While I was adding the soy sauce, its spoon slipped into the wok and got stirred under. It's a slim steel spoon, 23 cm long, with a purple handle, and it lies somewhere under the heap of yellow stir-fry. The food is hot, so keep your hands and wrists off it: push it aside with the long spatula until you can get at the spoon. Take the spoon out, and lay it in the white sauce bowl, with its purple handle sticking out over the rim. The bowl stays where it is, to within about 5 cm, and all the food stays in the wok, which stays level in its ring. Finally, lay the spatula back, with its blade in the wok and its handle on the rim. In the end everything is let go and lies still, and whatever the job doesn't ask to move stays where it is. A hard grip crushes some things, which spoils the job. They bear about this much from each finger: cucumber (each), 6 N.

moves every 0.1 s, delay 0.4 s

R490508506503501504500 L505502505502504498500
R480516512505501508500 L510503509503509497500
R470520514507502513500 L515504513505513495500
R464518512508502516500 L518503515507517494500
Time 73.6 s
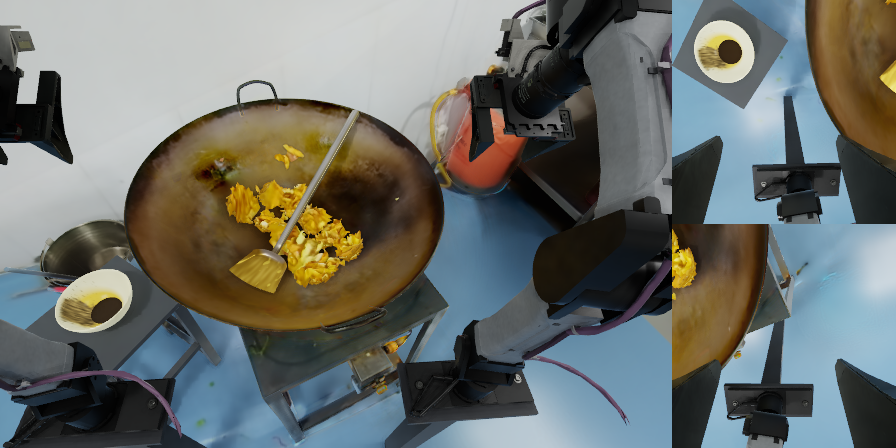C550 R572583361496589546600502505087 L397583352499586550600498506087

R462516512509503518500 L521503516507519494500
R471508506506503515500 L518500510506515495500
R470509506505503515494 L519499511507515495500
R467511511506502517494 L519500513508516495500
R462516512506501519500 L522500514509518494500
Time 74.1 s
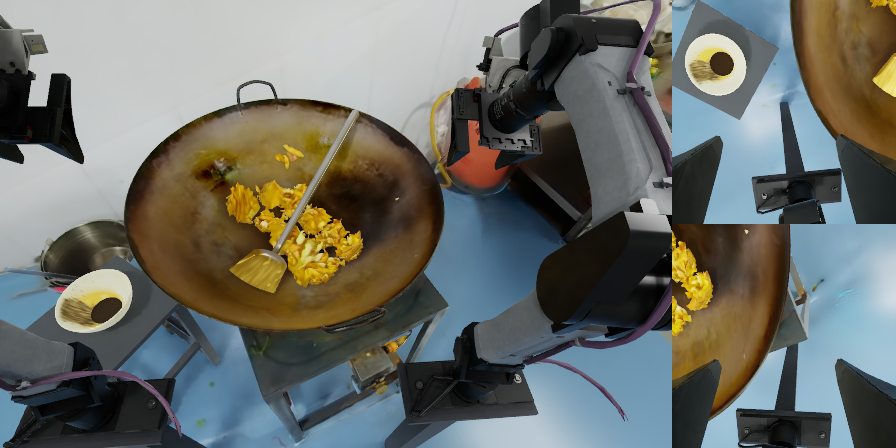C550 R565593368488585552599510505087 L399585356507585553600494497087

R471510505503501515500 L519498509507515495500
R470509505503501516484 L519498509507516496500
R467508511505501517484 L520498512509517495500
R462514512504500519492 L522500514510518495500
R471510505501500516500 L518499509507515495500
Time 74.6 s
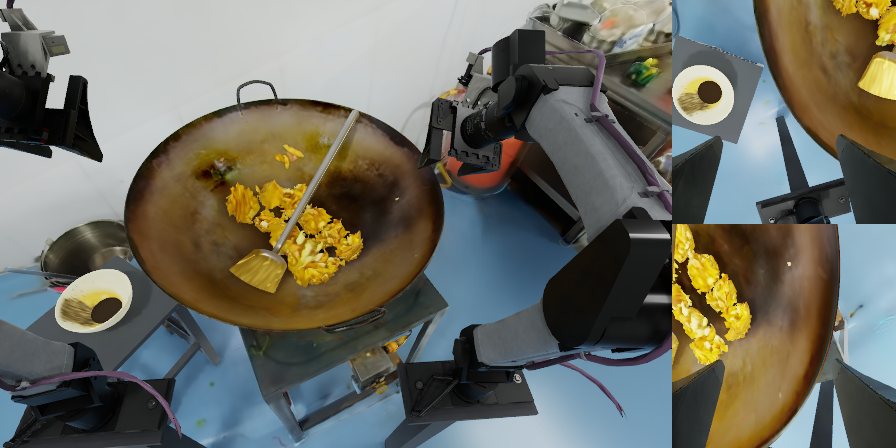C550 R555602374476578558596526505082 L405587361520581556598489481087

R471512505500500516484 L519499508507515495500
R468514510501500517484 L520499511509516495500
R462520512500499519490 L522501514510518494500
R471517506497499516500 L519499510508515495500
R471519505495498516500 L519499510508515495500
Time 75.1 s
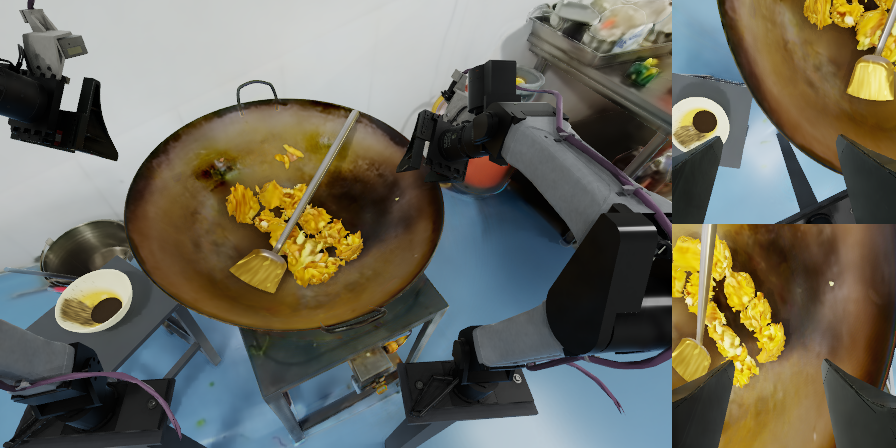C550 R545609379464568564591542506063 L410588365532575557593487466087

R468517510498497517500 L520500512509516495500
R462522512497496519500 L522502513510518494500
R471519504495497515500 L518502509507515495500
R471519504494497515500 L519501509508515495500
R468516509496496516500 L520499511510516495500
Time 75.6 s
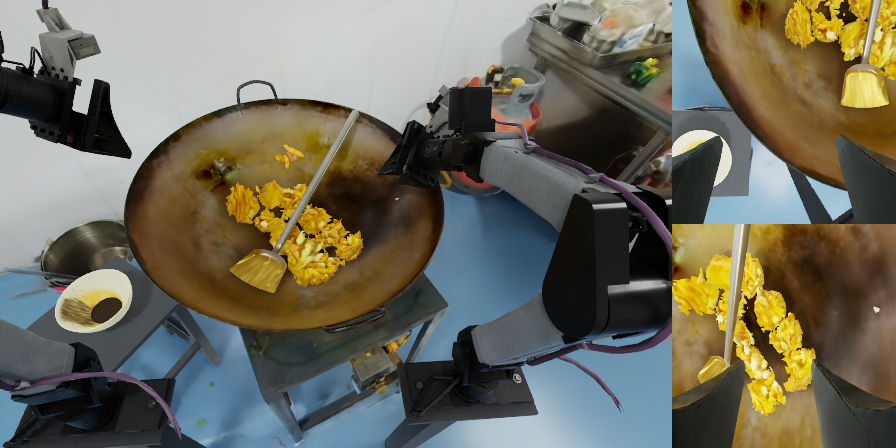C550 R535617386453558567582557509050 L415589369544568559586486452087

R463522511495495518500 L522500512510517494500
R471521504493496514500 L518500509508514495500
R471520503493495514500 L519501509509515495500
R469516508495494516500 L520500510510516494500
R466520509494493516500 L521500510510517494500
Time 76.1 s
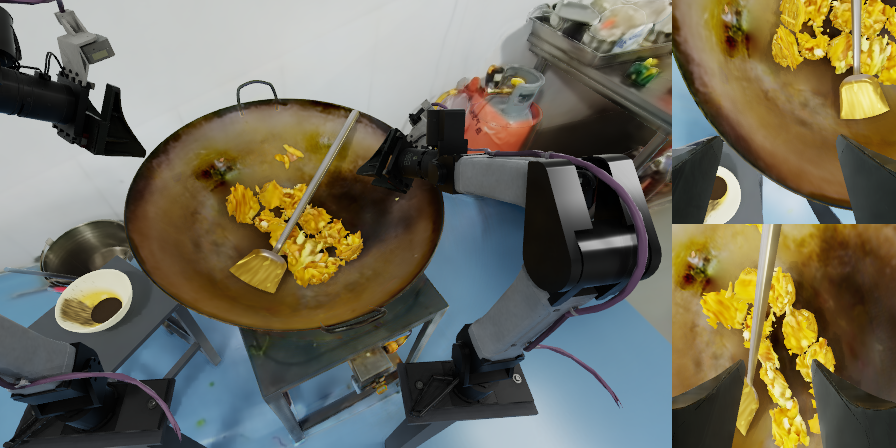C550 R524625393441547565570570513050 L420591374555561557577488438087

R472518505493494514500 L518500508508514495500
R475508507495495512500 L517499507509513495500
R477500509498495511500 L517498506509513495500
R477498511499495510500 L516499505508512495500
R479496511499495509500 L515499505507511495500
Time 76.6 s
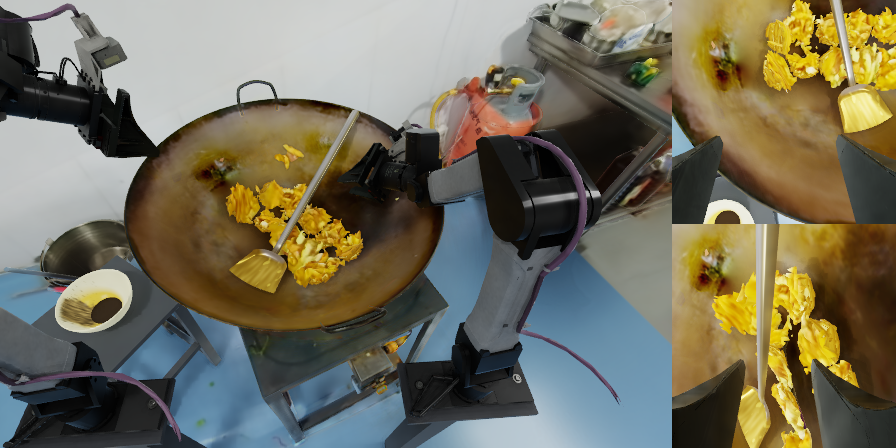C550 R514637397430540560557581512050 L425593378566553553567491427087

R482493510500496508500 L513498504506510496500
R484492509501496507500 L512497503506509496500
R486490508501497506500 L510497502505508497500
R489489507502497505500 L511497503506508496500
R491488507502498504500 L512498504506509496500
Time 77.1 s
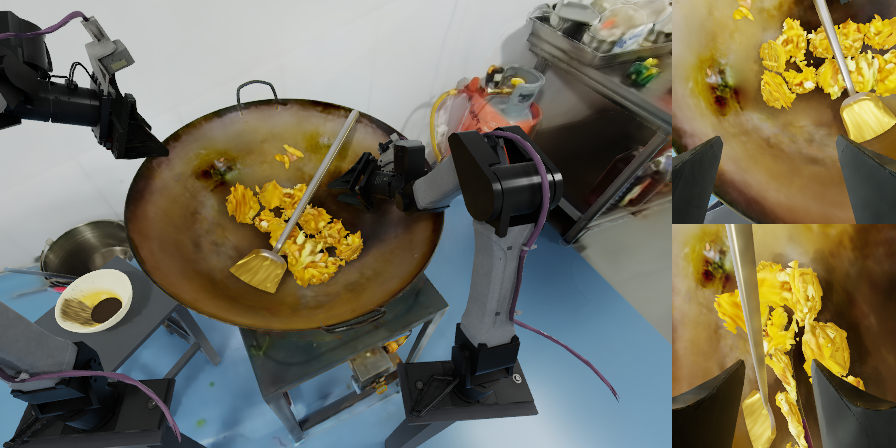C550 R508643399424535555548587510050 L429594381573547550559494420087

R492488507503498504500 L513499504506510496500
R492488507503498503500 L512499503506509496500
R492489506502498503500 L510497502505507497500
R494491504502498502500 L509496500504506497500
R496495502 L508496500503505497500
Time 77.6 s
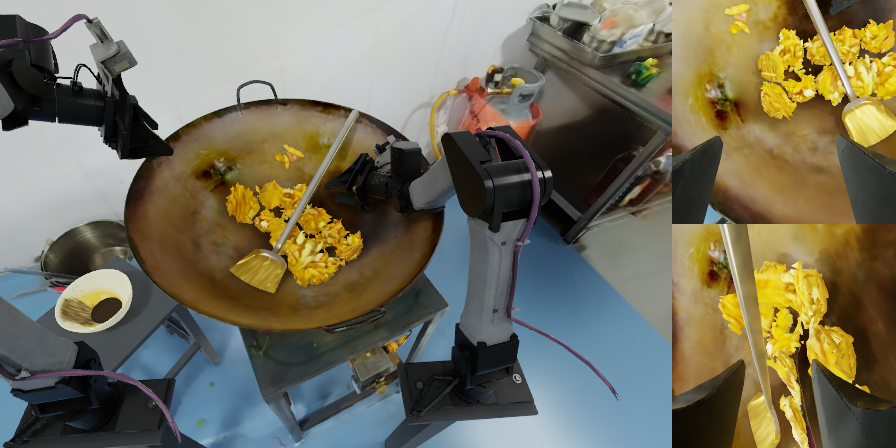C550 R506644400423533554545589509050 L431594383577543548554496416087

R498498501 L507496500503504497500
L506497500503504498500
L506497499502504498500
L505498499502503498500
L503498499
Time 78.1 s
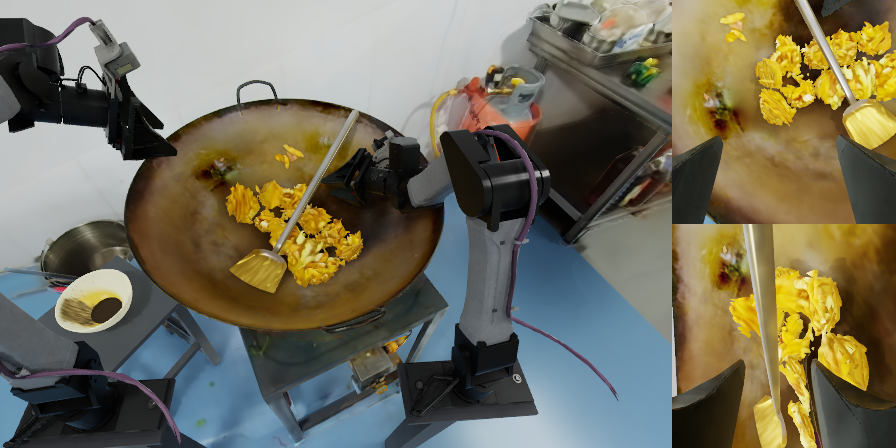C550 R504641401421530553542590512050 L432594384579541546551498414087

L502499499
L501499500
hold
hold
hold
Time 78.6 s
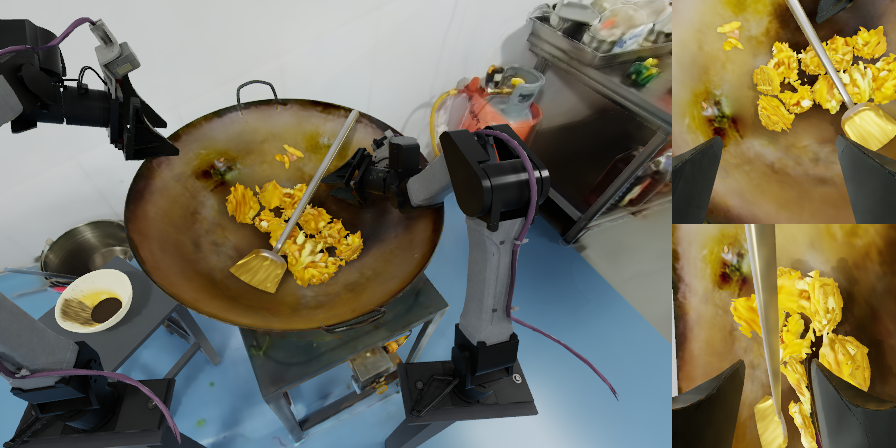C550 R504641401421530553542590512050 L434594383581538545549499413087

hold
R498497511502499502500
R495493521503498505500
R485497526502498505500
R478502524500499504500
R477506518
R478506513
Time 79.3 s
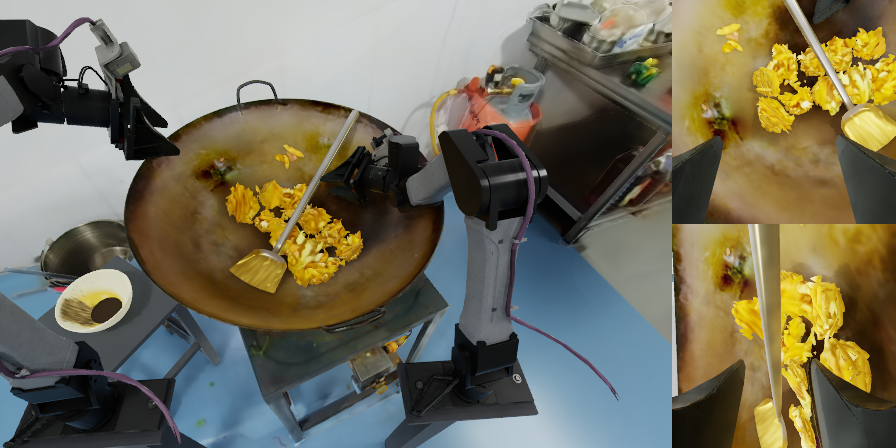C550 R503640404420528553541590514050 L434594383581538544548499412087

R484505512
R489505512498503500500
R495505509498503499500
R500505505498503499500
R502505503498503499460
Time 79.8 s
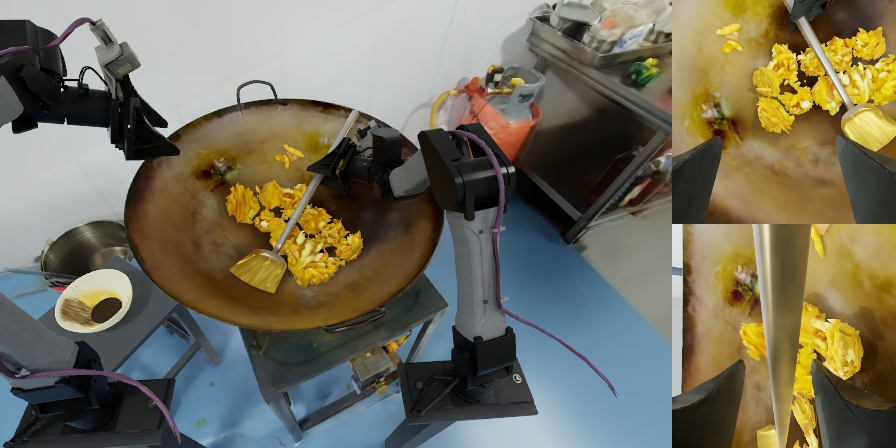C550 R495641411417523550536591518050 L434594383581538544548499412087

R503504503498503499460
R502504503498502499468
R502502502498501500487
R501499501500501500487
R501499501500501500487
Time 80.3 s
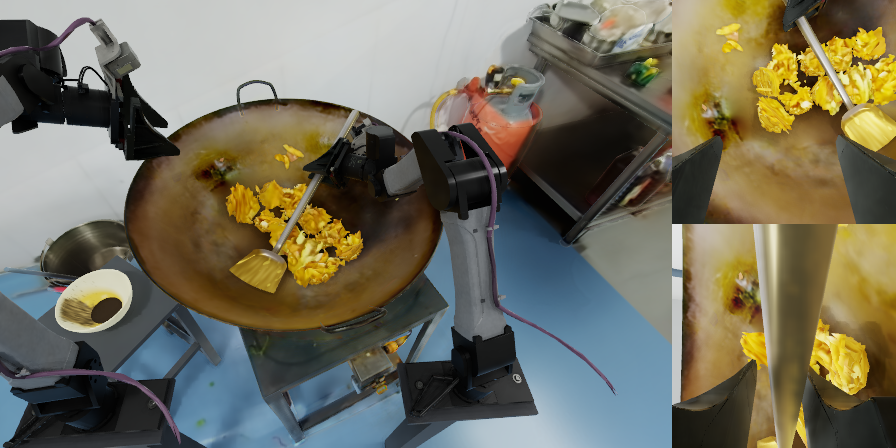C550 R491641414417523551536591518023 L434594383581538544548499412087

R501486501
R501472501
R499449498503503499490
R498427496508505499490
R497429499510504501490
R496416496516506500490
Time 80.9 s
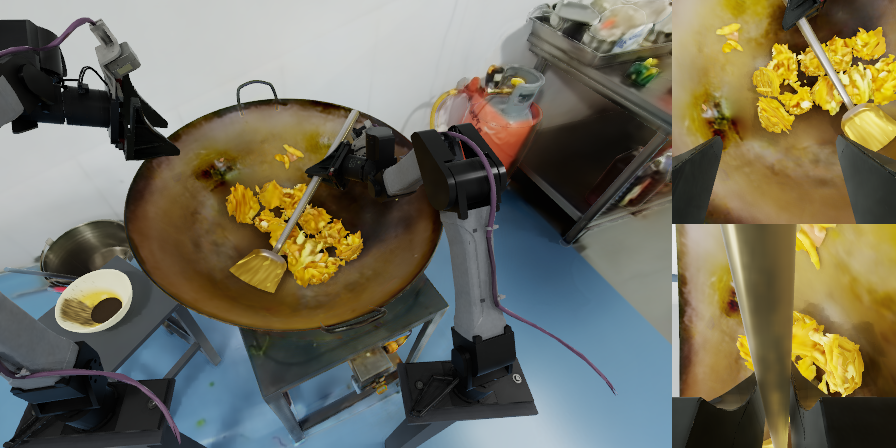C550 R492642414418525552538591515013 L434594383581538544548499412087

R495416492517508498490
R494408489521510496490
R497424491519508498490
R500424491519509497490
R503427490519511495490
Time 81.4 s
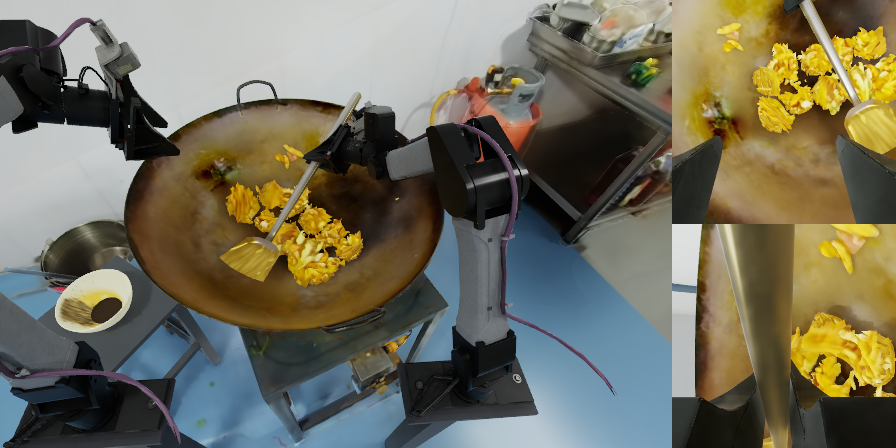C550 R491628413422529556543589514013 L434594383581538544548499412087

R502416488523512493490
R502421492522509497490
R505415492525509496490
R509416491525511494490
R512421488526511491490
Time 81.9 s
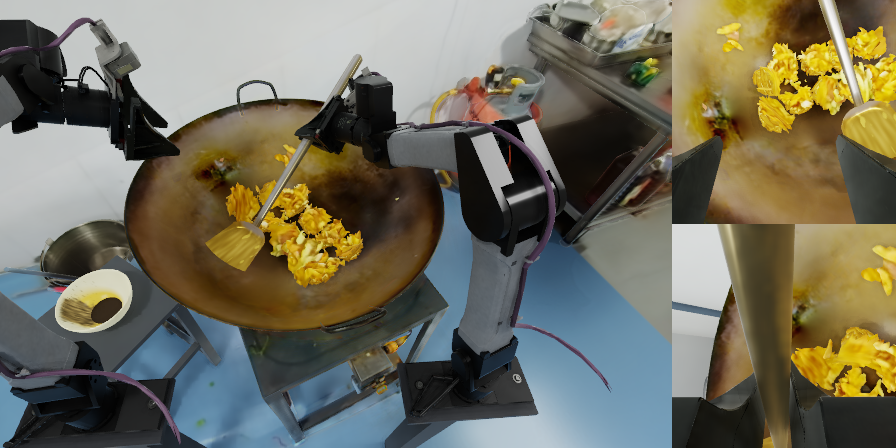C550 R487608409431527567553581523013 L434594383581538544548499412087

R510430490523508494490
R514432490523508493490
R518442489522509490490
R519446486524509487490
R522449484525508485490
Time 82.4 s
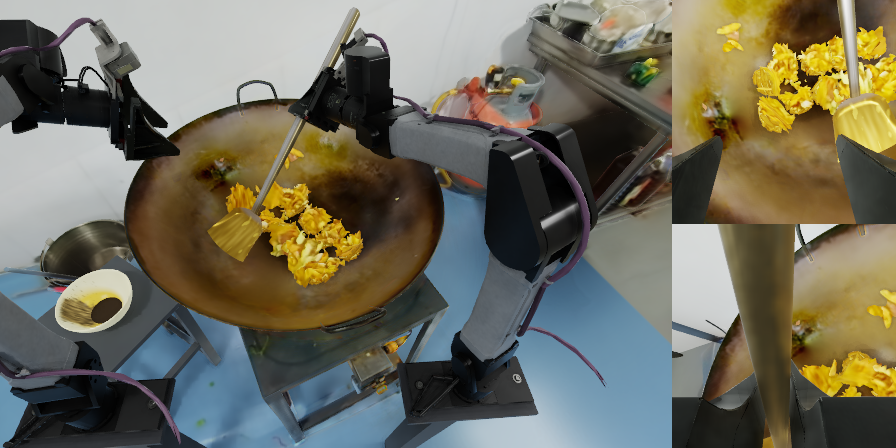C550 R486590404439520576565567535013 L434594383581538544548499412087

R525456483524507483490
R528469484522507481490
R528482483519507479490
R528492483517507477490
R527492483517506477490
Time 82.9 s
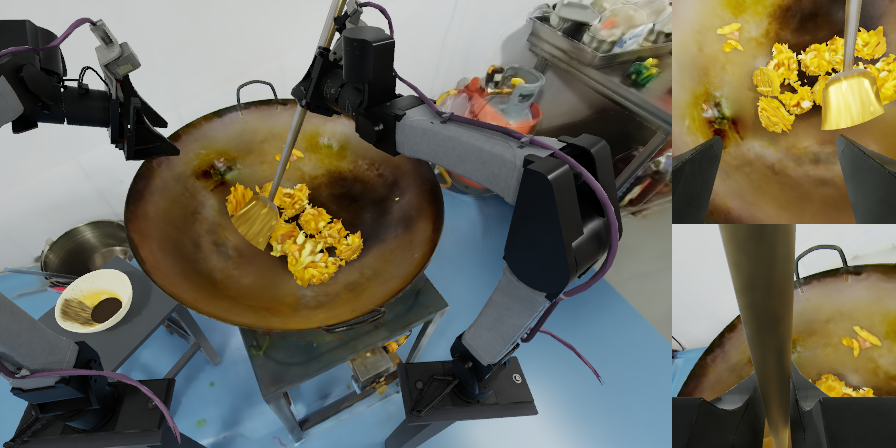C550 R489579401446512584578545543013 L434594383581538544548499412087

R528487482517506477490
R527482482516505480490
R523480485513504485490
R521473485510504490490
R518467484507503494490
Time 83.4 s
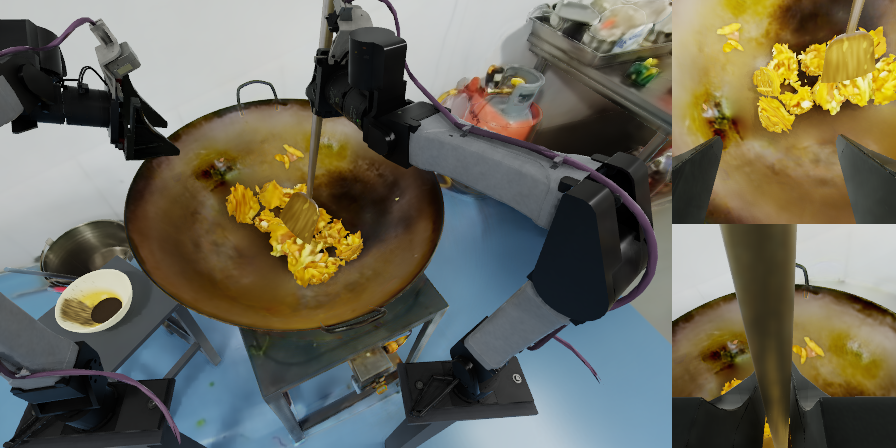C550 R496577396453510588588513545013 L434594383581538544548499412087

R514468486507502498490
R511462491508502502490
R509461492509501504490
R509463493508501504490
R508465493508501504490
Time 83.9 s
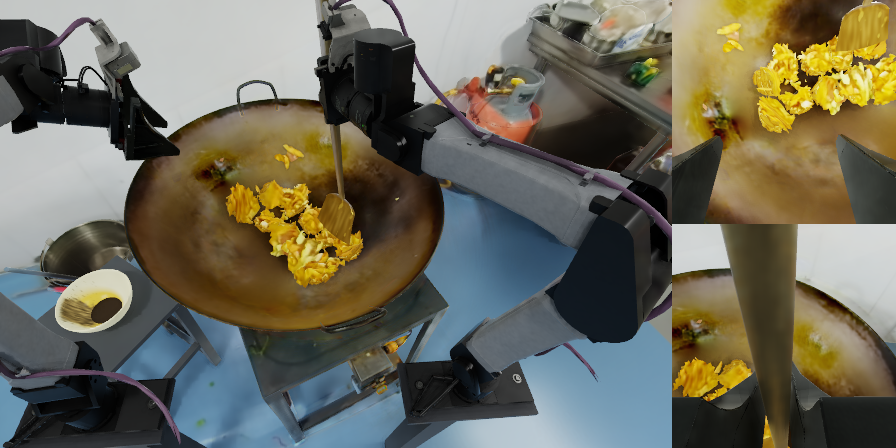C550 R501577392457514589589492544013 L434594383581538544548499412087

R508465493508501505490
R507469494507501504490
R504479496505501503490
R501492499
R499503501
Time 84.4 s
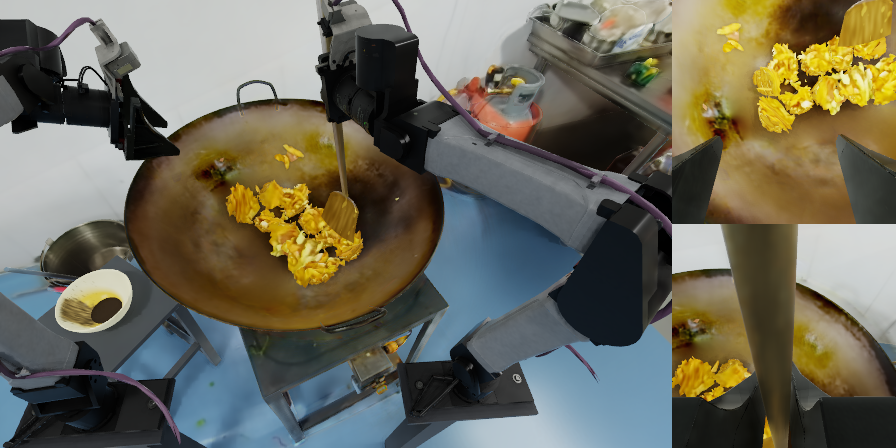C550 R501575391458513590589491544013 L434594383581538544548499412087

R499506502
R499506501
R498506501
R498506501
R499506501
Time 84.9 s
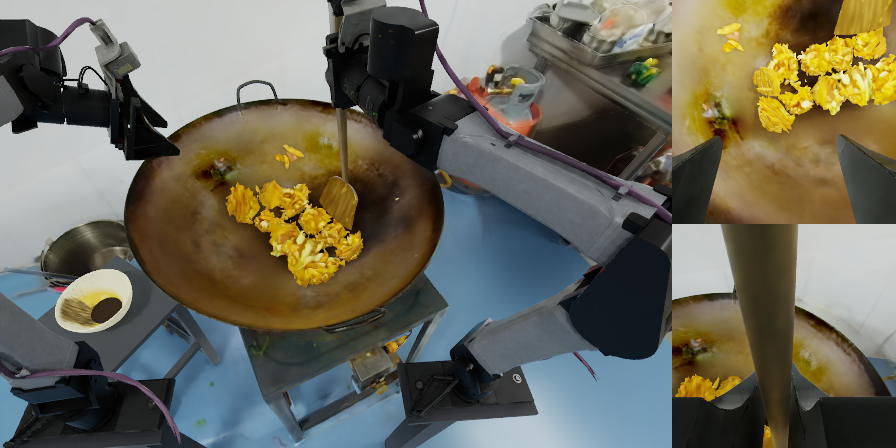C550 R503565390458505591590491542013 L434594383581538544548499412087

R499506502
R499506502
R499506502
R499506501
R503519501497499501490
R507532500495498503490
R509547497492498504490
R513550494491498505490
R513535491494498507490
R511521490496498508490
R507515490497499507490
R504518491495499506490
R499510490496499505490
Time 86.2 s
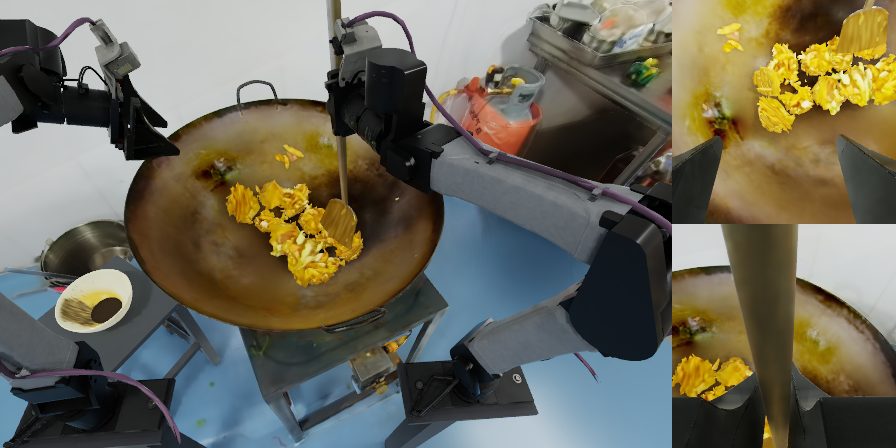C550 R504581390457510590590495543013 L434594383581538544548499412087

R495499488498499504490
R493492487499499504490
R490489486499499504490
R490489486499500504490
R490486487500501504490
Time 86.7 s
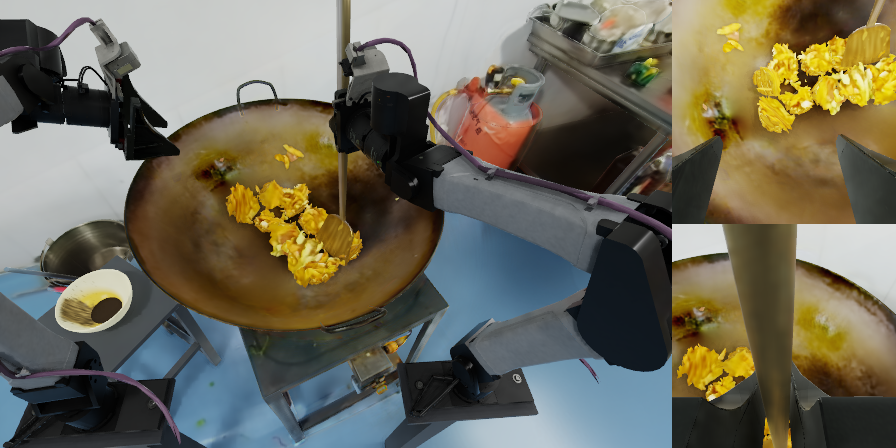C550 R505587388456511589590501544013 L434594383581538544548499412087

R488487491500501503490
R485489494498501503490
R483494498497501502490
R480502499496500502490
R476508500494499501490
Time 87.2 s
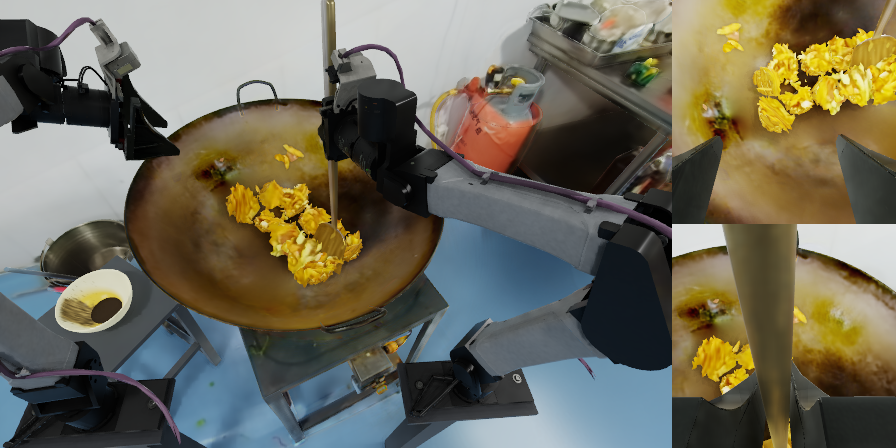C550 R500588383454514588589501546013 L434594383581538544548499412087

R472510501492498501490
R464507501490497500490
R456507500489497500490
R462503498490497503490
R466496490492497507490
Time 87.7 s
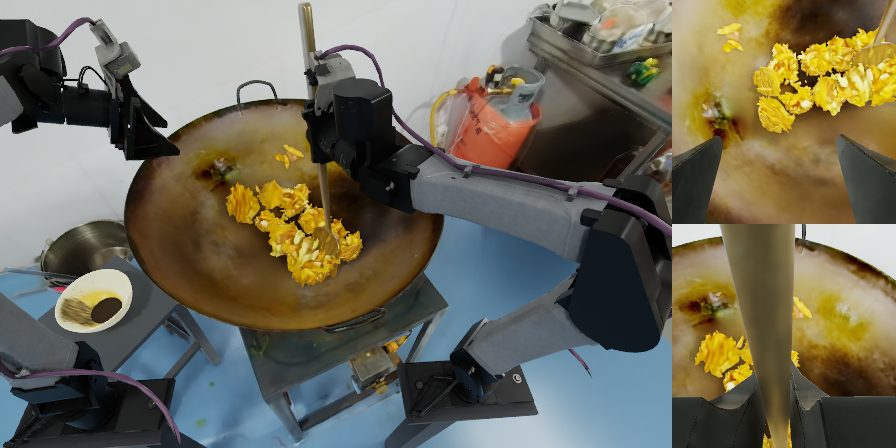C550 R494591383456519588589498545013 L434594383581538544548499412087

R470490484493498510490
R473479488493498511490
R479470496493498512490
R485455507494499514490
R489441513496499515490
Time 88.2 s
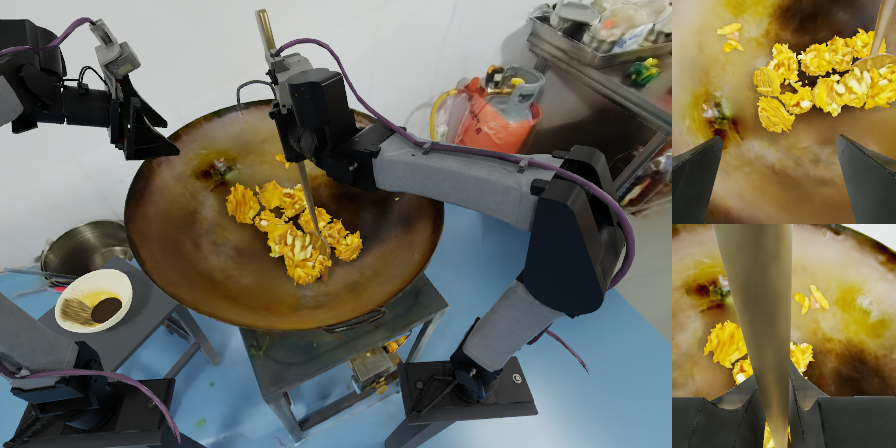C550 R483594384456530584587493548012 L434594383581538544548499412087

R502436524498500516490
R516438534498502517490
R529459536498503514490
R532480533498503511490
R530495528497501509490
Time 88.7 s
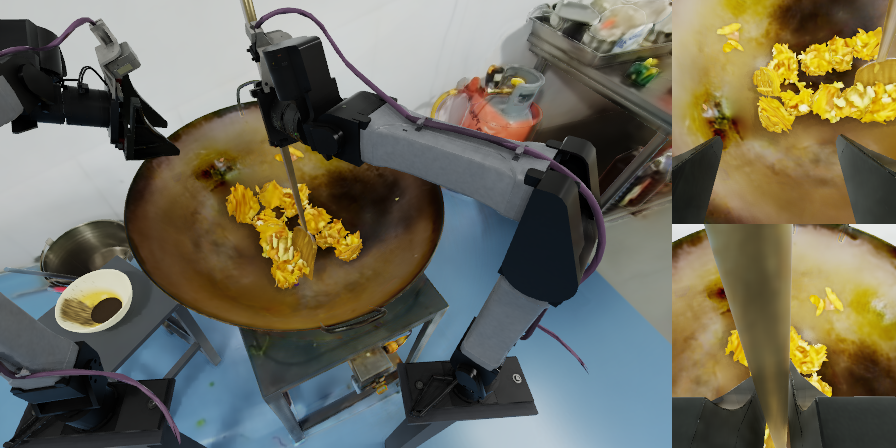C550 R477585385453534581586499550012 L434594383581538544548499412087

R520497517498500507490
R522498517498500507490
R525500518499500507490
R533501524499501508490
R527505517497501506490
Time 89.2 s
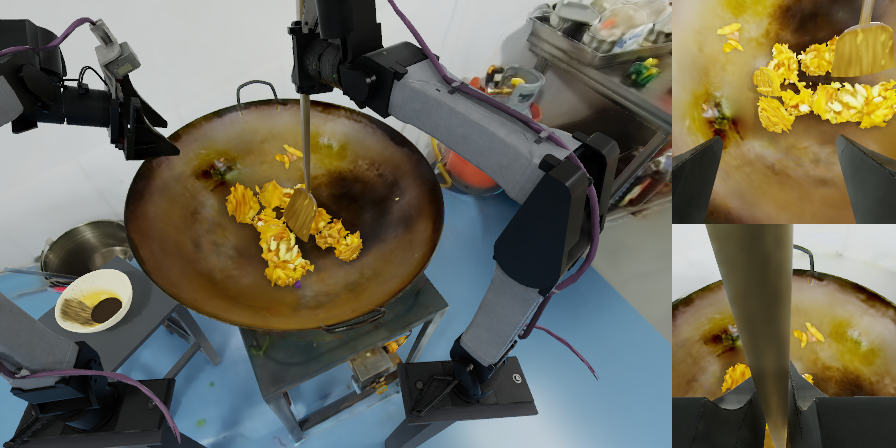C550 R490571399454527585589511544012 L434594383581538544548499412087

R526505515497501506490
R526503516498500507490
R532503522499500507490
R527506517498501505490
R525509518497500505490
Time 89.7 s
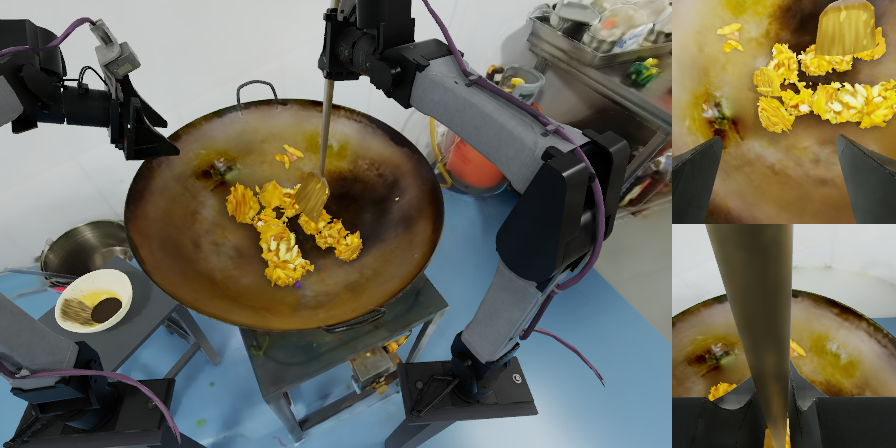C550 R501569408456522587590516541012 L434594383581538544548499412087

R524511520497499505490
R531510525498499506490
R526508520498500505490
R524504518499499506490
R524500519500498506490
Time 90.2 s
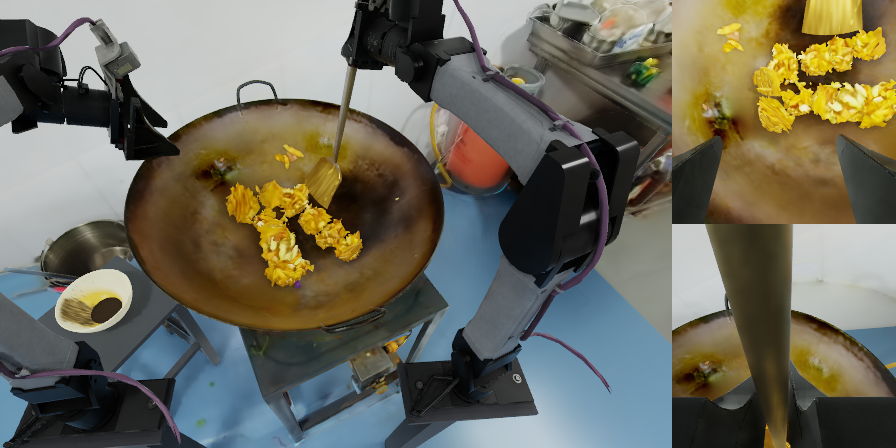C550 R512567416458516589590521539012 L434594383581538544548499412087

R530498524500499507490
R526497519500499506490
R523487517502498506490
R519479514503497505490
R519475515503497505490
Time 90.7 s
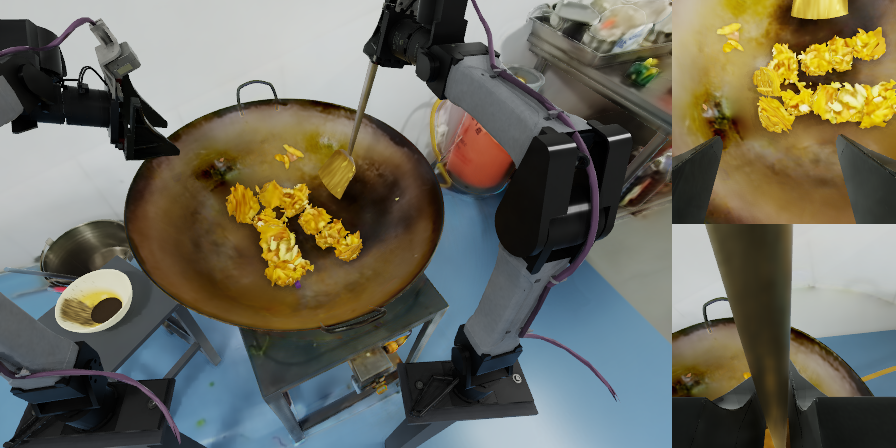C550 R524570426459515590590524537012 L434594383581538544548499412087

R519479513502498504490
R514486509501498504490
R515485509500498504490
R518480512499498503490
R515480509500499503490
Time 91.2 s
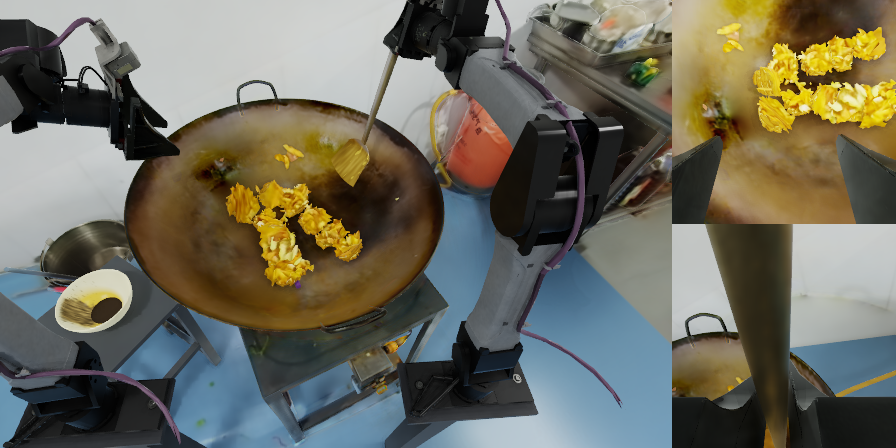C550 R533568433460512591589526536012 L434594383581538544548499412087

R510484503501499503490
R504490498501498503490
R502493498500498503490
R502494498499498503490
R503494499
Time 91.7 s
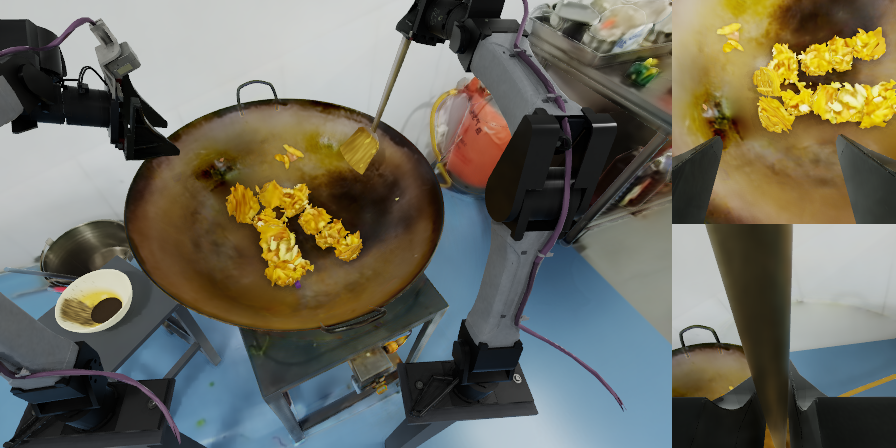C550 R539564439460511591589527536012 L434594383581538544548499412087

R504494499
R503497500
hold
hold
hold
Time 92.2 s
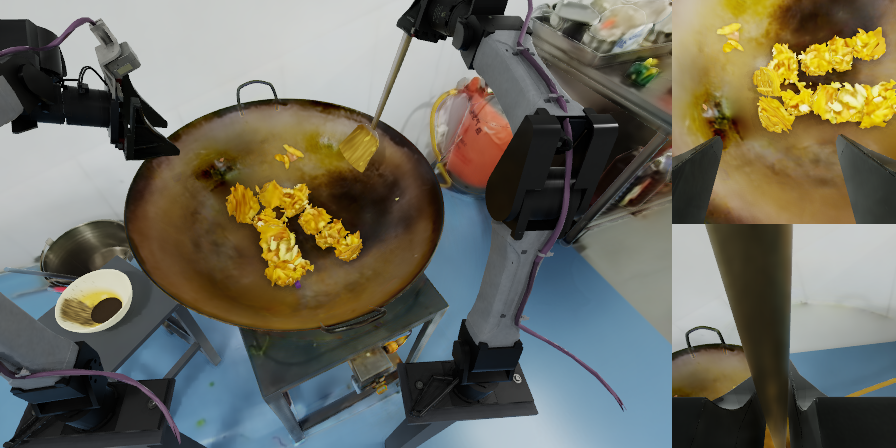C550 R539562438458510590588529538012 L434594383581538544548499412087

hold
hold
hold
hold
hold
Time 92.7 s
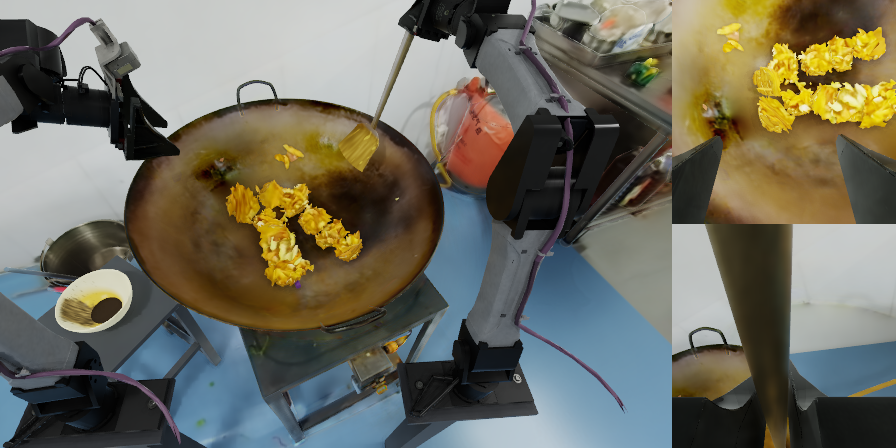C550 R540561438457510590587530538012 L434594383581538544548499412087

R493502490501502498490
R485503479501504497490
R479505468500505495490
R472499458502505494490
R472489454505505493490
R476488453506506493490
R481491456505507492490
R482498458503507492490
R490501471502506494490
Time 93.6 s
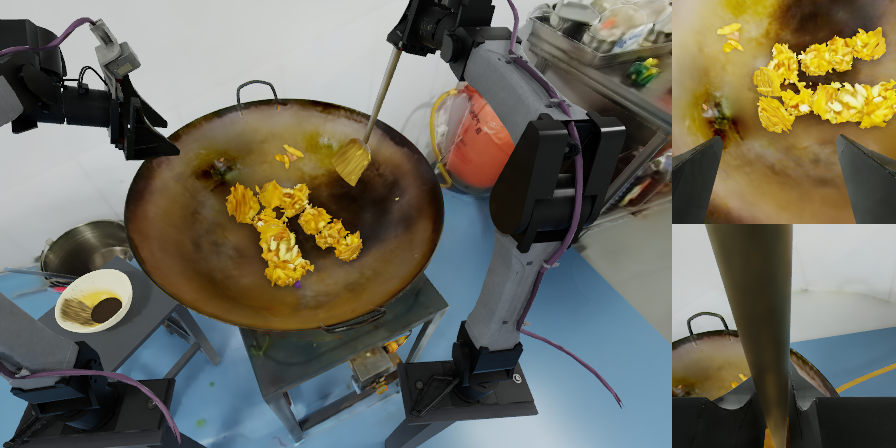C550 R533567431460515590589529535012 L434594383581538544548499412087

R491505471502506493490
R488507467502505492490
R483507460502505492490
R488501468503503494490
R491500469503504494490
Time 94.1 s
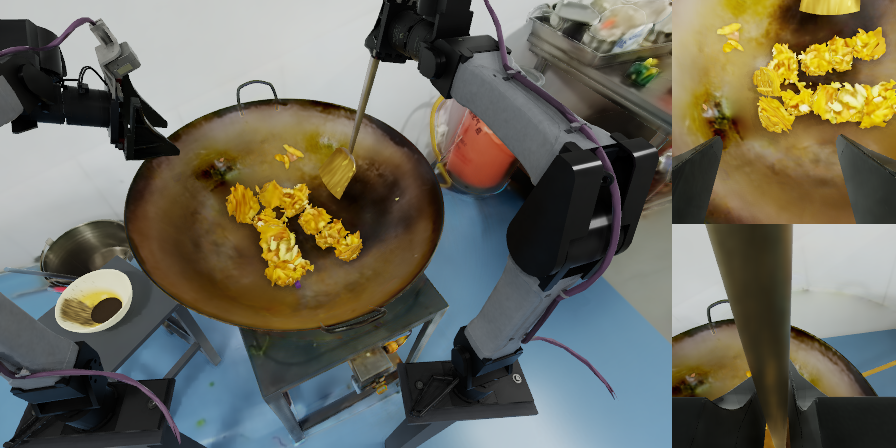C550 R522564417464513592592521533012 L434594383581538544548499412087

R490503466503504493490
R486507461502504491490
R490506469502503493490
R493508470502503493490
R494512469502504492490
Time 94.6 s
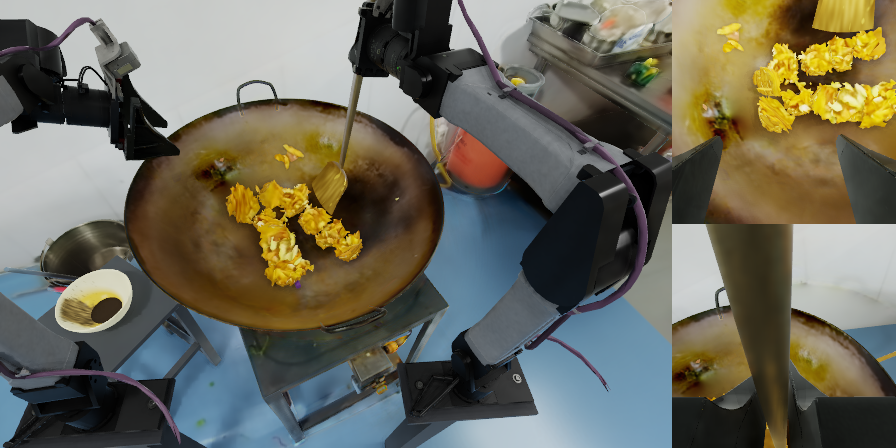C550 R513565406466515593593515532012 L434594383581538544548499412087

R492513467502504492490
R495516471503502493490
R503518480503503495490
R509519486502504496490
R508517487501503496490
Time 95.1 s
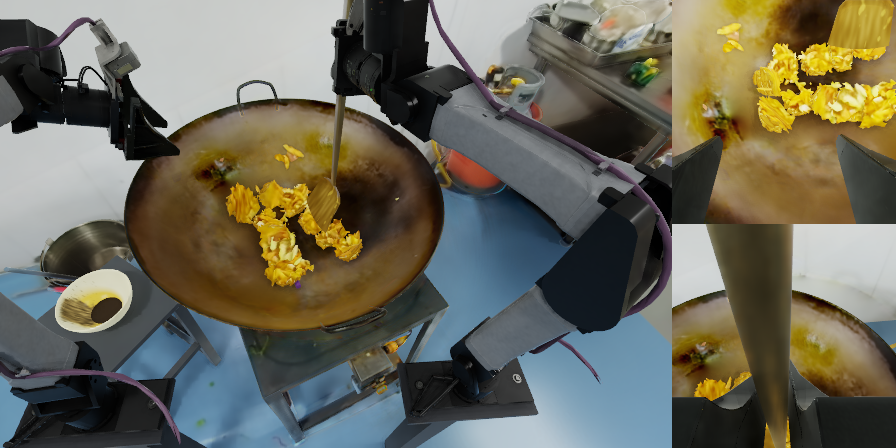C550 R505568395466516593594508533012 L434594383581538544548499412087

R507514488501502497490
R507511489502502497490
R507510490502502498490
R507511490502501498490
R507512490
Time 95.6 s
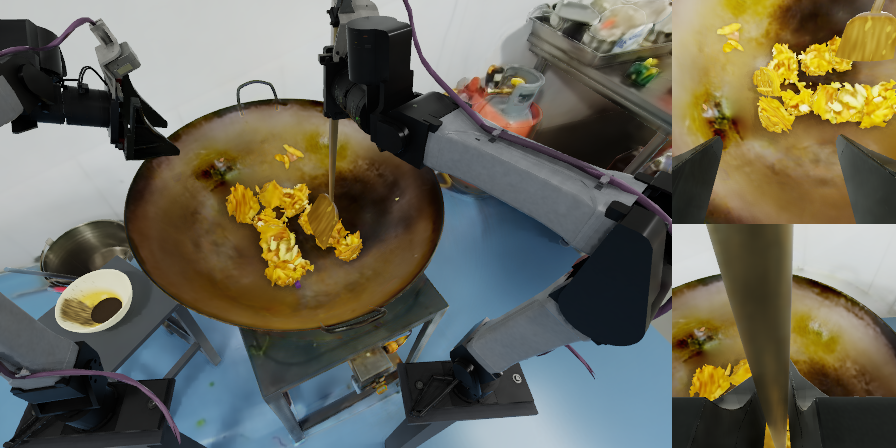C550 R503574390468517593595504532012 L434594383581538544548499412087

R507512490501501497490
R506509490501501497490
R505506491
R505503491
R505502491
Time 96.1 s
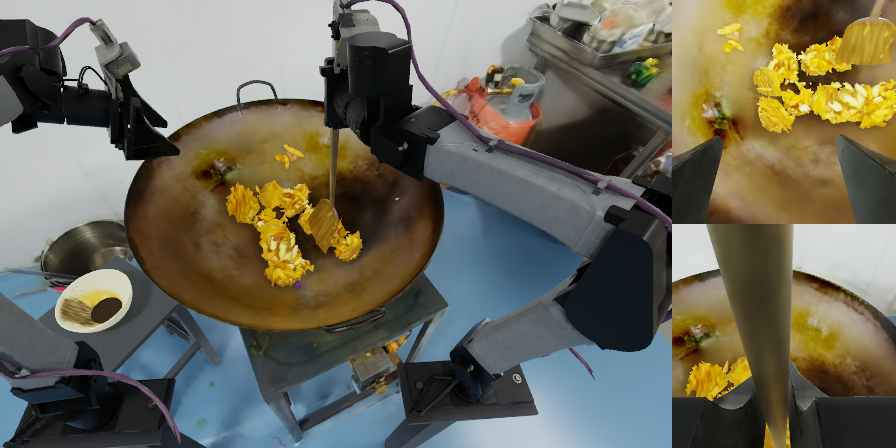C550 R503577389468516593595504531012 L434594383581538544548499412087

R505502491
R505503491
R504502494
R503502497
R501502499
R500502499
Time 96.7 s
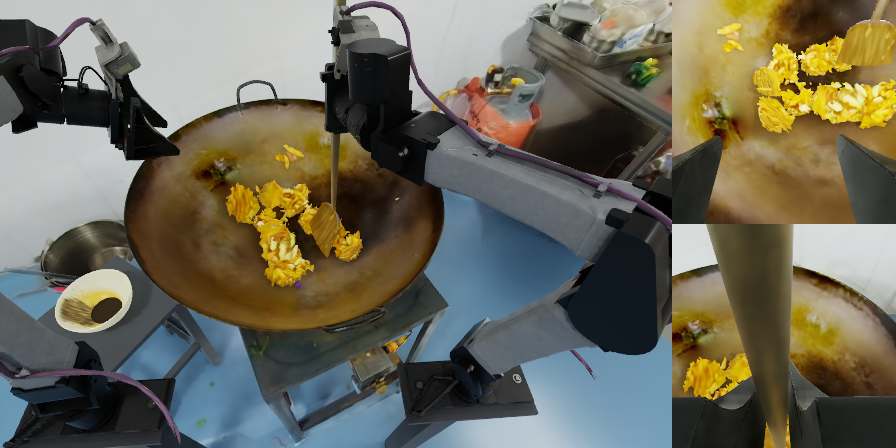C550 R504579388469517594595503531012 L434594383581538544548499412087

hold
hold
hold
hold
R499509498500499503490
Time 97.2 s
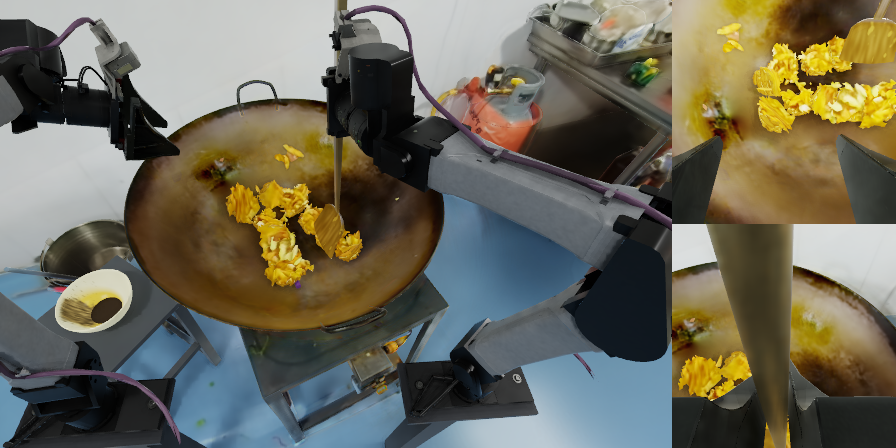C550 R505579386470516594595501530012 L434594383581538544548499412087

R498519495499499505490
R498525494497499505490
R496525494496499505490
R494518495497500505490
R492512494498500506490
R489504494498500505490
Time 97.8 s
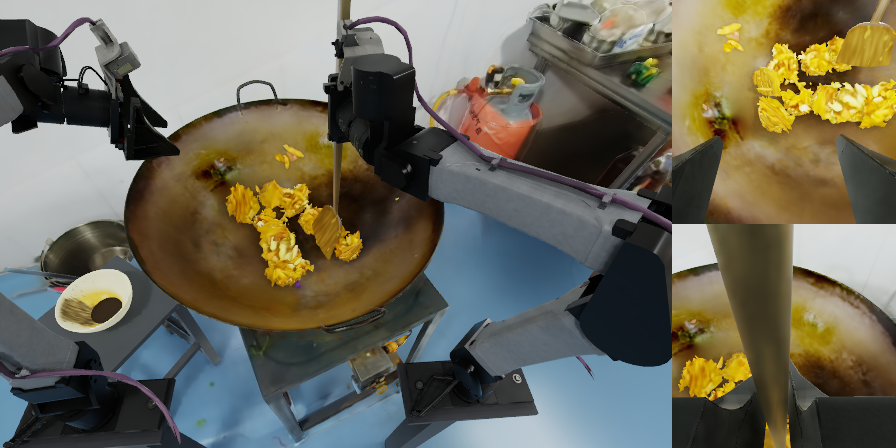C550 R505581386469514594595503530012 L434594383581538544548499412087

R487500495498500504490
R487493497498501503490
R487488500
R486482503499501503490
R483476505501501504490
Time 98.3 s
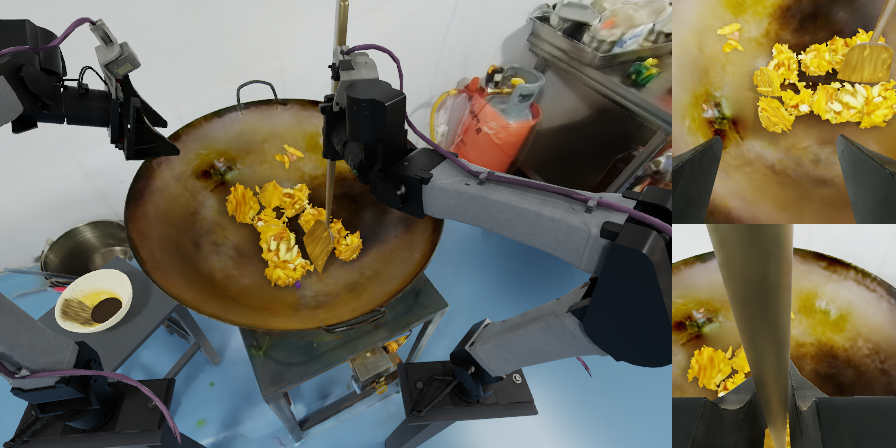C550 R502588383467515593595507532012 L434594383581538544548499412087

R481482504500501504490
R479490502
R478496503497501502490
R477498504496500502490
R477500506496500503490
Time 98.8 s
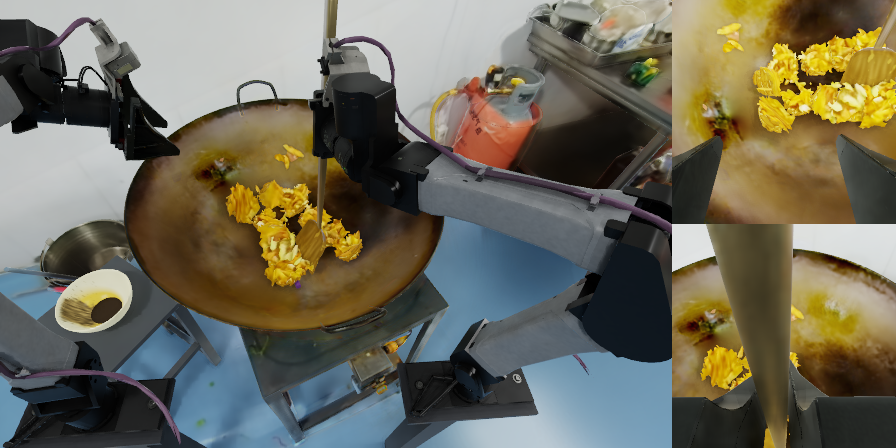C550 R498585381467515593594508532012 L434594383581538544548499412087

R477503506496500504490
R476507505496500504490
R476509504495499504490
R474508505495499505490
R470507505494498506490
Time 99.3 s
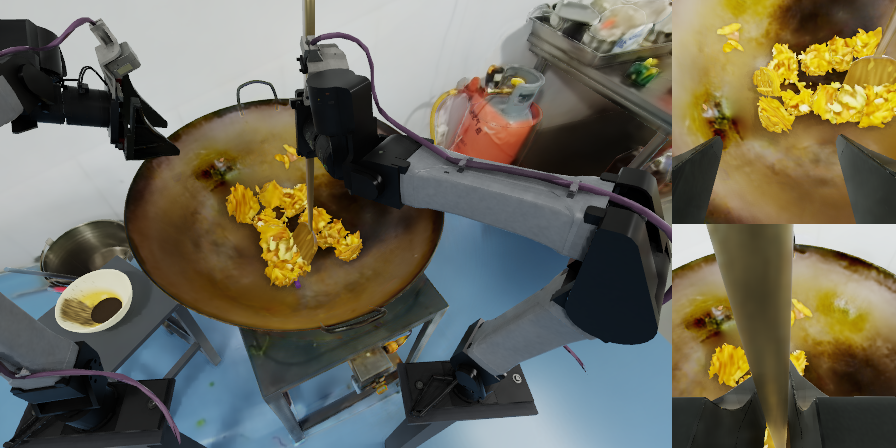C550 R492586381467518593594506533012 L434594383581538544548499412087

R461502505493497507490
R455495504492496508490
R459482503493496511490
R465472502494496515490
R476458506496496517490
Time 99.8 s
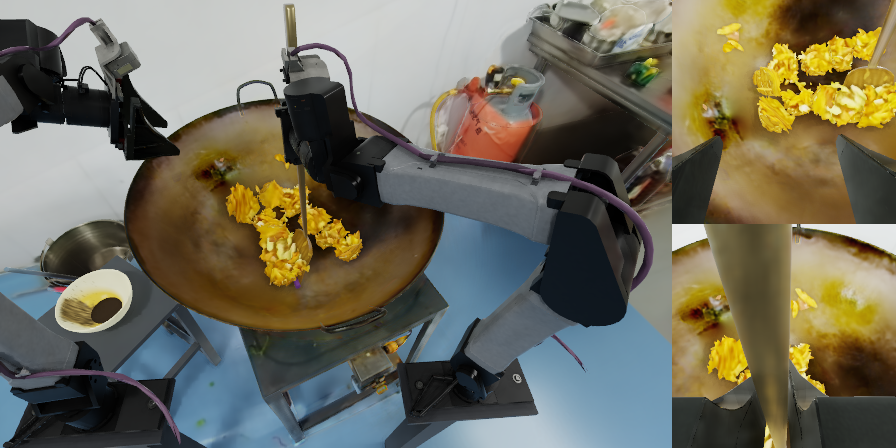C550 R487592382468524592595503532012 L434594383581538544548499412087

R484448511497497517490
R498441521497497516490
R508438530498497516490
R519455536498498515490
R523477535498497511490
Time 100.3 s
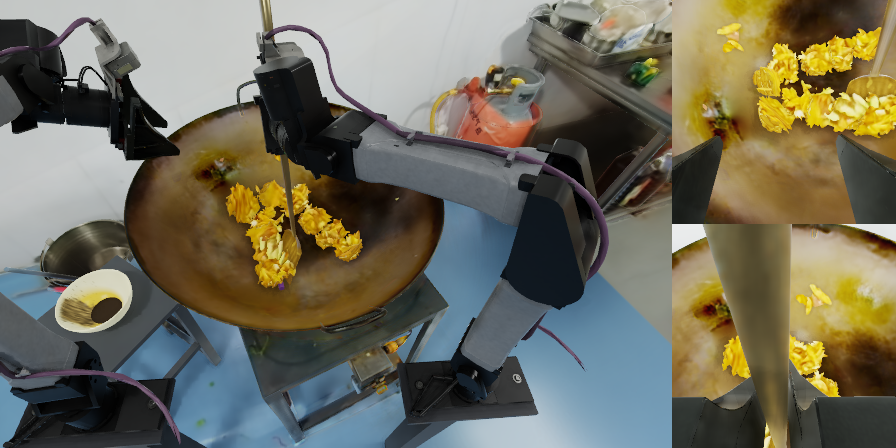C550 R479588383467530589594504534012 L434594383581538544548499412087

R524496532497495508490
R515498521497494506490
R517498520498494507490
R520498521499494507490
R528498526500495507490
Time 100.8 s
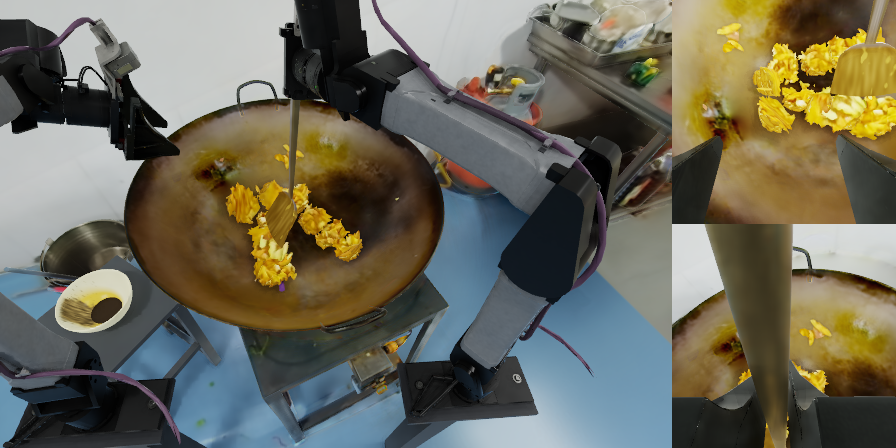C550 R488570394462525589592518534012 L434594383581538544548499412087

R523500519499496505490
R522500517499495505490
R523498518500493505490
R530498523501493506490
R524501519500495504490
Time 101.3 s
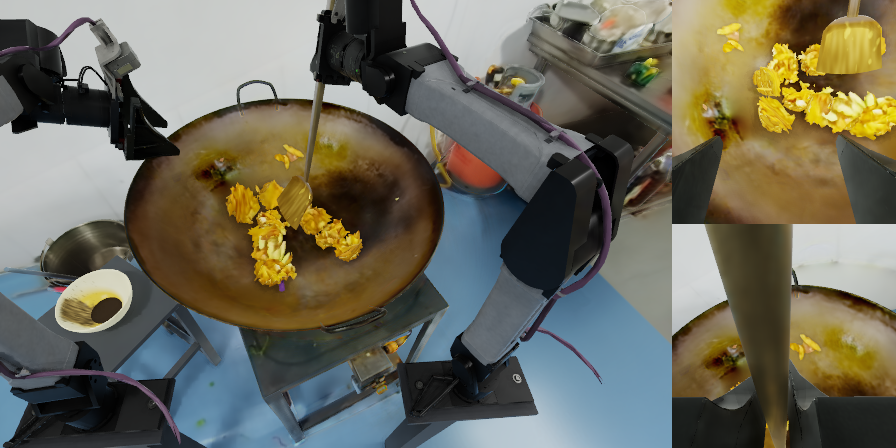C550 R498569405459522589590524536012 L434594383581538544548499412087

R521504518500493503490
R521506521500492503490
R527507527500492503490
R522513524498494501490
R520512525499493501490
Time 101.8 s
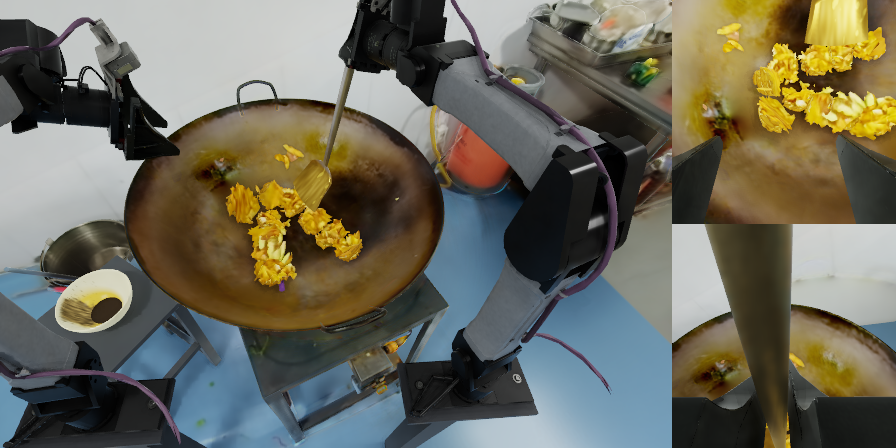C550 R510566413456516588588528539012 L434594383581538544548499412087

R520502526502491502490
R528496530504491503490
R523494524503493502490
R520490521503493502490
R516486519503492502490
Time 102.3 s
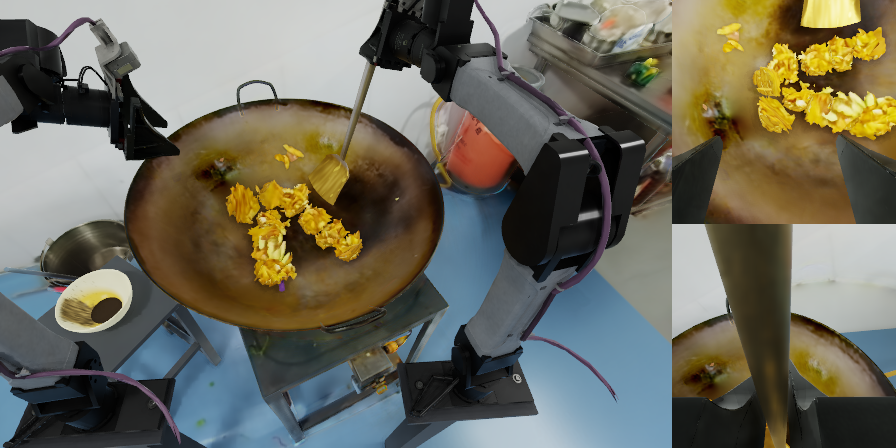C550 R521568420451514586585530543012 L434594383581538544548499412087

R518485520503492501490
R520489519502494501490
R515495514501495501490
R515491515500496501490
R517485517499496501490
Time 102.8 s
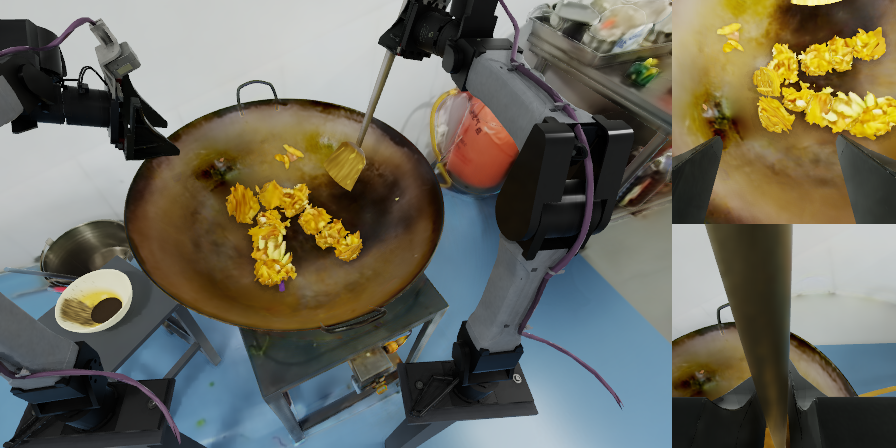C550 R530567428447509584582530548012 L434594383581538544548499412087

R515486515500497501490
R512491510
R506499505
R503502505
R504504506
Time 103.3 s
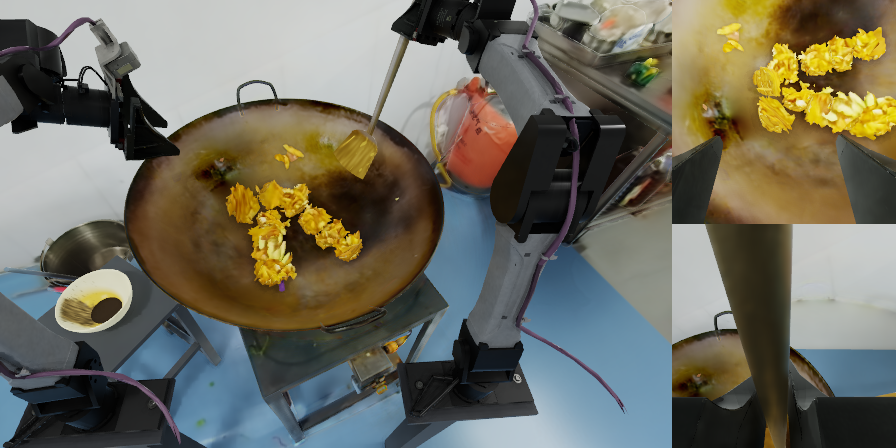C550 R536562434444508583580530551012 L434594383581538544548499412087

R504504506
R505504505
R504502503
R502498501
R500497500
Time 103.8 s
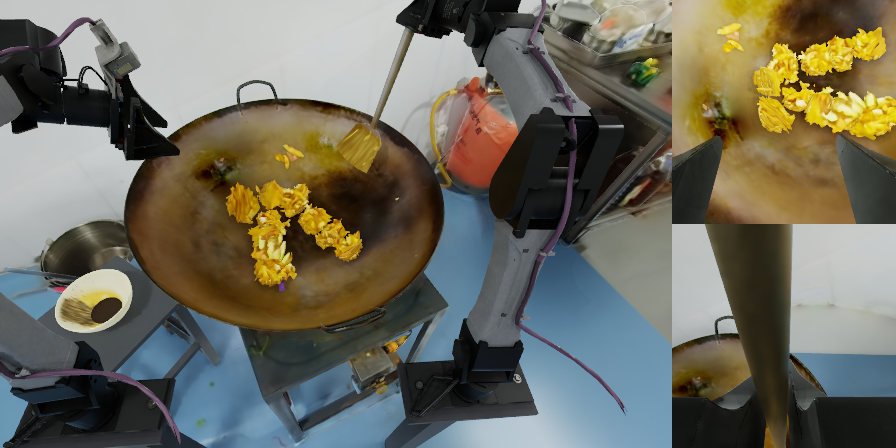C550 R538559435443507582579530553012 L434594383581538544548499412087

R499498499
hold
hold
hold
R501506487498504501490
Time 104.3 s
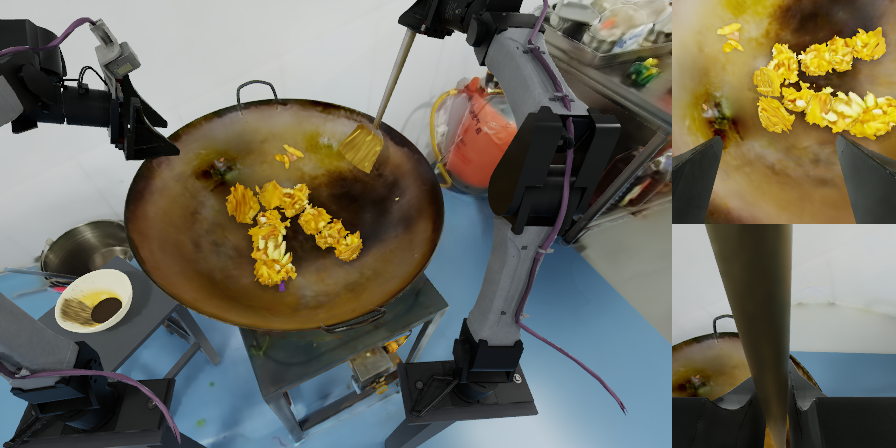C550 R539560436442507581579530553012 L434594383581538544548499412087

R503512474496508502490
R504516461494512503490
R504506454496514504490
R504497451498515504490
R500494462500512504490
R500501464499512504490
R503511464497513504490
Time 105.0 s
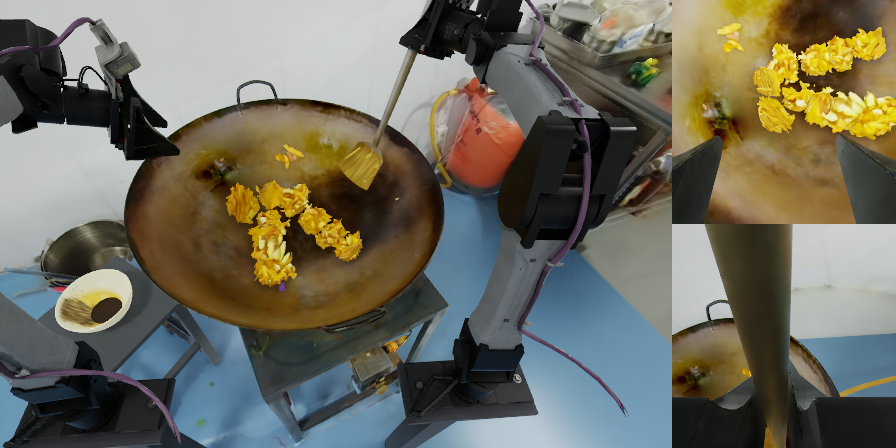C550 R541569430448513585582535545012 L434594383581538544548499412087

R504519458494514504490
R503511467496511503490
R503508466498511503490
R504512462497512503490
R504519456496513503490
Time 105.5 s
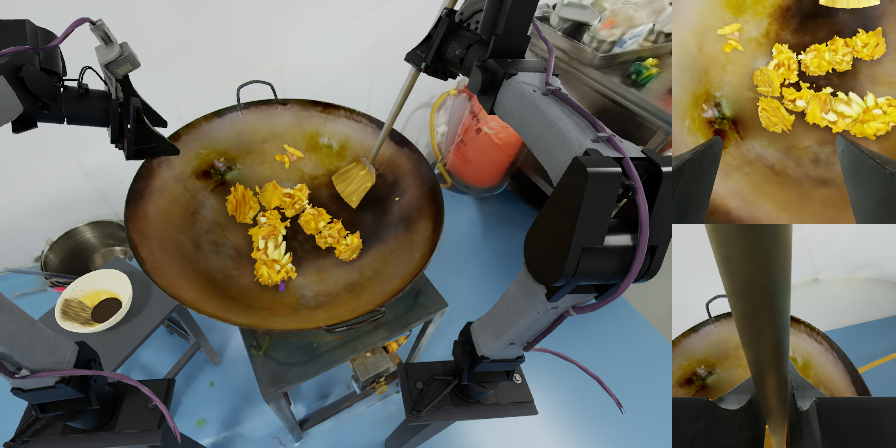C550 R542569416459513590586539533012 L434594383581538544548499412087

R504514466497510503490
R503518469497510503490
R501527469496510502490
R498535464495510502490
R501525475497508502490
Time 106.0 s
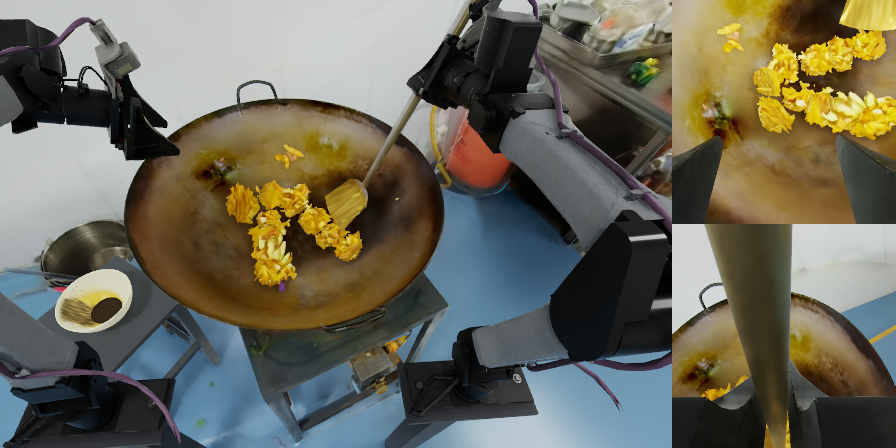C550 R542574400471517594588544519012 L434594383581538544548499412087

R499527483499506502490
R494535488499505502490
R491539489498503501490
R490539489497503501490
R493532490499503501490
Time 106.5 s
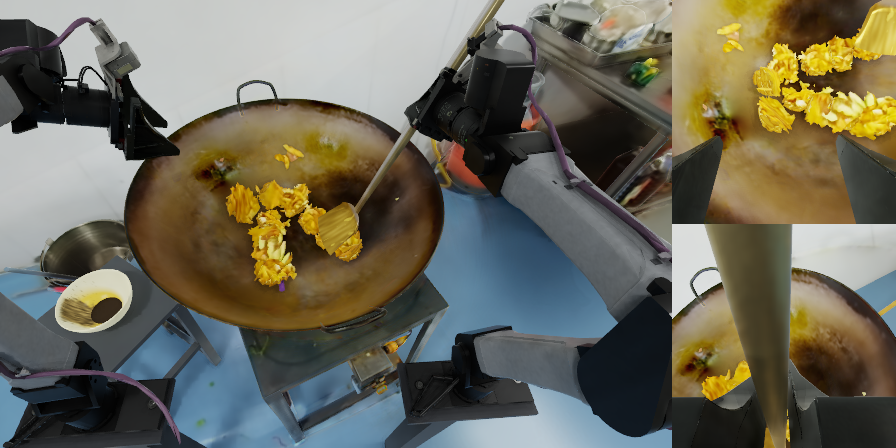C550 R541581389479519596588546510012 L434594383581538544548499412087

R495525491499503501490
R496523491499503501490
R495519492500503502490
R495519491
R497517492
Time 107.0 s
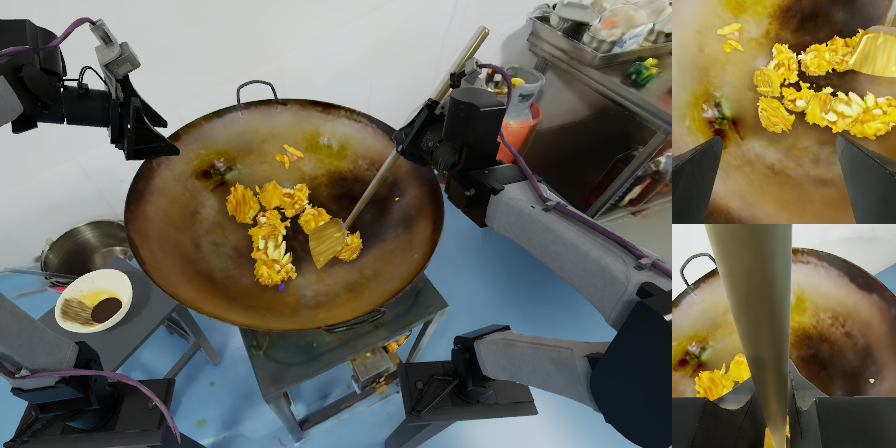C550 R536594386480520596587548509012 L434594383581538544548499412087

R497514492
R495510493
R493510493
R493511493
R494513493
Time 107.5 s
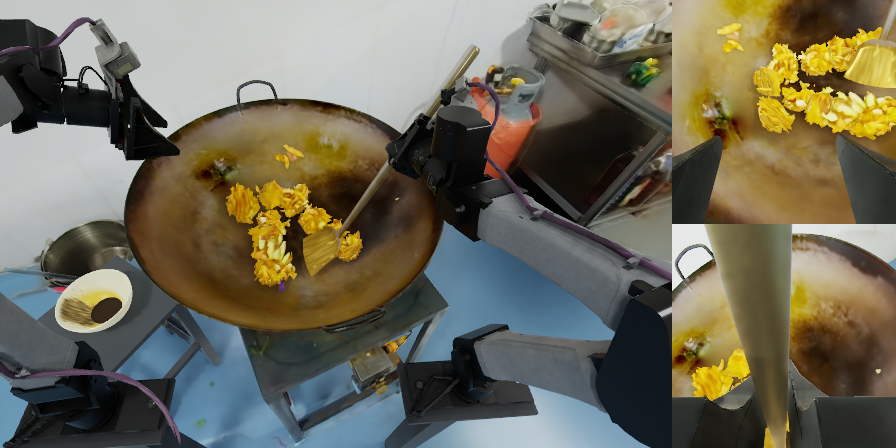C550 R534599385481520596587549508012 L434594383581538544548499412087

R496514494
R499514495
R501513496
R501513496
R500513496
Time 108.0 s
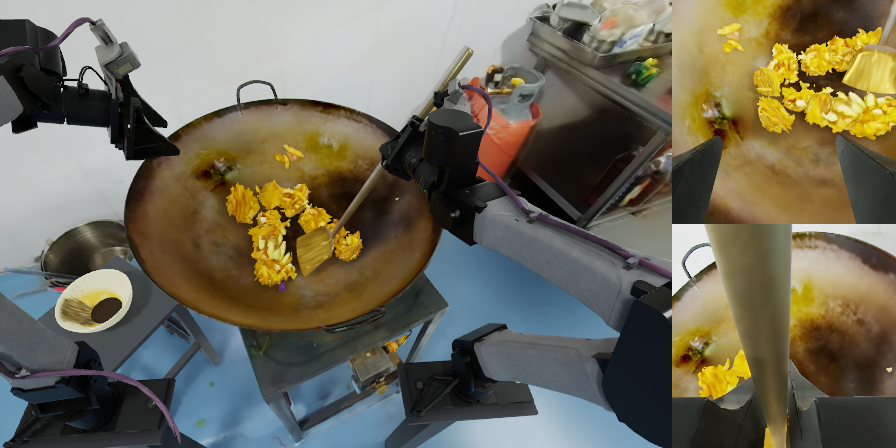C550 R531598384480518596586550508012 L434594383581538544548499412087

R500513496
R501511497
R501505498
hold
hold
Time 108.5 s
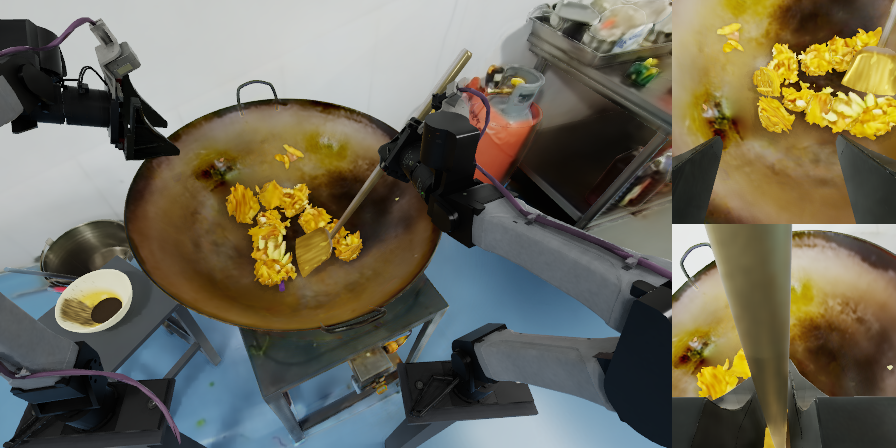C550 R531599383481518596587550508012 L434594383581538544548499412087

hold
hold
R493500500500498501490
R486500501500496501490
R480500500499496501490
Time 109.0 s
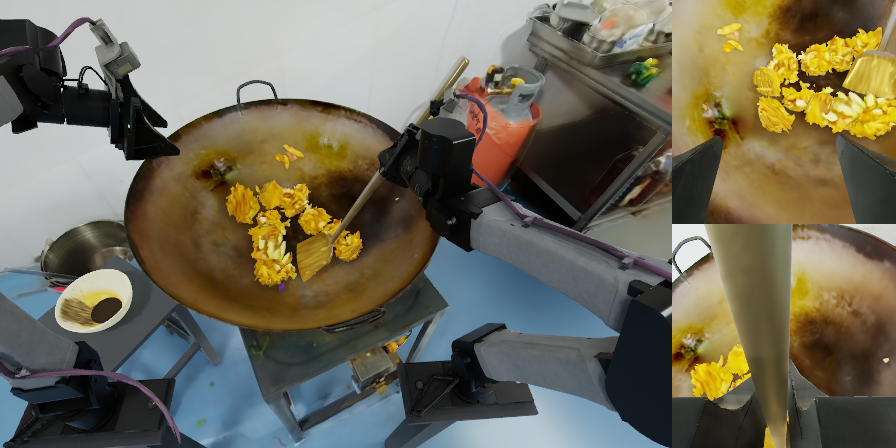C550 R531602383482520596587549506012 L434594383581538544548499412087

R479502499
R480498499
R484493501
R487488503
R488485504
R489480504
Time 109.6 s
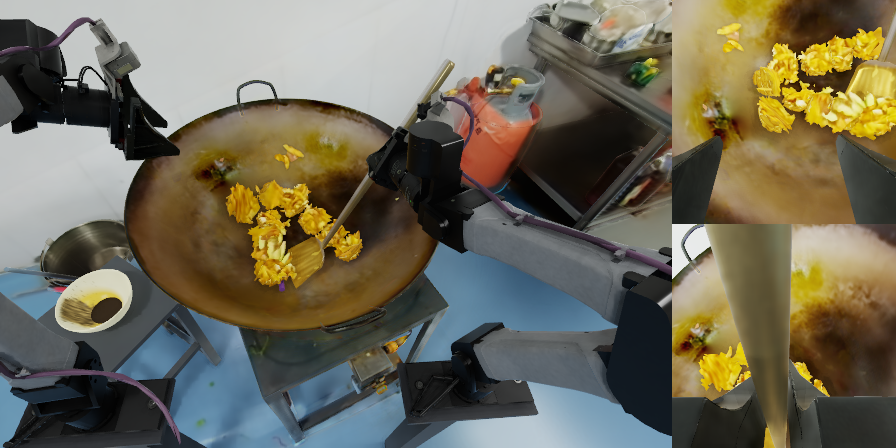C550 R525603381478521595586549509012 L434594383581538544548499412087

R491476504
R484469504502499500490
R478463504503500498490
R466458502504500495490
R458454501506499494490
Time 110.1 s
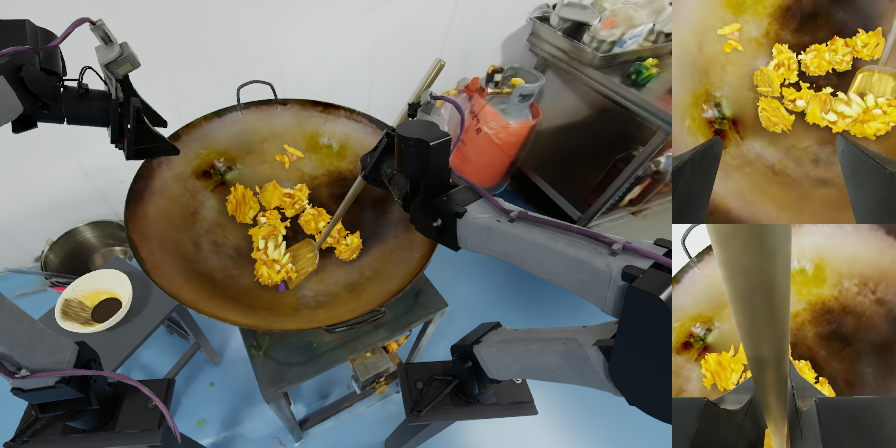C550 R522603381479522595587548508012 L434594383581538544548499412087

R455454501506499494490
R458458501506500494490
R459463501505501495490
R474472502504502496490
R474474502504502496490
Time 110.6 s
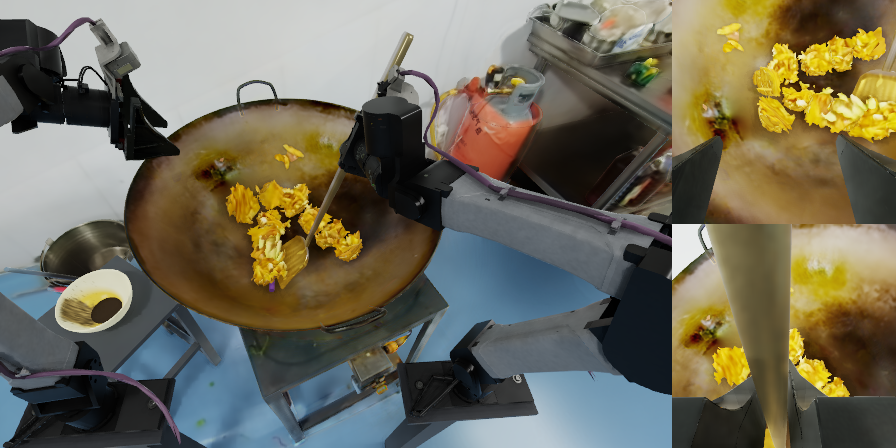C550 R512596380479524595591541510012 L434594383581538544548499412087

R471474502504502494490
R462473501505501493490
R470477501504501494490
R472479501504502493490
R469480501504502492490
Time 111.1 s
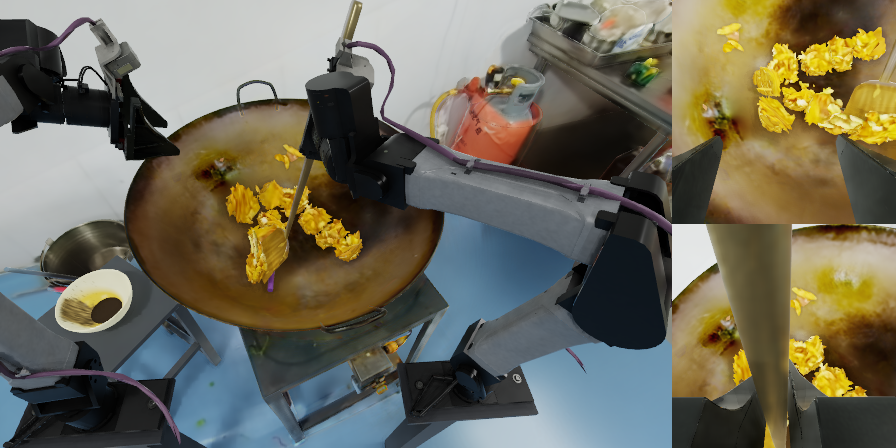C550 R495586379479523595594531514012 L434594383581538544548499412087

R461479499504501491490
R471483500503501492490
R475483501504502492490
R479482503504502493490
R477482502504502493490
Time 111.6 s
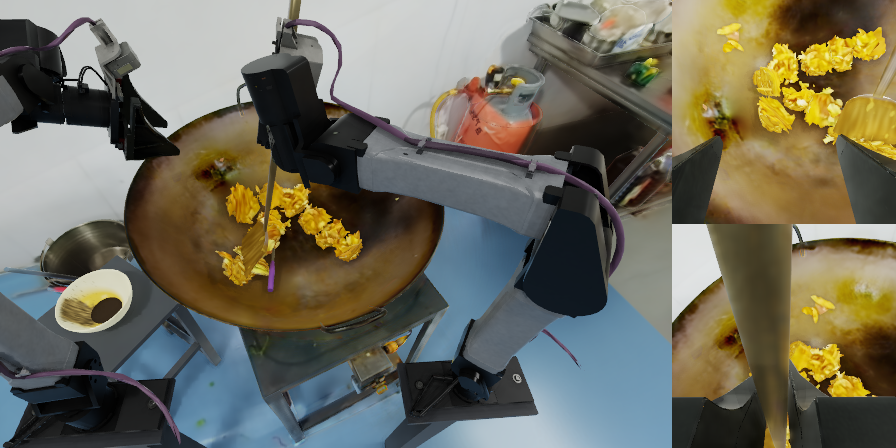C550 R479581378479521595596522516012 L434594383581538544548499412087

R480485501503501493490
R485488501503502494490
R489489502503502495490
R492489502503502495490
R493489502502501496490
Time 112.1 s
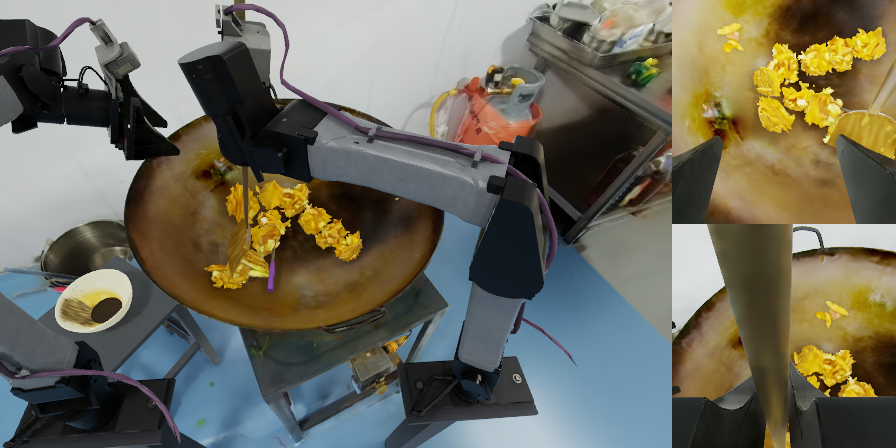C550 R466578377479521596597514518012 L434594383581538544548499412087

R493490502502501496490
R492491502502501496490
R492492502502501496490
R493493502502501496490
R497493502502501496490
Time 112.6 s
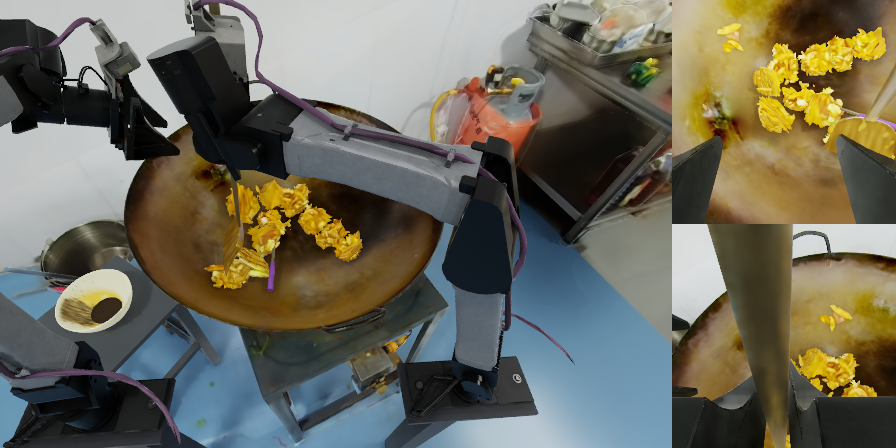C550 R461576377480520596598510518012 L434594383581538544548499412087

R500493502501501497490
R501493502501501497490
R501492503
R500493503
R501495502
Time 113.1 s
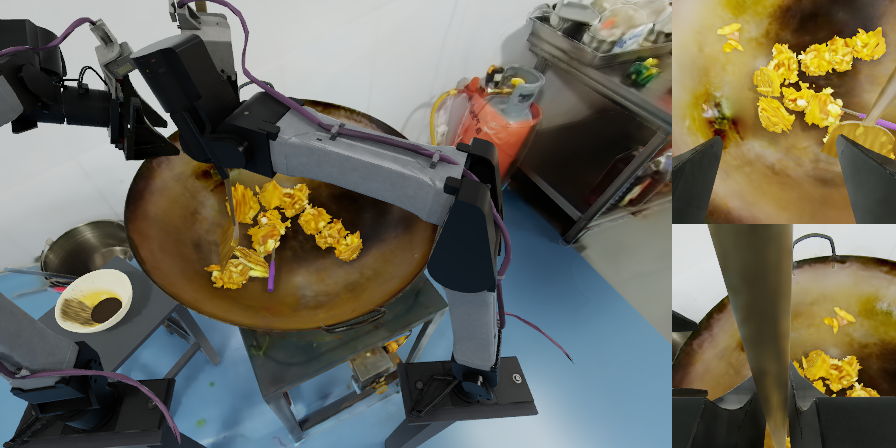C550 R458576376480520596598508518012 L434594383581538544548499412087

R501498502
hold
hold
hold
hold
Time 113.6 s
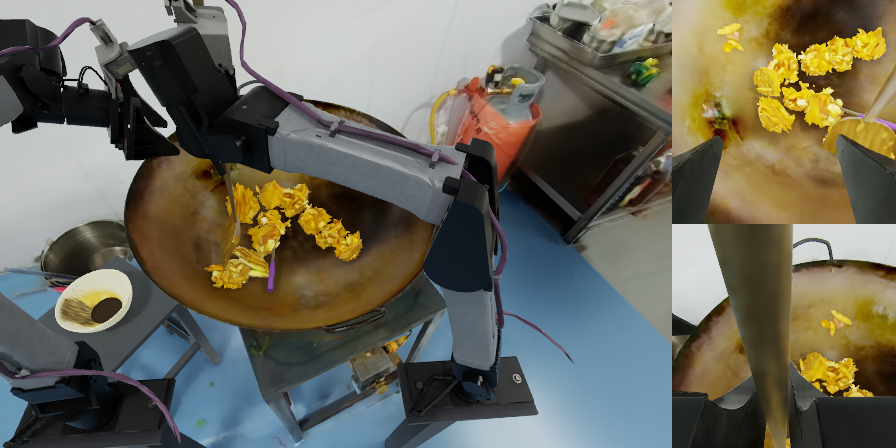C550 R458574377481519596598507518012 L434594383581538544548499412087

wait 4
R501486500
R502472501
R514469507500499504490
R525473513500497506490
R533480516498495505490
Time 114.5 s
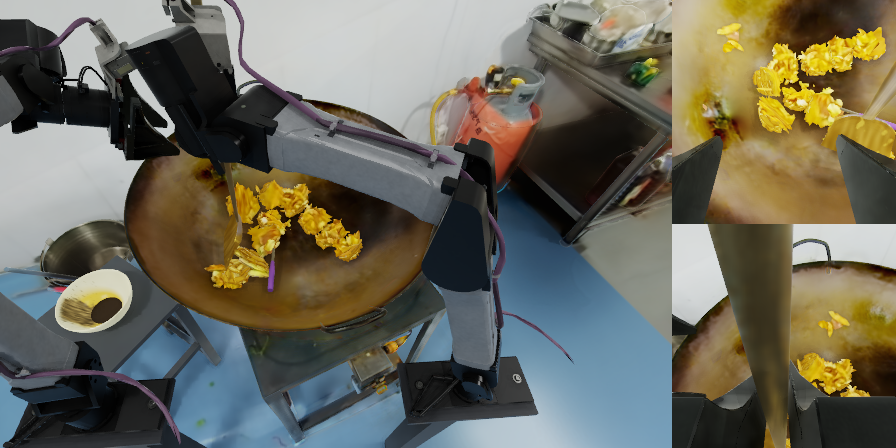C550 R458574377482520596598504518012 L434594383581538544548499412087

R543483518499495506490
R546485515499494507490
R545491513499493506490
R530495507499493504490
R528499508499493504490
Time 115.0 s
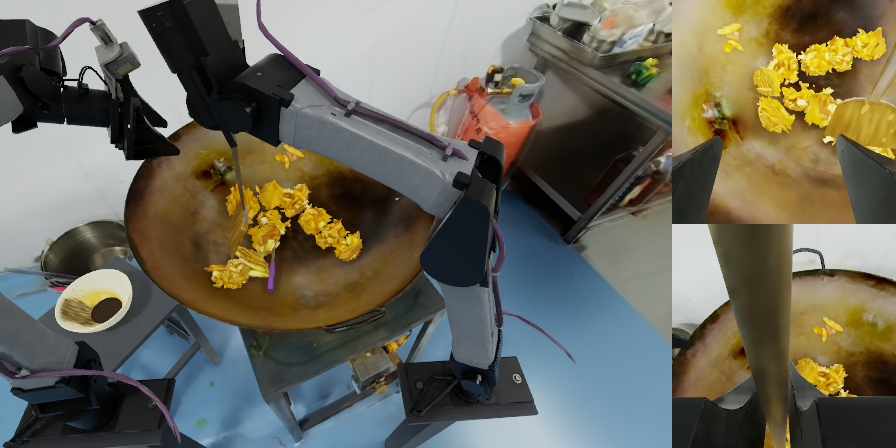C550 R464567381480521596598506519012 L434594383581538544548499412087

R529502509499492504490
R537503512499492504490
R530499507500494504490
R529496505502494504490
R530497506502493505490
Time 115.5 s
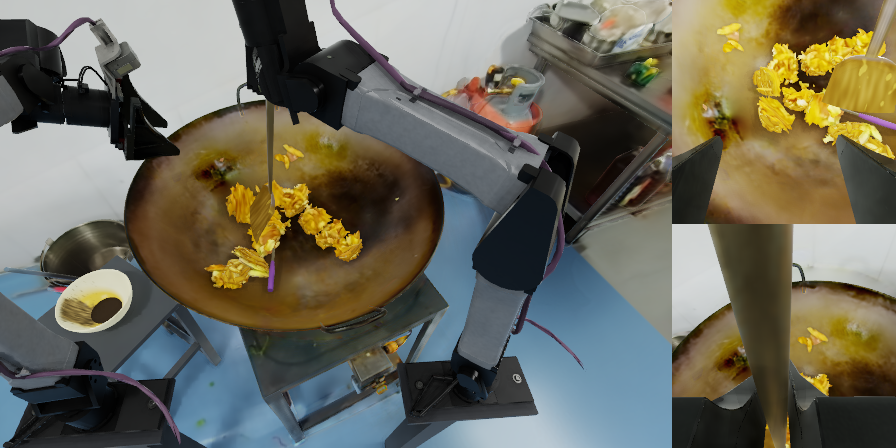C550 R479564388477521595597513521012 L434594383581538544548499412087

R537501510501493504490
R529500506501495503490
R527499504502494503490
R527499505503493504490
R536501509503493504490
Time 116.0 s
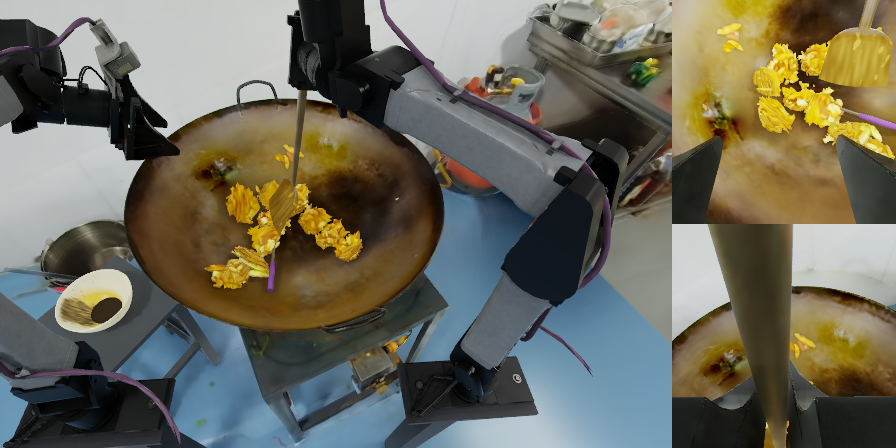C550 R491565394474519595596517523012 L434594383581538544548499412087

R528500505502494503490
R524500502502494502490
R519499500503493502490
R521499501503493502490
R521499500503494502490
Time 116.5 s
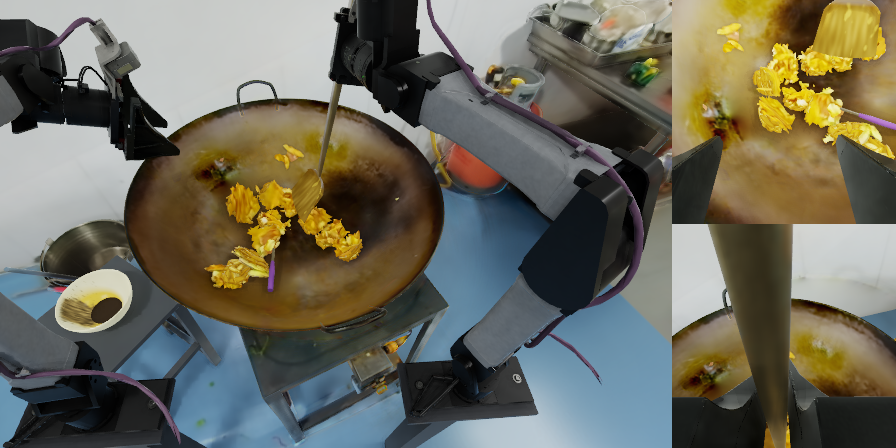C550 R508566403474516595595521523012 L434594383581538544548499412087

R514499497503494502490
R510499494502494502490
R508499494502495501490
R509498494502495501490
R509497494503496501490
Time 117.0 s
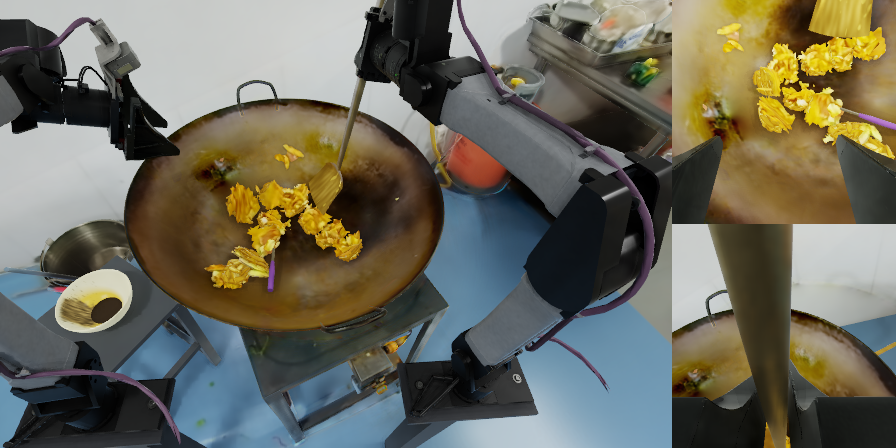C550 R517567408472514595595522524012 L434594383581538544548499412087

R509498494503496501490
R509498494503496501490
R509498494502496501490
R506497492502496501490
R503497491502496501490
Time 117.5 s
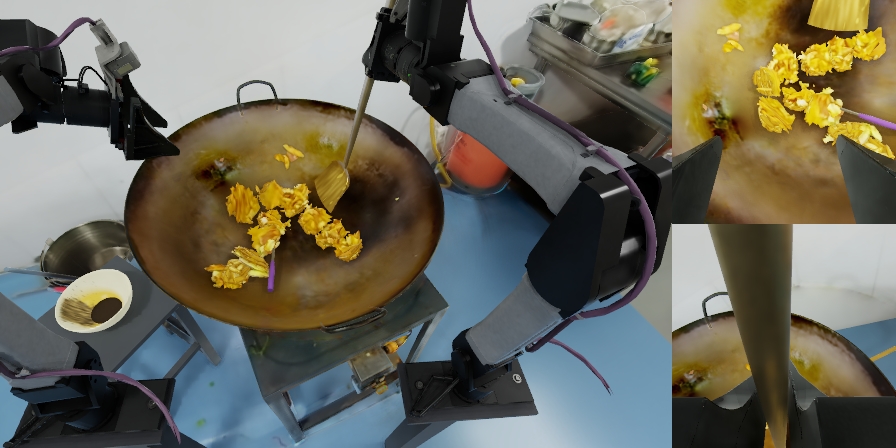C550 R521567410471513595594522526012 L434594383581538544548499412087

R501497490502496501490
R501497490502497501490
R502498490502497501490
R502498491502497501490
R502497493
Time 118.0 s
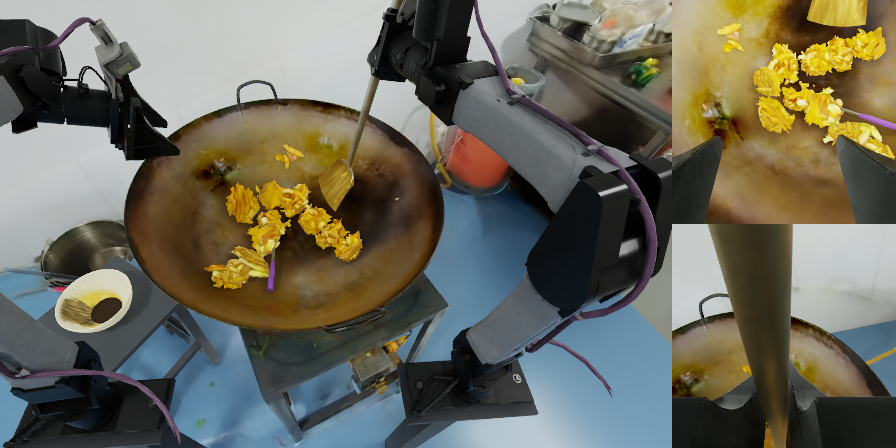C550 R523567411470512595594522527012 L434594383581538544548499412087

R501497496
R500500498
R500502499
R500503500
hold
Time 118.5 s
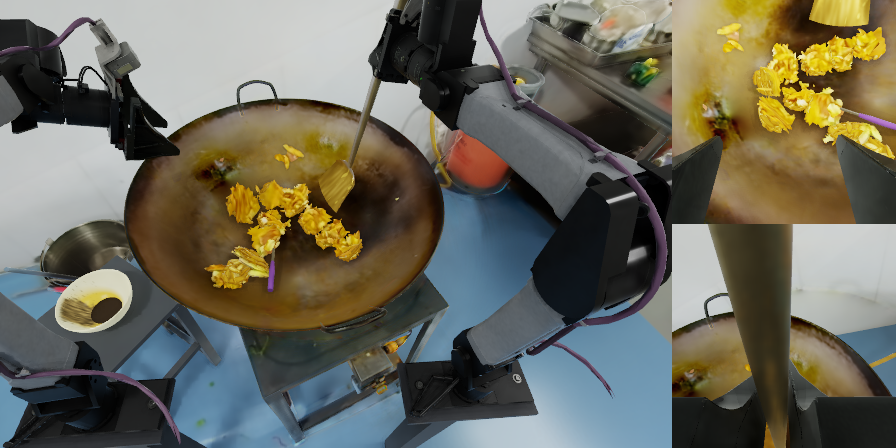C550 R523566409468510594593522529012 L434594383581538544548499412087

hold
hold
L503503497495499501500
L506506493491497501500
L511510490485494503500
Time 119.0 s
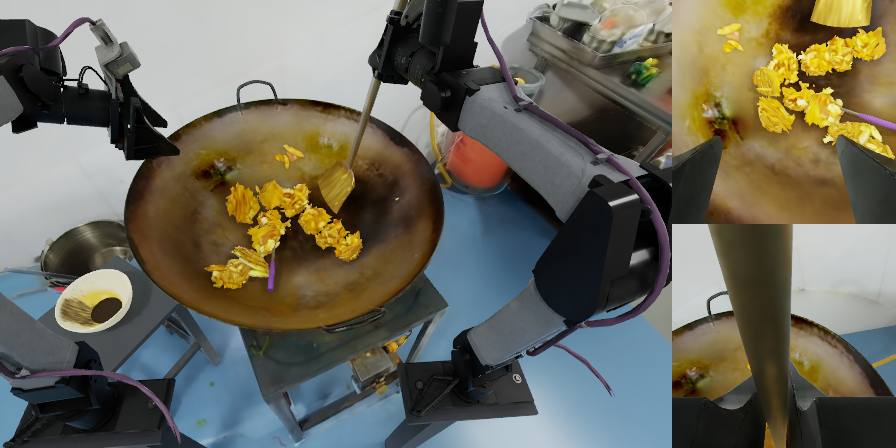C550 R523567408467510594593522530012 L434594383581538544548499412087

L513513488482491504500
L514515486479489505500
L513515485478487506500
L512516483478486508500
L512516483479485509500
L512516483480485510500
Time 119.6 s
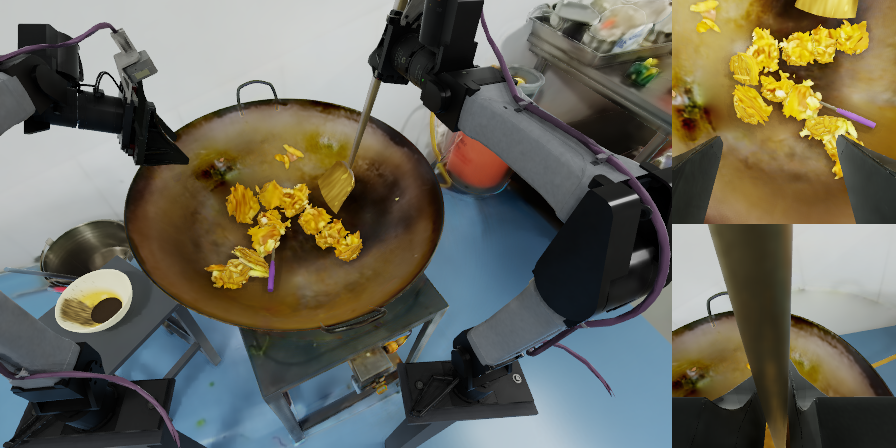C550 R523567408467510594593522530012 L439598379579546540551486415087

L512517483480484510500
L512519482480483512494
L512521482480482513494
L512523481481481515487
L512525482482481516490
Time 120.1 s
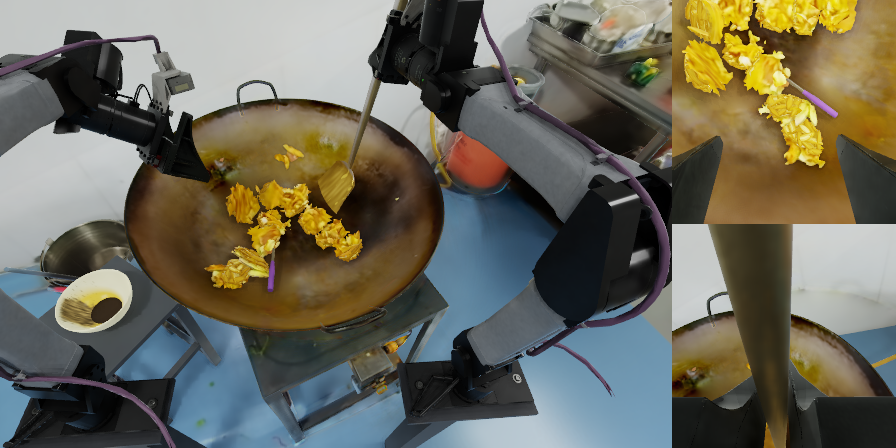C550 R523567408467510594593522530012 L447605372569564533563468430087

L513528481484480518484
L513531481485479519489
L513535480486478521481
L512540479487478523486
L511541479491478524478
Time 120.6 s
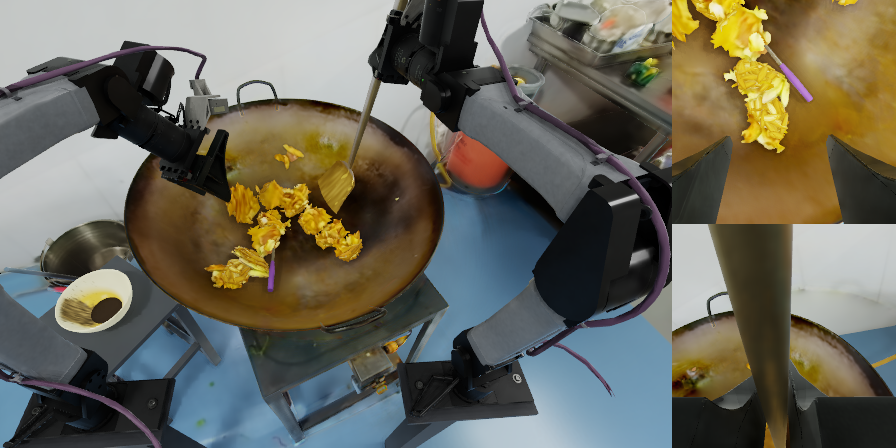C550 R523567408467510594593522530012 L455612362553581526578465449070

L511540479495478525485
L503531486498481520492
L502531488502482520493
L504532486505482521493
L503530488505485518500
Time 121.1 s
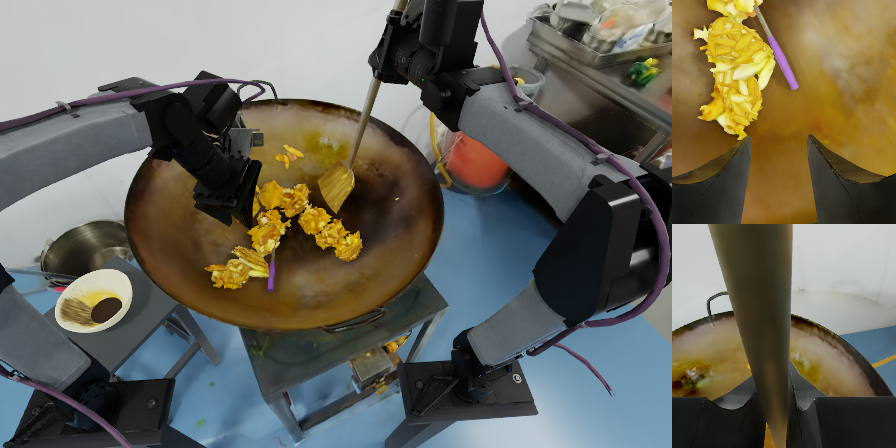C550 R523567408467510594593522530012 L466621352530593522592478468038

L505532488509485518500
L505532489513484518500
L504528492512487515500
L502528493514488513500
L501526497516488512500
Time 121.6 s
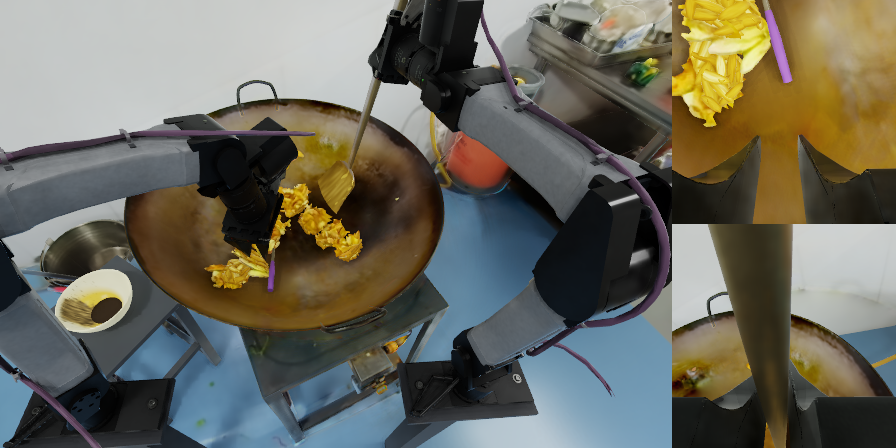C550 R523567408467510594593522530012 L472630343508596527598497482028

L501526497516489512500
L498522499513492510500
L493520506511493508500
L491519510509495507500
L490520510507496507500
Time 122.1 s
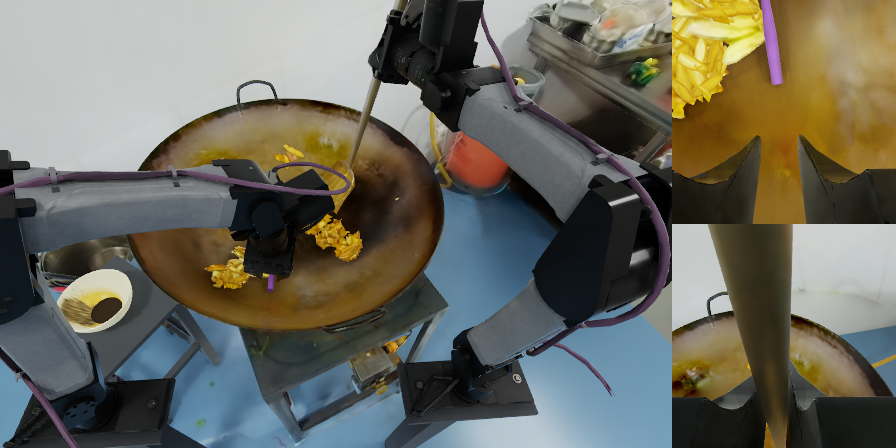C550 R523567408467510594593522530012 L478639336493592540599510493028

L489520507505497507500
L490518506505498507500
L490517506505499507500
L490517506505499507500
L490517505504499507500
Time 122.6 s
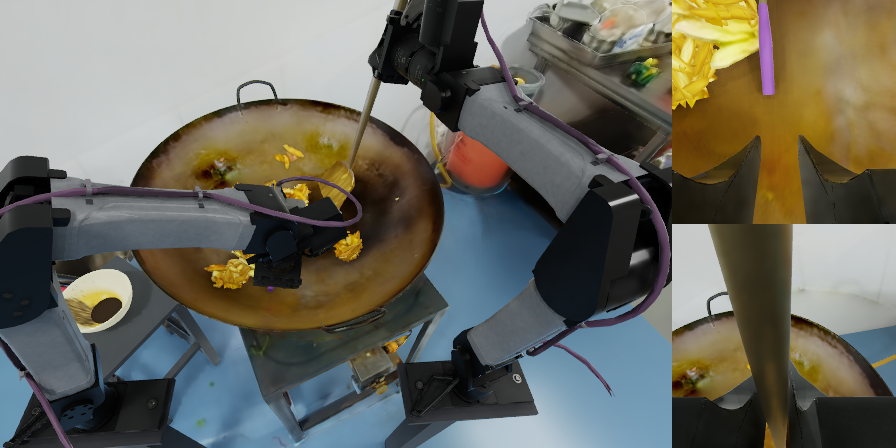C550 R523567408467510594593522530012 L479644337488587547599513500028

L490514504503499507500
L490511503503499507500
L491509503503499506500
L491509503503499506500
L491509503503500506500
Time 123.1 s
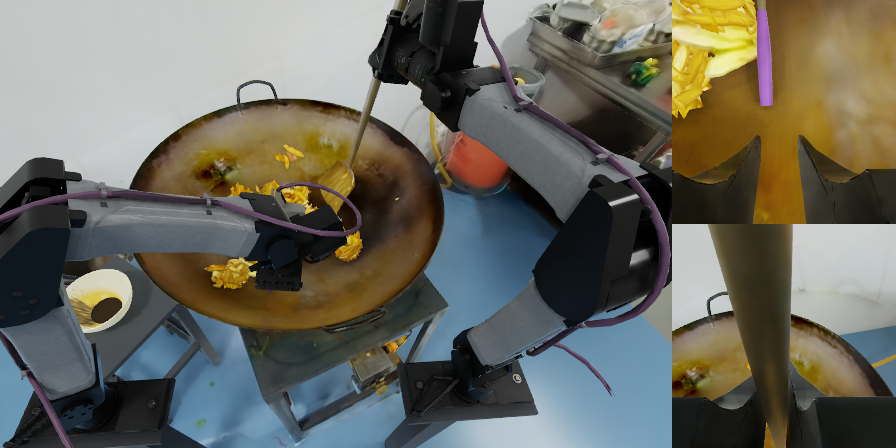C550 R523567408467510594593522530012 L479647338488586549599513502028

L491509503503500506500
L492507502502500506500
L495503502502500504500
L498501502
hold
hold
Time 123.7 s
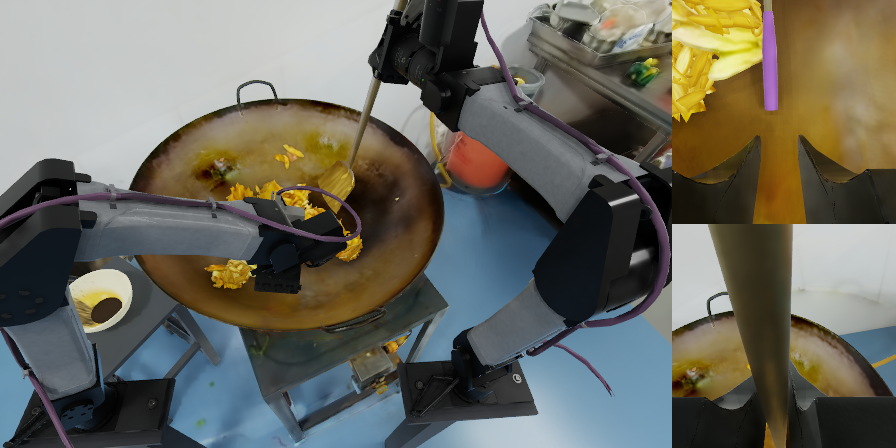C550 R523567408467510594593522530012 L477649338484585551599517502028

hold
hold
L497510504
L494520510
L492525512498500501500
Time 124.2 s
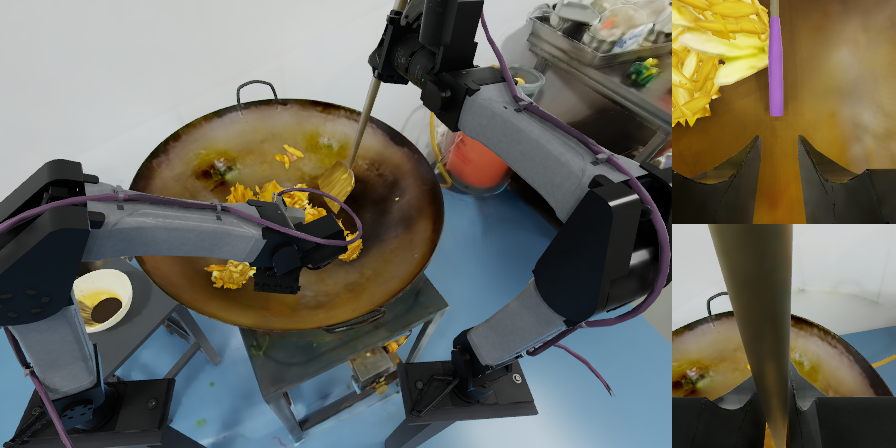C550 R523567408467510594593522530012 L477650339482583552598519503028

L488525513497500503500
L491520512497500502500
L493516509
L494512504
L494509500497501501500
L495507499497501501500
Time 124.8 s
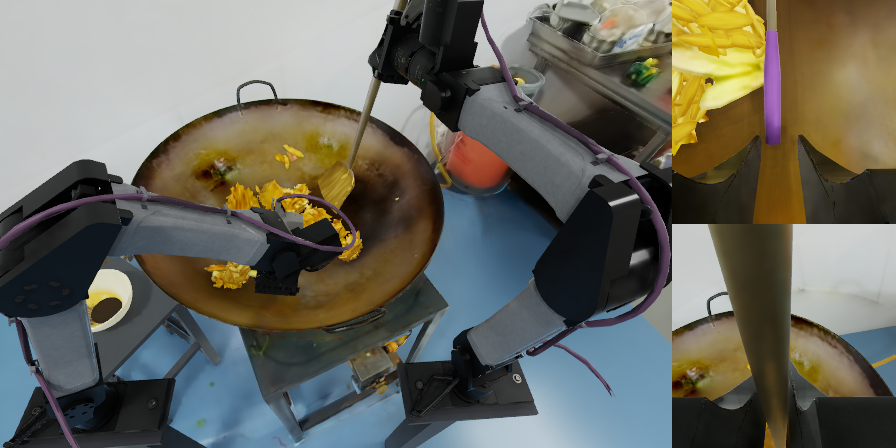C550 R523567408467510594593522530012 L476658343482583553598519504028

L494507498497501501500
L494507498496501501472
L494507498496500501472
L495506498496500501489
L495506498496500501489
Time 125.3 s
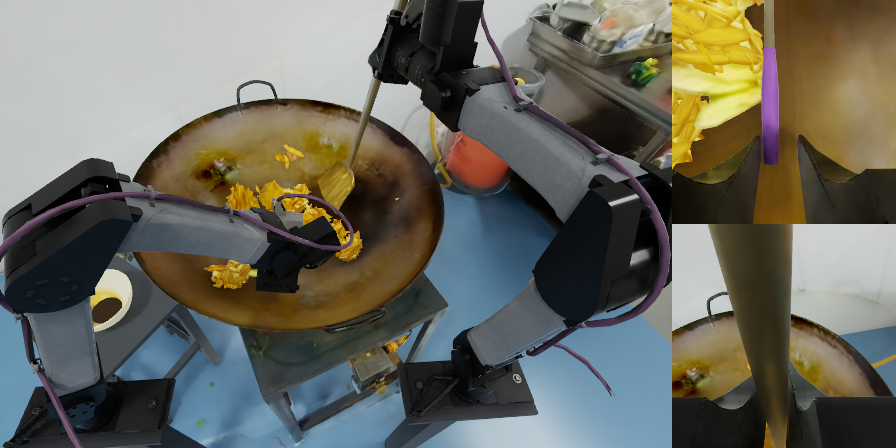C550 R523567408467510594593522530012 L475659345482583554598519503027

L495506498496500501489
L496500488493500501490
L497494478490500501490
L500487469487500499490
L503482461485500498490
L506477456484500496490
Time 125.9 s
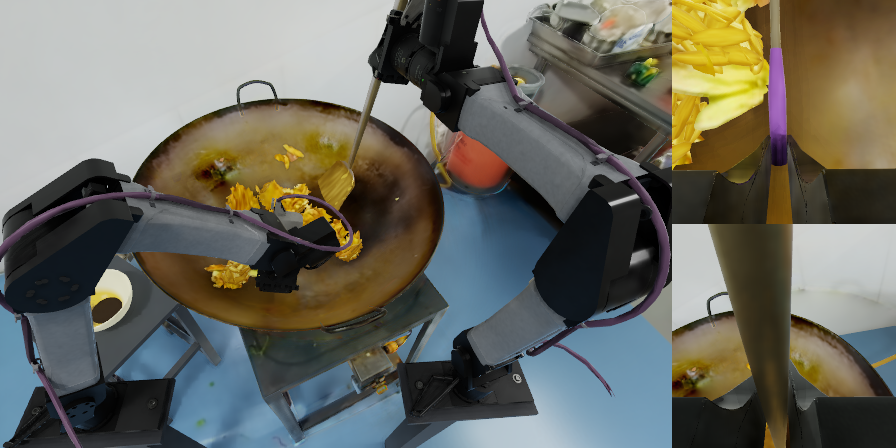C550 R523567408467510594593522530012 L475660345483583554598519503011

L511474454484500494490
L515462456484501492490
L517451458485501491490
L500500500500500500490
L500500500500500500490
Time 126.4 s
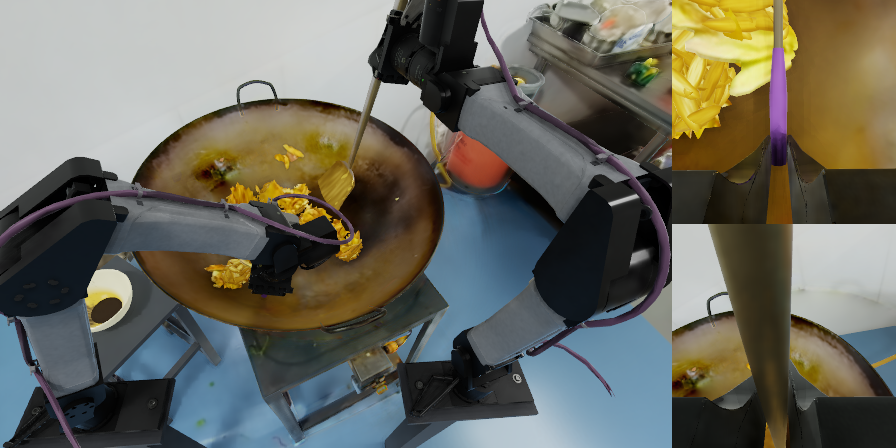C550 R523567408467510594593522530012 L471655338476586545597525503011

L495507504501500503490
L488496498499500506490
L491496499500500505490
L491496499500500505490
L491496499500500505490
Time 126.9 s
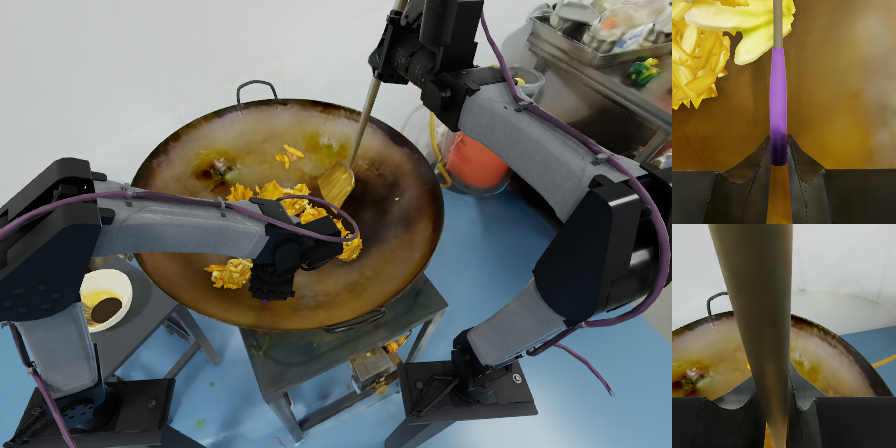C550 R523567408467510594593522530012 L473653334478589541597524501011

L492496499500500505490
L492496499500500504490
L495498500
L495498500
L496498500
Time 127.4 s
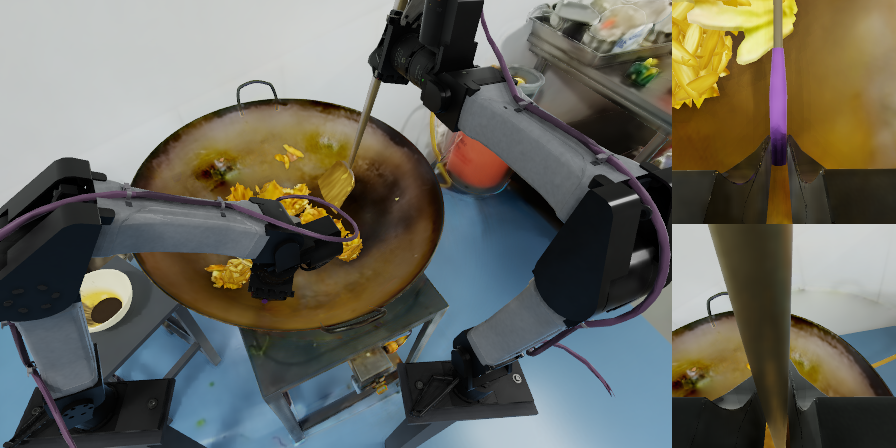C550 R523567408467510594593522530012 L472652334477588540597525501011

L497499500
hold
hold
hold
L500490501497500501490
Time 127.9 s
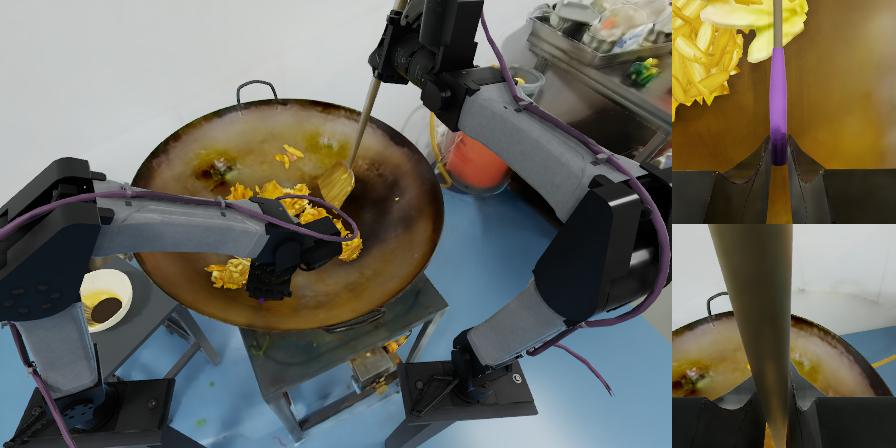C550 R523567408467510594593522530012 L471652334475588540596527501011

L501480502494500500490
L506473502491500497490
L516469502490499492490
L520463502492498490490
L523460503495499489490
L524452505498499488490
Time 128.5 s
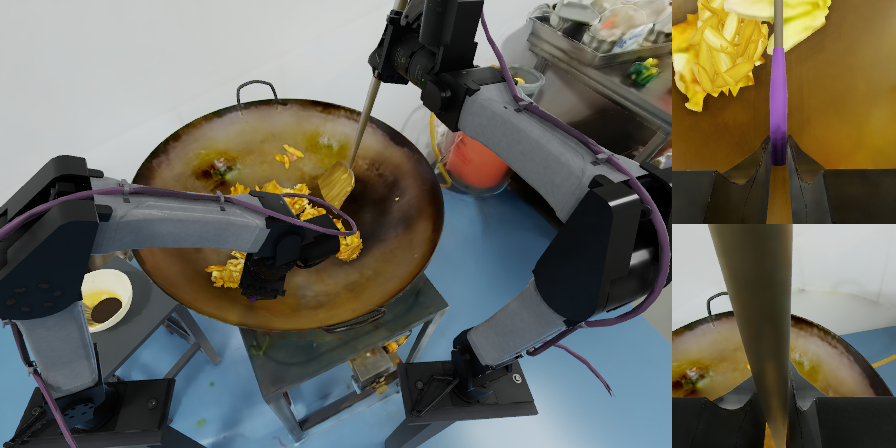C550 R523567408467510594593522530012 L467648333468588536594535499011

L523446507501499488490
L523451508503499488490
L521458508504499488490
L519475506503499490490
L518487506502499490490
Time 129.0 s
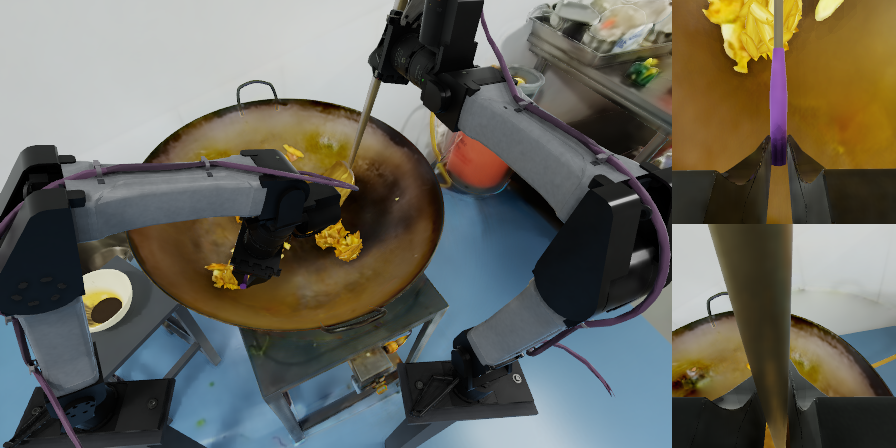C550 R523567408467510594593522530012 L466632331465591524593537496011

L517495505502499491490
L516495504502499491490
L516494505502499491490
L516494505502499491490
L513495504502499493490
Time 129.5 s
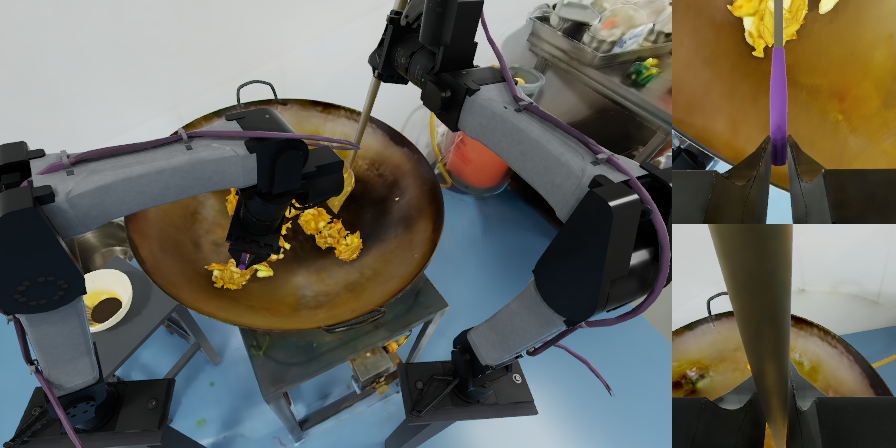C550 R523567408467510594593522530012 L467621332467591525594534496011

L509498502501499495490
L506499502501499497490
L503499501
L502499501
hold
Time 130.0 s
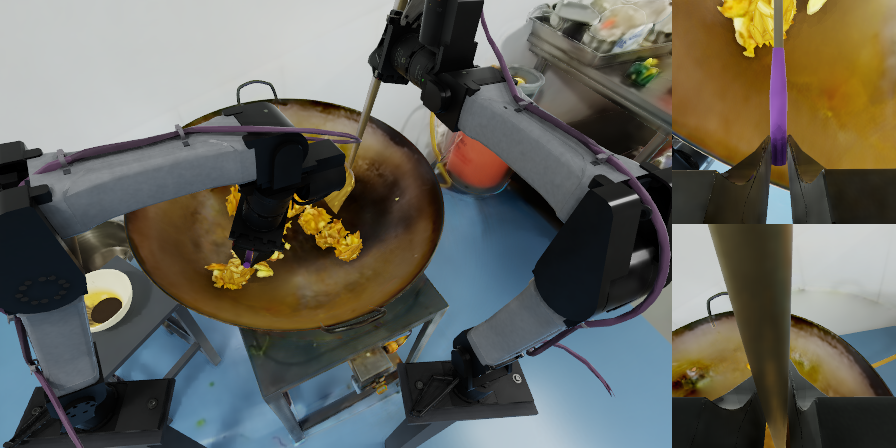C550 R523567408467510594593522530012 L470619332472593525595530497011

hold
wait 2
L489494502503499500490
L478487504506497500490
L465480505508496501490
L454474504511495501490
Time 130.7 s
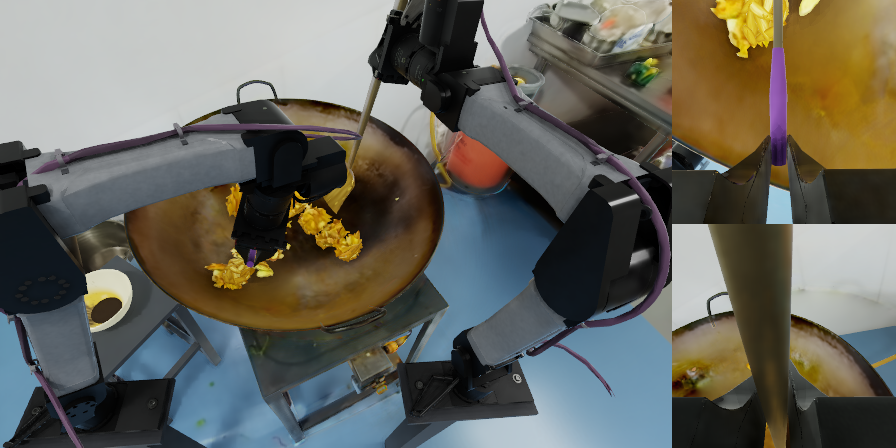C550 R523567408467510594593522530012 L471619333474593525596528497011

L453474503511495502490
L452477503510494503490
L450481503509494505490
L450483502509494506490
L449484501508493506490
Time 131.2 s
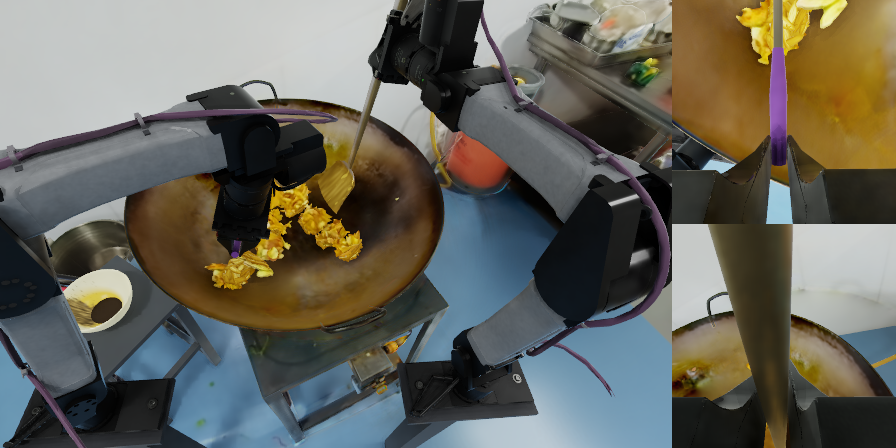C550 R523567408467510594593522530012 L465615335474592529597526503011

L447485500508493506490
L448488499506493506490
L447491498505493507490
L446494497503492507490
L450496497502493507490
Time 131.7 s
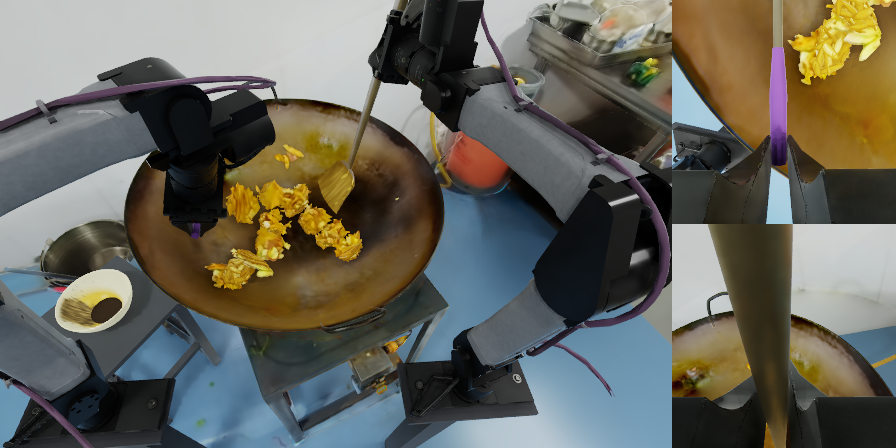C550 R523567408467510594593522530012 L448606339471588538595523519011

L451501496501493506490
L451506496500493506490
L452508494498493506490
L454513492496494505490
L455519490494495504490
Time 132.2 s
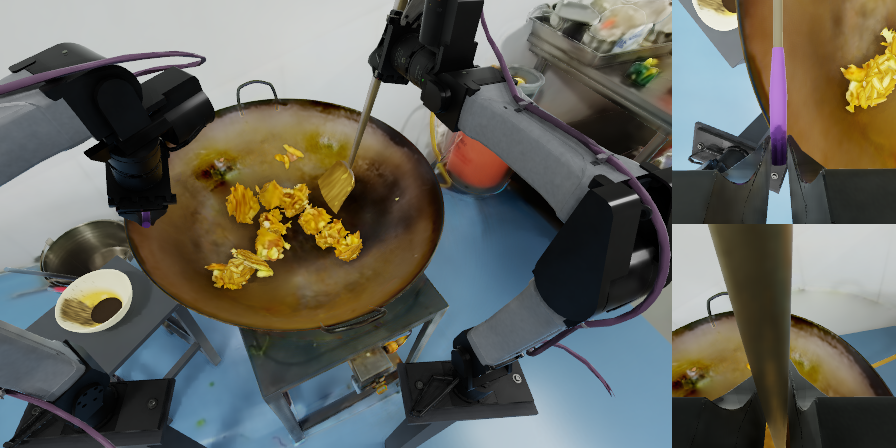C550 R523567408467510594593522530012 L429602340463585538591523535011

L457522488493496503490
L462526486491498501490
L465529485490500499490
L467532483489501498490
L479523484491503498490
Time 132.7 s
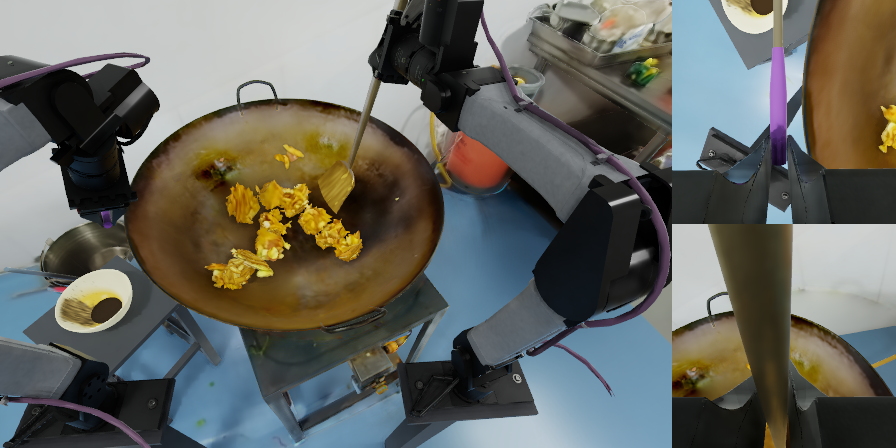C550 R523567408467510594593522530012 L411607342456584532583525549011

L482524484491505497490
L479528485493505496490
L474534482491504495490
L484525483491505496490
L486525483492508495490
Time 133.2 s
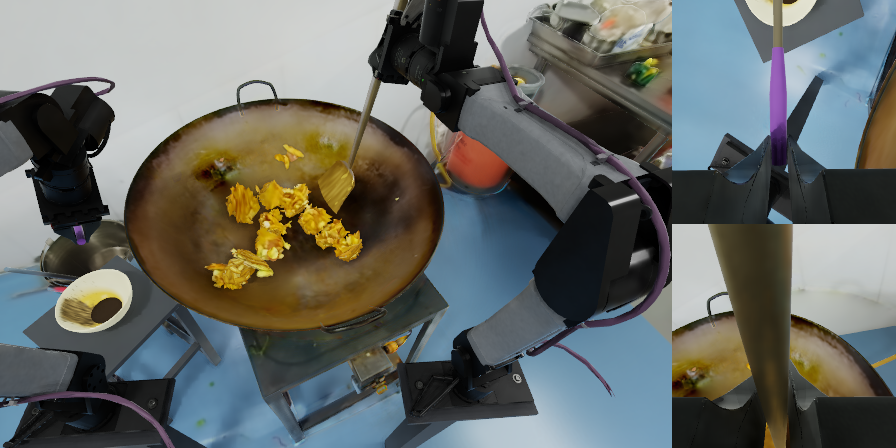C550 R523567408467510594593522530012 L398617340456587522580527553011

L483531485493509494490
L478538480491509493490
L488528482492510495490
L490529483492512494490
L487534484494513493490
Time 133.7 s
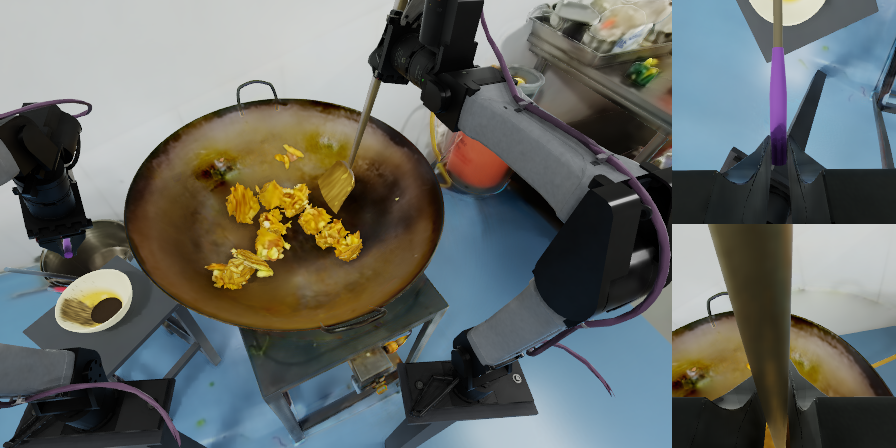C550 R523567408467510594593522530012 L388626339460590518581526552011

L482541480493514492490
L492532481492513493490
L494532481493515493490
L490535483496517494490
L485541479495518493490
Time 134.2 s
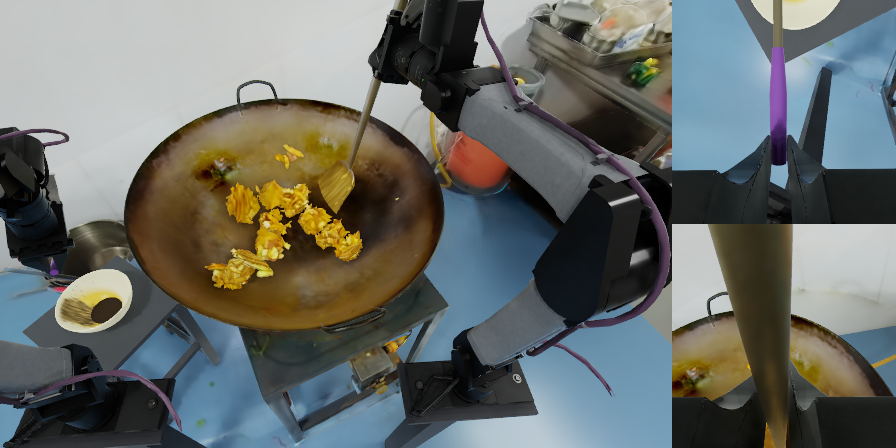C550 R523567408467510594593522530012 L378637336465592518585523547011

L495533481494516493490
L497532483496518494490
L493534484499519495490
L490540480498520494490
L499533482497517494490
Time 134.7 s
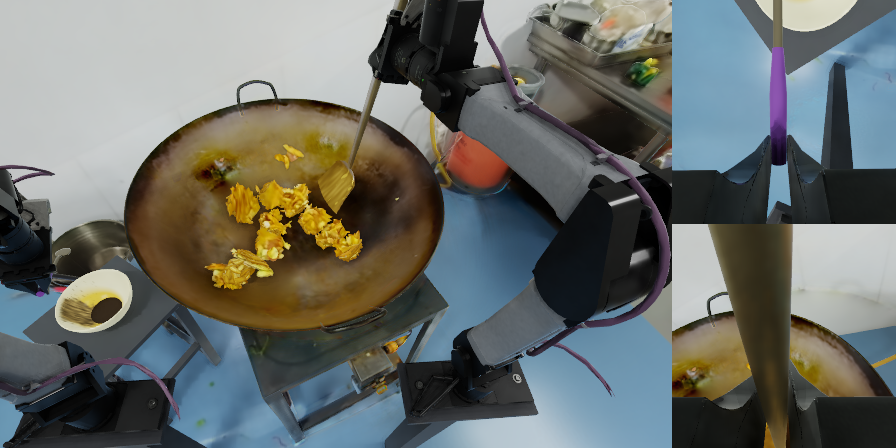C550 R523567408467510594593522530012 L369648331471594518591521537011

L502530485498518495490
L501527488500517496490
L500528486500516496490
L504526486499515496490
L507521489500513496490
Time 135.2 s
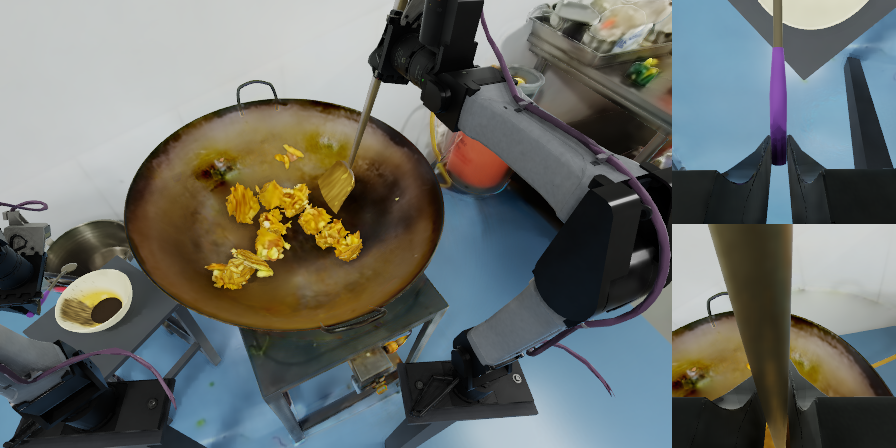C550 R523567408467510594593522530012 L361659327476594522595520522011

L509518491500512496490
L509516492500510496490
L509516493500509496490
L510516492500509496490
L510516492500508496490
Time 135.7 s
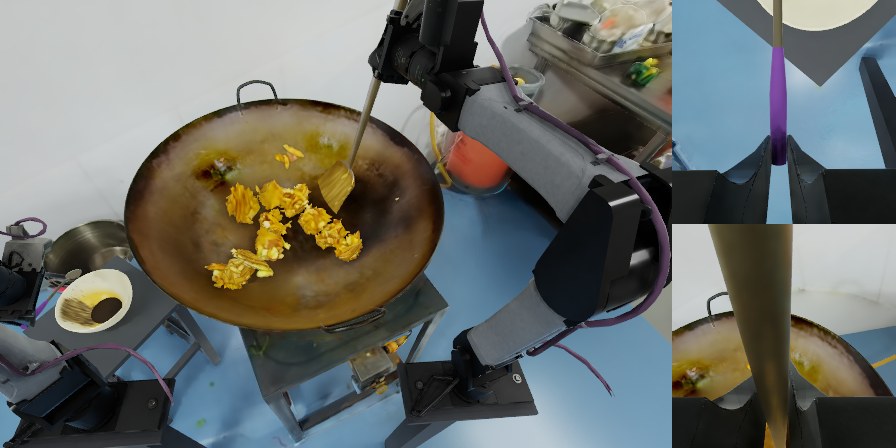C550 R523567408467510594593522530012 L356666325478594526597520511011

L511516492500508496490
L512513493500507496490
L514511494500506496490
L514509495500505496490
L514509496500504496490
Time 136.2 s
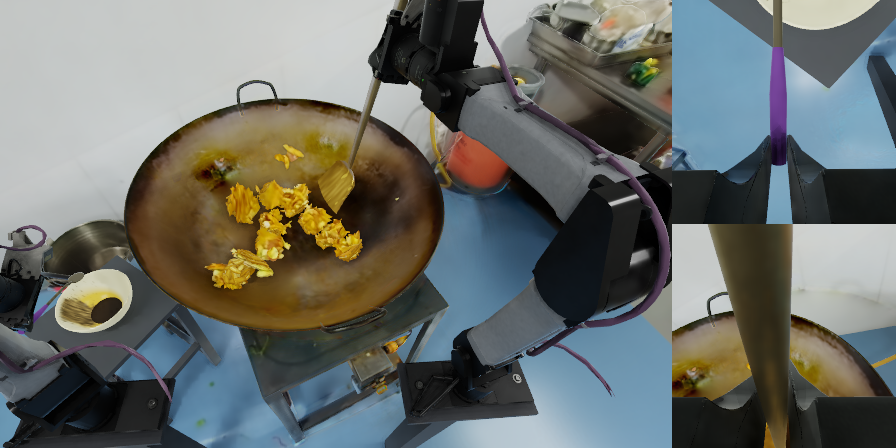C550 R523567408467510594593522530012 L354669324479594528598521504011

L514509495500503496490
L514508495500503496490
L512506496500503497490
L506503499
L503501500
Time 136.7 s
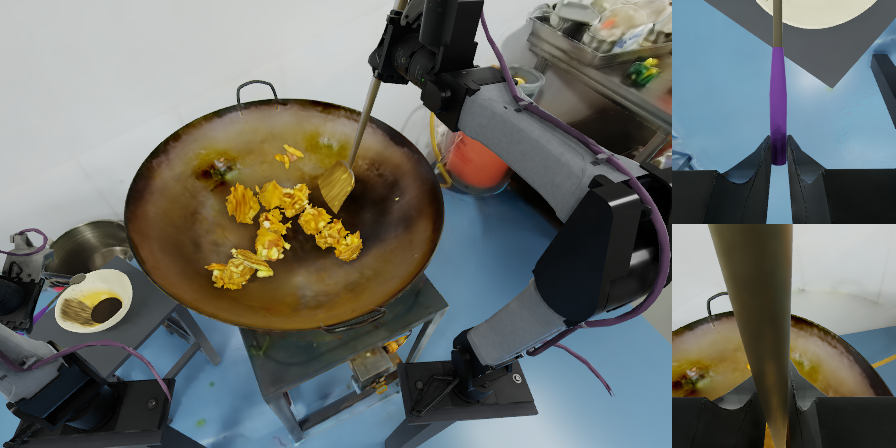C550 R523567408467510594593522530012 L354670323480594529598520501011

hold
hold
hold
hold
R496510503496498500490 L499510501
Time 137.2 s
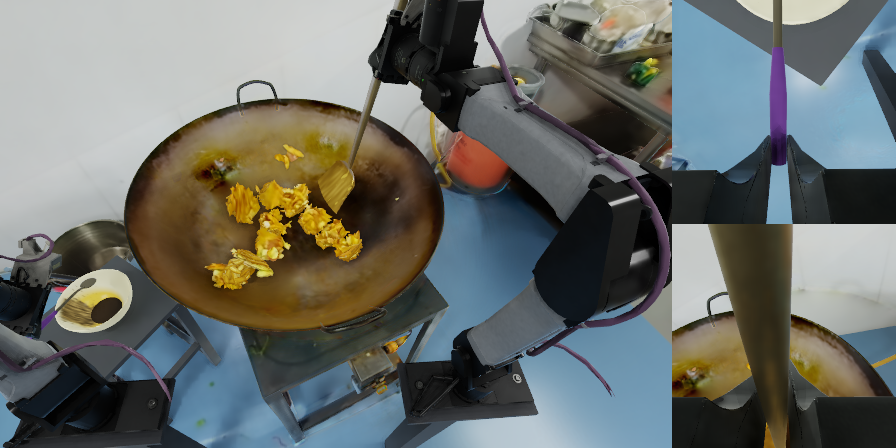C550 R523567408467510594593522530012 L357672322484594529598517498011

R492520505492495500490 L500521501
R487533508486493501490 L504530499
R482542512483491502490 L508533496497499496490
R484537513485492503490 L506525498497499497490
R484534513485491504490 L505523499497499498490
R483530512484491505490 L504523499498499498490
R484523511487492505490 L505521498497499498490
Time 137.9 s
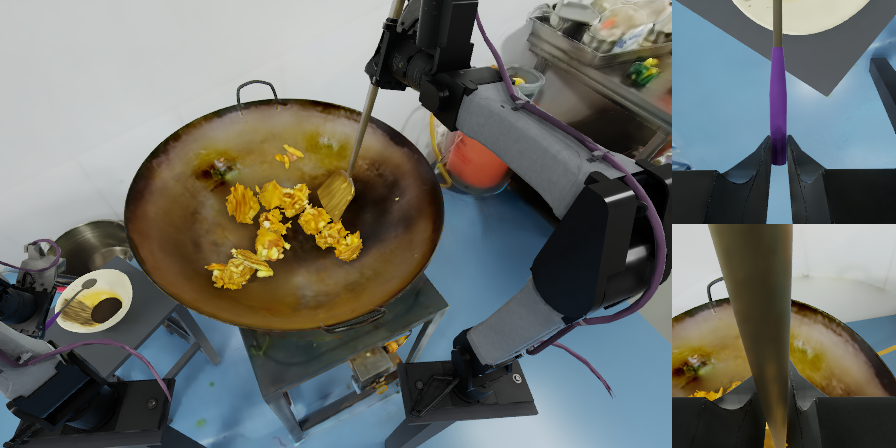C550 R522571408464516592592523532012 L356677323481593531598520499011

R483529511485492506490 L506519497497499498490
R482533511483491506490 L504517499498499499490
R485529511485493506490 L504515498497499499490
R484532510483492506490 L505514497497499498490
R482534510482492507490 L504513498497498499490
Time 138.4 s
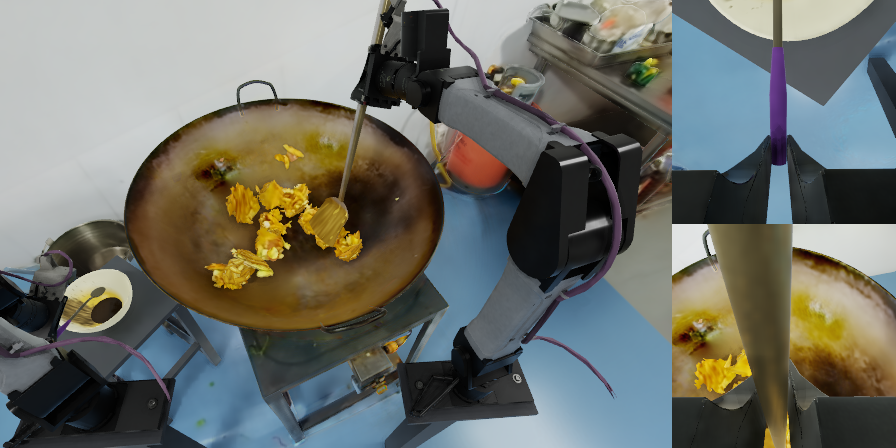C550 R516588411455536582588533534012 L356687323483594530598518498011

R484527510485493507490 L503511498497498499490
R484532509483493507490 L503508498497498499490
R483535508481493508490 L502505498
R485528508484494507490 L500503499
R485533507482494508490 L500503499498499500527
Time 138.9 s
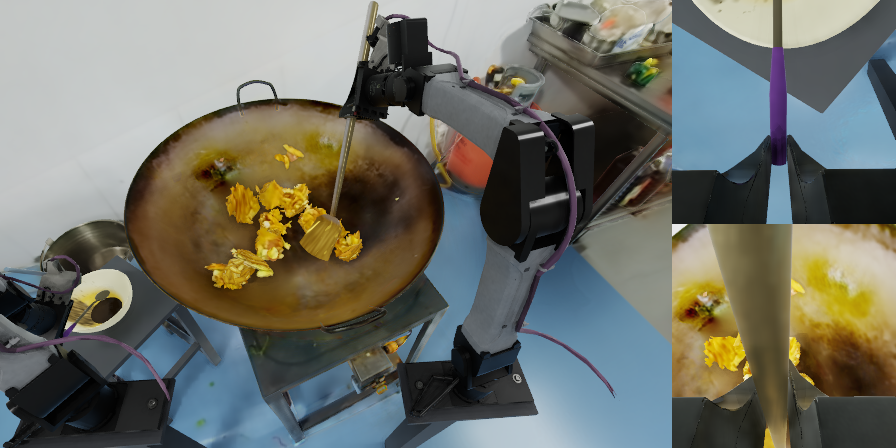C550 R511600414447548570584543534012 L357691323483594530598518498011

R483535507480494508490 L500503499498499500527
R485528507484495508490 L500503499498499500521
R485534506483495508490 L500502499
R485536505481495509490
R486533505482495509490 L498500501
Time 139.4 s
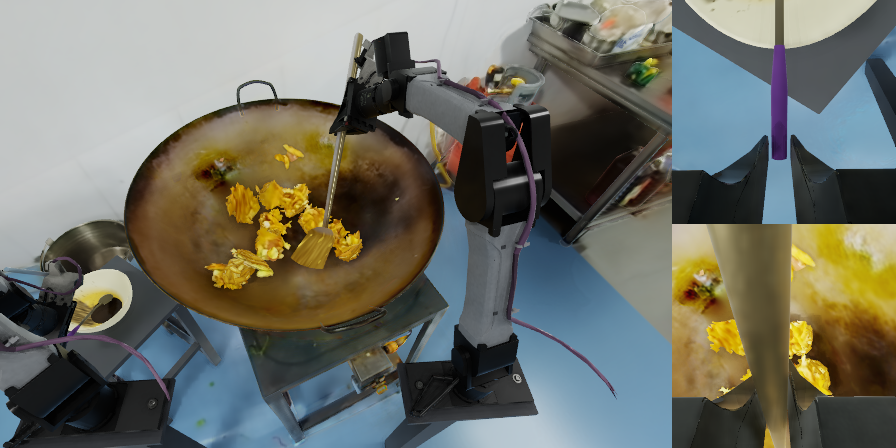C550 R506614417439559553579555528012 L357693323484594529599517499026

R487539503484496508490 L498500501
R486541503487497507490 L498499502
R488536502490498506490 L500487498
R489532502493498505490 L502474495
R490523499494498504490 L498460494
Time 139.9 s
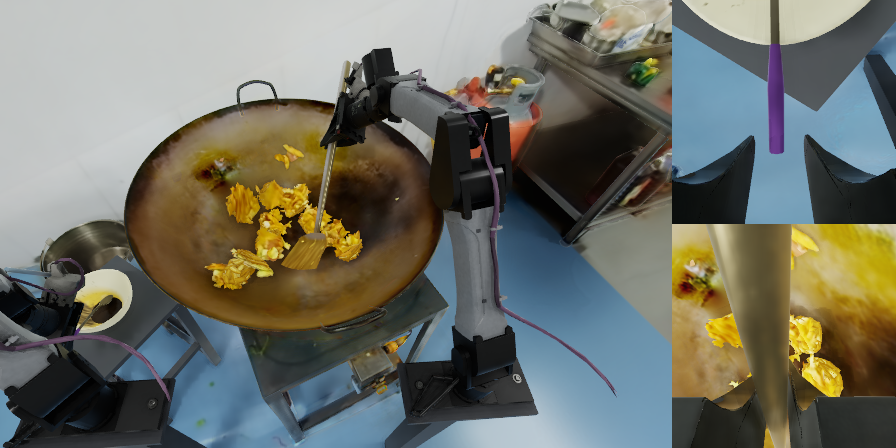C550 R501627421433564539574564520012 L358694322484595527599517499037

R491519496495498504490 L494452496503500504500
R491519495494498504490 L494453494502501503500
R493519493493498503490 L491454494502501503540
R494521490491498502490 L486452497503501504540
R495520491492498502490 L482455502504502505521
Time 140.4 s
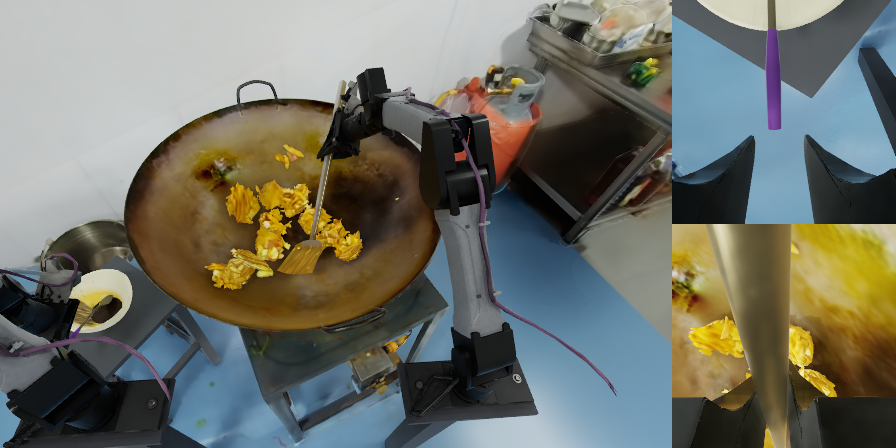C550 R499637423432564535572567517012 L359686321486596526599515499037

R495519491492498502537 L482458504505502505510
R495519491492498502537 L485461502504502504510
R495519491492498502527 L489472503504502503506
R496516492493498502500 L490481506505502504500
R505504490495498502500 L493488505504502503500
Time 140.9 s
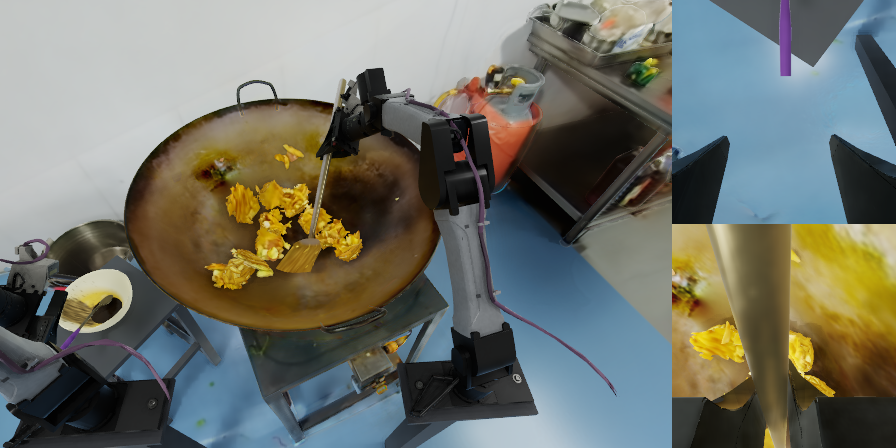C550 R498637424431563537571568518012 L359671317486596524599514500077

R513493488497499501500 L495490504504502502500
R521480486 L495490504504502502500
R529468484 L495490504504502502500
R530459491504500500500 L496492504503501502500
R527450496507500499504 L497495503
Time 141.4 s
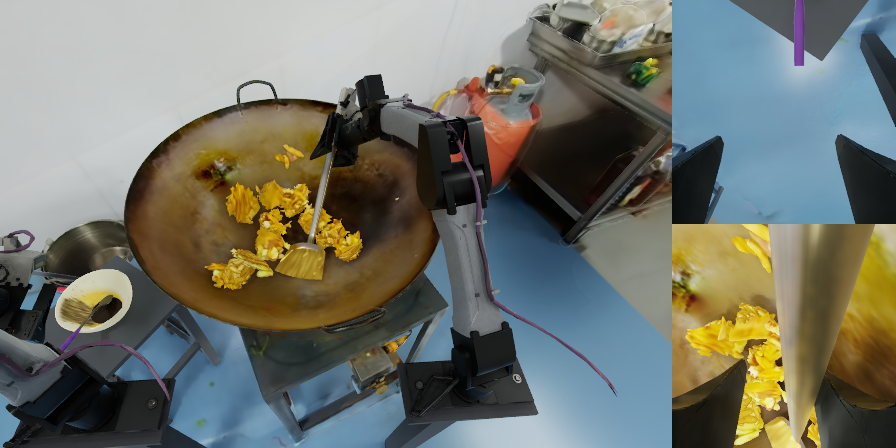C550 R498641422430564532570570515048 L357664317485596524599516500086

R522449496507499499500 L499498501
R516452498508499498500
R514449503510499499530
R514450504511500499530
R514453505511500499517
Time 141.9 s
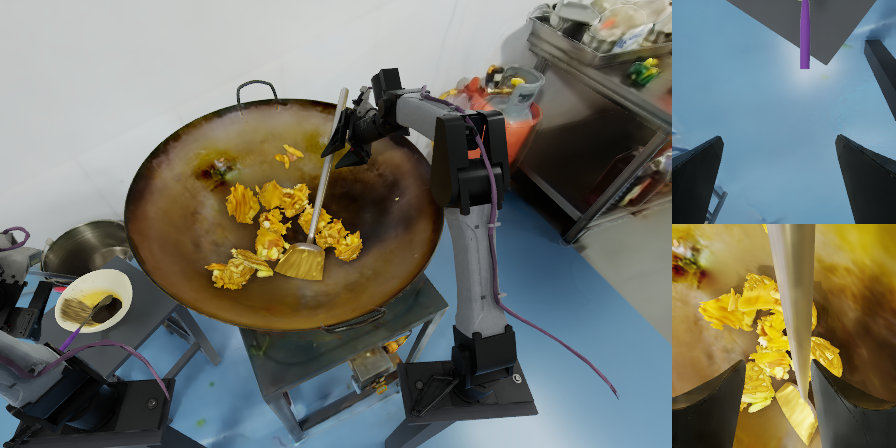C550 R505634416428565526568572509050 L355662317484595527598517499086

R513458504510500498500
R512465504509500498500
R511469504509500498506
R511472503509501498506
R511473503508501498500
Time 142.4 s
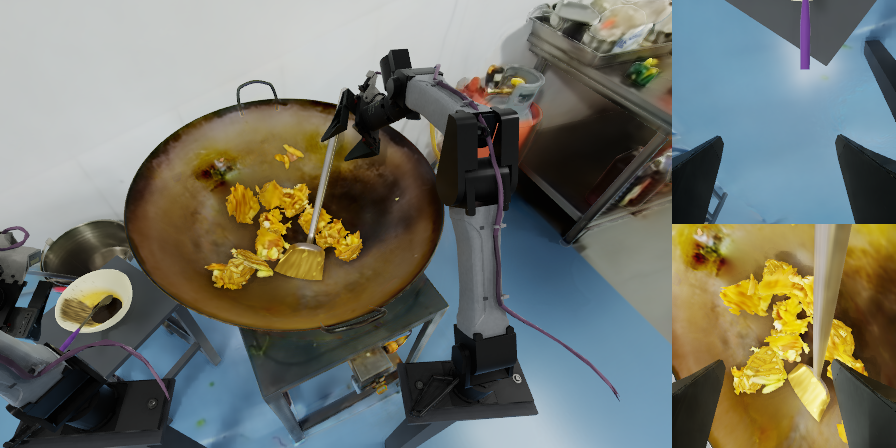C550 R508623414428564525568573509081 L355662318484595528598517499086

R511472503508501498500
R512470504509501498500
R511472504509501498500
R511476503508501498500
R510478503508500498500
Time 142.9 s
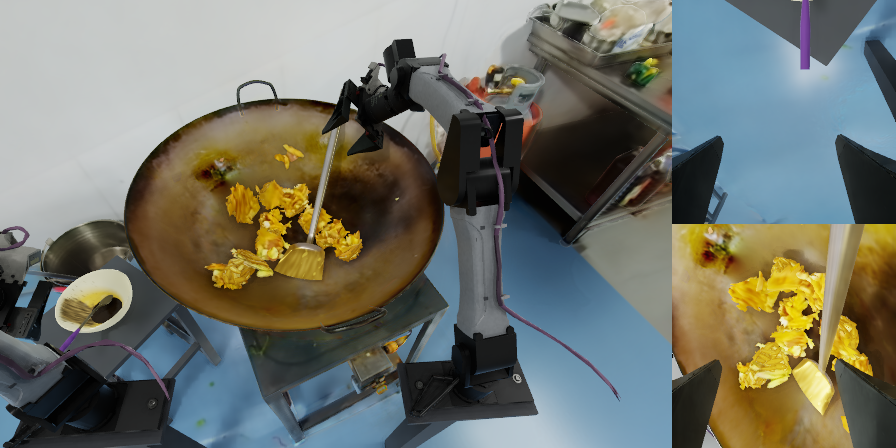C550 R508618414428564525568573510086 L355662318484595528598517499086

R510479503508500497500
R509480504508500497500
R509484504508501498500
R509487504507501498500
R509489503506501497500
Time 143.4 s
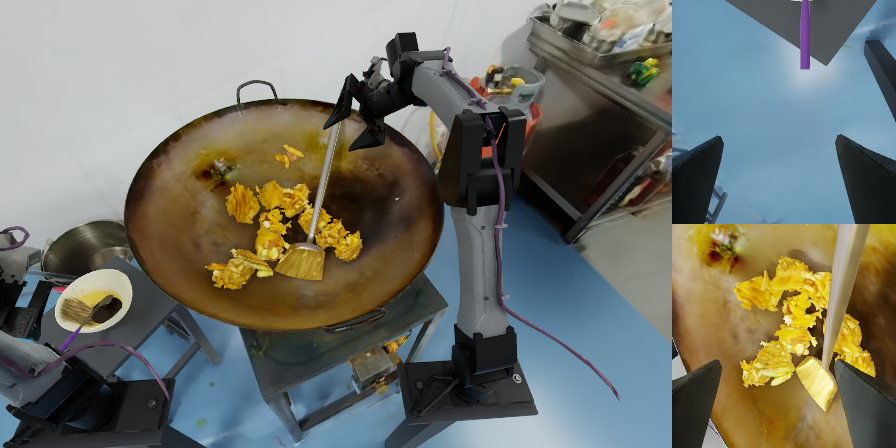C550 R509615414427564526568573510086 L355662318484595528598517499086

R507493501504501497500
R504497500502501498500
hold
hold
R500503499
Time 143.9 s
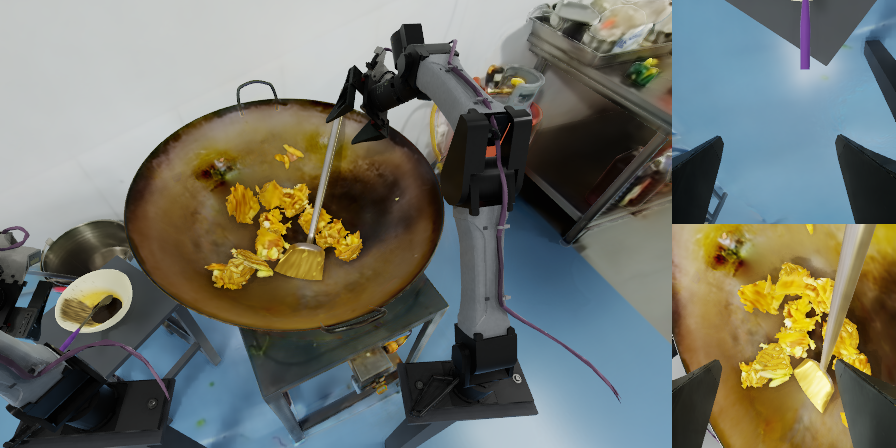C550 R511611415428563529568572514086 L355662318484595528598517499086

R500504499
R500503499
R500503499
R500503499
R500503499
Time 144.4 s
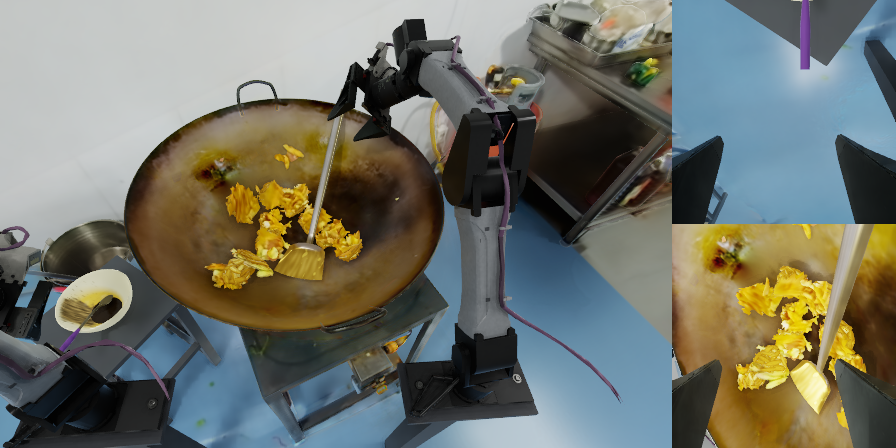C550 R511610415429563531569570516086 L355662318484595528598517499086

hold
hold
hold
hold
hold
hold
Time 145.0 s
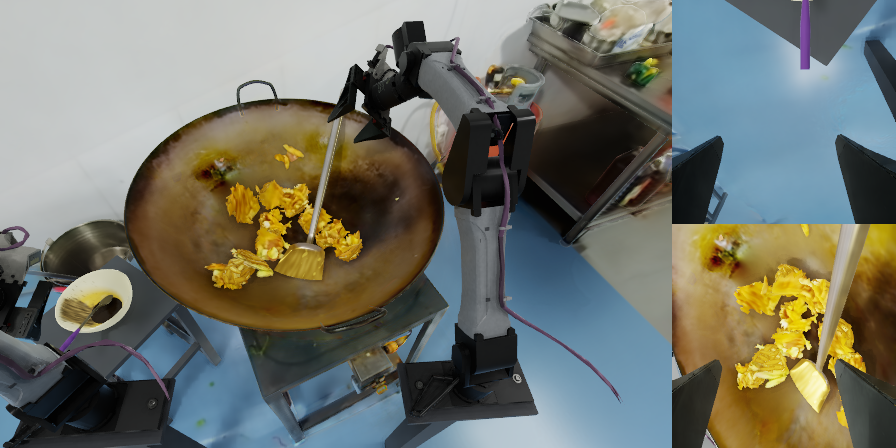C550 R511611415429564531569570515086 L355662318484595528598517499086

hold
hold
hold
hold
hold
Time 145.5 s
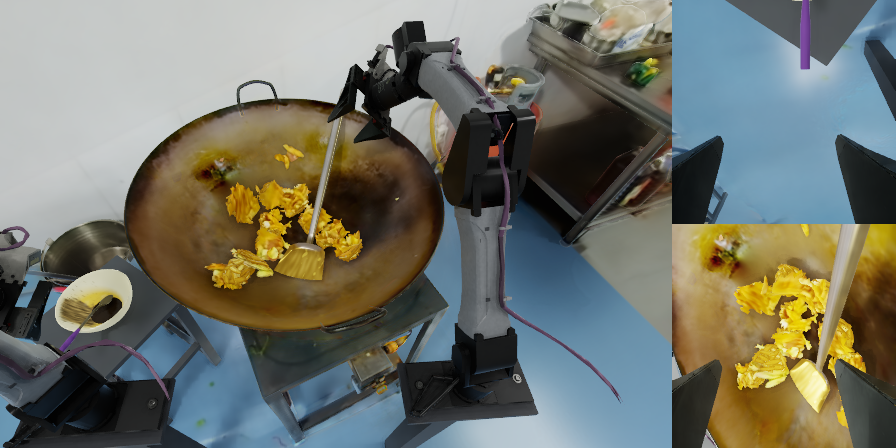C550 R511611415429564531569570515086 L355662318484595528598517499086

hold
hold
hold
hold
hold
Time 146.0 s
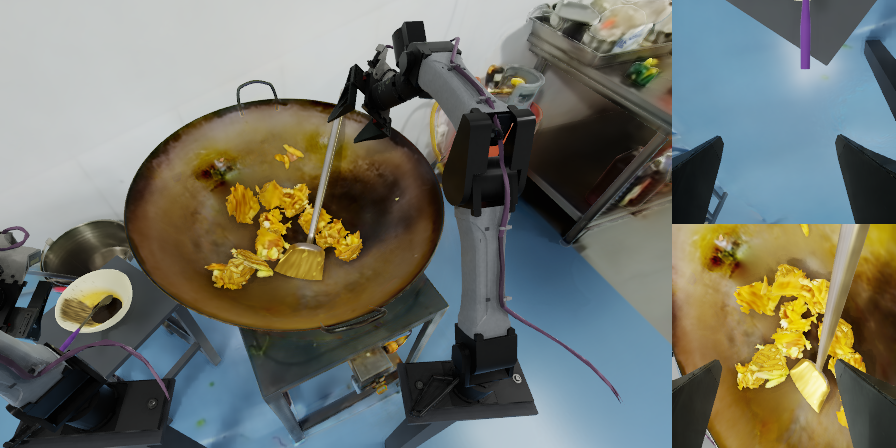C550 R511611415429564531569570515086 L355662318484595528598517499086

done
